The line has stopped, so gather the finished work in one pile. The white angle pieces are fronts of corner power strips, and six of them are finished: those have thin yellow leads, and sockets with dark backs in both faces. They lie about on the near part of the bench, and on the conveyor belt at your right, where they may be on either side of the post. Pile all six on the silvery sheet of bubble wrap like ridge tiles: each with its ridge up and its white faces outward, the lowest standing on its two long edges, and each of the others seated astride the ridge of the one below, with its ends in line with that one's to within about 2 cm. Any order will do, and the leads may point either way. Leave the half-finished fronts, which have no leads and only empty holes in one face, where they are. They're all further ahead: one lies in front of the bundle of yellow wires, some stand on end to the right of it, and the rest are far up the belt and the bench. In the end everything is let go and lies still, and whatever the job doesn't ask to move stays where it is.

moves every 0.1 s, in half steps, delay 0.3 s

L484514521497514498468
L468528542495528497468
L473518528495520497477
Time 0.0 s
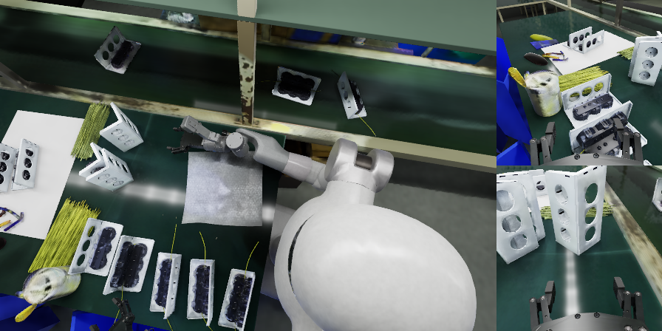C572 R430710346406526521522498598071e568705308 L407680210422528557559501580071e522705175

L471518527495520497494
L463526541493530496500
L471518527495520497500
L472516526493518496500
L467524539490526494500
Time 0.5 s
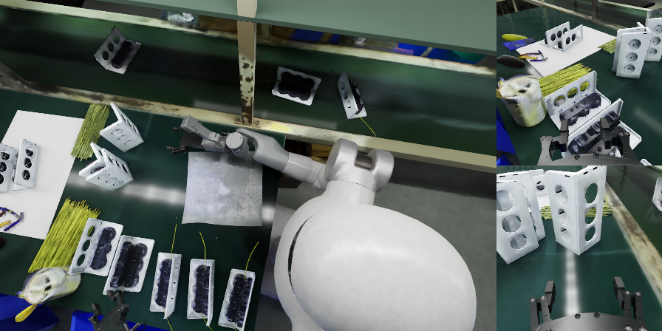C572 R430710346406526521522498598071e568705308 L401685219436532570574502567039e512703170

L470514525492518498500
L477514517490518497500
L479524521485526494500e435448464
L480512512489516496500e451454464
L490516497484516496500
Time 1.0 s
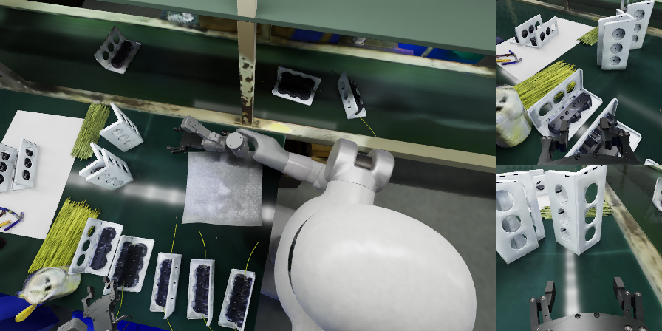C572 R430710346406526521522498598071e568705308 L394691227451538578585502552039e498696166

L502526497480524495500
L502522488480524498500
L505518487484520500500e472450464
L504514489487514499500e479452461
L502514485484512500500
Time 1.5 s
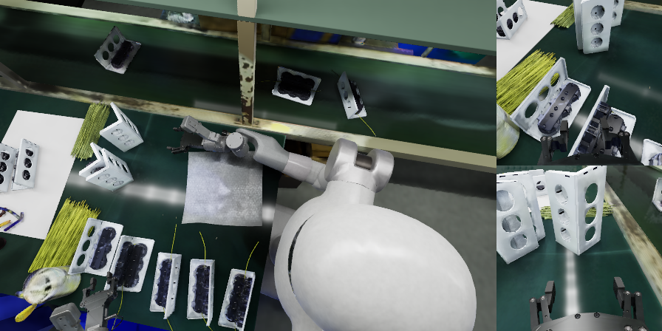C572 R430710346406526521522498598071e568705308 L393696229469551581594504533039e487686159

L503510490487514499500
L503506490488514500500
L503508490488516500500e477456483
L503510490487518499500e473450483
L497508485486510501500
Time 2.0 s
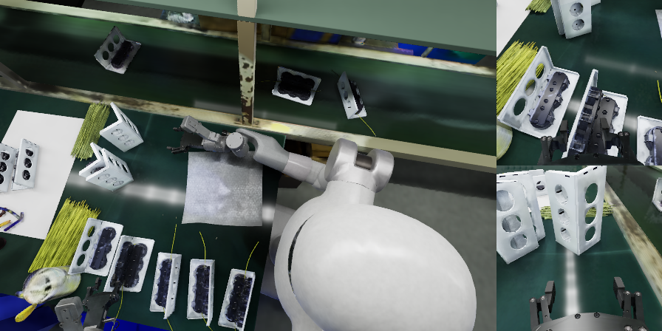C572 R430710346406526521522498598071e568705308 L395700228481560578598506519039e481677155

L497500494495504502500
L498498495
L498500495
L500500496
L500500496
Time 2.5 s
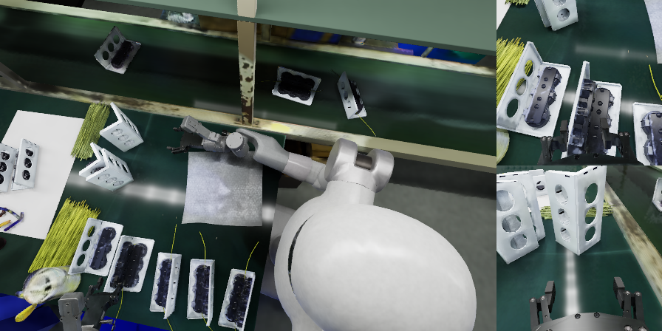C572 R430710346406526521522498598071e568705308 L396701227489565575599507508039e477670153

L500500496
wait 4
L495518518
L488534537
L488542555
L488542558e483502527
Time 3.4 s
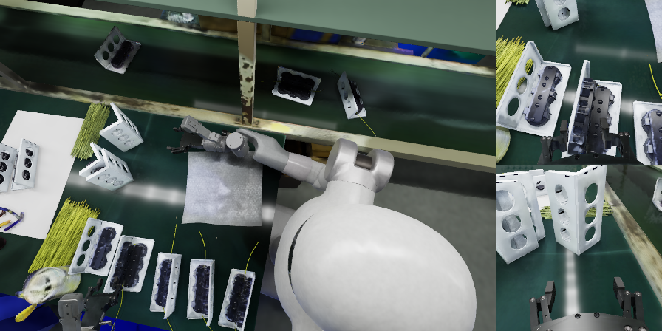C572 R430710346406526521522498598071e568705308 L395702226488566575599508509039e476670154

L491540557e483498523
L493542553
L496530548
L498522540
L499510527
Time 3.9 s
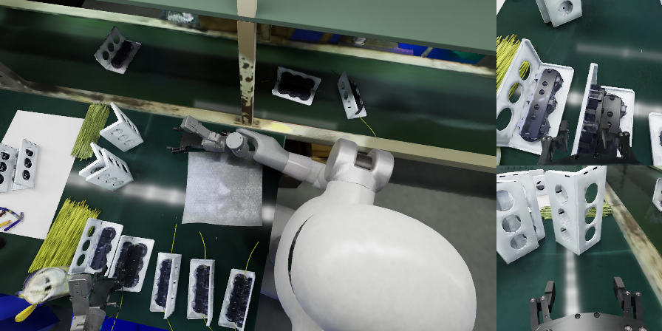C572 R430710346406526521522498598071e568705308 L392712236488566574599508509039e473671159

L502506522
L501502514500500500461e496492500
L502502513500500500461e497492498
L499502502500500500473
L498502499500500500492
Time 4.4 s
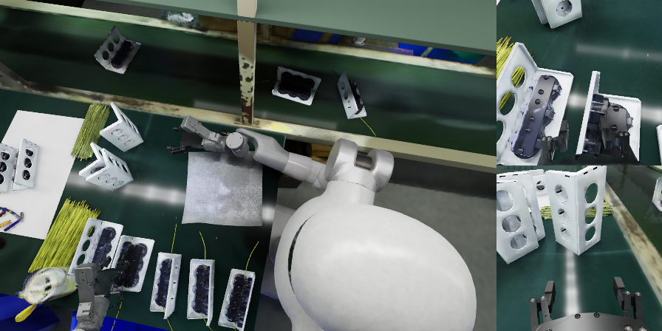C572 R430710346406526521522498598071e568705308 L392716242489566575599507509033e472673163

L498504499
hold
hold
L499480502
L499458502
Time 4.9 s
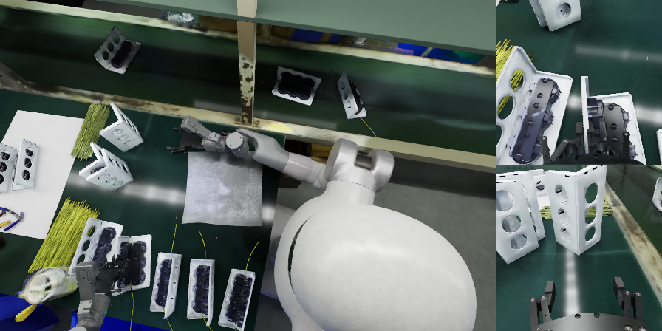C572 R430710346406526521522498598071e568705308 L392716243489565575599507509004e472672162

L501440489
L501434473
L497454480
L497476494e498484487
L500488500e498488492
L497490496
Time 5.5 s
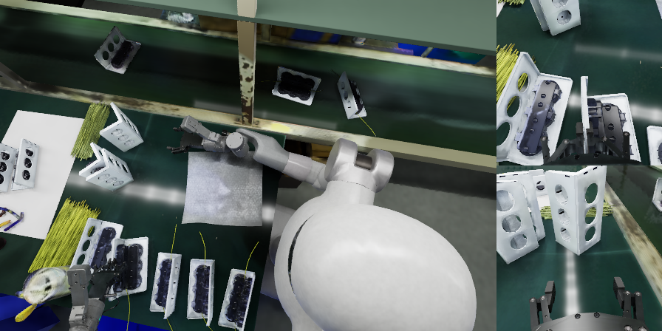C572 R430710346406526521522498598071e568705308 L392708240489566574599507509003e471669160

L497488501
L497488501
L498490499
L498494499
hold
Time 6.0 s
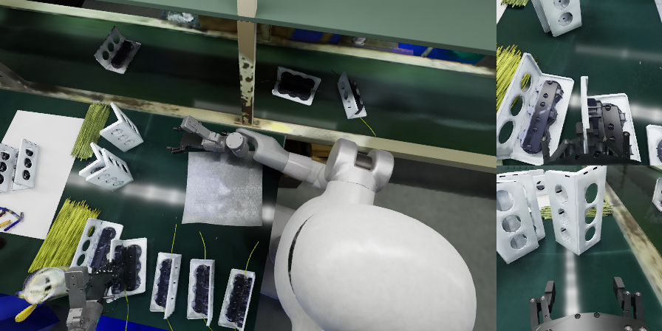C572 R430710346406526521522498598071e568705308 L392707240489566574599507509003e471668159

hold
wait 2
R502496480495488497485 L513488510502510513498
R501494462490478494485 L527476522502520524498
R503488458490474494490 L534474526503522527498
R503486458490474497500 L534476526505522528498
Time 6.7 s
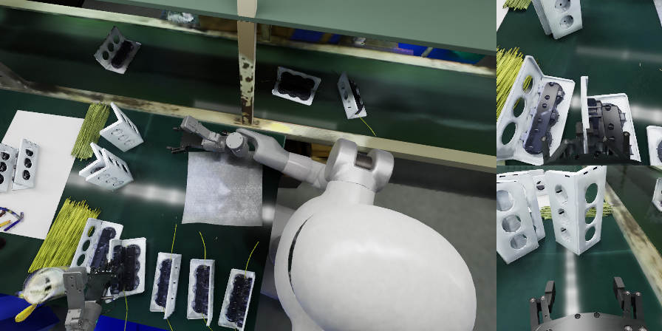C572 R430710345406527519520499598069e568705308 L392705241488565575599509507003e471667158

R505486459490474497500 L535480524504524530498
R504488456490472494500 L537482523504524530498e513490477
R504486456490472494500 L541482525505524528498e514490476
R506488457488474493500 L546486524502524529498
R507488454488474493500 L552492527504524530498
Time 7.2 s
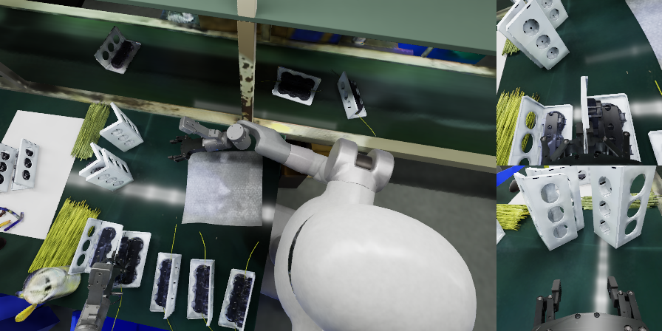C572 R431708333406532493496510599057e569703315 L400698247489559580593534488003e475668154

R507486454488472493500 L557496525505524528498
R510486453488472493500 L560498524506524526498
R511486456488472493500 L561498522506524526498
R512486454488472493500 L563502522506524526498
R511486456488474493500 L563502522505524528498
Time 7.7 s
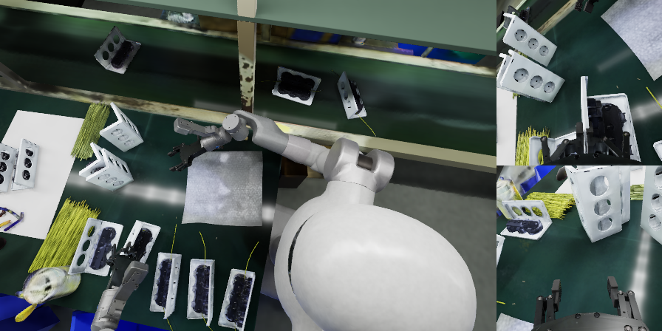C572 R433705320413535466472522594057e566700323 L413694254492552585576558471003e479667148

R513486457487474490500 L564504520506524526498
R513486457487474490500 L565504518506524526498
R511484460487476490500 L565504515506524526498
R511484460487476490500 L565502515509526525498
R511484465488476489500 L559504513509526525498e515516497
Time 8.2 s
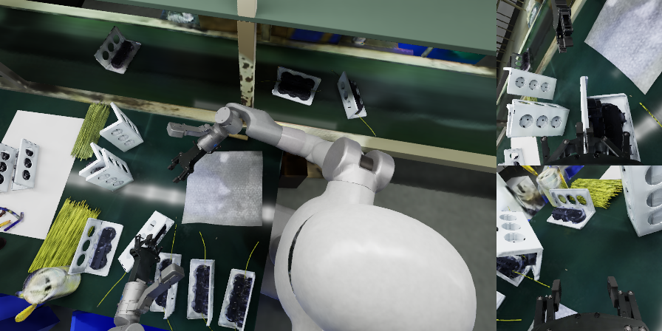C572 R437702308427535441453536580057e561697331 L428694260499546589551577461003e483668144

R510486466486478488500 L555504512507526524498e513518501
R509486468486478488500 L551498519509526525498
R511486467486478488500 L551494524510526526498
R512486470487480486500 L545496523510526524498
R510488474487482486500e475468532 L539498524510524524498
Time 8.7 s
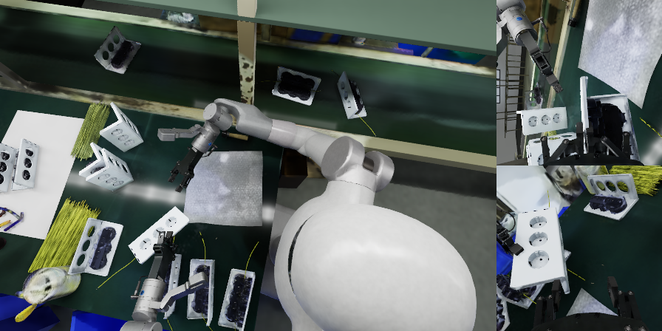C572 R440698298445533423441551563057e554692336 L442695262508543590520588456003e487669143

R506492485491490491500e487470532 L523496520508514514498
R504500493498492492500 L522496519508514511498
R506496485493490492500 L522498519507516516498
R504494484493490492500 L521496521507516513498
R501498489494494494500e488478518 L515496515505510507498
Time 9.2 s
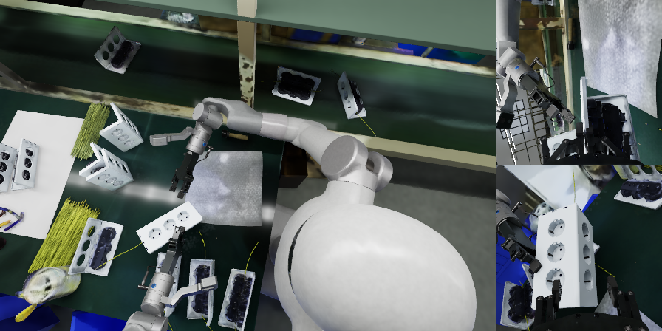C572 R443695291461529413439563548057e548687342 L451695265517541590493591460003e487673145

R500498491496494495500e490474522 L510494515505508507498
R500506496500496496500 L513494514507510508498
R499500490497494496500 L514494517506512510498
R500500488496494495500 L512496516506512510498e490500510
R499500490496496495500e488478514 L512494516507510508498e487494507
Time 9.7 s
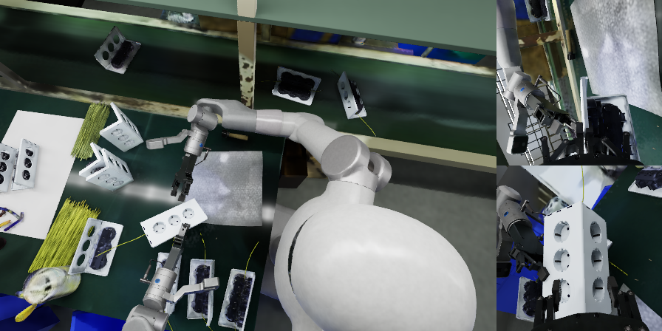C572 R444695288469526409440569541057e544683345 L454695267522541589479591464003e486675148

R498500495e494480515 L509498509503506504498
R498506503
hold
hold
hold
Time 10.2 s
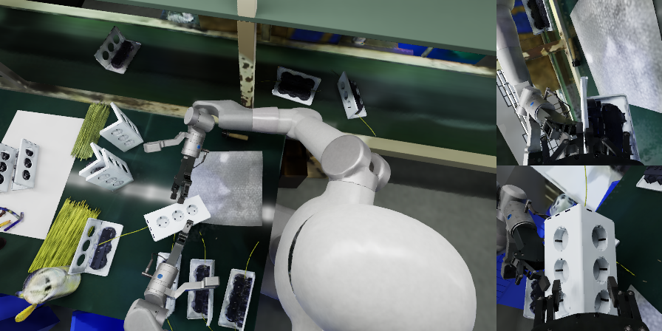C572 R444694286473524407441572536057e542680347 L456695270526540588470590468003e484676150

R498502487502500497500
R496502475501500494500
R497498469500500496500
R497498480
R500502484e498492508
R498504483e497488510
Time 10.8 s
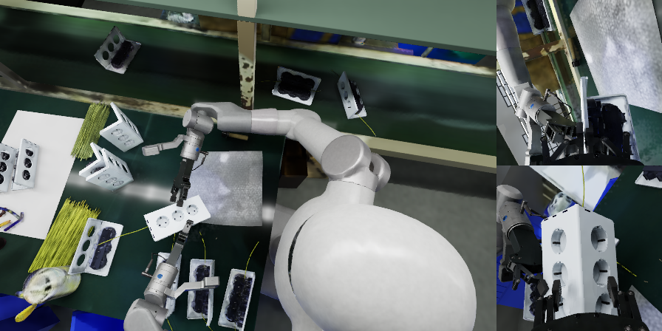C572 R443695283473526407443573538057e541680346 L456695270526540588470590468003e484676150

R499506486
R497502485
R495502484
R497502485
R499502490500500500460
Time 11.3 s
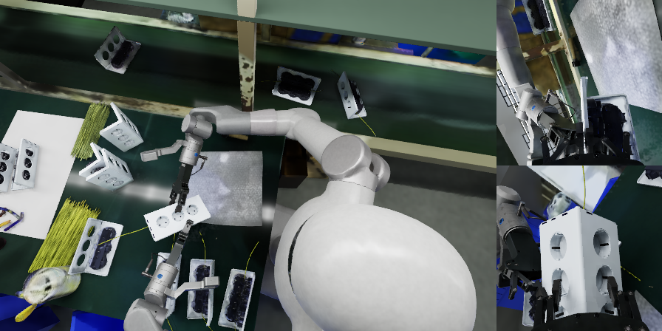C572 R442696279472527408443573538057e540680346 L456695270526540588470590468003e484676150

R500500496500500500460e499494506
R502498497498500499460e499492506
R502500501500500500468
R500500500500498500468
R501500498500498500468
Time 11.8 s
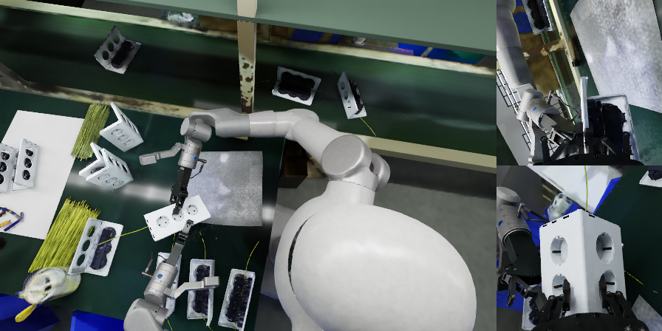C572 R442696277472526407443573538033e540680345 L456695270526540588470590468003e484676150

hold
hold
hold
hold
L500500500500500500514
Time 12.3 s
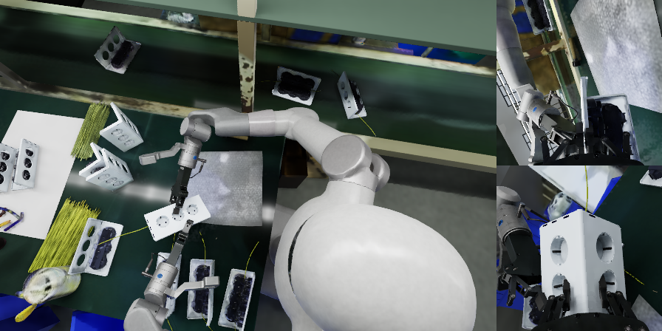C572 R442696277473526407443573537033e539679346 L456695270526540588470590468003e484676150

L500498500500500500514
L500500500500500500512
hold
hold
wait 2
R498502508503500502490 L496494470497494496517
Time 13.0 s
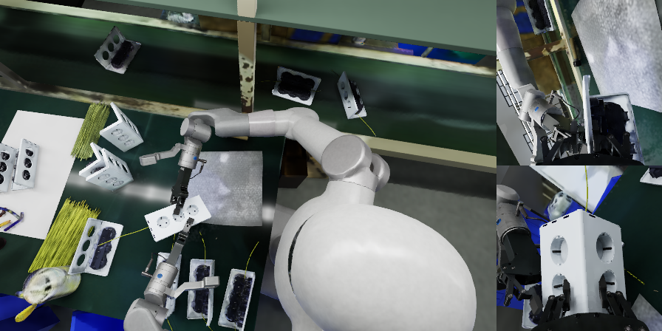C572 R442697277473526407443574537033e539679346 L456694270526539588470590469016e484675149

R496508516507500504490 L495488440495490493517
R496508516506500501490 L493494443493492496512
R496510516511500504490 L500504447488486489500
R493512517518498508490 L506506439484478480500e528426438
R497512517520496509490e494470519 L505516434480476478500e531420437
R502508513520494509490e495470520 L501518441479476479500
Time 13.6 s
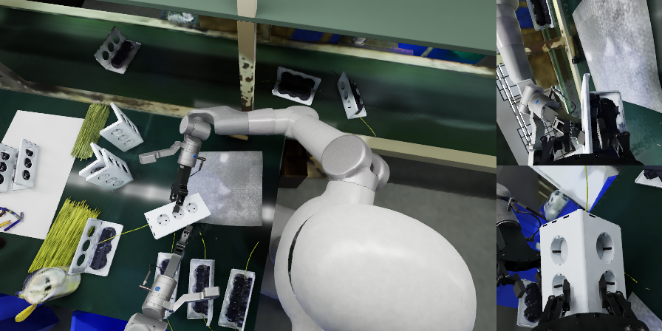C572 R441698279473530408442571540033e539678347 L456692262523540589477591466032e487669142

R513512514523494508490 L494518449480474478500
R519510511520492509490 L489516450480474478500
R526510510520492509490 L481516453480474478500
R532510509520490509490 L474514456482474479500
R536512509518490508490 L468510459484474480500
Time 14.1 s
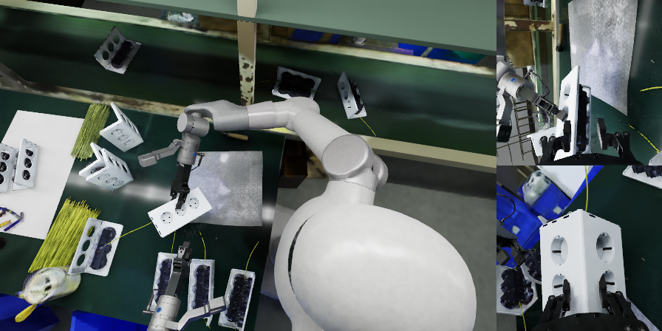C572 R442701283474543414435558549033e539672351 L455694250513548587505587451032e493654131

R539510508519490506490 L468508459484472480500
R541512509519490506490 L465508460482472479500
R540512511518490508490 L468508459482474479500
R535512515518490508490 L470504460485474478500
R532512516517490507490 L472504459485474478500
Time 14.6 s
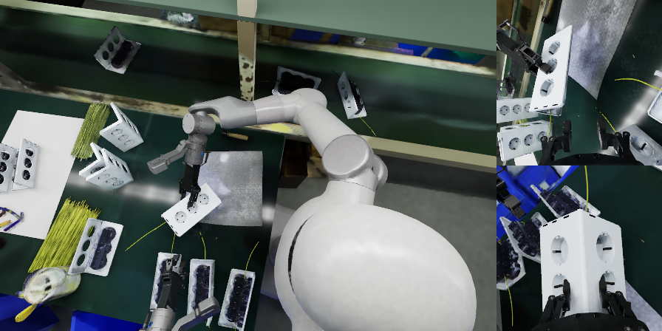C572 R451704285478556420427545552033e544668355 L449696240504558581536575444032e496647128

R527510517517492507490 L474502460484474480500
R524512518517492507490 L479500461484474480500
R523512517517492507490 L482498462485474478500
R520512518517492507490 L484498463486474476500
R519510520517492507490 L485498464488472477500
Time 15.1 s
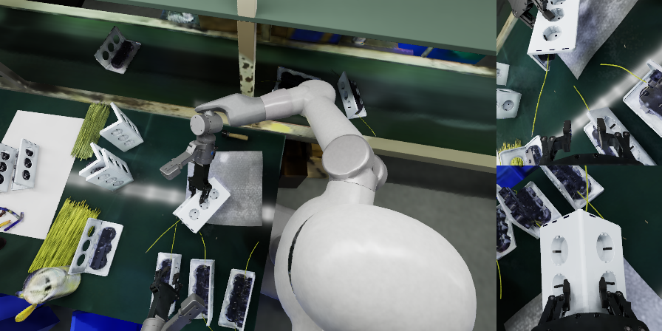C572 R459707288480566428420532552033e549664359 L443698232500568573563557447032e497644127

R517508519516492509490 L487498465487472479500
R515508518517490510490 L490498465487474479500
R516508516518490508490 L492496468489474478500
R515508515517492507490 L492496470489472478500
R513508514516492509490 L493496471489472478500
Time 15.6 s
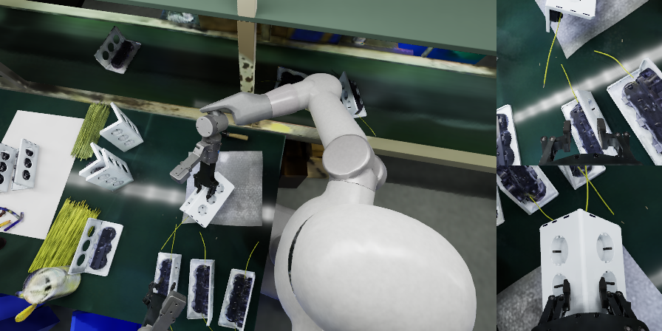C572 R463710293480575437415519549033e552660361 L441698224500576565585534459032e497643127

R507506508510494506490 L495496481493482487500
R503504506509496505490 L495496484494486490500
R505506507509494505490 L496498482493482487500
R505506507509494505490 L495496484493482487500
R504508505510496503490 L497496485494482485500
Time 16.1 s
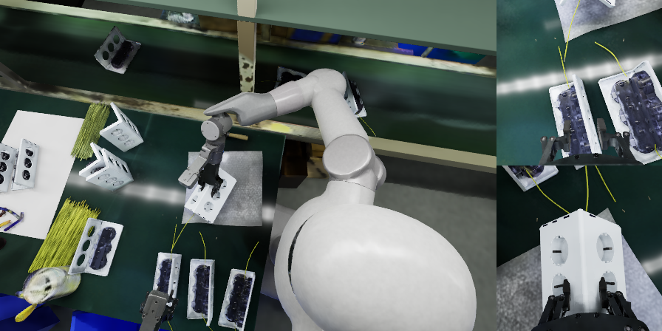C572 R466711296479581445411508545033e554657363 L440698219502581559596516476032e497642127

R503508504510496503490 L496496486494482485500
R503508504507496504490 L497496489494482485500
R501504503 L498496495498490492500
hold
hold
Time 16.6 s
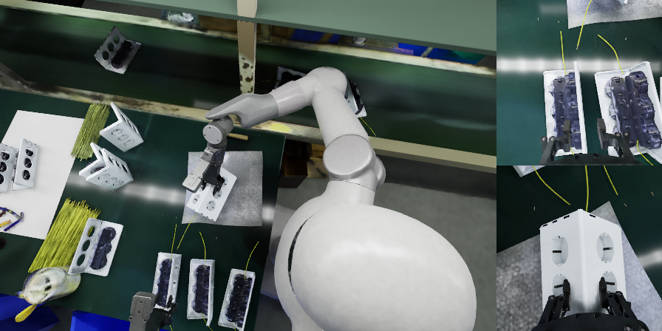C572 R467713297479584450409502541033e554657363 L439698215503584554600501492032e496642127

hold
hold
hold
hold
hold
L499522513
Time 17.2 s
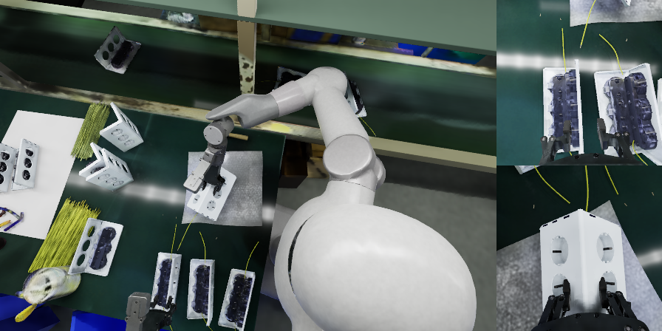C572 R467713297479584451409500541033e554656363 L439698215504584554600499495032e496643128

L499544527500504500500
R500512500 L504560534501506498500
R500524500 L502560533501506498500
R499530502 L505558532
R498528503 L507556536
R494528506 L508546527
R493526508 L507534520
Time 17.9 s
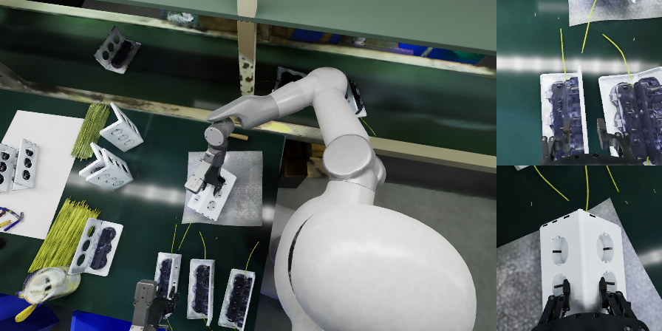C572 R467716297478584451409500540033e554657363 L438708221505584554600500492032e492650131

R496520507 L505520512
R499514502 L505514507
R500508500500500500524 L503510504500500500468
R498502499500500500524 L503506502500500500468
R500502500500500500521 L502504501500500500479
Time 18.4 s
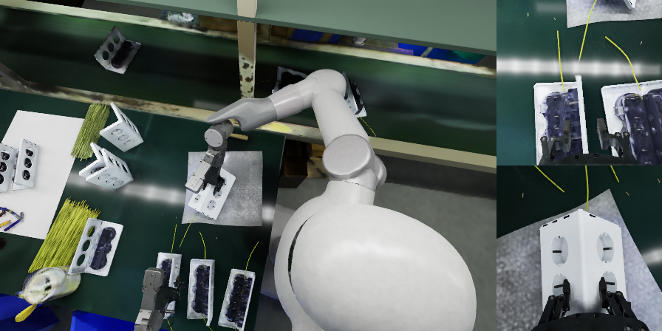C572 R466722299478584451409500540033e554659362 L439716226505584554600499491032e490655133

R500502500501500498505
L502504501
hold
hold
R503482506 L502482501
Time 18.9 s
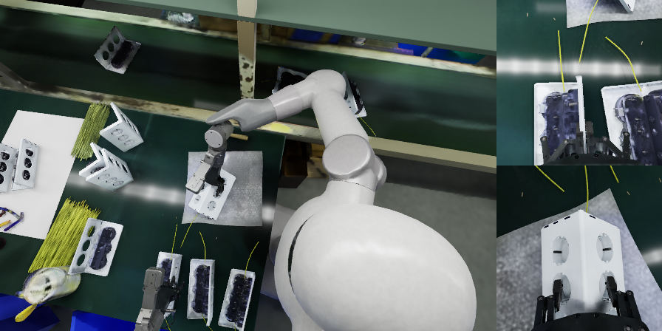C572 R466722299478584451408500540055e554659362 L439717226505584554600500491003e490655133

R507464513 L502460501
R508438523 L498442492
R509424528 L492438477
R503448520 L492462482
R498480508 L494486490
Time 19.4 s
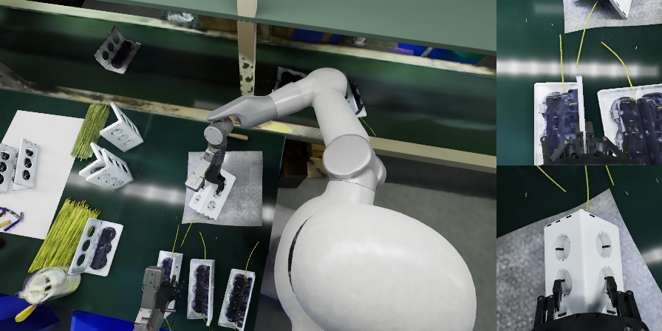C572 R467718300479585451408501540055e555657363 L440712227506584554600498491003e489655133

L497498494
L497498494
L497498494
L497498494
L497498496
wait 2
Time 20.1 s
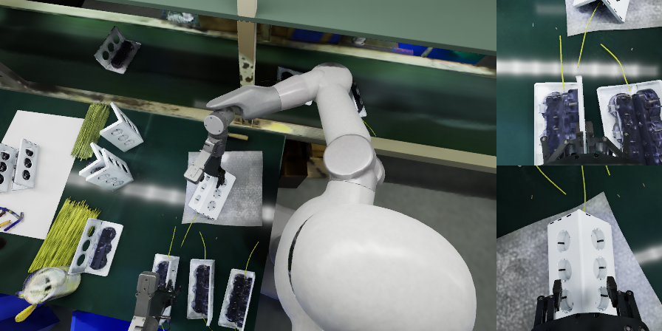C572 R468710303479585451408500540055e557653365 L440707225506584554600499491003e490652132

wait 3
R500488484503490511500 L503486511506494490498
R497474469506478522500 L507474524513490480498
R495466460508472527500 L506470535517490477498
R495466460508474527500 L509472542520490477498
R496466461508474527500 L507470541520490477498
R498466462508474527500 L506472538518490476498
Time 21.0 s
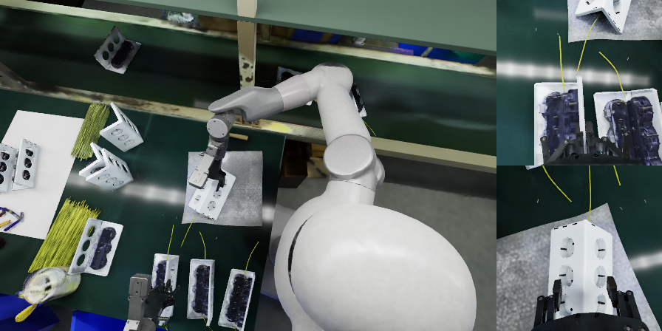C572 R468706299476584451405490531055e557653365 L440703226510580559599491496003e490652133

R496464461508474527500 L508472539519490474498e489508512
R496464461506474526500 L510472540519490474498e490508510
R497464460505474528500 L507474536518490476498
R499466461508474527500 L508472539518492476498
R500468463508474527500 L509474537519492474498
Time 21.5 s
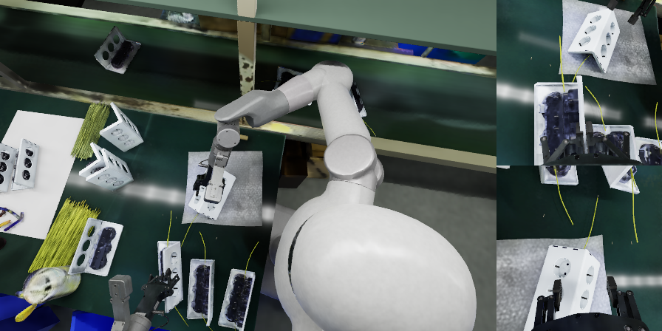C572 R467698290468580450406466507055e557651365 L442695235519566572595469503003e487656135

R499468461508474527500 L508474539522492473498
R500470463508474527500 L508478534520492472498
R501470462506474526500 L508478534521492471498
R499474465506474526500 L509480533523492471498
R499476465508474527500 L512484532523492471498e507516504
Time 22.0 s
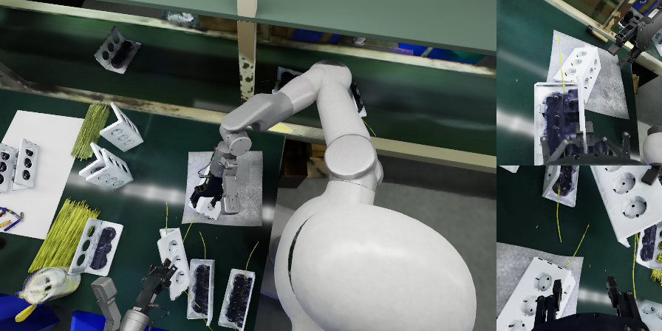C572 R467690280461575447418445483055e556651365 L443687243525549584586449504003e486660137

R500480468508476527500 L513486526520492472498e508512502
R501480469508474527500 L512490520517492473498
R501484473508474527500 L512490516517492470498
R499484477509476525500 L514492517517492470498
R502492485506486515500 L509498512510496483498
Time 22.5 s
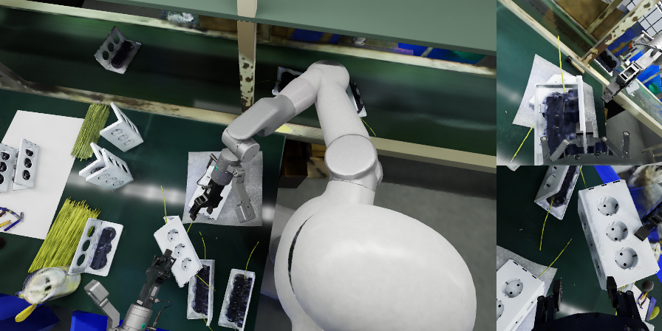C572 R466683272456569443440429462055e554651365 L444681249527526593571429500003e488664139

R499494486504486514500 L513498510510498483498
R497494485506482517500 L513492510513496480498
R499496486506484515500 L513496510511496481498
R495500488503488511500 L513496510510496483498e507498495
R494504490503490511500 L512496507510496483498e506498494
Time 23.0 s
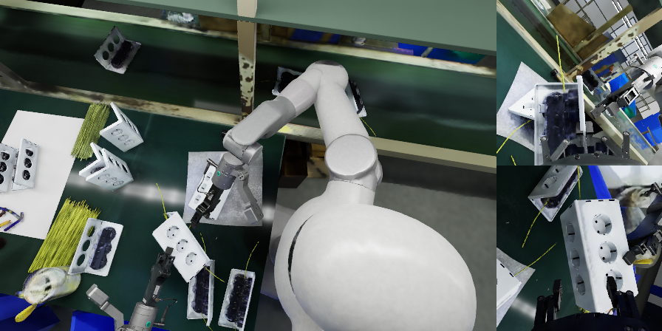C572 R466680268454564439462423448055e553651365 L446679251525512596556417496003e491667138

R495506488503490511500 L511502501507498483498
R496506486503488511500 L511500501508496482498
R498504492502492505500 L508500502505498487498
R499504497 L506504501
hold
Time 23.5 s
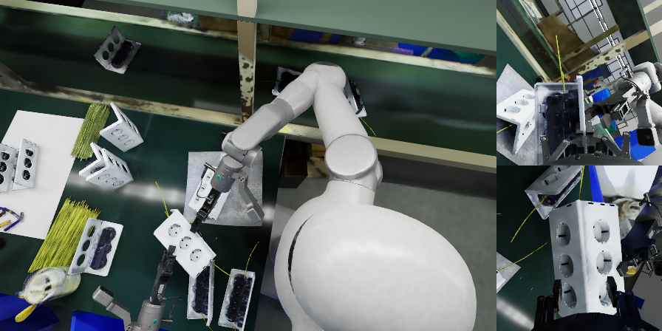C572 R465680265453561437477422442055e552652364 L448678252522500598543410490003e493668137

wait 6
R493508487498500503500
R488516477496500507500
R490518476495500504500
R493514484
R492510489
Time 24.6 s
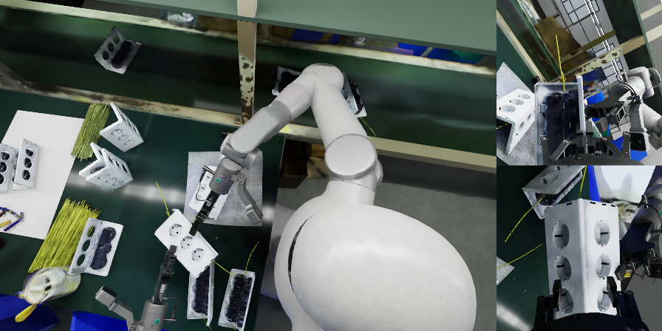C572 R464682263452559435481421442055e550653364 L449678252521498598540409490003e494668137

R492510489
R492510489
R494508490
R493508492
R493508492
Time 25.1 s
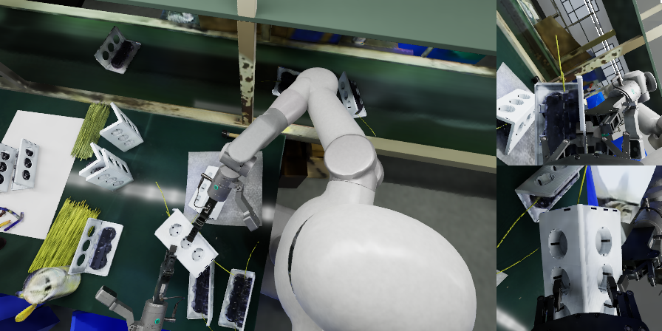C572 R462685259452558434482420443055e548656362 L449678252521498598540409489003e494668137

R496504495499500502460
R498502499499500502460
R499502502500500500460
R500498500498500499468
R500498500498500499468
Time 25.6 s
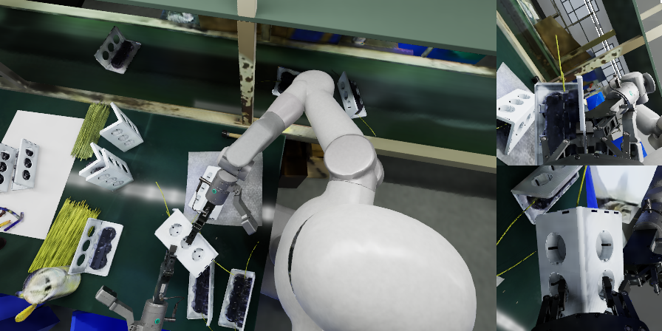C572 R460686257451557434483420443038e546658361 L449678252521498598540409489003e494668137

R500498500500500500468
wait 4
L500500500499500502530
L500500500500500500530
L498500499500500500524
L498500499500498500507
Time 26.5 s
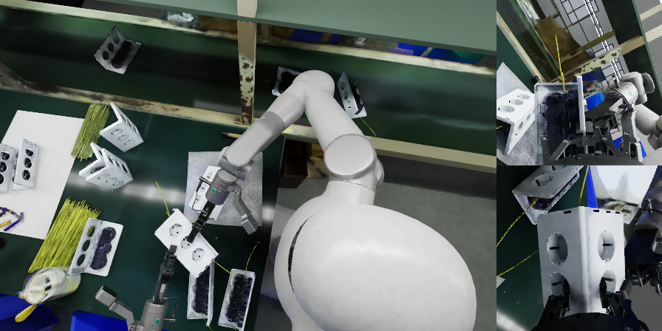C572 R461687257452557434482420443033e546658361 L449678252521498598540409489005e494668137

hold
hold
hold
hold
hold
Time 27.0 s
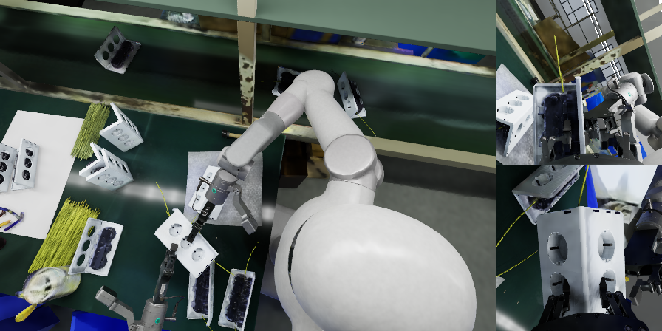C572 R461687257452557434482420443033e546658361 L449678253521497598540409489032e494669137

hold
hold
Le510526510
Le516540516
L500496504
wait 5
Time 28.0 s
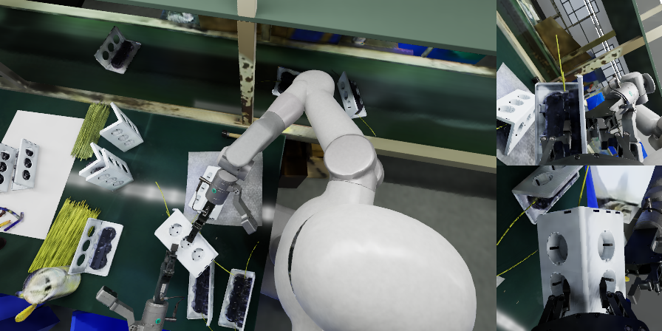C572 R460686257451557434482420443033e546658361 L449678252521498598540409489032e496672138

hold
hold
hold
hold
R505502516500504496490 L491494475505496507500
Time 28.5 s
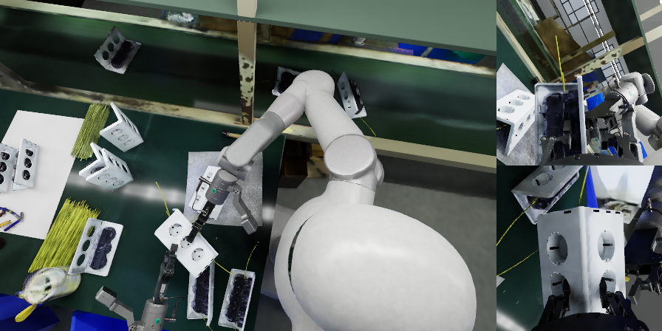C572 R460686257451557434482420443033e546658361 L449678252521498598540409489032e496673138

R508502530499508493490 L481488448511492513500
R511502543501514489490 L476486448515488518500
R513504546501516487490 L480482462519484524500
R513502546501518487490 L488480473520484525500
R512504548502518485490 L492482477519484524500
R513504546500518484490 L496484479518484526500
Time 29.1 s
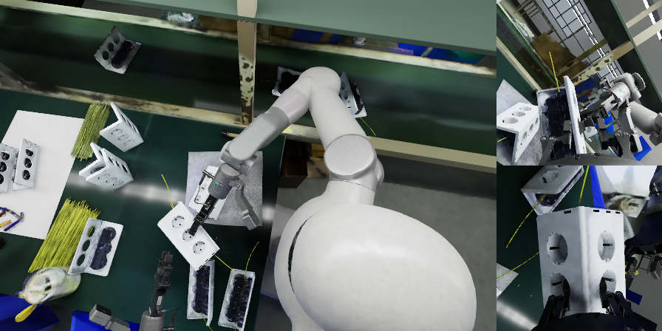C572 R462687263451560437474421445033e550655363 L445674245515489598551415483032e499671136

R510504547500518484490 L502482480517484528500
R509504546500518484490 L507484479517484528500
R508504548500520484490 L513488477517484528500
R507504550501522482490 L517494473514482528500
R508506551501522482490 L522496469509482528500
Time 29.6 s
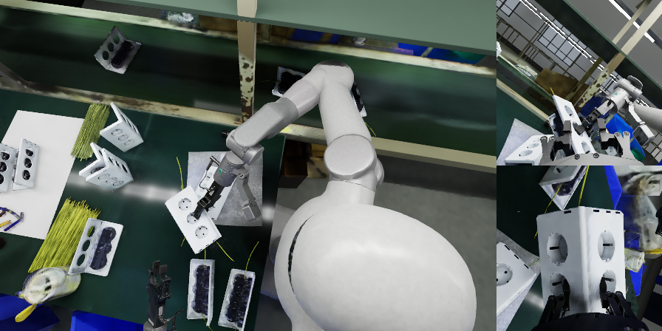C572 R465688275450567445454426451033e558651365 L443670239504475597572434480032e506671133

R506506551499522481490 L529504464504482530500
R506508556500524479490 L533508461501482531500
R504510559499526477490 L537518454496486532500
R506510558498526476490 L539524451490486531500e538454473
R506512558498528476490 L536534451483490527500e533442470
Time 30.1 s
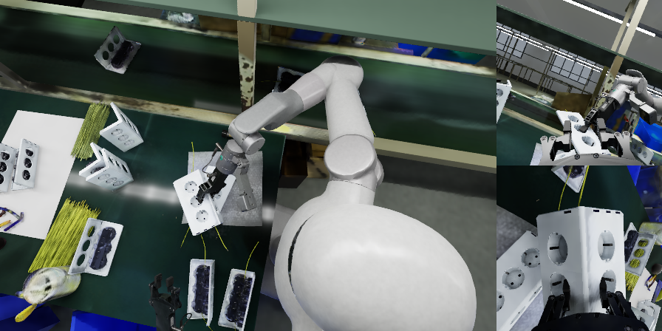C572 R468689287453575454434435463033e563648366 L448668231496465594590459489032e515670130

R506512558498528476490 L540542453476494523500
R507514552496528475490 L534548455469498519500
R508514551495528476490 L532550458466500515500
R510514544494526478490 L528546463464502515500
R509514542494526478490 L525544464465504510500
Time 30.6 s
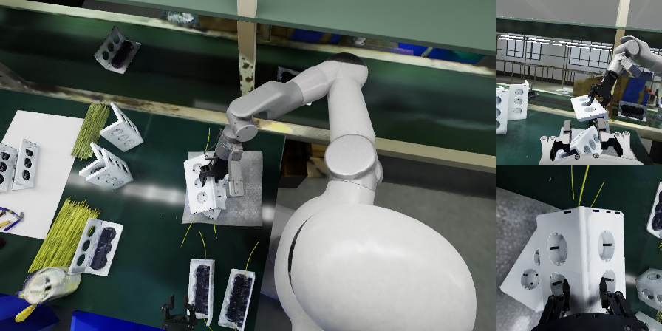C572 R470693301461584463414452483033e565645367 L456676219494477597598483502032e526661125

R508514534494524478490 L522542464464504507500e525462491
R508514532496524479490 L520540468463502505500e524462493
R508514527494524478490 L521540471464502503500
R507516524494524478490 L521536471464504503500
R506516522493524480490e490488501 L518532471464504503500
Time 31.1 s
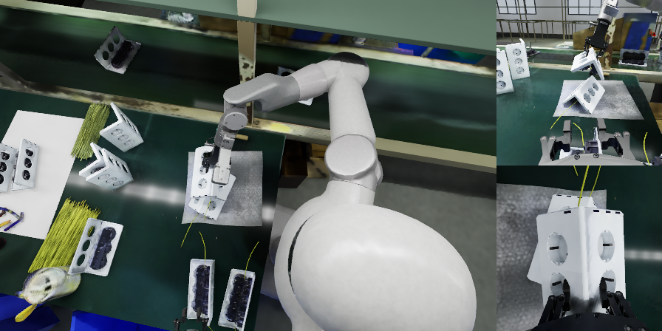C572 R472696311469589467405470506033e565645367 L463689209497509600600494504032e534652122

R506514517493522480490e490484501 L519528474464504503500
R503508515498514487490 L512514486478502502500
R502506508498510492490 L510510490483502502500
R504508505497512489490 L512518486479502500500e519508506
R505510507497512489490 L512516486479502500500e519510506
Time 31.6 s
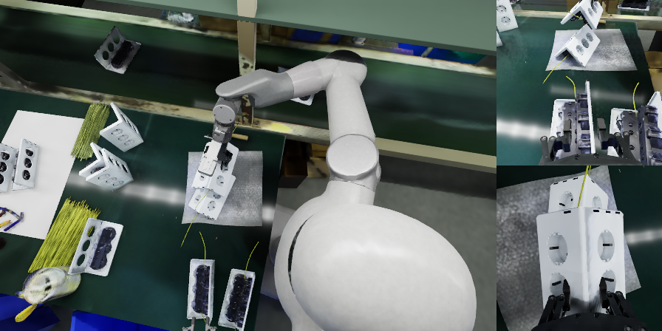C572 R474700317478592467405487527033e563643367 L467698202499540592600497503032e540647122

R503506502497506494490e495486502 L506504494489500503500
R502506501497506494490e496482503 L505502496490502501500
R499504506498506495490 L506506494488502500500
R500504504500506496490 L507506495488502500500
R502504501497504496490 L509508496488502500500
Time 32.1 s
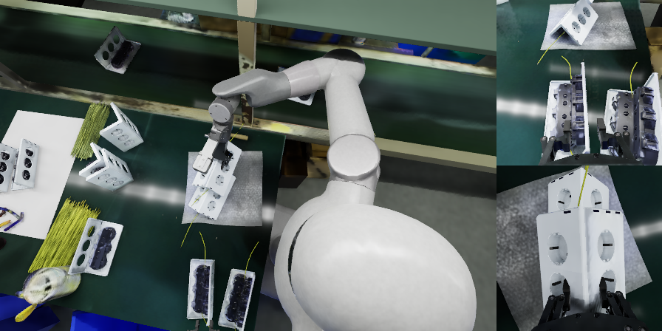C572 R474702317482593467407495535033e562643367 L469702199499554584600498502032e544647123

R503504499497504496490 L508508493488502500500
R502506501498504495490 L506506494491502500500e507510504
R503504499e495486502 L505504496494502499500e505512503
Re499486502
R500498504 L503498504
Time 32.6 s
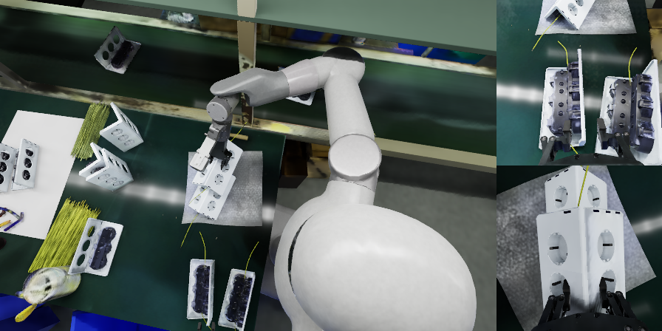C572 R474703318483593467408498540033e561641367 L471704196500563578600498501032e545646123

L503498504
hold
hold
hold
hold
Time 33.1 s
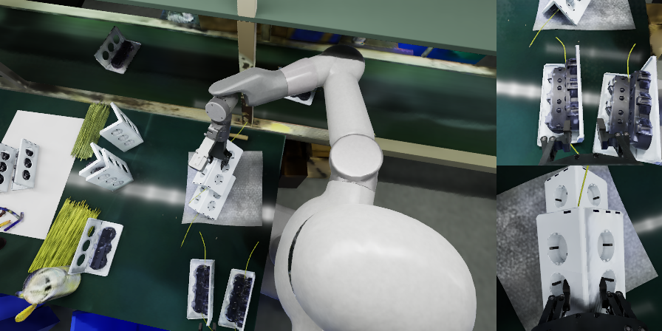C572 R474703318484593467408499540033e560640367 L471704196500564577600498501032e545648124

hold
R489504475
R477510451499502502490
R474514435 L499520522
R476514436 L497540546500504500500
R481510448 L501536548500508500500
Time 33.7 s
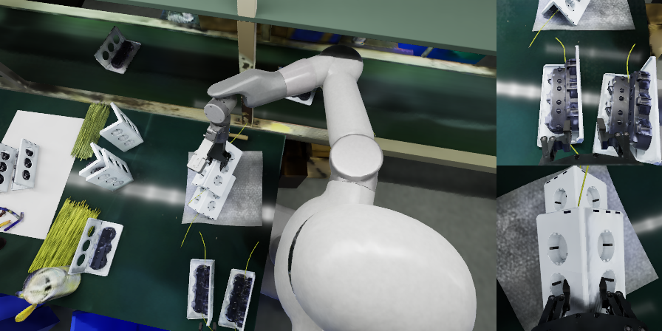C572 R473703316484593467409499541033e558641367 L471704196501564577600498501032e544648123

R483516456 L502532545
R482524458 L502536545e468512496
R489528466e473506492 L504530539e473514499
R496528479e482502495 L500520532
R496520495 L500512521
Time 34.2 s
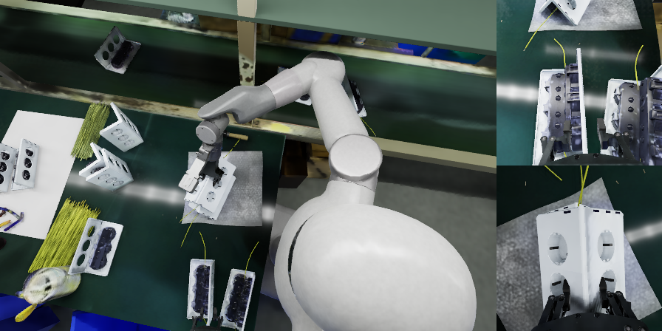C572 R467707303483593467409498541033e548644365 L471713205501564577600499500032e539648122

R497512496 L501506510
R501508498500498500524 L500504504498502499468
R501504498500498500524 L501504503498500499468
R500502500500500500521 L500502500499500502479
R500502500500500500505
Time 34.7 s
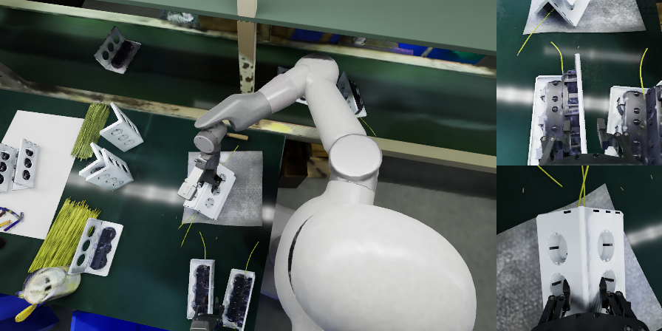C572 R466712299484593466409499541033e545646364 L471716211501564577600498499026e535650122

hold
hold
hold
R503482504 L502478501
R504462509 L502456501
R505434516 L497444489
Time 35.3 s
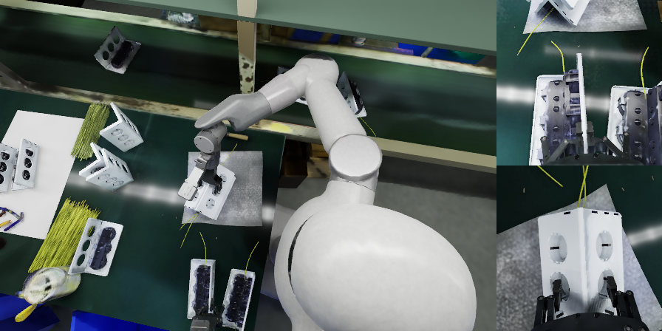C572 R466712299484593466409499540055e545645364 L471717211501564577600499499003e535650122

R507420520 L494446474
R502446513 L493468480
R498480503 L494488494
hold
hold
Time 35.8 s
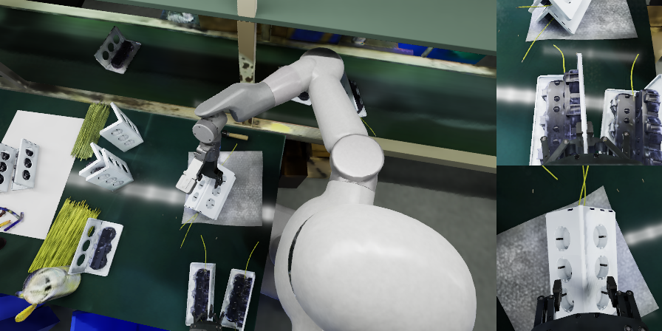C572 R467700302484593466408499540055e547641365 L471707208502564577600498499003e539650123

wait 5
R497490485502490508500 L490488517512492491498
R494482469504480518500 L483476534523484483498
R489478462504476525500 L480476539524480481498
R489478462504476525500 L479478541524482481498
R491478463502476524500 L479478541525484480498
R491478463502474524500 L478480543526484478498
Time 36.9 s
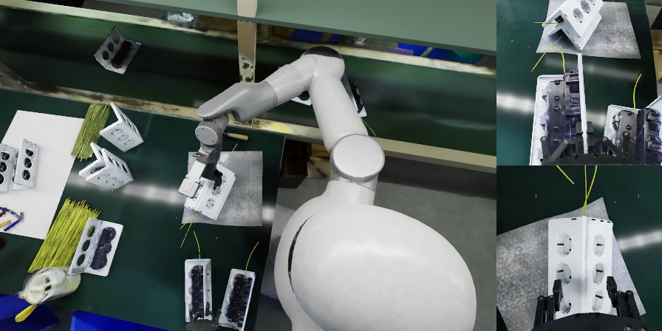C572 R467697298479592466406490532055e547640365 L469703212499555584599490507003e539651123

R494478462504474525500 L477482542524486477498
R492478461504476525500 L477484542524490474498
R493476459503474527500 L474484543524492474498
R493476459503474527500 L472486542522492473498
R495478460503474527500 L471486539521494471498
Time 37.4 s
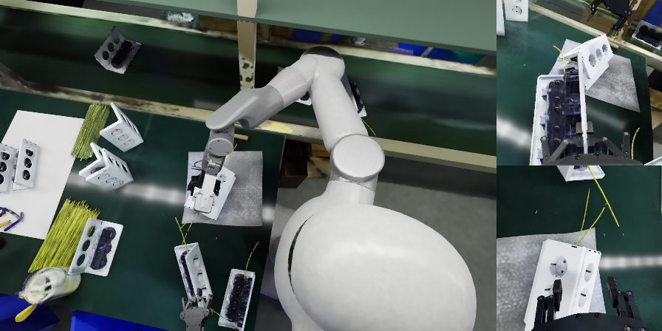C572 R464691289467587463406469509055e547640365 L463696223493534594593467518003e534655123

R495478460505474528500 L471484539519496470498
R495480460505472528500 L470482538517498470498
R496482459503472527500 L469480535515500469498
R495486463503474527500 L471478532513504468498
R497488464503474527500 L472476530512506470498
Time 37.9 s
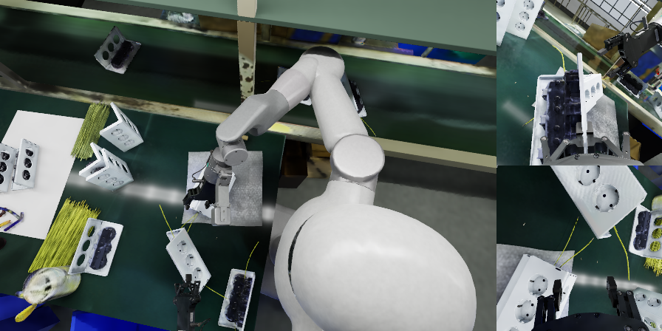C572 R462685278456579456417446486055e547640365 L456692233492515599578439515003e521657124

R500494479503484515500 L480484516506504485498
R500496484503484515500 L482482515507504483498
R497492480504478521500 L483482518507506474498
R499498486503486515500 L485484515507504483498
R497498489501488514500 L489486512508506486498
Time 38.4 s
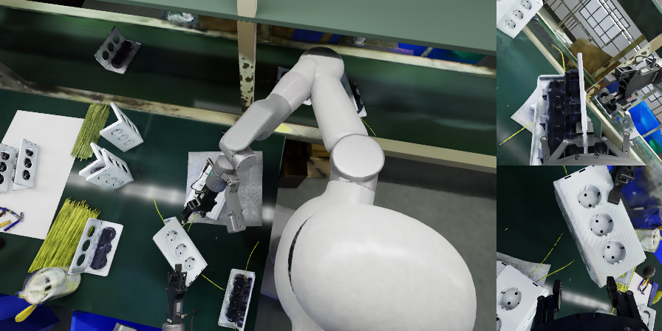C572 R461681270450570449435431468055e547640365 L450687240497506600560420506003e511661127

R498498487503484515500 L490488513508510482498
R497500489504484514500 L489486515508510482498
R497502494501490510500 L491488509506506490498
R494504494501494507500 L493492508506504490498
R494506494502494508500 L495492509505506487498
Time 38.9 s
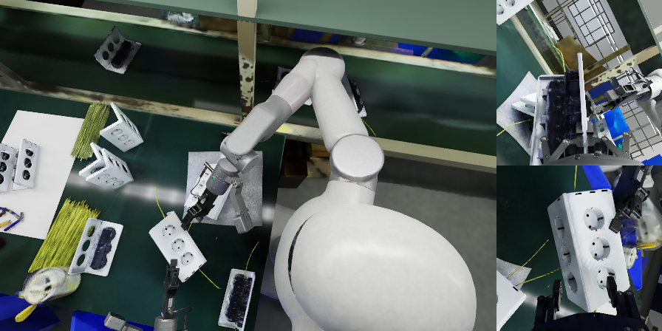C572 R461680266448564443452423457055e547641365 L447684243505500600545411498003e507668131

R493506492501492510500 L495492509506508485498
R494508490501490510500 L493490508506508485498
R495508493502492505500 L494492506506506490498
R497504496 L495494504e485494503
Le490490497
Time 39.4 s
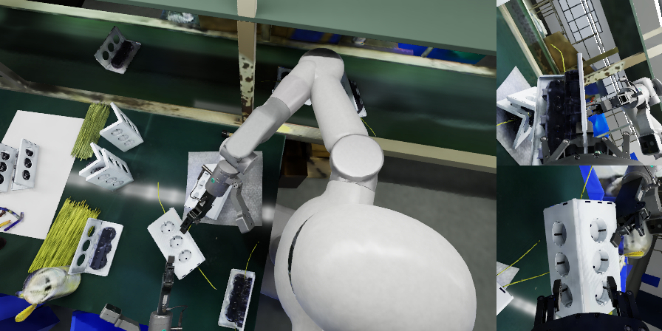C572 R459680264447560440463420453055e547642365 L446682245510495599533406491003e503672135

hold
L498500495
L498500495
L498500495
L499500497
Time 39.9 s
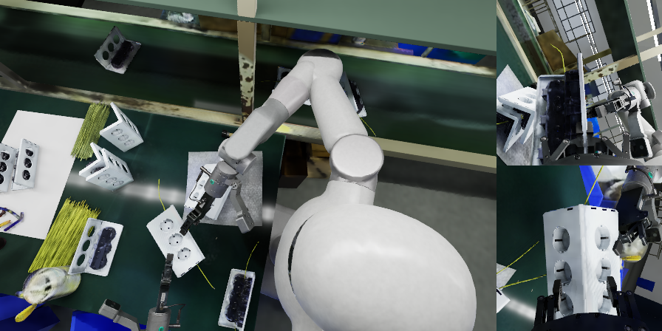C572 R459681263447560439465420451055e546642365 L446681247512491599530405488003e501673136

hold
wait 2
R493506492500502500500
R485512485497502501500
R486514483
R491514488
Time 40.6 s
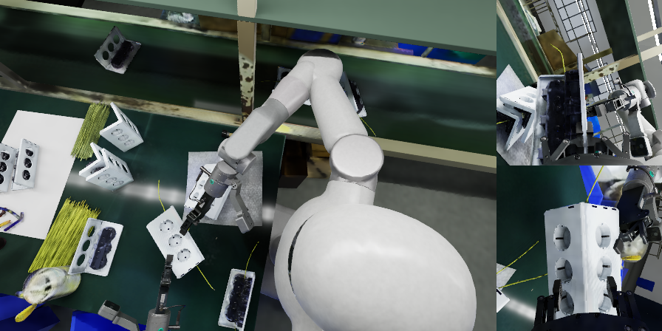C572 R458681263447559439465420452055e546642365 L446681246512492599530405489003e501673136

R492510489
R491510491
R490508492
R490510492
R492508493
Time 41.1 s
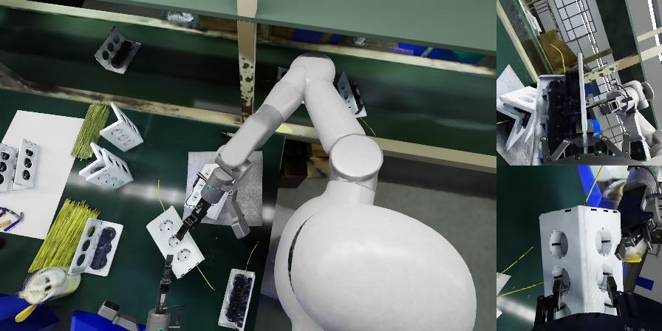C572 R456684260447558439465419453055e542644363 L446681246512492599530405489003e501673136

R496506495500502500460
R498502499500502500460
R503500499500500500460
R503500499500500500468
R503500499500500500468
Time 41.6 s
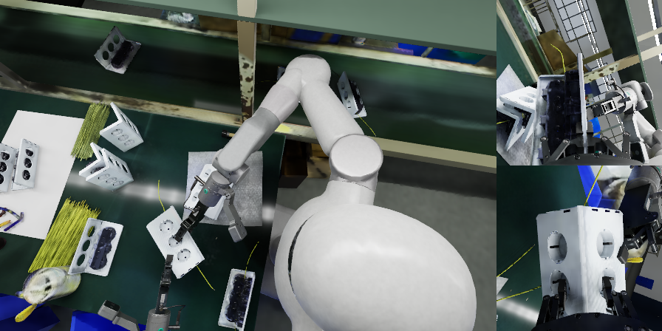C572 R454686258446559439465419453038e539645362 L446681246512492599530405489003e501673136

R501500498500500500468
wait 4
L500502500500500500514
L500502500500500500514
L500502500500500500512
hold
hold
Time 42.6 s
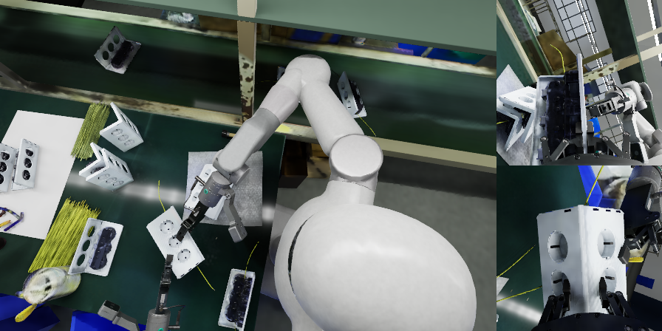C572 R454686258446559439465419453033e539645362 L446681246512492599530405489008e501673136

hold
hold
R511496513500502496490 L484494475500498500516
R523492524500504491490 L470488451502496501516
R514492519501502494490 L474494460499496502512
R524488527501508489490 L468486480500496500500
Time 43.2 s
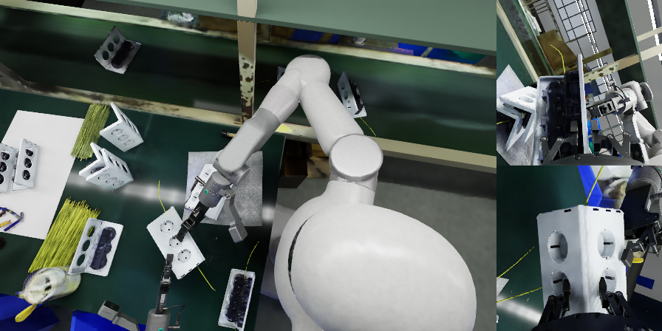C572 R455686258447559439464419453033e540645362 L446681245512492599530405488018e501672136

R541484541501514478490 L452472487503492502500e480488503
R532484536500512484490 L456470492505492503500e481486501
R520484543499516486490 L472484493502496501500
R523488557497522477490 L475486495503496502500
R515484568495526476490 L484490496503496502500
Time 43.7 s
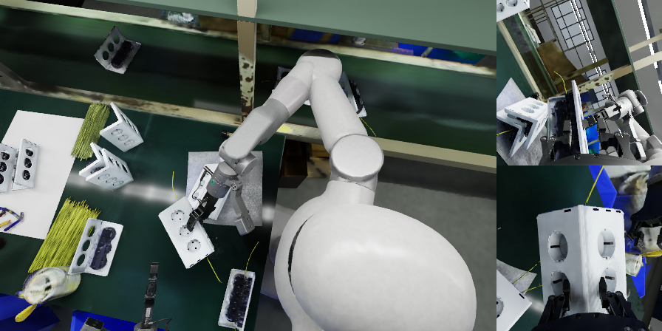C572 R462684265451566443450425456033e547642365 L437676239507489599531406487032e499669135

R507486570494526478490 L494496499504496500500
R500490573493528480490 L504500497
R498494574493530480490 L508504498e501490494
R501498572494530478490 L509506496503500499500e499488493
R504500571494530478490 L509508496
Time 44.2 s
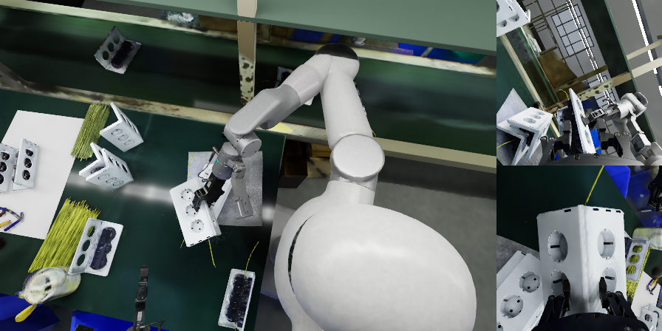C572 R467681280455573449429436471033e557638367 L432674237504487599533407487032e498669135

R507502570494528478490 L508506498
R509506569494528478490 L506506497
R512510564495528476490 L504504497
R514512561495528476490 L503502499
R515514554498526476490
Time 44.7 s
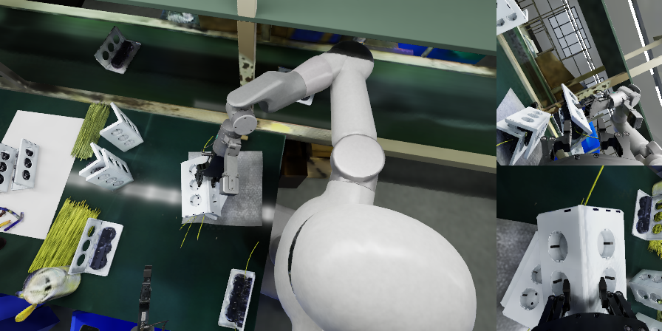C572 R469682297459579455413452495033e565636368 L434675237503485599533407485032e498667134

R515518552498526474490 L501502498500500500500
R512520544497524473490
R508518534498522476490
R504512521499514486490
R503510515499512486490 L500500500
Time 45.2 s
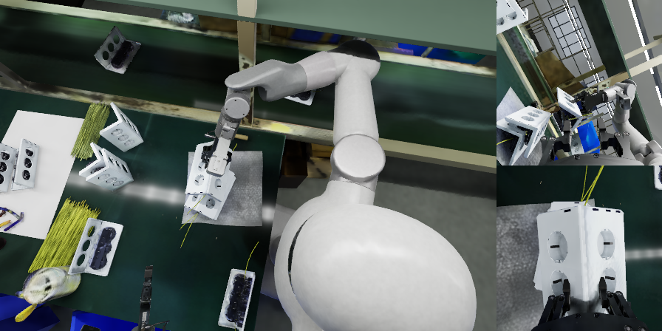C572 R473686311468587462405473518033e568635367 L434675237504485599533407485032e498667134

R505512516500514484490
R501512514499512486490
R502510513500508488490
R501506507501506494490
R502506505499506493490
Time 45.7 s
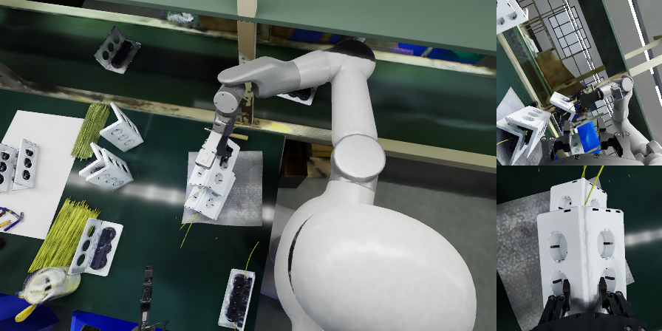C572 R475689316477591465406488532033e565635368 L434675237503485599533407485032e498667134

R502510505499508490490
R501512507500510488490
R502510505500510488490e484484500
R501506503499506493490e491482500
R497500505
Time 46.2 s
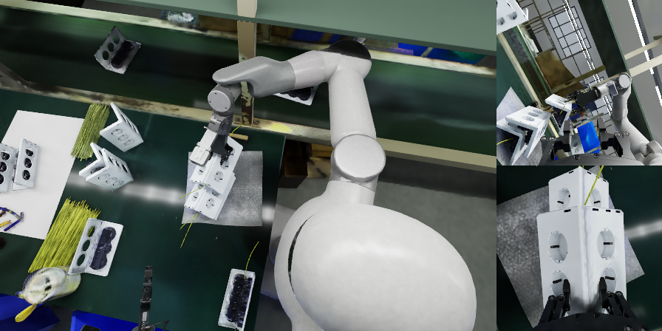C572 R475692318482592466408496538033e563635368 L434675237503485599533407485032e498667134

hold
hold
hold
hold
R489504475
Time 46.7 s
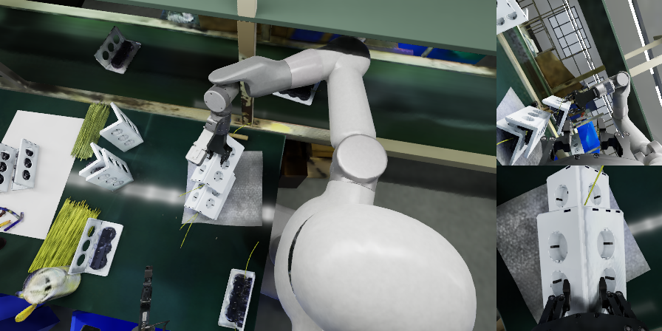C572 R475693319484593466409500541033e560634367 L434675237503485599533407485032e498667134

R477508451
R473514434
R472516432
R482512454
R486516463
R484524463e467498493
R488526468e473498494
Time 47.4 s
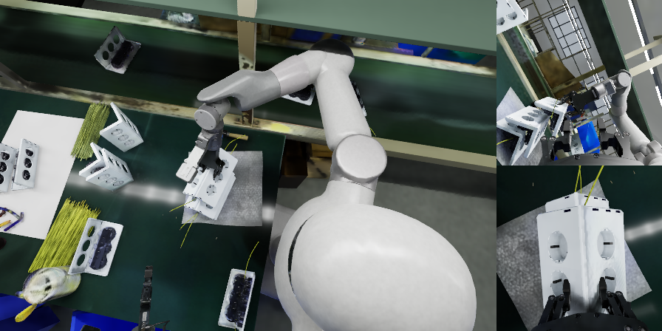C572 R469695307484593466409500541033e551635366 L434675237503485599533407485032e498667134

R493526487
R496518495
R502516497
R501508498500498500524
R503504499500498500524
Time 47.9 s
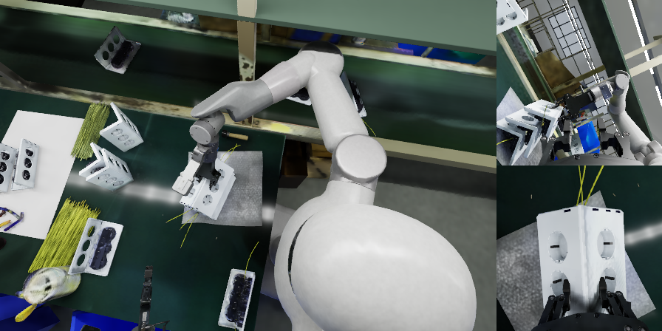C572 R466700300484593466409500541033e545636365 L434675237503485599533407485032e498667134

R502502501500500500521
R501502503500500500505
hold
hold
hold
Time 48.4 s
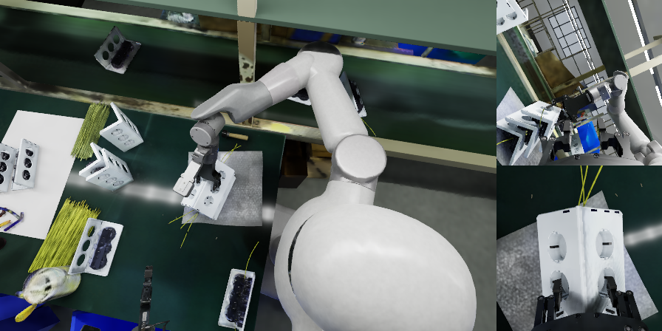C572 R466701300484593466409500541055e545636365 L434675237503485599533407485032e498667134

R504482505
R506462510
R503436515
R504420518
R499446513
R496480507
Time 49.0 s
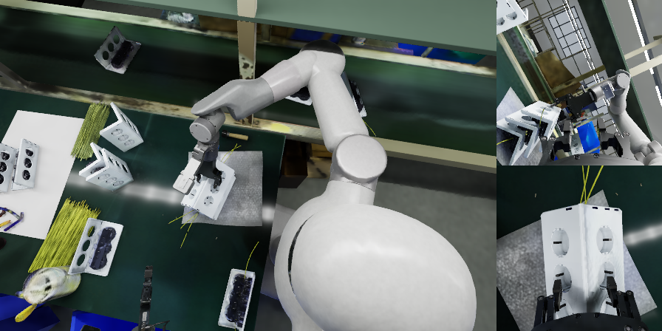C572 R468697301485593465409501540055e546635365 L434675237503485599533407485032e498667134

hold
hold
hold
R505490471494496503480
R507482442484492507480
R510480428482490508486
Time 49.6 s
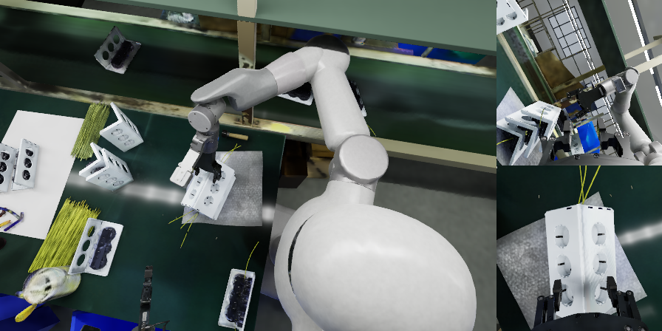C572 R468688303485593466409500541055e547631366 L434675237503485599533407485032e498667134

R512484429483492506500
R514486425483490506500
R516488426483490506500
R519494426485490506500
R521500425485490506500
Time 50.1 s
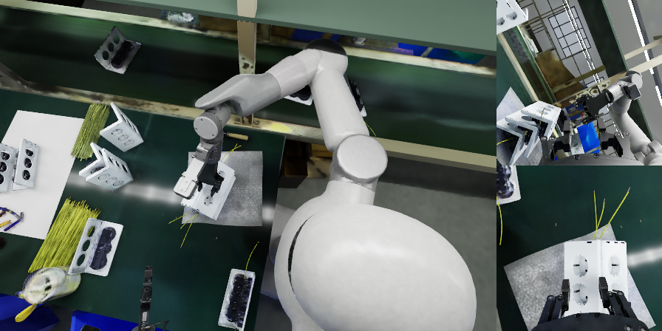C572 R470684289482586453406499535036e547634366 L434675237503485599533407485032e498667134

R521504425486490504500
R524512429489490503500
R527518428490490501500
R530520430491490500500
R529524431492492498500e473518487
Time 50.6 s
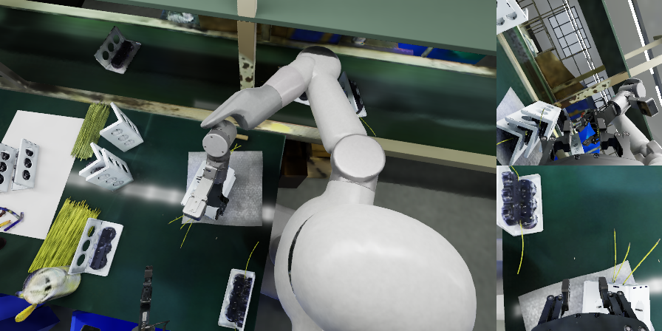C572 R474684271482579441404499528035e544639364 L434675237503485599533407485032e498667134

R531526432492492498500
R533530433494492499500
R523518458497494498500
R525518459497494498500
R527524448497496498500
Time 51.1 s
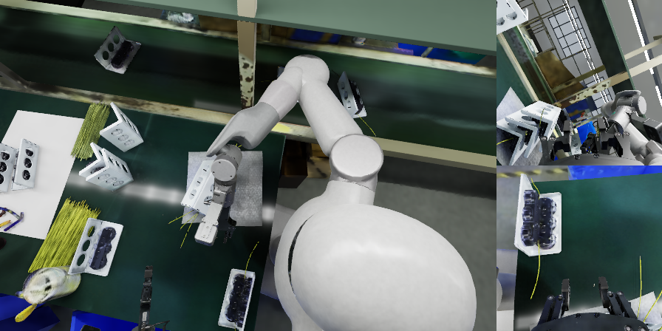C572 R480689254485575435402500522035e537645362 L434675237503485599533407485032e498667134

R536530435493492496500
R537528434493492496500
R536526435494494499500
R540524433494494499500
R540522433492494498500
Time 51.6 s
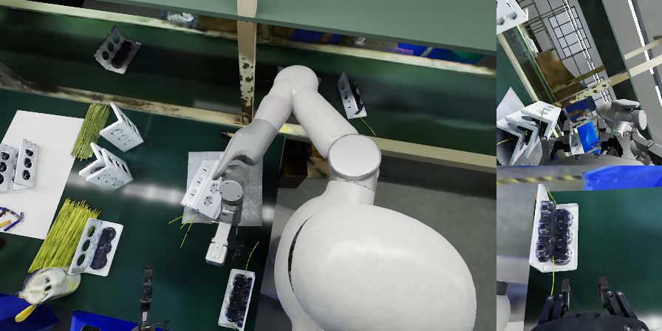C572 R486695241489572432402502517035e531652357 L434675237503485599533407485032e498667134

R540520433492494498500
R536518440494496499500e475528470
R527512460496496500500e483512481
R523510467
R516508468496498500500
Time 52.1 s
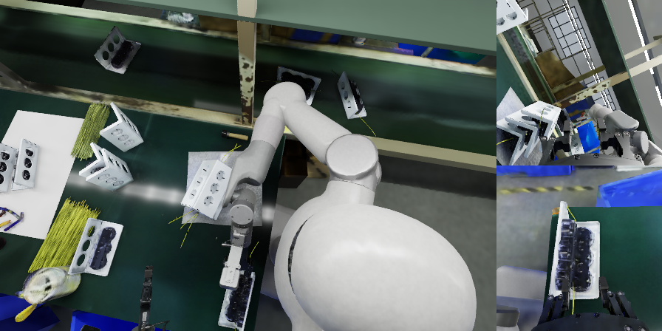C572 R494701226492568427401503513035e525661350 L434675237503485599533407485032e498667134

R520508468
R514508476
R512506479498500499500
R510504483
R508504486497500501500
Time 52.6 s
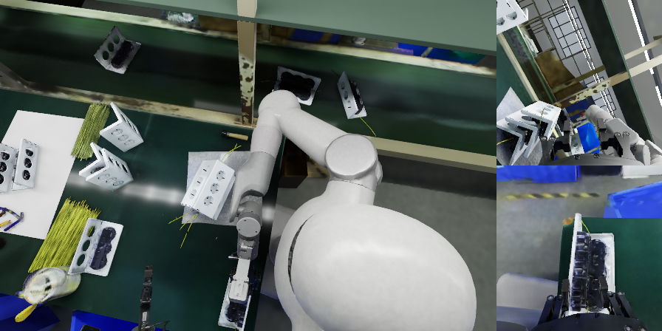C572 R499703217493566425401503511035e522665345 L434675237503485599533407485032e498667134

R508506486e492498493
R509504484e490498492
R508504486498498499500
R504502493
hold
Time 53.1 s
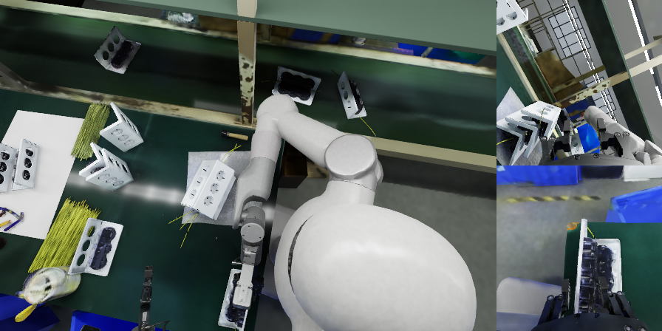C572 R501704214493565424401503511035e521667343 L434675237503485599533407485032e498667134

hold
hold
R498520476
R494540453500504500500
R498536458
R503532463
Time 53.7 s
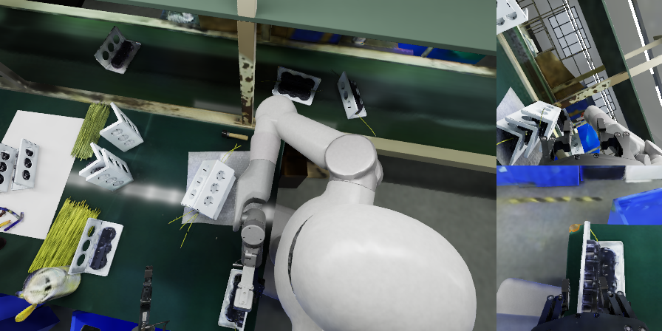C572 R501705212494564424401503511035e520668341 L434675237503485599533407485032e498667134

R496536459
R498532462
R499524472
R500514484
R500508491
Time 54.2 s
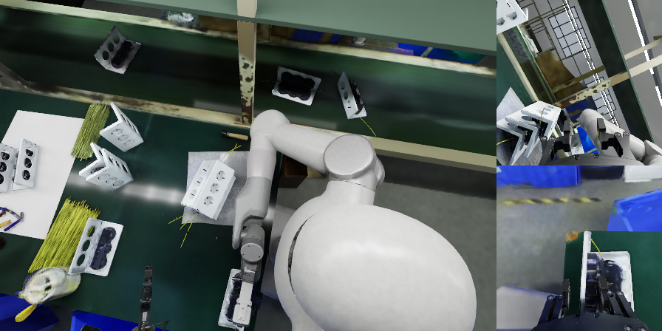C572 R500714201493564424401503512035e516674332 L434675237503485599533407485032e498667134

R499508497500500500464
R500508500503500499465
R503506502503500499477
hold
hold
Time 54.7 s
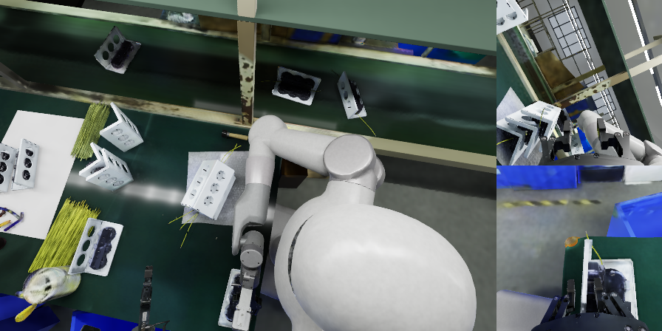C572 R500716198492564423401503512014e515676329 L434675237503485599533407485032e498667134

hold
hold
R502482501
R502458501
R503442511
R496434519
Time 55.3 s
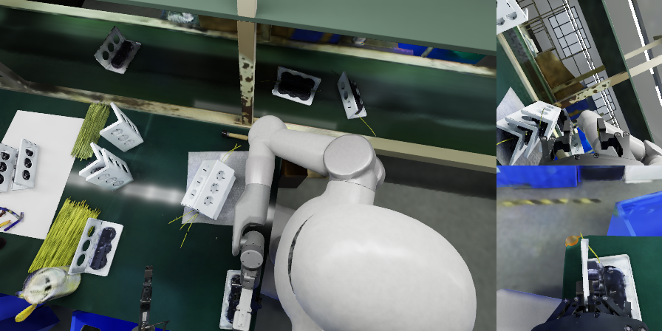C572 R500716198492565424401503513003e515676329 L434675237503485599533407485032e498667134

R494460515
R495480502
R499490497
R499490497
R497490496
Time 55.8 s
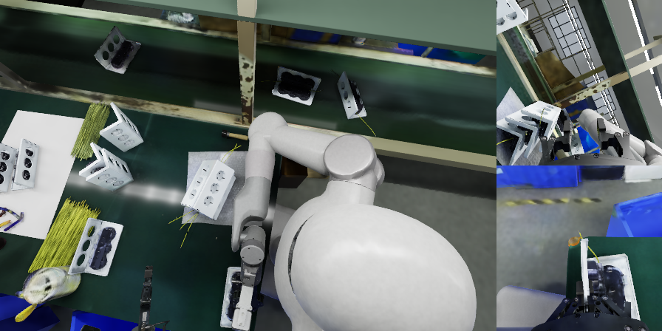C572 R500707202493565425401504513003e515674331 L434675237503485599533407485032e498667134

R497490498
R498494499
R499496497
hold
hold
hold
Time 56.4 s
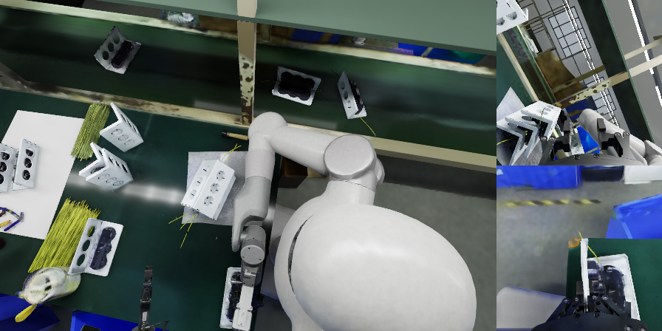C572 R500706201493565424401503512003e515673331 L434675237503485599533407485032e498667134

hold
R482480515494504499498 L494494499504498505524
R465462533487510499498 L488488498510496508524
R455454544486512501498 L485484498514494508517
R475472529491508500498 L490488501510496503500
R473470528491508500498 L491490500509496505500
R469462535487508499498 L489488499510496506500
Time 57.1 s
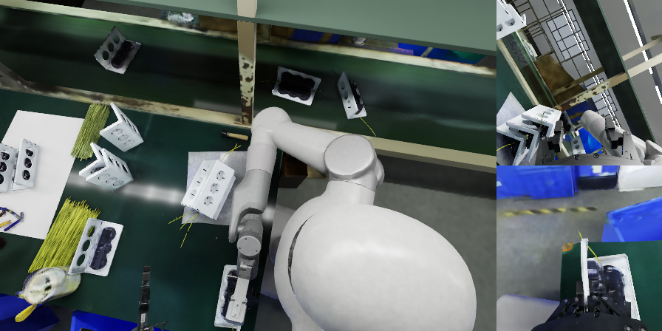C572 R496701205489560421401504516003e518672336 L433674236502482598537409482054e498668134

R460456544484512500498 L488486500512496507500
R474474531491508500498 L492488502509496505500
R475474529491508500498 L490486501511496504500
R469462535487508499498 L489486499512496507500
R459456546486512501498 L487486499512494507500
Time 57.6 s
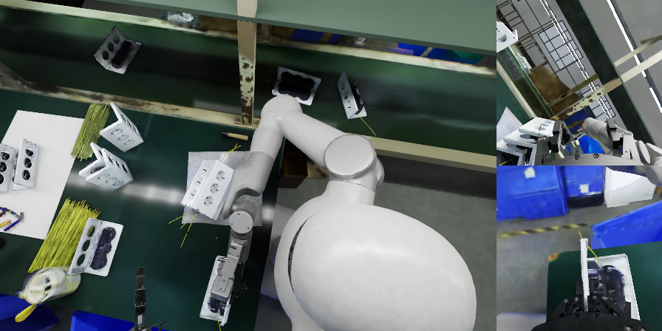C572 R487692214483551416403506524003e525669345 L430672235500475597542412478056e498670136

R475474529491508500498 L490488501509496505500
R477474529491508500498 L492488502509496505500
R472464537487508499498 L488486500512496507500
R461456549486512501498 L487486499514496508500
R473474533490508501498 L490490501509496505500
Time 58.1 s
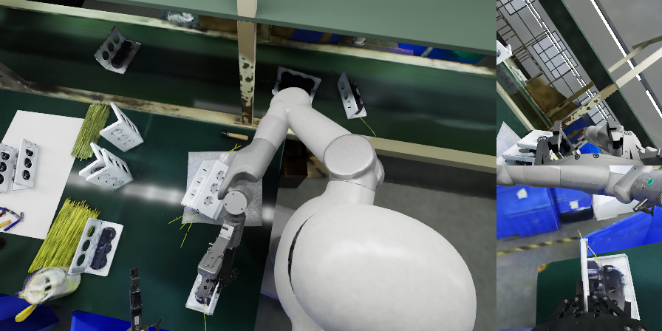C572 R480683221476543413405508530003e531666351 L428669234497468595548416473056e498673138

R474476531492508502498 L492490502509496505500
R469468540487510502498 L490488501510494506500
R460458551485512503498e538500514 L488488500512494507500
R474476534490508501498e526504507 L493490501509496505500
R475476532490508501498 L491490504509496505500
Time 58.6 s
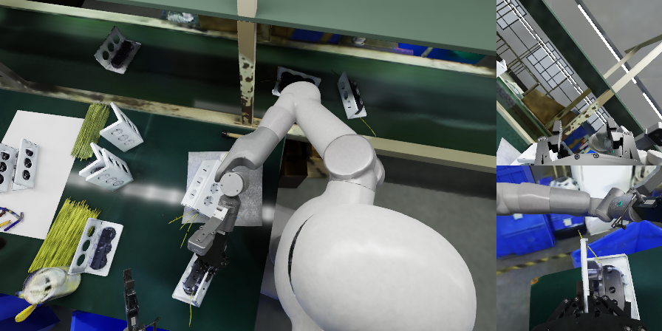C572 R472674230469532411407510536003e538664355 L425666234495461592554421469056e498676140

R470468541486510504498 L489488503510496508500e501526523
R460460551485512506498 L488488505511494509500e499530527
R474478534492508502498 L492490502509496505500
R473476533491510504498 L494492506509496505500
R466466541487512507498 L492490507510494508500
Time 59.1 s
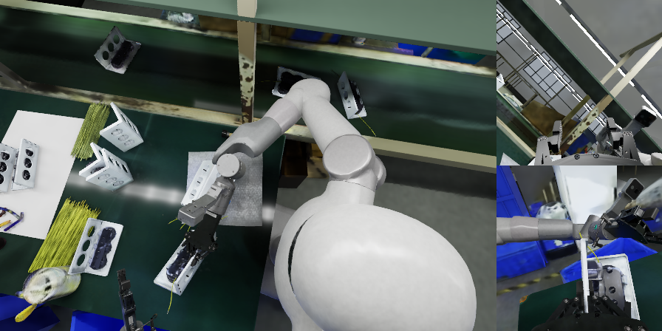C572 R464665240460521411410512542003e545664358 L422664233494455589560427467056e497679143

R458462550487514507498 L492490510511494509500
R474476531493508505498 L494490506508496507500
R472476530492508507498 L497492510508496507500
R462468536488512509498 L497492514510494508500
R454462545487516511498 L497492517511494509500
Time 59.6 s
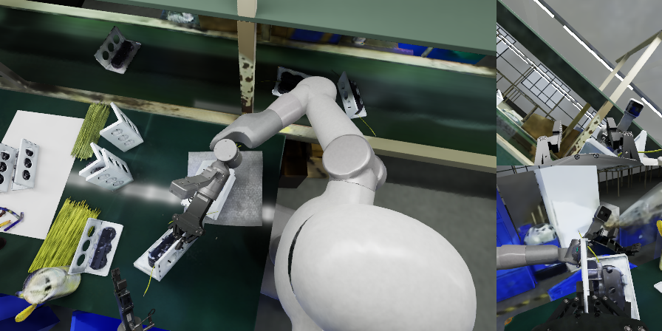C572 R456656250451510413414511550003e549663360 L420663234492449586566433466056e497683147

R470476529492510507498 L499494513509496505500
R468476528493512508498e500518491 L501494519508496507500
R456468533489516512498e495524488 L502494526509492509500
R453462535487516516498 L502492529509492509500
R450466532487520516498 L503490536510490510500
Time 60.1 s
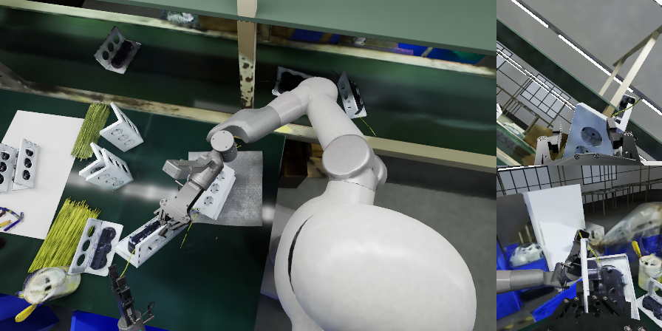C572 R447649258443498418418509557003e549664360 L420661236492444582572439466056e496686151

R448464528486522517498 L504488541509488512500e502530542
R462476518489514512498 L506490535509492509500
R472484509488514509498 L500486532509490509500
R474486506487518511498 L497486537507488508500
R478490499488516509498 L501484539507488508500
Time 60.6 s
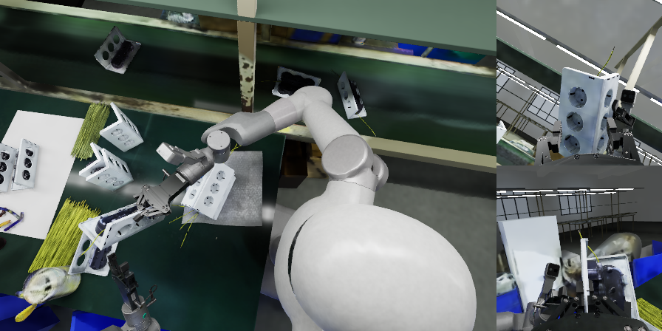C572 R435639266432481430428505569003e547669356 L420660244490438578580449470056e496691157

R485498498491508504498 L503488527506494506500
R491500495491506504498 L502488522504496505500
R491502495493508505498 L498488520504494505500
R495504493494508503498 L501488519504494505500
R494502494494508503498 L502488517503496504500
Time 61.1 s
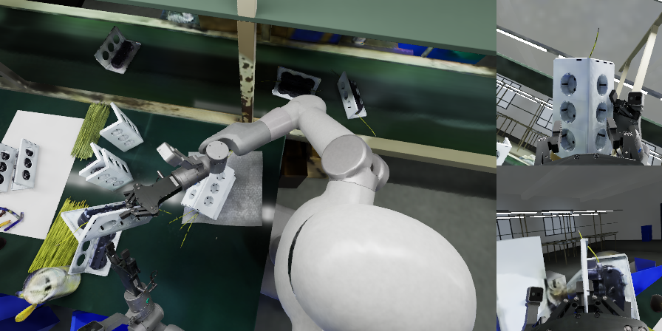C572 R430635267426469441436506577003e543674352 L419658250487435575586455476056e497694163

R497500494494506503498 L502488517503496502500
R497502494495504502498 L502488517503496502500
R494504494495506502498 L502490517503496504500
R496502495495504502498e498518483 L502492513
R499502497 L502494508
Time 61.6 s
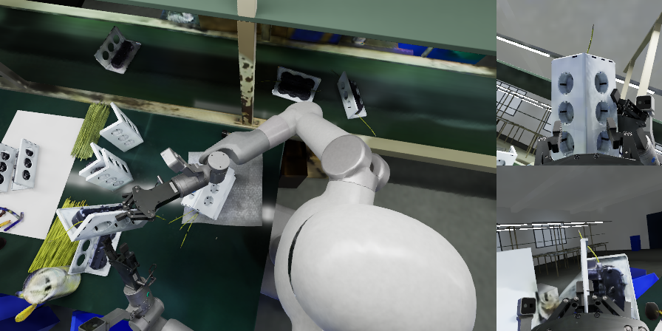C572 R428635266423463448442508581003e542678348 L419656253485434573589459480056e496695165

R500502500 L503496506
L503496506
L503496506
L503496506
L502496505
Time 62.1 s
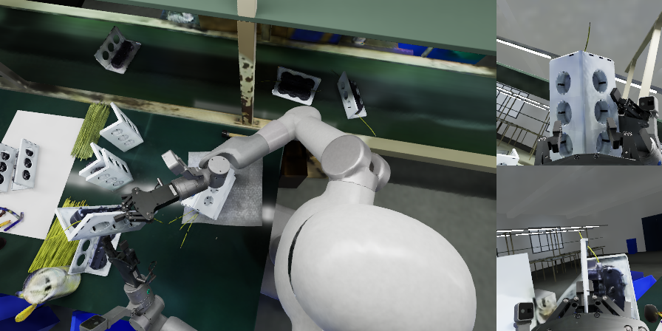C572 R427635266422460451443510582003e541680346 L419655254485433573590460482056e496696166

hold
hold
hold
hold
L498492515502502501500
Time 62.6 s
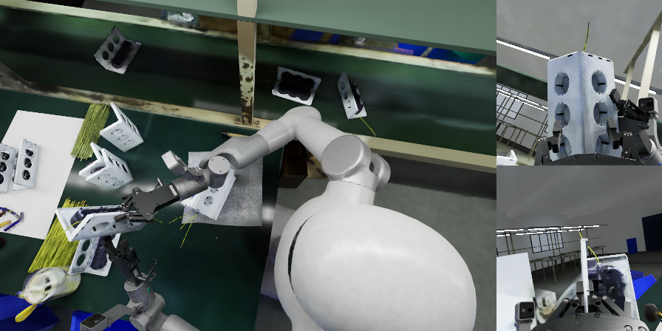C572 R427635265422461451443510582003e541680346 L419655255485433573590460481056e496696167

L497486526501504503500
L496486528500506504500
L494490519
L495484522
L495476529
L498482520500500500460
L502492505500502500460
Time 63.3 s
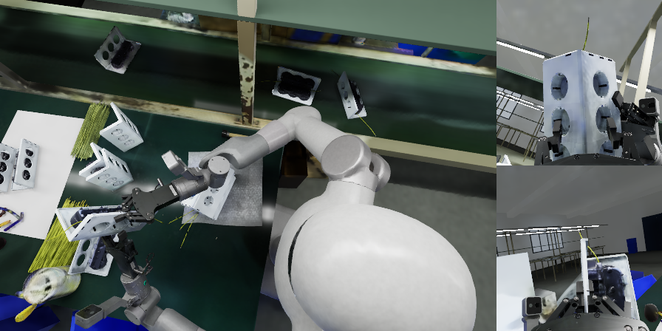C572 R427635265422461451443510582003e541680346 L418652261489432573590462479056e492695171

L500500500500500500460
L500500500500500500468
L500500500500500500468
L500500500500500500468
hold
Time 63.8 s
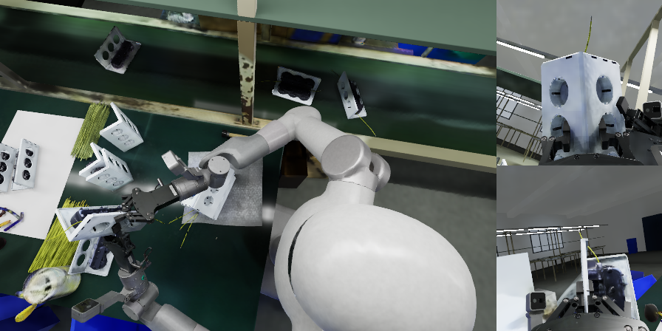C572 R427635265422461451443510582003e541680346 L418649264489432573590462479033e491695173

hold
hold
hold
R500500500500500500514
R500502500500500500514
R500502500500500500511
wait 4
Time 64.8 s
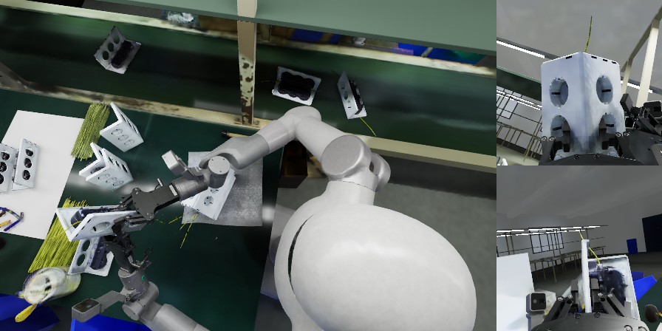C572 R428635265422460451443510582015e542680346 L418649264489432573590462479033e491695173

R521512516499502502518 L498502499497502501490
R543524533496502503518 L494502499
R541524534496502503512 L492502498496500503490
R540524536494502503500 L494506499494500503490
R548524541493504505500 L495510502489502503490
R552532547493504505500 L494510499488500505490
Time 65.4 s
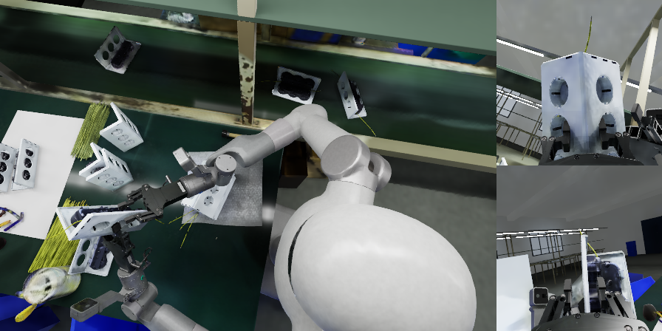C572 R433638269423459452444510582031e548680348 L417649264490433573590462478033e490695173

R532520529495502502500 L495506497493500505490
R529522530495504502500 L496508500491500504490
R544520540493504505500 L496510503488502505490
R550532546491506504500 L496512500488502505490
R530520528495504502500e539498499 L497508498494500503490
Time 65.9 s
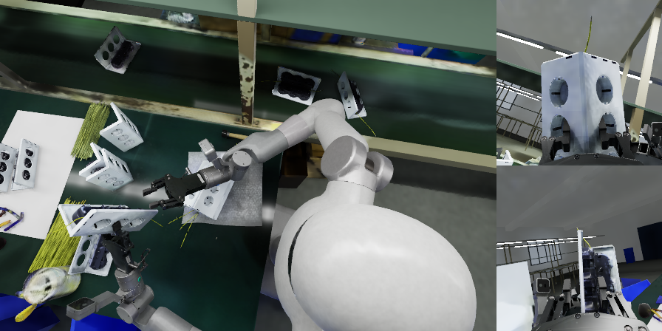C572 R443643278423453457445513583032e561679351 L417651265492437577590463479033e488693172

R530520528495502502500 L497510498491500504490
R543520542493504505500 L499512502488500505490
R548532550491506504500 L497512501487502507490
R529522530495504502500 L497508501491502504490
R526524531496506500500 L497508498491500504490
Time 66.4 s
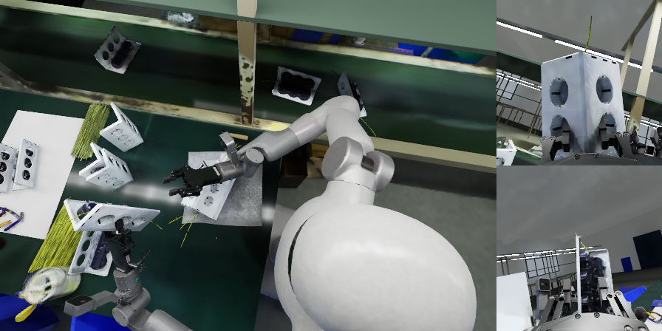C572 R453648287424447463447516583032e571677353 L417653267496443582591464480033e487692171

R540522543494506503500 L499512502488500505490
R546532549495506502500 L501512503485502506490
R528522532497506501500 L498506499491502504490
R528522532496506500500e533496493 L499506497490502506490
R538524542495508502500e542492491 L502512501487502507490
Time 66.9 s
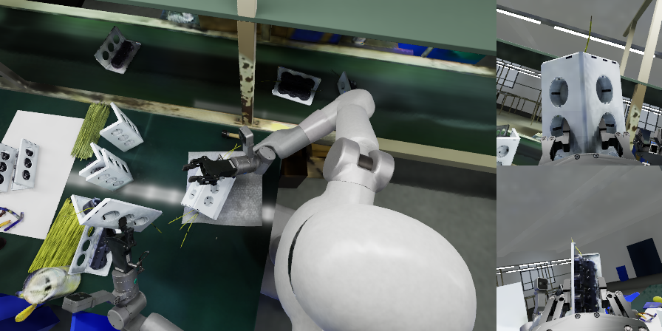C572 R463654297425442470450520584032e580672354 L418656268499450587592465481033e485690169

R544534552494510499500 L503512502487502507490
R527522533497506498500 L503508499491502504490
R526522531499506497500 L503506499490502506490e489482482
R537524544498508499500e538488489 L506510501486504508490
R544534552497510496500e545486486 L508510502484504507490
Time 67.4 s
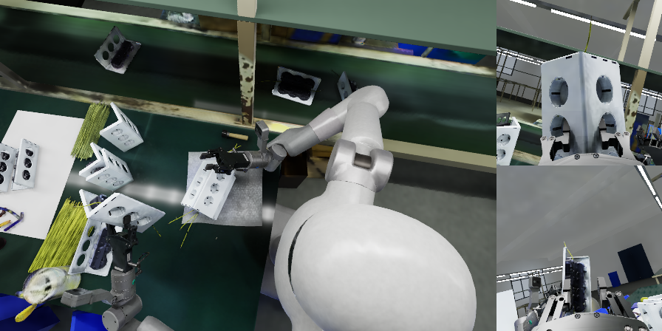C572 R472660307423440477455524586032e588668354 L419658270504457590592467481033e483687168

R528524536497508498500 L505506498490502506490
R525522532498508495500 L505506498490502506490
R535524545498510495500 L509510500486504508490
R544532552499512493500e558488470 L512508502483506509490
R528524536500510496500 L507504499490502506490
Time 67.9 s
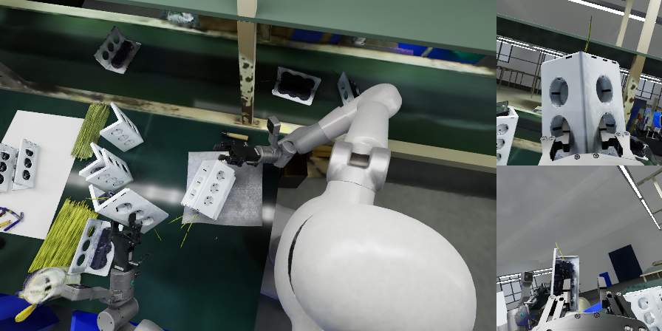C572 R480665316421441483461526588032e596665352 L421660271509466594593469480033e481684165

R527524538500510491500 L510504499490502506490
R534524546501512489500 L514510499486504508490
R541530553502512488500e545476477 L516510500482506511490
R527520533501508494500e537496470 L508504498489504508490
R527522538502510492500 L510504499490504506490
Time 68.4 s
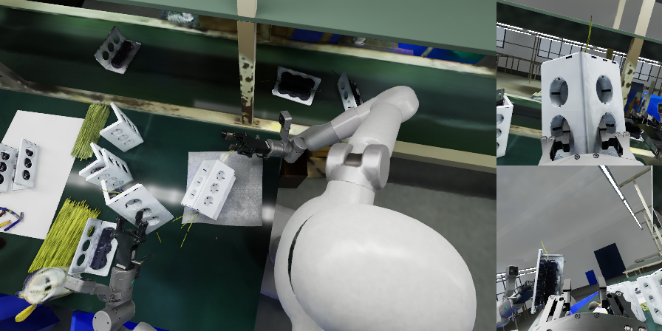C572 R488671327417445490471528591032e605661349 L425663273515476596594472479033e479682163

R534524549502512488500 L516510500484506507490
R541530555504512484500e541470472 L520508502482506511490
R525520532503508490500e542498457 L510504499489504508490
R528518541503512490500 L510504499489504508490e490476485
R534520549503510486500 L514510499486504508490e489472482
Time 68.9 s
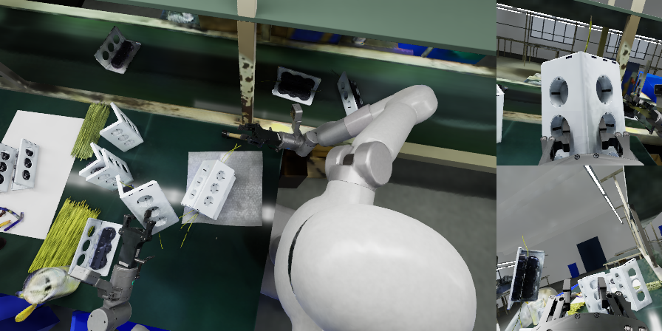C572 R497677338412453497481529594032e612655345 L430665275521489597594476476033e477678161

R541526557504512481500e543476455 L519508499482506511490
R526518535505508487500e541502443 L511506497487504507490
R531512543504510489500 L508502498490504506490
R538514551503508486500 L513510498486504508490
R546522558505510482500e532490451 L517508498484506512490
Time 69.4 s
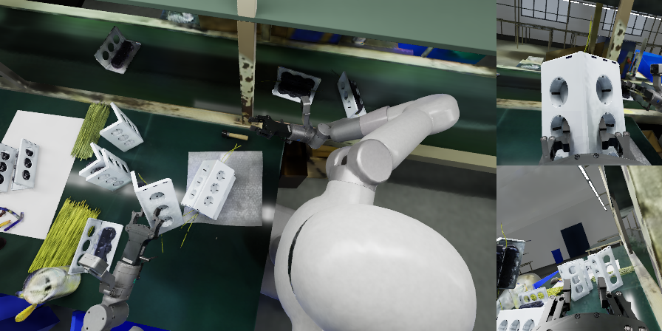C572 R504682348407464503492527596032e621651336 L435667276527501596594479474033e475674159

R528514536504506489500e528512445 L508504498489502508490
R531508543503508490500 L506504497490502506490
R536508550502506488500 L510510499486504508490
R547516559503508483500e516490468 L514508499485504510490
R530512537504504489500e514510462 L506504497492502507490
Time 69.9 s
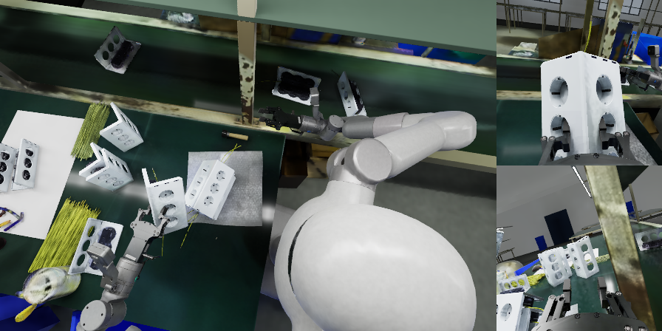C572 R513686359404475508501525597032e628649326 L439668277531512594594481471033e473671159

R530506540503506490500 L505506496489502508490
R536508550503504486500 L508510498486504508490
R547514559504506481500e510502474 L513506498485504510490
R530508537502504488500e508522465 L505506496489502508490e491476491
R532502541503506490500 L504504497489502508490e490474492
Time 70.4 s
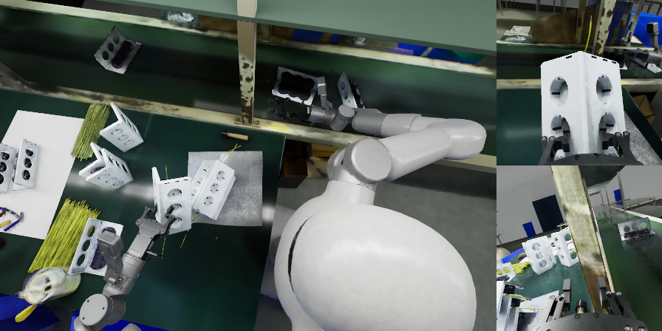C572 R522690370402486512508523597032e631648320 L443670278534524591594484469033e471668159

R537506548503502486500 L505510496485502510490
R547512559504504481500e501508489 L510510499484504512490
R529506539502502488500e501528478 L504506497489502508490
R531500543503504490500 L505504498489502508490
R537504548503502483500 L512508500484502512490
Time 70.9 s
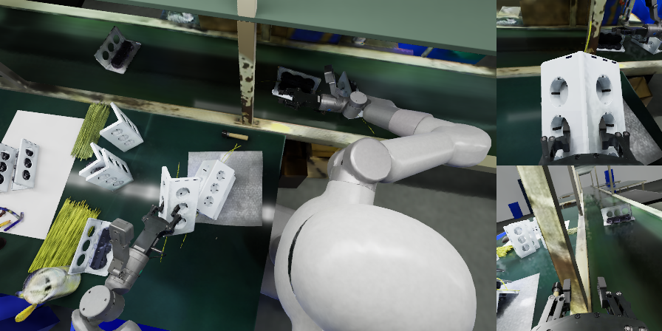C572 R531693381401501514514519597032e632647317 L447673279536537586593487467033e468663160

R547510559503504479500e497504505 L517506503482504513490
R530504537502502488500e498524492 L508502502489504508490
R529498542502504488500 L511502504488506509490
R537506548503502479500 L512508502483504514490e483466509
R542508551502500476500e495500518 L519504504482506515490e482462511
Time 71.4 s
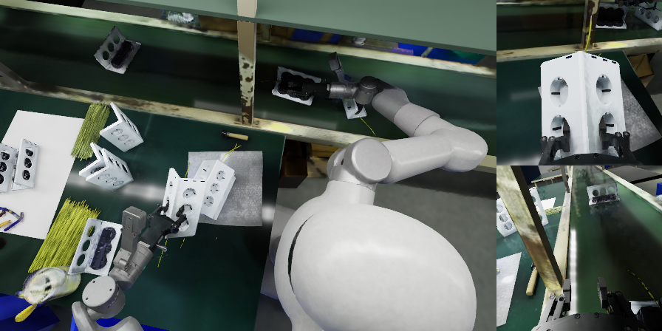C572 R541696392402515516518516597032e632649316 L449675279534551579593490466033e466659161

R544510552501500473500e493508517 L515506502477506517490
R544502561504502472500 L517508503474506518490
R532500545503502479500 L516502504483506514490
R530504537501500478500e493500517 L510504503486504513490
R531508535502500476500e491508516 L506508501483504514490
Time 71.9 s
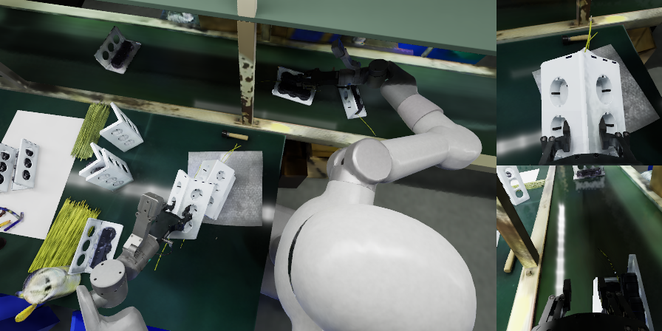C572 R551698404408534517522511597032e631649319 L453678279531567567593494463033e462652164

R522494538504502481500 L510504503484504512490e487454516
R515498522501500489500 L505502503491502509490e492458507
R513500518500500488500e494508510 L498502499492502510490
R514502519501500487500e492514510 L498504499493502508490
R507494520502500492500 L500502500494500506490
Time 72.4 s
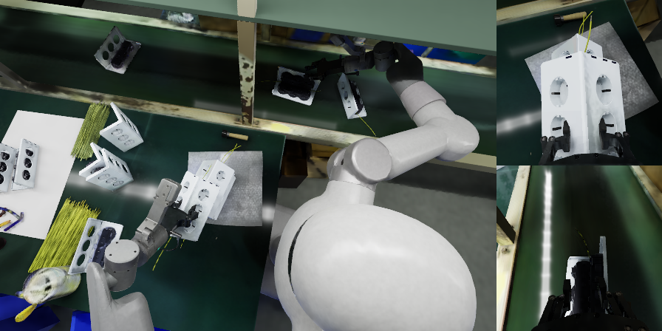C572 R559700412416551518524505597032e629647324 L456679280526579556592498460033e459644169

R507498516502500492500 L500502500495500504490
R508500511500500491500 L499502502495502504490e497474505
R508500511499500493500e494508506 Le498470503
R508500511501500494500e494512506 L494500499495500504490
R504496514502500497500 L494502499495498504490
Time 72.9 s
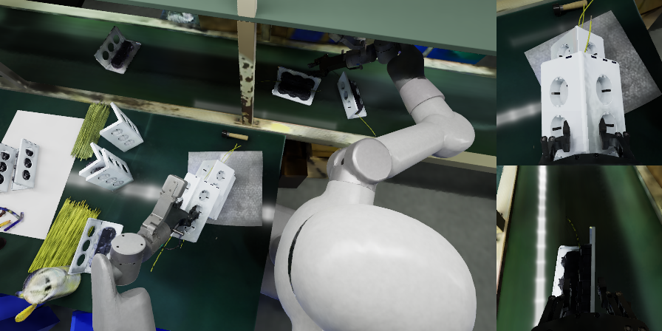C572 R562701416421559517524503597032e628647326 L457680280523583551591500459033e458640170

R503498511
R502498505
hold
hold
hold
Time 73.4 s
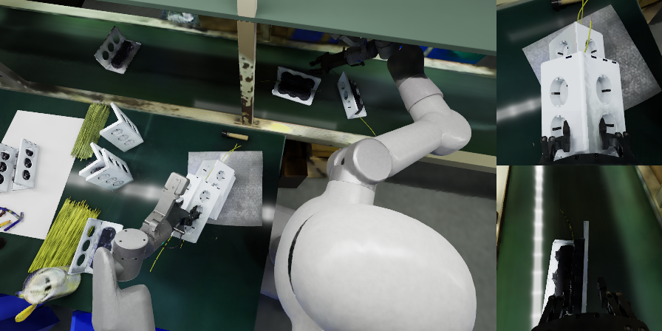C572 R564701418424563517524502597032e627648328 L457681280522585549591500459033e457636172

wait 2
R481522510501506498500 L510506524
R465546517501512498500 L519514547
R458548513500510500500 L526514551
R460538510 L527514554
R460532510 L528516561
R473520508e486520513 L523512545e494494540
R476518507e487520511 L519516536e496492532
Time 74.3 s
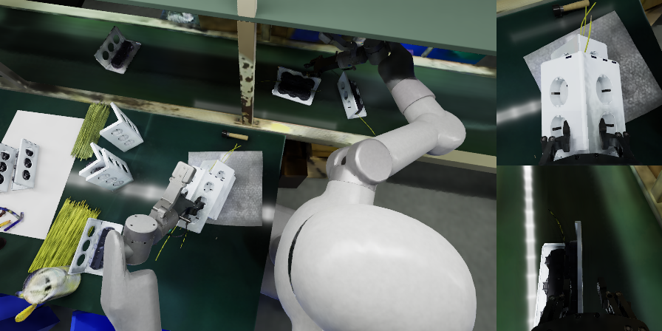C572 R558709421426564523530501595032e626651329 L459683288520585549591501459033e455637179

R472520509 L509522537
R473520508 L516528529
R478516506 L512530516
R486510504 L504522505
R492510502 L502516501e500490500
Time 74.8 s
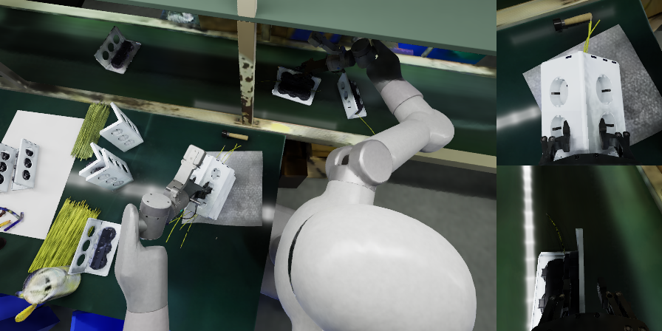C572 R551715423426564523530501595032e623655333 L464687299520585549591502459033e454638188

R500510500498500499467 L500508500500500500524e498486499
R503510499498500499467 L495502497499498502524
R504508500498502499479 L497500498500498500521
R503504499 L499502497500500500506
R501504498 L499504497
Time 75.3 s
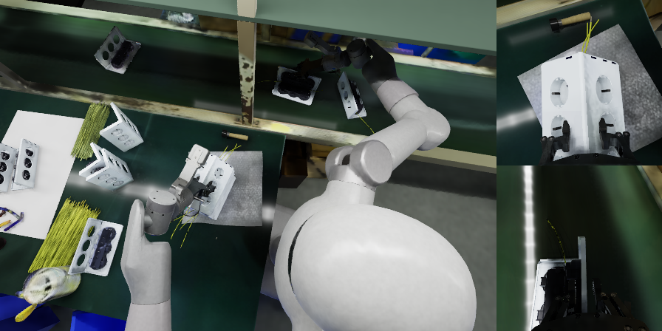C572 R548716424426563523530501595012e621656334 L465691301521585549591501459042e454639190

R501504498 L499504497
R501504498 L499504497
R501482498 L496484491
R501460498 L493466484
R511442497 L483436477
R519438495 L482422471
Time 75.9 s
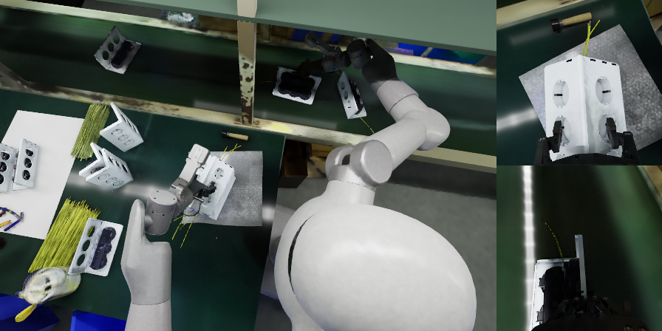C572 R549716424426563523531502595003e621655334 L465690301521585549591501459055e454638190

R515462497 L484446484e504454481
R502482501 L491480495e502472492
R496492500 L492500498
R496492500 L494498499
R497496501 L496498500
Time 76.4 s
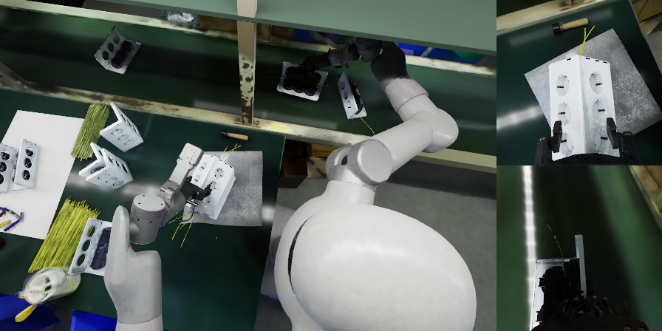C572 R552707423427564523531502595003e624652332 L464678296521585549591501459055e454630186

L496498500
L497498498
hold
hold
hold
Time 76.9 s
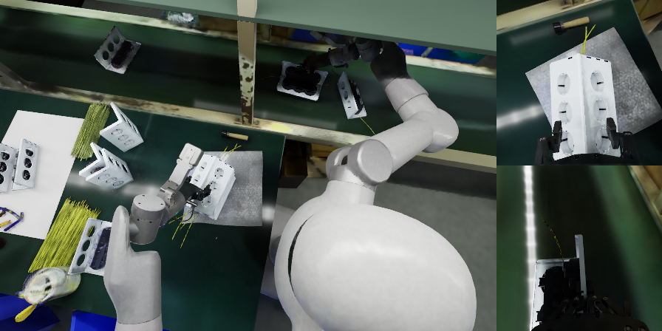C572 R552706423426564523531502595003e624652331 L463678296521585549591501459055e454629186

hold
R487492474514494499498 L503492499500498496500
R476484448527490497498 L504484500502496492500
R482488451520492497498 L502486501503496495500
R482488451522490498498 L503488499503496495500
R477484443530488496498 L506484497502496492500e503482490
R482490454522492498498e511524447 L504488497501496494500e503476490
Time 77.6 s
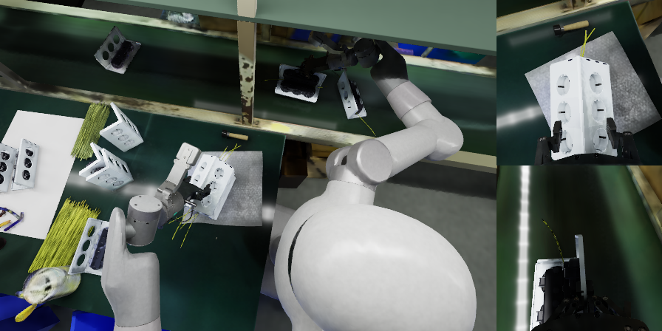C572 R549704417426562526527491596003e627653325 L464676296522584550592499461055e455629185

R481488453522492498498e508526445 L498488499501496498500
R477482443530490500498 L503484499503496495500
R479486452522490501498 L503486499503498495500
R483494452520492497498 L504488497503498495500e503484490
R479490443529488498498 L507486499502496492500e504480489
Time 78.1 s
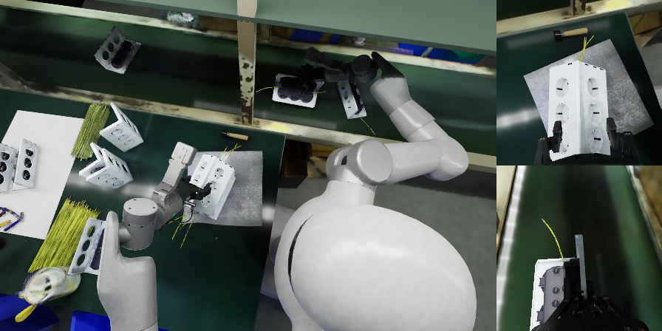C572 R544701405425557533518469593003e631657312 L465672296525582552593495464055e455626184

R484492450521490500498e500518447 L499488497
R486494451519490499498e496520445 L502490497501496494500
R480488441528488499498 L504486497502496492500
R485490453521490500498 L503490499503498495500e505484491
R489494450521490500498 L504488500503496495500e506478490
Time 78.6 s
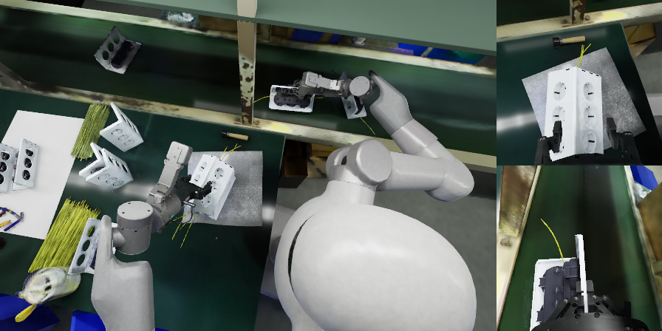C572 R540698393422550537508449586003e632659299 L466669295527579555594491466055e456624182

R486494439528486499498 L500486496501494494500
R489496450518490501498 L502490497
R492496452518488501498 L503490499503498495500
R490494440527482501498 L505484498504496493500
R491496454518488501498 L504490497501498494500e505480491
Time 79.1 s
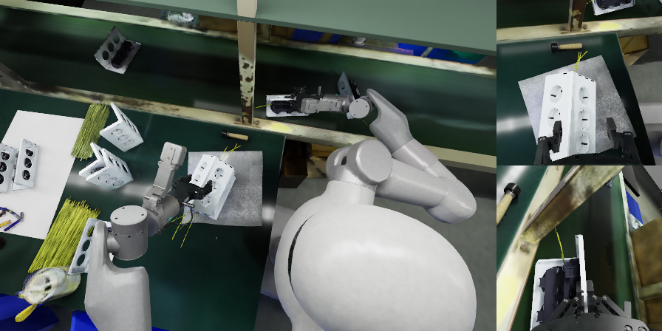C572 R536696380418542538499432573003e631660285 L467665295530576557594486470055e456621180

R491494454517488503498 L504492497501498494500e507476492
R488490439526480503498 L501488498501496494500
R493494455517486503498 L501490498503496495500
R492492457514486503498e499484481 L504490497503498495500
R487486440522478505498e498482478 L506488497502496492500e505488491
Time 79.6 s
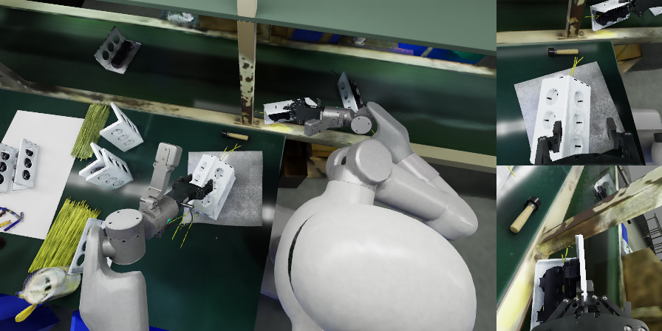C572 R534695367413535534490419557003e629659275 L468662295533573560594481472055e457619178

R484484429522470505498 L506486497503496490500e506484490
R484480434521470507498 L502488497502496492500
R483474440520470509498 L504488497502496492500
R483468445517470510498e510492515 L504488500502496492500
R479464447515468511498e520484534 L504488500502496492500
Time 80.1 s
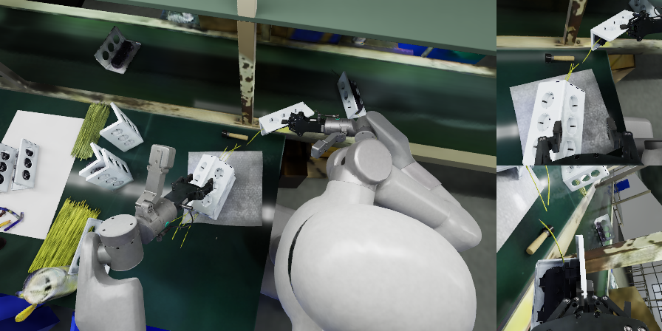C572 R531692351406526520483409538003e628658269 L469659294536569563593475474055e458618176

R477466443513464510498 L505492498502496492500e505490491
R474462449513464510498 L505492498504496493500e505488491
R474460456512464511498e519496561 L503492499503496495500
R472456455510464510498e519492572 L503492499502498492500
R472460452509462509498 L504492500502498492500
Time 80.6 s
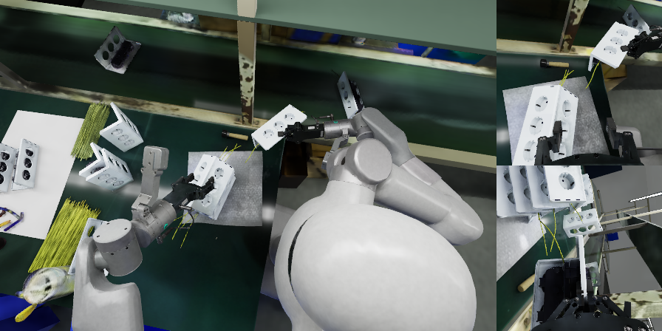C572 R526684337402517494482404519003e629657274 L470655294538565566592469477055e459617174

R469456453510462510498 L503492499502496492500
R468456455510462510498 L503492499502496492500
R466458454510462510498 L504492500501496489500
R465460453512462511498 L504492500501496489500e504492493
R463460452514464512498 L504494500503496490500e505492491
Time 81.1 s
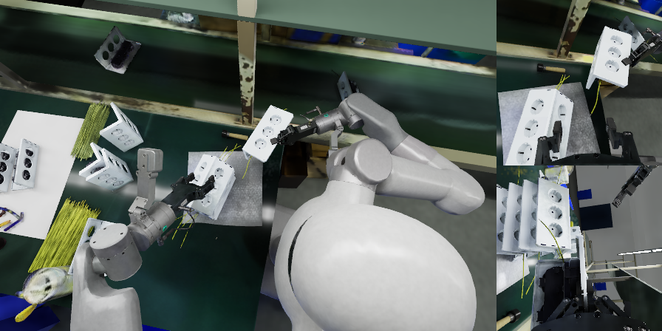C572 R518673325407510464487401505003e633656293 L471653294540561568591464479055e459617172

R461462451514464512498 L503492499503494490500
R456462448516466513498 L503494499501494489500
R453466449517466514498e457492606 L503494499501494489500
R472478468511480509498e473480570 L503500499502496492500
R474484472510484506498 L503502502501498494500
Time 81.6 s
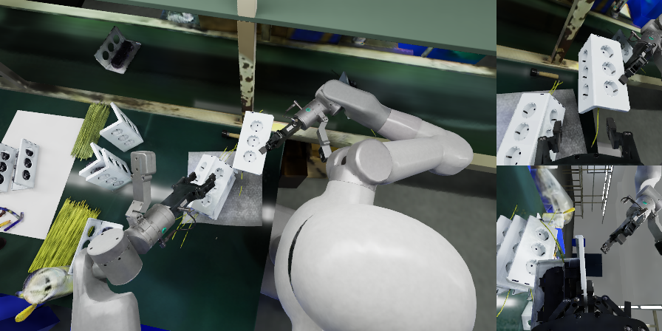C572 R509664314423508437497401490003e630654318 L472650294543556571588456482055e460616170

R469486469514482508498 L505500503500498491500
R468484464513480510498 L504500505500496491500
R481488480506490506498e476476539 L503504504
R485490485506492506498e481470533 L503506502
R484496484507492504498 L505504503500500496500
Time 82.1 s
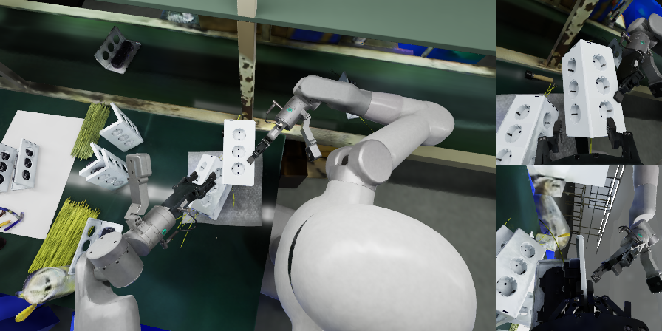C572 R501659305436512424508403478003e621652337 L473649295544552573585449485055e460617169

R484494484506492506498 L504504505
R486494488504494505498 L503506504501498498500
R488492489503494504498e480480523 L503506504
R489494491503494504498e483478523 L505506503499500497500
R490498492503496502498 L503504504
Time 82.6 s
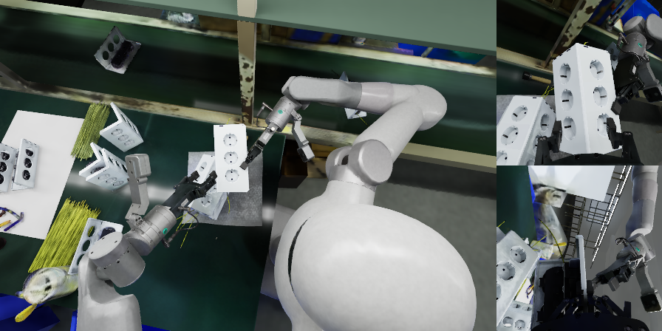C572 R497658300441514420514405473003e614648346 L473649295544550574584447486055e460618169

R490496492503496502498 L503504504499500497500
R490494492503496502498 L505506503
R491494495 L505506503
R496496500 L505504503
L505504503
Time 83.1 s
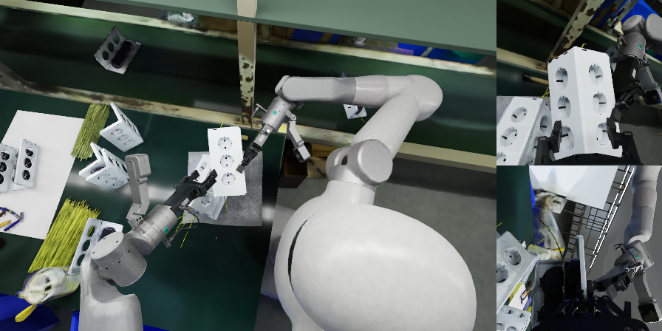C572 R495657298445516418517406471003e610644350 L473649296544549575583446486055e460618169

L505504503
L503502502
hold
hold
hold
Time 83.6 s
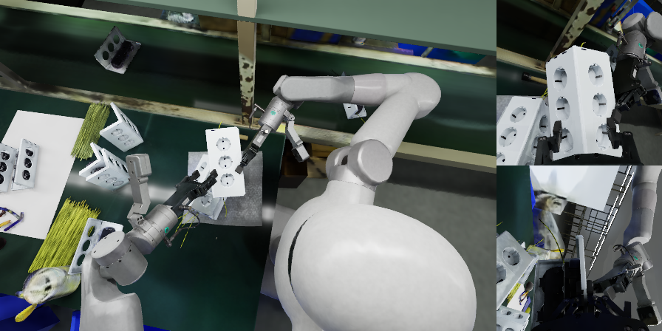C572 R494656298446516418517406470003e609644351 L473650296544549575583446486055e460619170

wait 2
L510512515498498495500
L517522528496496491500
L518526526495498493500
L513518521496498495500
L509512517
L507510513
L505508512
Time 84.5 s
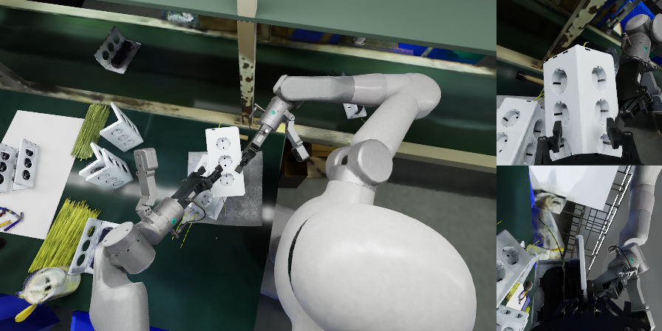C572 R494656298445516418518406471003e609644351 L476654301546549574581442489055e458619173

L506508510
L506506510
L506506510
L506506510
L505506507e496514507
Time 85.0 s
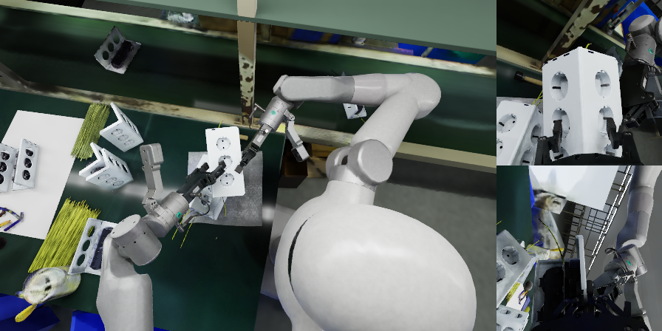C572 R494656298445516418518406471003e609644351 L478656304545549574580441490055e457620176

L503502504501500498460e496512503
L502498501501500498460
L499498502500500500460
L500498500500500500468
L500498500500500500468
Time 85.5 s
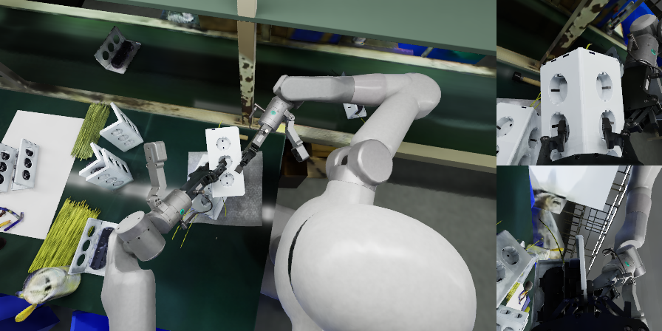C572 R494656298445515418518406471003e609644351 L479657305546549574580441490039e457621178

L500498500500500500468
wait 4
R500502500502500501514
R500502500502500501514
R501500498500500500511
hold
hold
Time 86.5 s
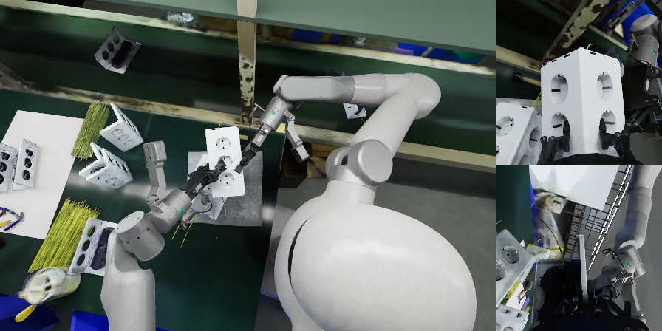C572 R494656298445516418518406470009e609644351 L479657305546549574580441490033e457621178

hold
hold
R517504523502504501517 L492498493499500502490
R534506549504510500517 L482498488
R528504545503510499511 L475498491500498504490
R528512543505514498500 L461496488499496506490
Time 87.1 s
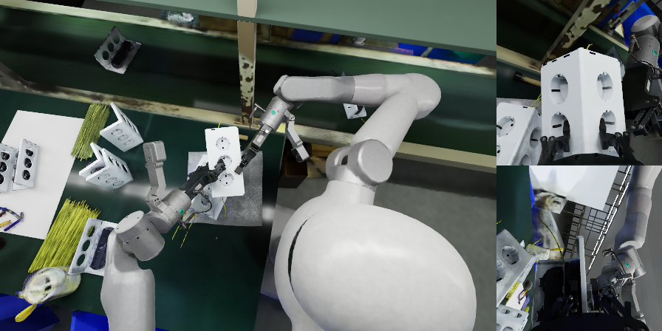C572 R495656298445516418518406470018e610645350 L479657305546549574580441490033e457621178

R537524548508520498500e551506437 L454494484497496510490
R542526556510524499500e556502424 L447492484499494511490
R528516532506514497500 L462494490499494506490
R526518531506514497500 L463496488499496506490
R537528541509520496500 L458496486497496510490
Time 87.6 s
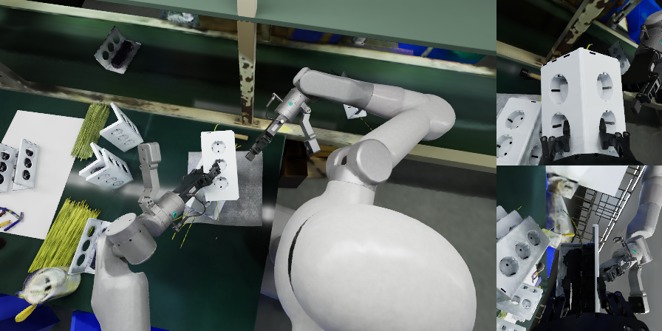C572 R503660310435521427513408462031e621649337 L475657303544553572582444490033e457620177

R538528546509524496500e536498426 L453494485499496511490
R538526546511524497500e532484431 L459494484500496509490
R543532549511524492500 L460498482498496508490
R541530546510522494500 L462498481497498510490
R541528546510522494500 L467500481497498510490
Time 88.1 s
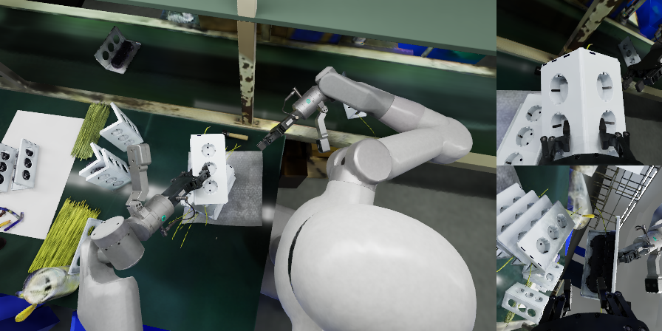C572 R511666321424528441503412453031e630650321 L468656300541557572586450491033e458618176

R542526551510524494500e517472445 L471502482497498510490
R543526554511522492500e516460451 L472504480498500508490
R549532552511522488500 L474506481498500508490e509482489
R549528552510522490500 L475508479498500508490e510480487
R549526552510522490500 L478508478499500511490
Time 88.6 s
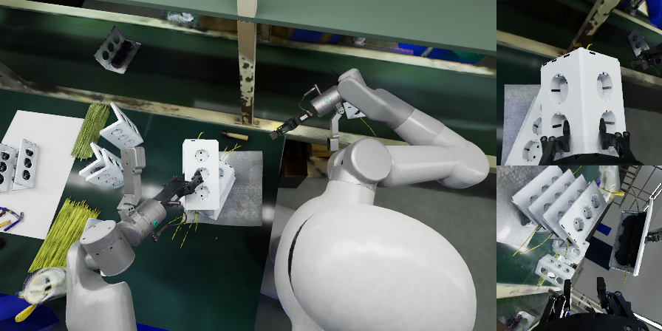C572 R521673333416537461489417445031e635648306 L464656296538562569589456490033e459617175

R530516533506514494500 L483504486499498506490
R533516532507512492500 L485504485499498506490
R543522542510516490500 L485508482498500508490
R551524552511522488500 L486510481498502508490
R534514533507514492500 L487506486
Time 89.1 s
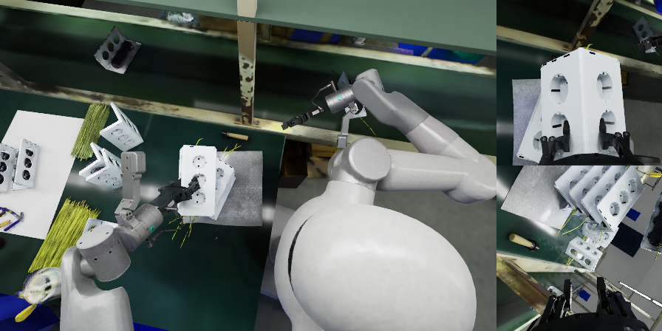C572 R532679344414547478473424441031e636645296 L461657293536565567592462488033e460614173

R536514534505512491500 L487506486500500504490
R547518542507516488500 L485508482498502508490e508486490
R557522550510520487500 L485510482498502508490e509484489
R537514532507514492500 L484506487499500506490
R540512531506514490500 L487508486499500506490
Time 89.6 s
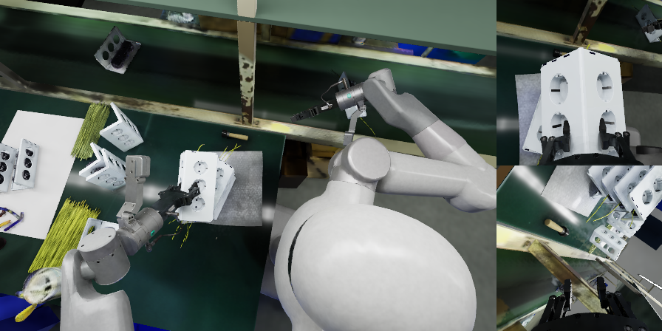C572 R542684354417555493459431440031e636643291 L461660290535568565593466485033e460613172

R552516538508516486500 L485508485500500509490
R562518546509518484500e496506482 L485508482500502509490
R541512530505512491500e497512489 L484506487
R539508529505512491500 L484506487499500506490
R552512534507516488500 L484508484498500508490
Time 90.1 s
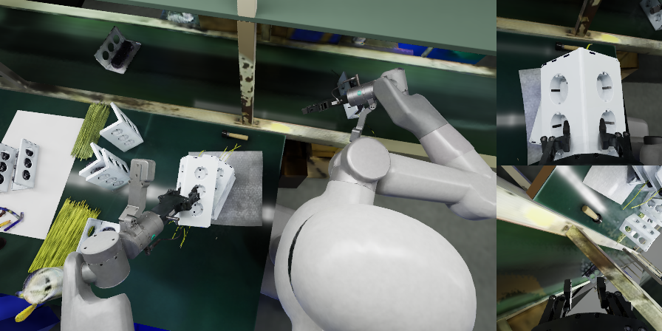C572 R554688364423564509444441442031e636642286 L461662287533571562594472482033e462611171

R564516541509520484500 L484508484498502508490
R543510526504514489500 L484506489499500506490
R543508526504512489500 L484506489499500506490
R555512533506516485500 L483508486499502511490
R567514540509520484500 L484508484499504511490
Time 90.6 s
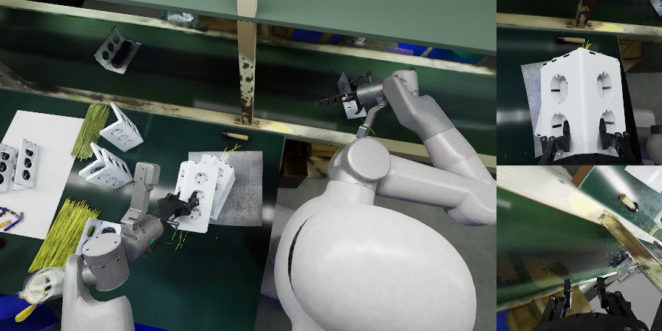C572 R566691372432570522431450447031e635643283 L460664285532574560595476479033e462610170

R564512538509520484500 L484508484499504511490
R566512537508520482500 L481510485498504512490
R556508531507518483500 L483508486497504510490
R558508532509520484500 L484508484496506511490
R561510534511522481500 L483510486497508514490
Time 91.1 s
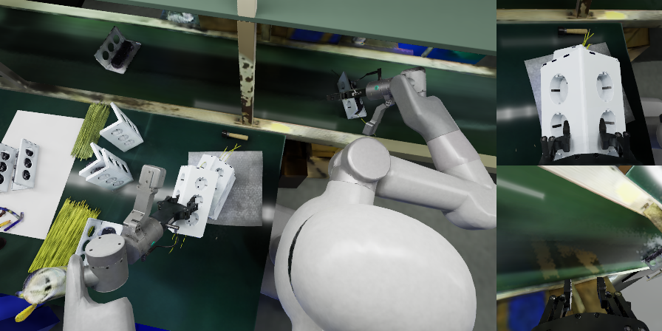C572 R580694381447576537418464456031e635644281 L458666282529577557595484474033e463609170

R544508524508516486500 L489508491498506512490
R535506519509514489500 L492510493497506510490
R538506521510516487500 L492510493496506511490
R535506519508516486500 L492510493497506510490
R519504511505510491500 L493506496498504508490
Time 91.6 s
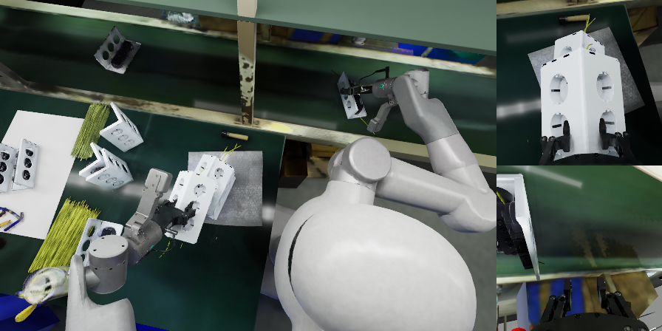C572 R594696389466580550407481468031e634646279 L456668279525581552594492468033e463608169

R514504508504506493500 L495506497499502506490
R517504510504508493500e499500497 L494506499499502506490
R516504509504508493500 L492506498499502506490
R513504505503506495500 L494506499
R511504504503506495500 L494506499500502504490
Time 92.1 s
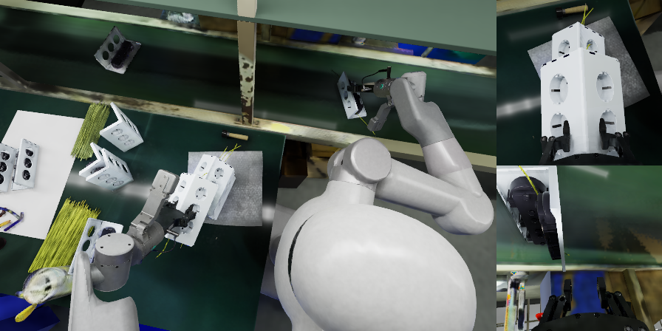C572 R601697393480579558403492478031e633650278 L456670278523584550593497463033e464606170

R511504504503506495500 L493506501
R509504505502504497500 L494504499498502503490
R510504506502504497500 L494504499
R509504505 L493504501
L491502500
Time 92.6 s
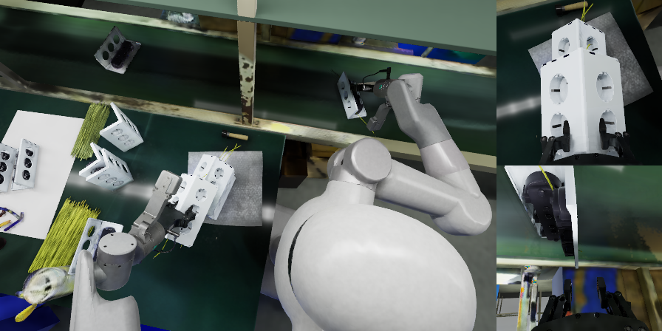C572 R605698395488578562401498483031e633651278 L456671277521585549592499461033e464606170

L491502500
L493502501
L493502501
L493502501
L496502500
hold
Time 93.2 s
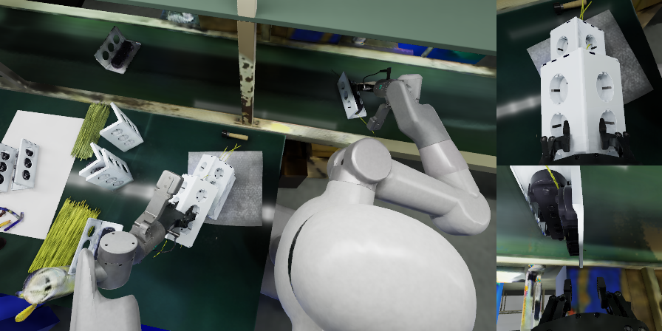C572 R606698396490577562401499485031e633651278 L456671277521585548592499461033e464606171

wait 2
R498514508 L512506527
R495530518 L523512554500502500490
R493534521 L530512560
R494538524 L528514561
R493544528500502500500 L528514564
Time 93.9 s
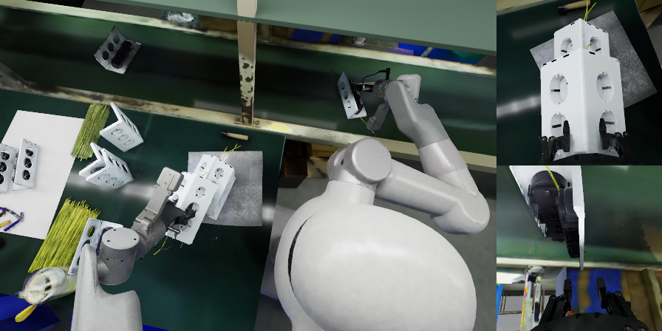C572 R606700397490578562401499484031e633652279 L456672281520585548592500461033e463606173

R494532519 L523510545
R494532524 L517514535
R497540535 L515520538
R492538530 L516526529
R493528521 L511524518e491524516
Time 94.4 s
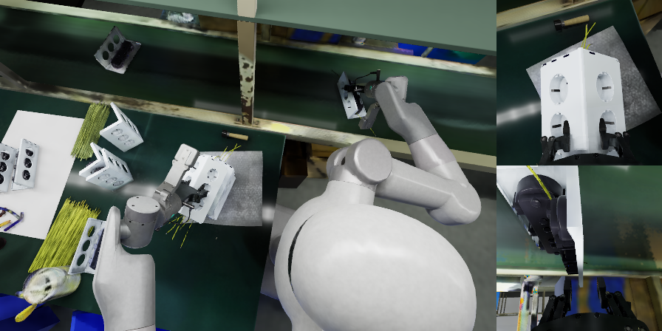C572 R605709403490578562401499485031e632656285 L462676295521585548592500460033e460608186

R498516512 L503518506e493522505
R498508508 L505512503
R499506502500500500469 L502504501500502500524
R501506498500500500469 L502500501500502500524
R499504497500500500481 L500498500500500500522
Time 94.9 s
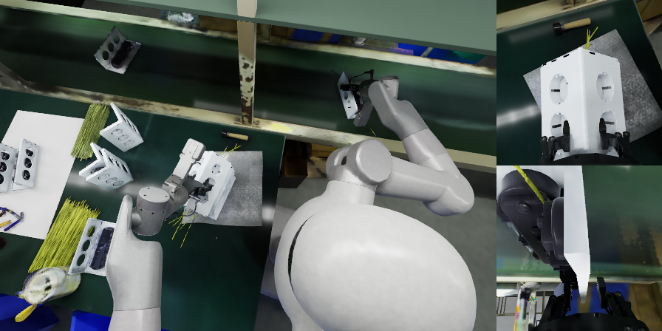C572 R604716409490577563401499485031e632659291 L465681300521585548592500460033e458611191

L500500500500500500506
hold
hold
hold
R498478499 L498480492
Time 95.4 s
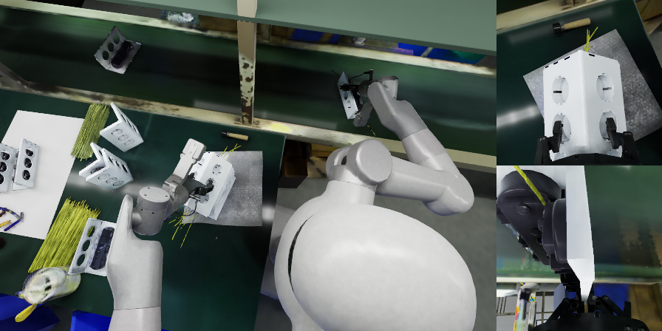C572 R604716409490577563401500485003e632659291 L465681300521585548591500460055e458611191

R498456499 L494462485
R505440496 L485436478
R508440486 L479422472
R509462489e507476488 L480446482
R507482499e505482498 L486480492
R505494503 L493498496
R501496503 L493498496
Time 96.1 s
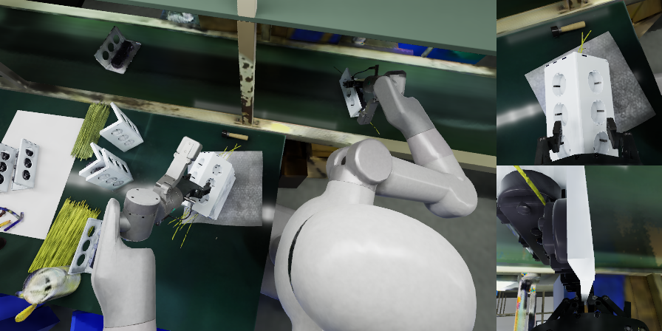C572 R603707406489578562401499485003e633657289 L464670296522585547591499458055e460606188

R501496503 L493498496
R501496503 L493498496
R501496503 L495498497
R501496503
hold
hold
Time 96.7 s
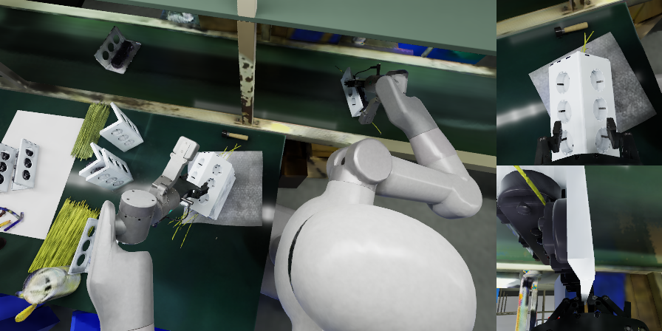C572 R604706406490577563401499485003e633655288 L463669295521585548591500459055e461606186

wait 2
R475496484493498505498 L507494499504504500500
R450492467485496510498 L514486499508508498500
R435488461484492512498 L519482499511510497500
R459492475491494509498e507476504 L512490500507506499500
R460492473491494509498e510466503 L514492499507506499500
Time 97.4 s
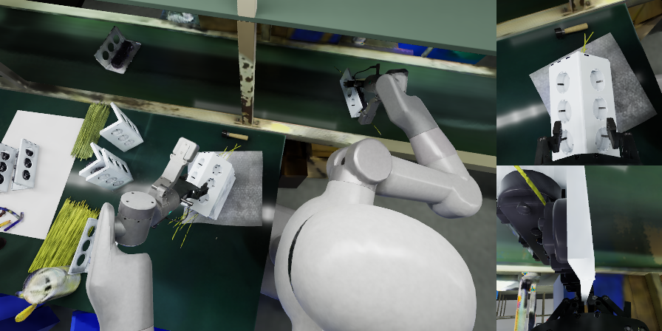C572 R601705403488579560401497485003e633654289 L464668295522584549591501458055e461606185

R452494462486494508498 L519488499510510499500
R441490458485492510498 L519484499511510497500
R462494474490494506498 L513490501506506497500
R463494472490494506498 L514492499506508497500
R450490463485494510498 L519490499508510498500
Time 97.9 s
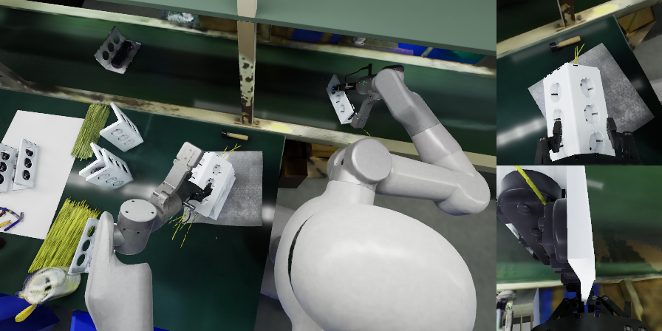C572 R587703395477584549403485480003e635650290 L467664295527580554587503452055e461607182

R441488458482492511498 L519488499510510499500
R464494473490494506498 L514492499507506499500
R465494472490494506498e499502511 L514494496506506497500
R451490461485494510498e500502516 L517492498509510496500
R437484458484492512498 L520490497511510497500
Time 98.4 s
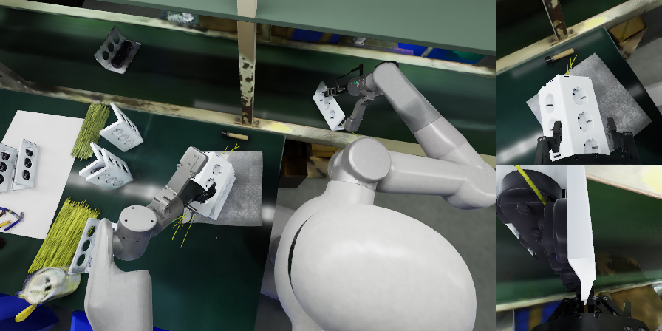C572 R575700387468587538406475478003e636644293 L471661295532576557584506446055e461608179

R462490474490494506498 L514494499507506499500
R465492472488494505498e499506518 L514496499507506499500
R452488462484494507498e498510520 L519494499508510498500
R437482458484490512498 L520494497509510496500
R462488474492494507498 L513498498506506497500
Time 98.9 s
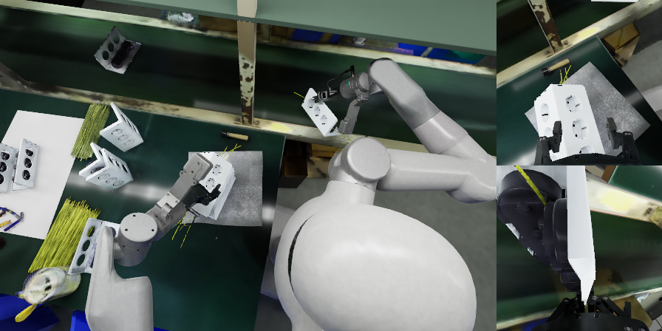C572 R564698378460588526409466477003e636642297 L474659294536571560580509441055e461610176

R466490470490494506498 L514498496508506498500
R452486459483492509498e497510526 L520496497510510499500
R444482453482490508498e495516534 L520498497510510499500
R460486473489492508498 L515500497506508497500
R464486471489494508498 L515498497506508497500
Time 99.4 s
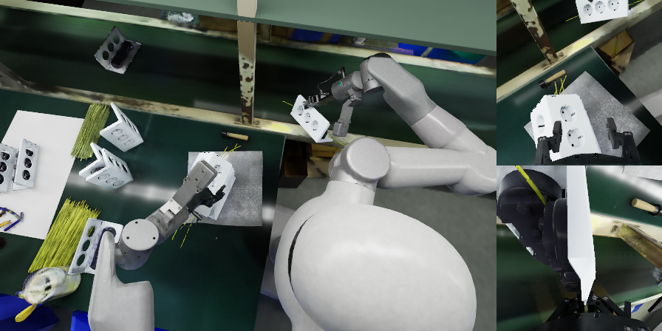C572 R553695369453587513413457476003e636640301 L478658293542566562576512436055e460612174

R453482460484494507498e494508527 L517498498508508498500
R447478452482490508498e491512536 L520498497511510497500
R462484470489492508498 L514500496506506497500
R465484469488494505498 L514500496505506498500
R455478457483492506498 L518498496508510498500
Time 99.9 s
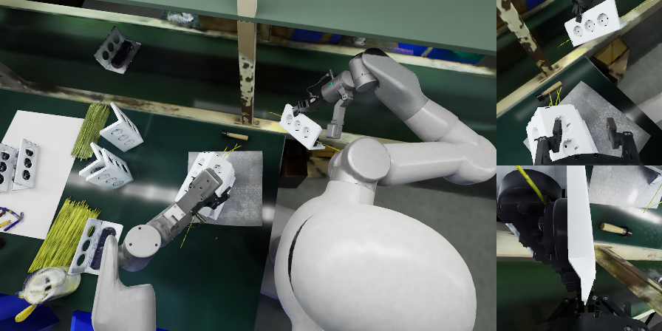C572 R541691359447585498417448478003e635642308 L482657293548561564571516432055e460615172

R450476449480490507498e489506540 L523498497511510497500e494526494
R467484468486494504498e490522526 L514500499506506497500e496522495
R466480467487494507498 L514498499508506498500
R458474456482492508498 L517498498510510499500
R451470448478490506498 L520498497511510497500
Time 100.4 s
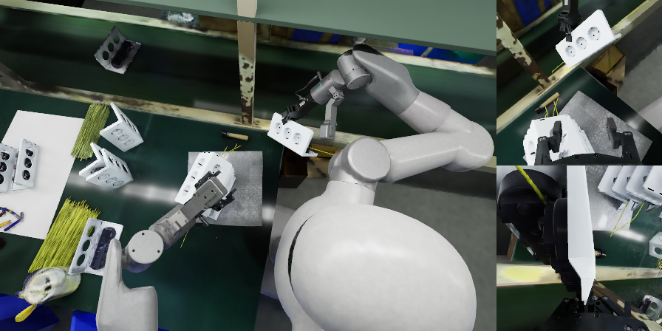C572 R531686350444581483421441480003e633641316 L486657292553556564567519428055e459618171

R468480466486494504498 L513500498506506497500
R471480466486494504498e486512529 L513500498508508498500
R464472454479492504498e481516538 L517498498511510497500
R454466447476490505498 L520498497511510497500
R470480467485494503498 L513500498508508498500
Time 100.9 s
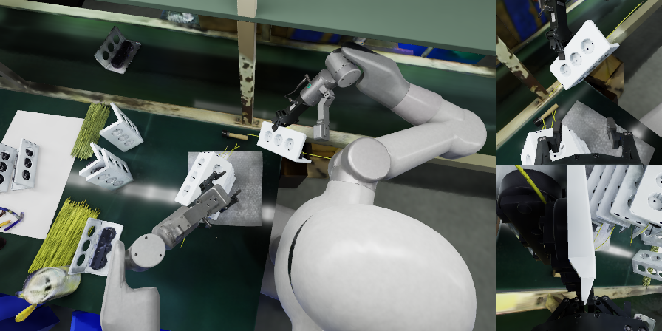C572 R522680340442575469425436485003e630641324 L489657291558550565562524426055e459621170

R473478467483494502498 L514500499511510497500
R465470455476494502498e475510536 L517498498514512496500
R461468451476492502498e470514541 L520498497514512496500
R463468452474492502498 L519498499515512497500
R466470454474494502498 L519500499518514496500
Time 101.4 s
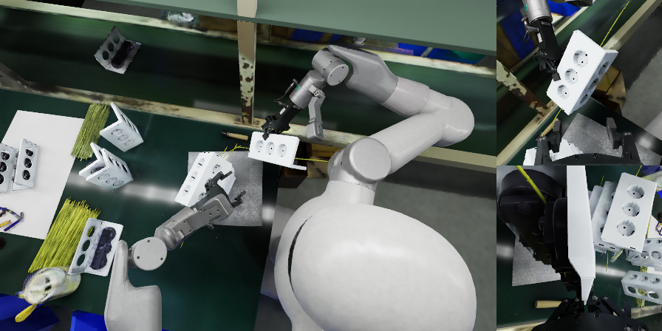C572 R514674329443567453427432492003e625641333 L493656291564542564556531423055e458625170

R471474461477494501498 L518502501515512497500
R481484476484496500498 L515502502508508498500
R485486482487498499498e484514516 L518500505506508497500
R486486481487498499498e485516515 L517502507506508497500
R486484481488498500498 L517504507505508498500
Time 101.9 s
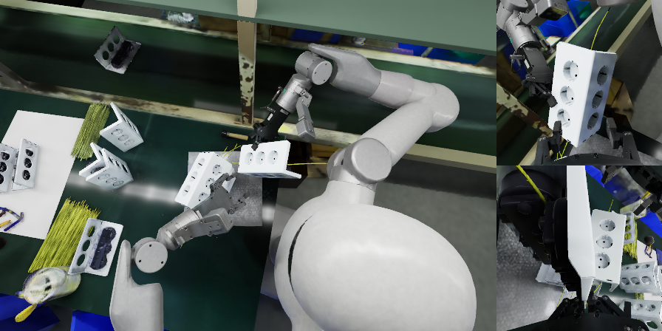C572 R506667318446556437427431501003e619642342 L496656290571533563550540423055e457630171

R487486486488498500498 L515502506505506498500
R490488490490498501498 L515500506504506500500
R491490491493498501498 L513500505504504500500
R493490492493500501498 L513500505504504497500
R491490491493500501498 L513502505504506497500
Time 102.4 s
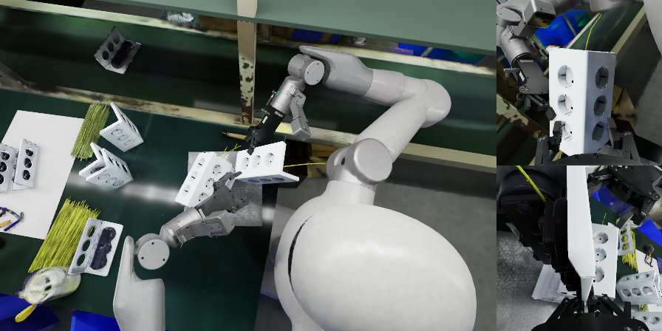C572 R503665313448551431426433506003e615643346 L498656291574529561547543423055e457632172

R491490491491500500498 L513502505503506499500
R494492494493500501498 L511500504
R497496498 L510500503
L508500502
L508500502
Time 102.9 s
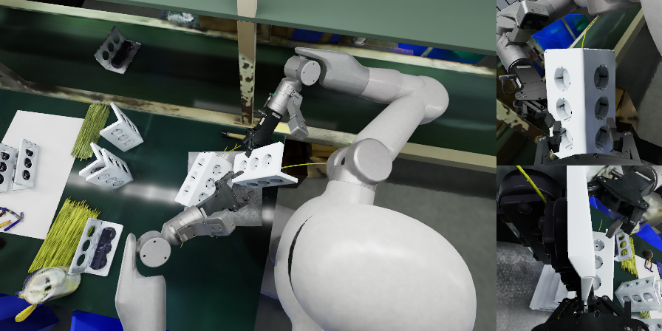C572 R501663311449547428426434509003e614642348 L499656291575527560546545423055e456633174

L508500502
L506500501
hold
hold
hold
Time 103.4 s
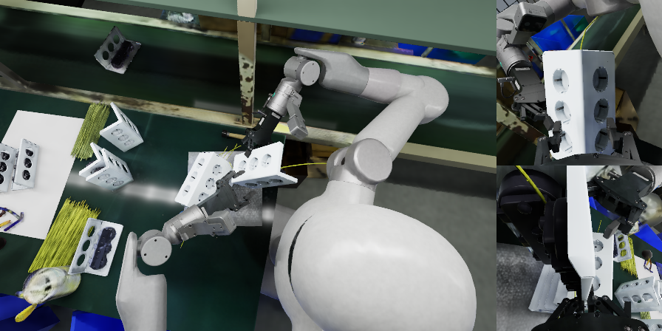C572 R501663311449547428426434510003e613642348 L500656292576527560545545423055e456633175

hold
L509508512
L516514520502500501500
L518516521
L515514515
L512510511
L511508509
L511506509
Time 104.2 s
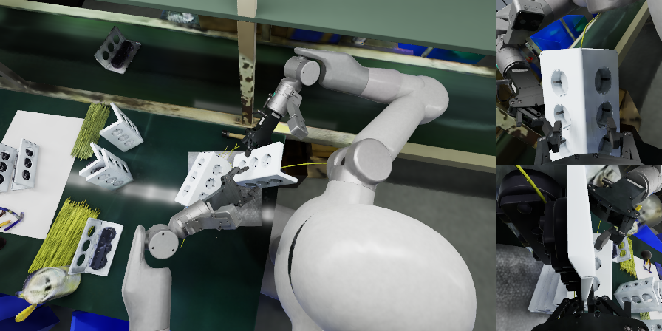C572 R501663311449546428426434510003e614642348 L503658295576526560544546423055e455634178

L512506507
L512504507
L510504506
L508504507
L505504503500498500460
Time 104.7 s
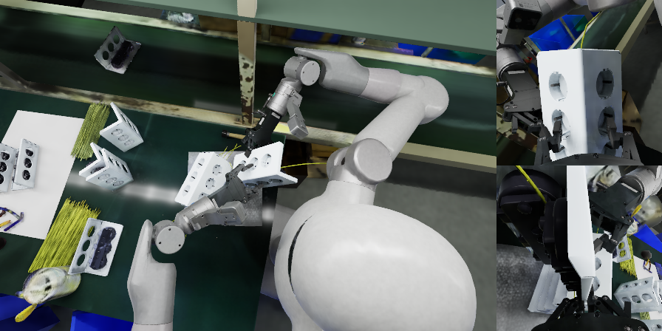C572 R501663311449546428426433510003e614642348 L506660297576526560544546423055e455635180

L502504501500498500460
L498504499500500500460
L497504498500500500468
L497504498498500499468
L497504498497500501468
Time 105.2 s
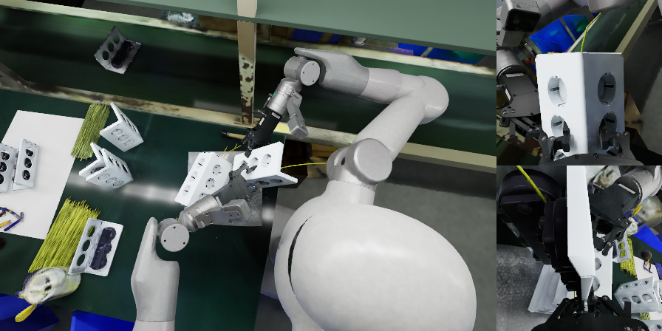C572 R501663311449546427426433510003e614642348 L508660299576526560544546423033e455635181

L497504498
L497504501
L497504501
L498504499
L498504499
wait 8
R501500503500500500514
R501500503500500500514
R500500500500500500511
L499492502
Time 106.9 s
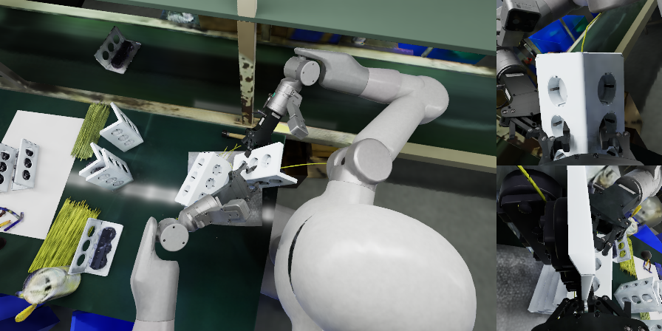C572 R501663311449546427426434510004e614642348 L508660298576526560544546423033e455635181

L499492502
L499494502
hold
R510486524500500500516 L490492490497496501490
R519472547500500500516 L481486476493494505490
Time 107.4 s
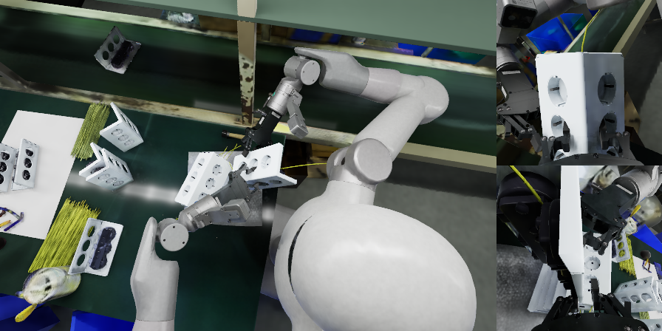C572 R501662311448546428426433511015e614642347 L507661298576527559544545423033e455634181

R512476544502502501511 L482488479494494506490
R500484530 L472478475489490508490
R493486526501502503500 L457466467478486511490
R492488523 L457464471482486511490
R498492512 L450472479484484512490
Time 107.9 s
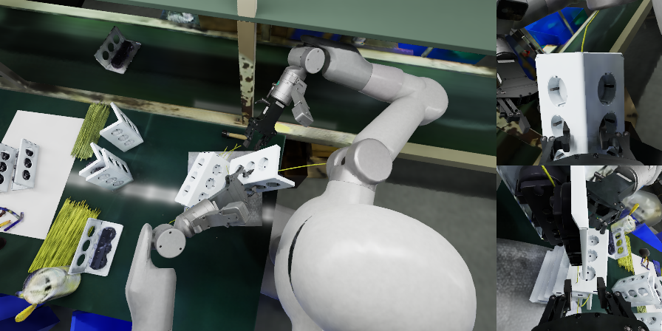C572 R503659317449546428426434510031e614643347 L505658295573532560546543422033e456631177

R501494507 L438478479477480512490
R501496503 L450480488482484511490
R505498498499502502500 L445486492485484510490
R510498494 L431494492478478511490e507478495
R507498495 L446494495484482507490
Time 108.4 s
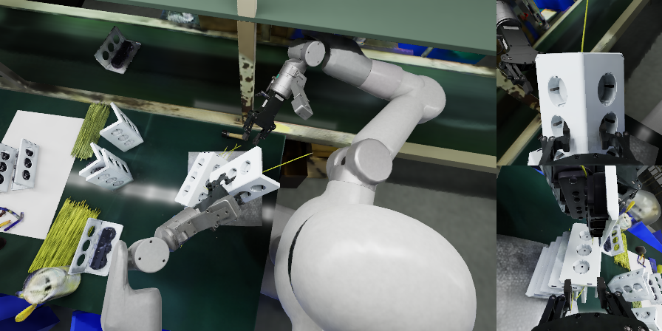C572 R503657321448546428427433511031e613642348 L493652289561550562553533422033e459621170

R507498495 L448498494484484507490
R513500493 L434508491475478509490
R513500493 L430512493472474509490
R508500493 L442516493470474508490
R505500496 L449520490468474508490
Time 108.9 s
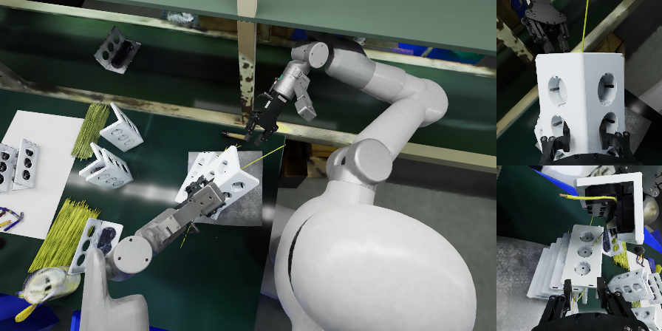C572 R505657320447545429427432511031e615643346 L479651287547564561563524426033e461615170

R504502497499502502500 L454520488470476508490
L460522489470476508490
L468520491471478507490
L482512495482488504490
L484512496484488505490
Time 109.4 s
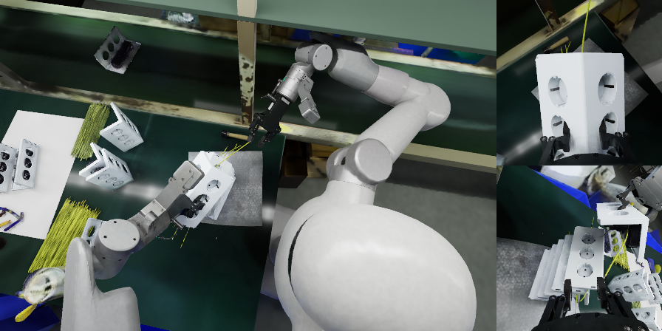C572 R506657319446545429428432512031e617644344 L465656285528582550578511439033e462606174

L483514493479484504490
L487512495481486505490
L490508497489492503490
L492510498489492503490
L493512496486490504490e512474523
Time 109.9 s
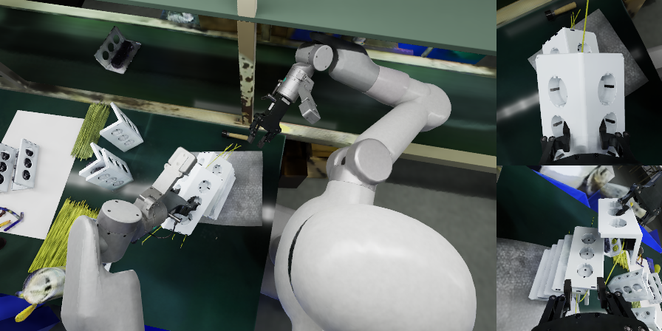C572 R506657319446544429428432512031e617644344 L459659283518591538586504450033e464601181

L495512497486490504490e515470527
L490512497486490504490
L492512498486490504490
L498508499492494502490
hold
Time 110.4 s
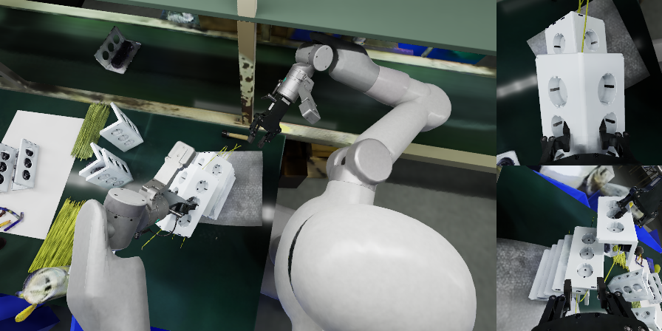C572 R506657319446544429428432512031e617644344 L457661282513594530590501457033e466596186

hold
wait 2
L508506518
L518508538
L529512555
L529516562
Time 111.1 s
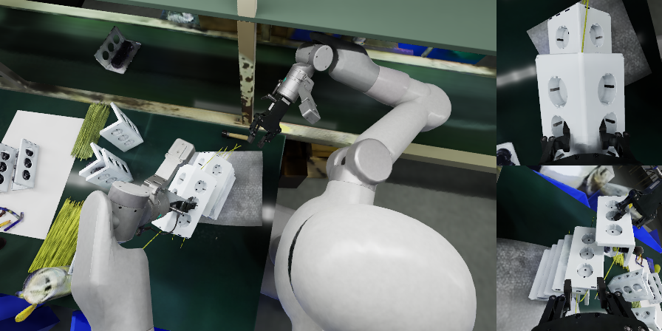C572 R506657319446544429428432512031e617644344 L457662283511596526592501460033e466595189

L521514544e510492544
L517518535e511490538
L510522535
L513526530
L511528518
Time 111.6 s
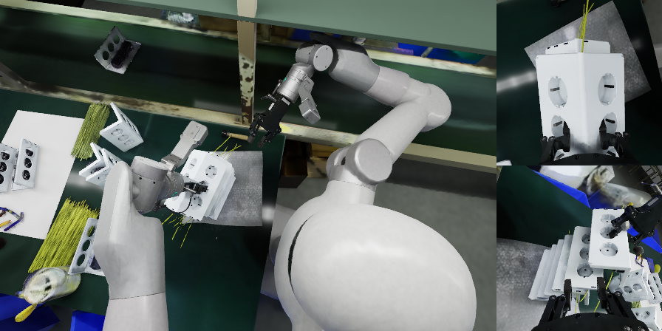C572 R506657319446544429428432512031e617644344 L463666295511596526592500460033e466595200

L505520507
L503514502e506494506
L503508502500500500524e507490504
L498502499499500502524
L501502498500500500522
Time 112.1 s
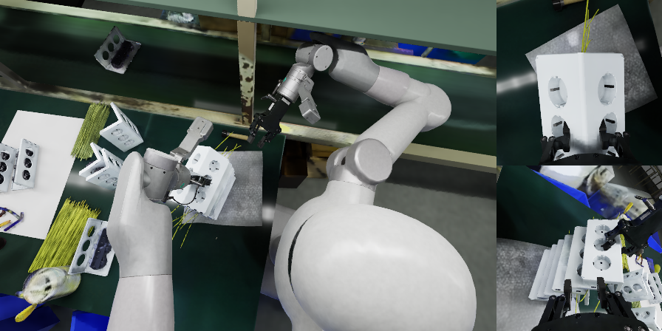C572 R506657319446544429428432512031e617644344 L465671300511596526592501460033e466596205

L501502498500500500506
hold
hold
hold
L498476495
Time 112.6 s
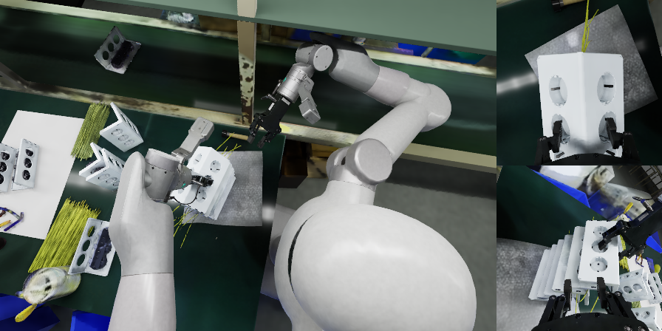C572 R506657319446544429428432512031e617644344 L465671300510596526592501460055e468595205

L496452491
L486416488
L482394483
L484428489
L488472498
L494496499
L494496499
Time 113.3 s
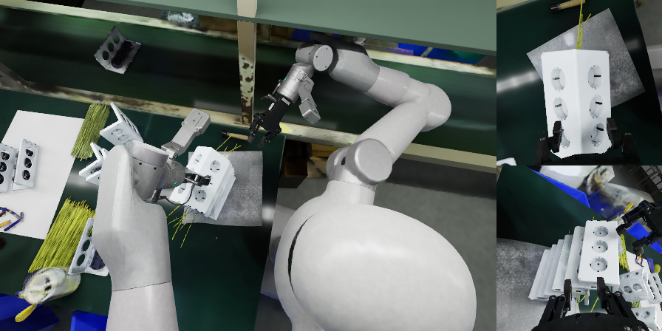C572 R506657319446544429428432512031e617644344 L465656297511596526591500459055e472589203

L495498497
L495498497
L497498498
hold
hold
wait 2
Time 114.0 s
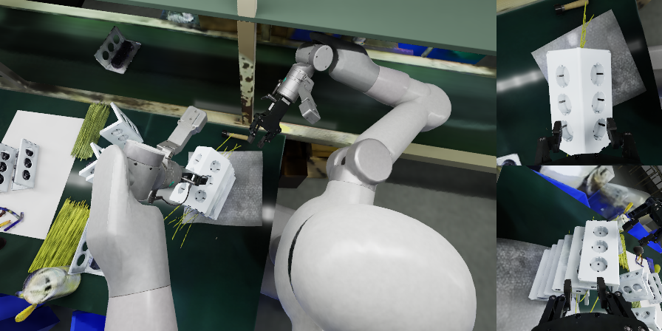C572 R506657319446544429428432512031e617644344 L464654297511596526592501460055e473587203

hold
hold
hold
hold
hold
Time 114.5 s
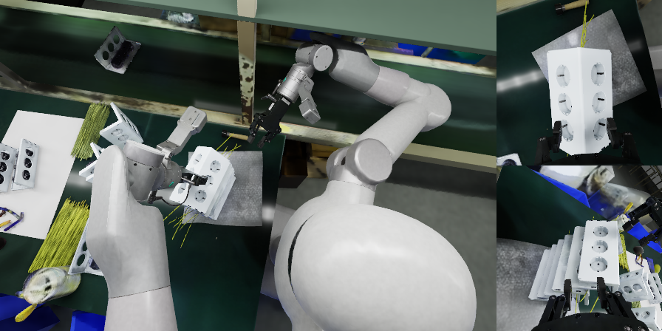C572 R506657319446544429428432512031e617644344 L464654296510596526592501460055e473587202

hold
hold
hold
hold
hold
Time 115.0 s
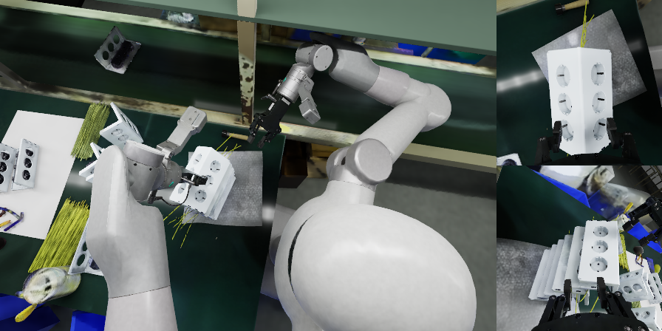C572 R506657319446544429428432512031e617644344 L464654296510596526592501460055e473587202

done
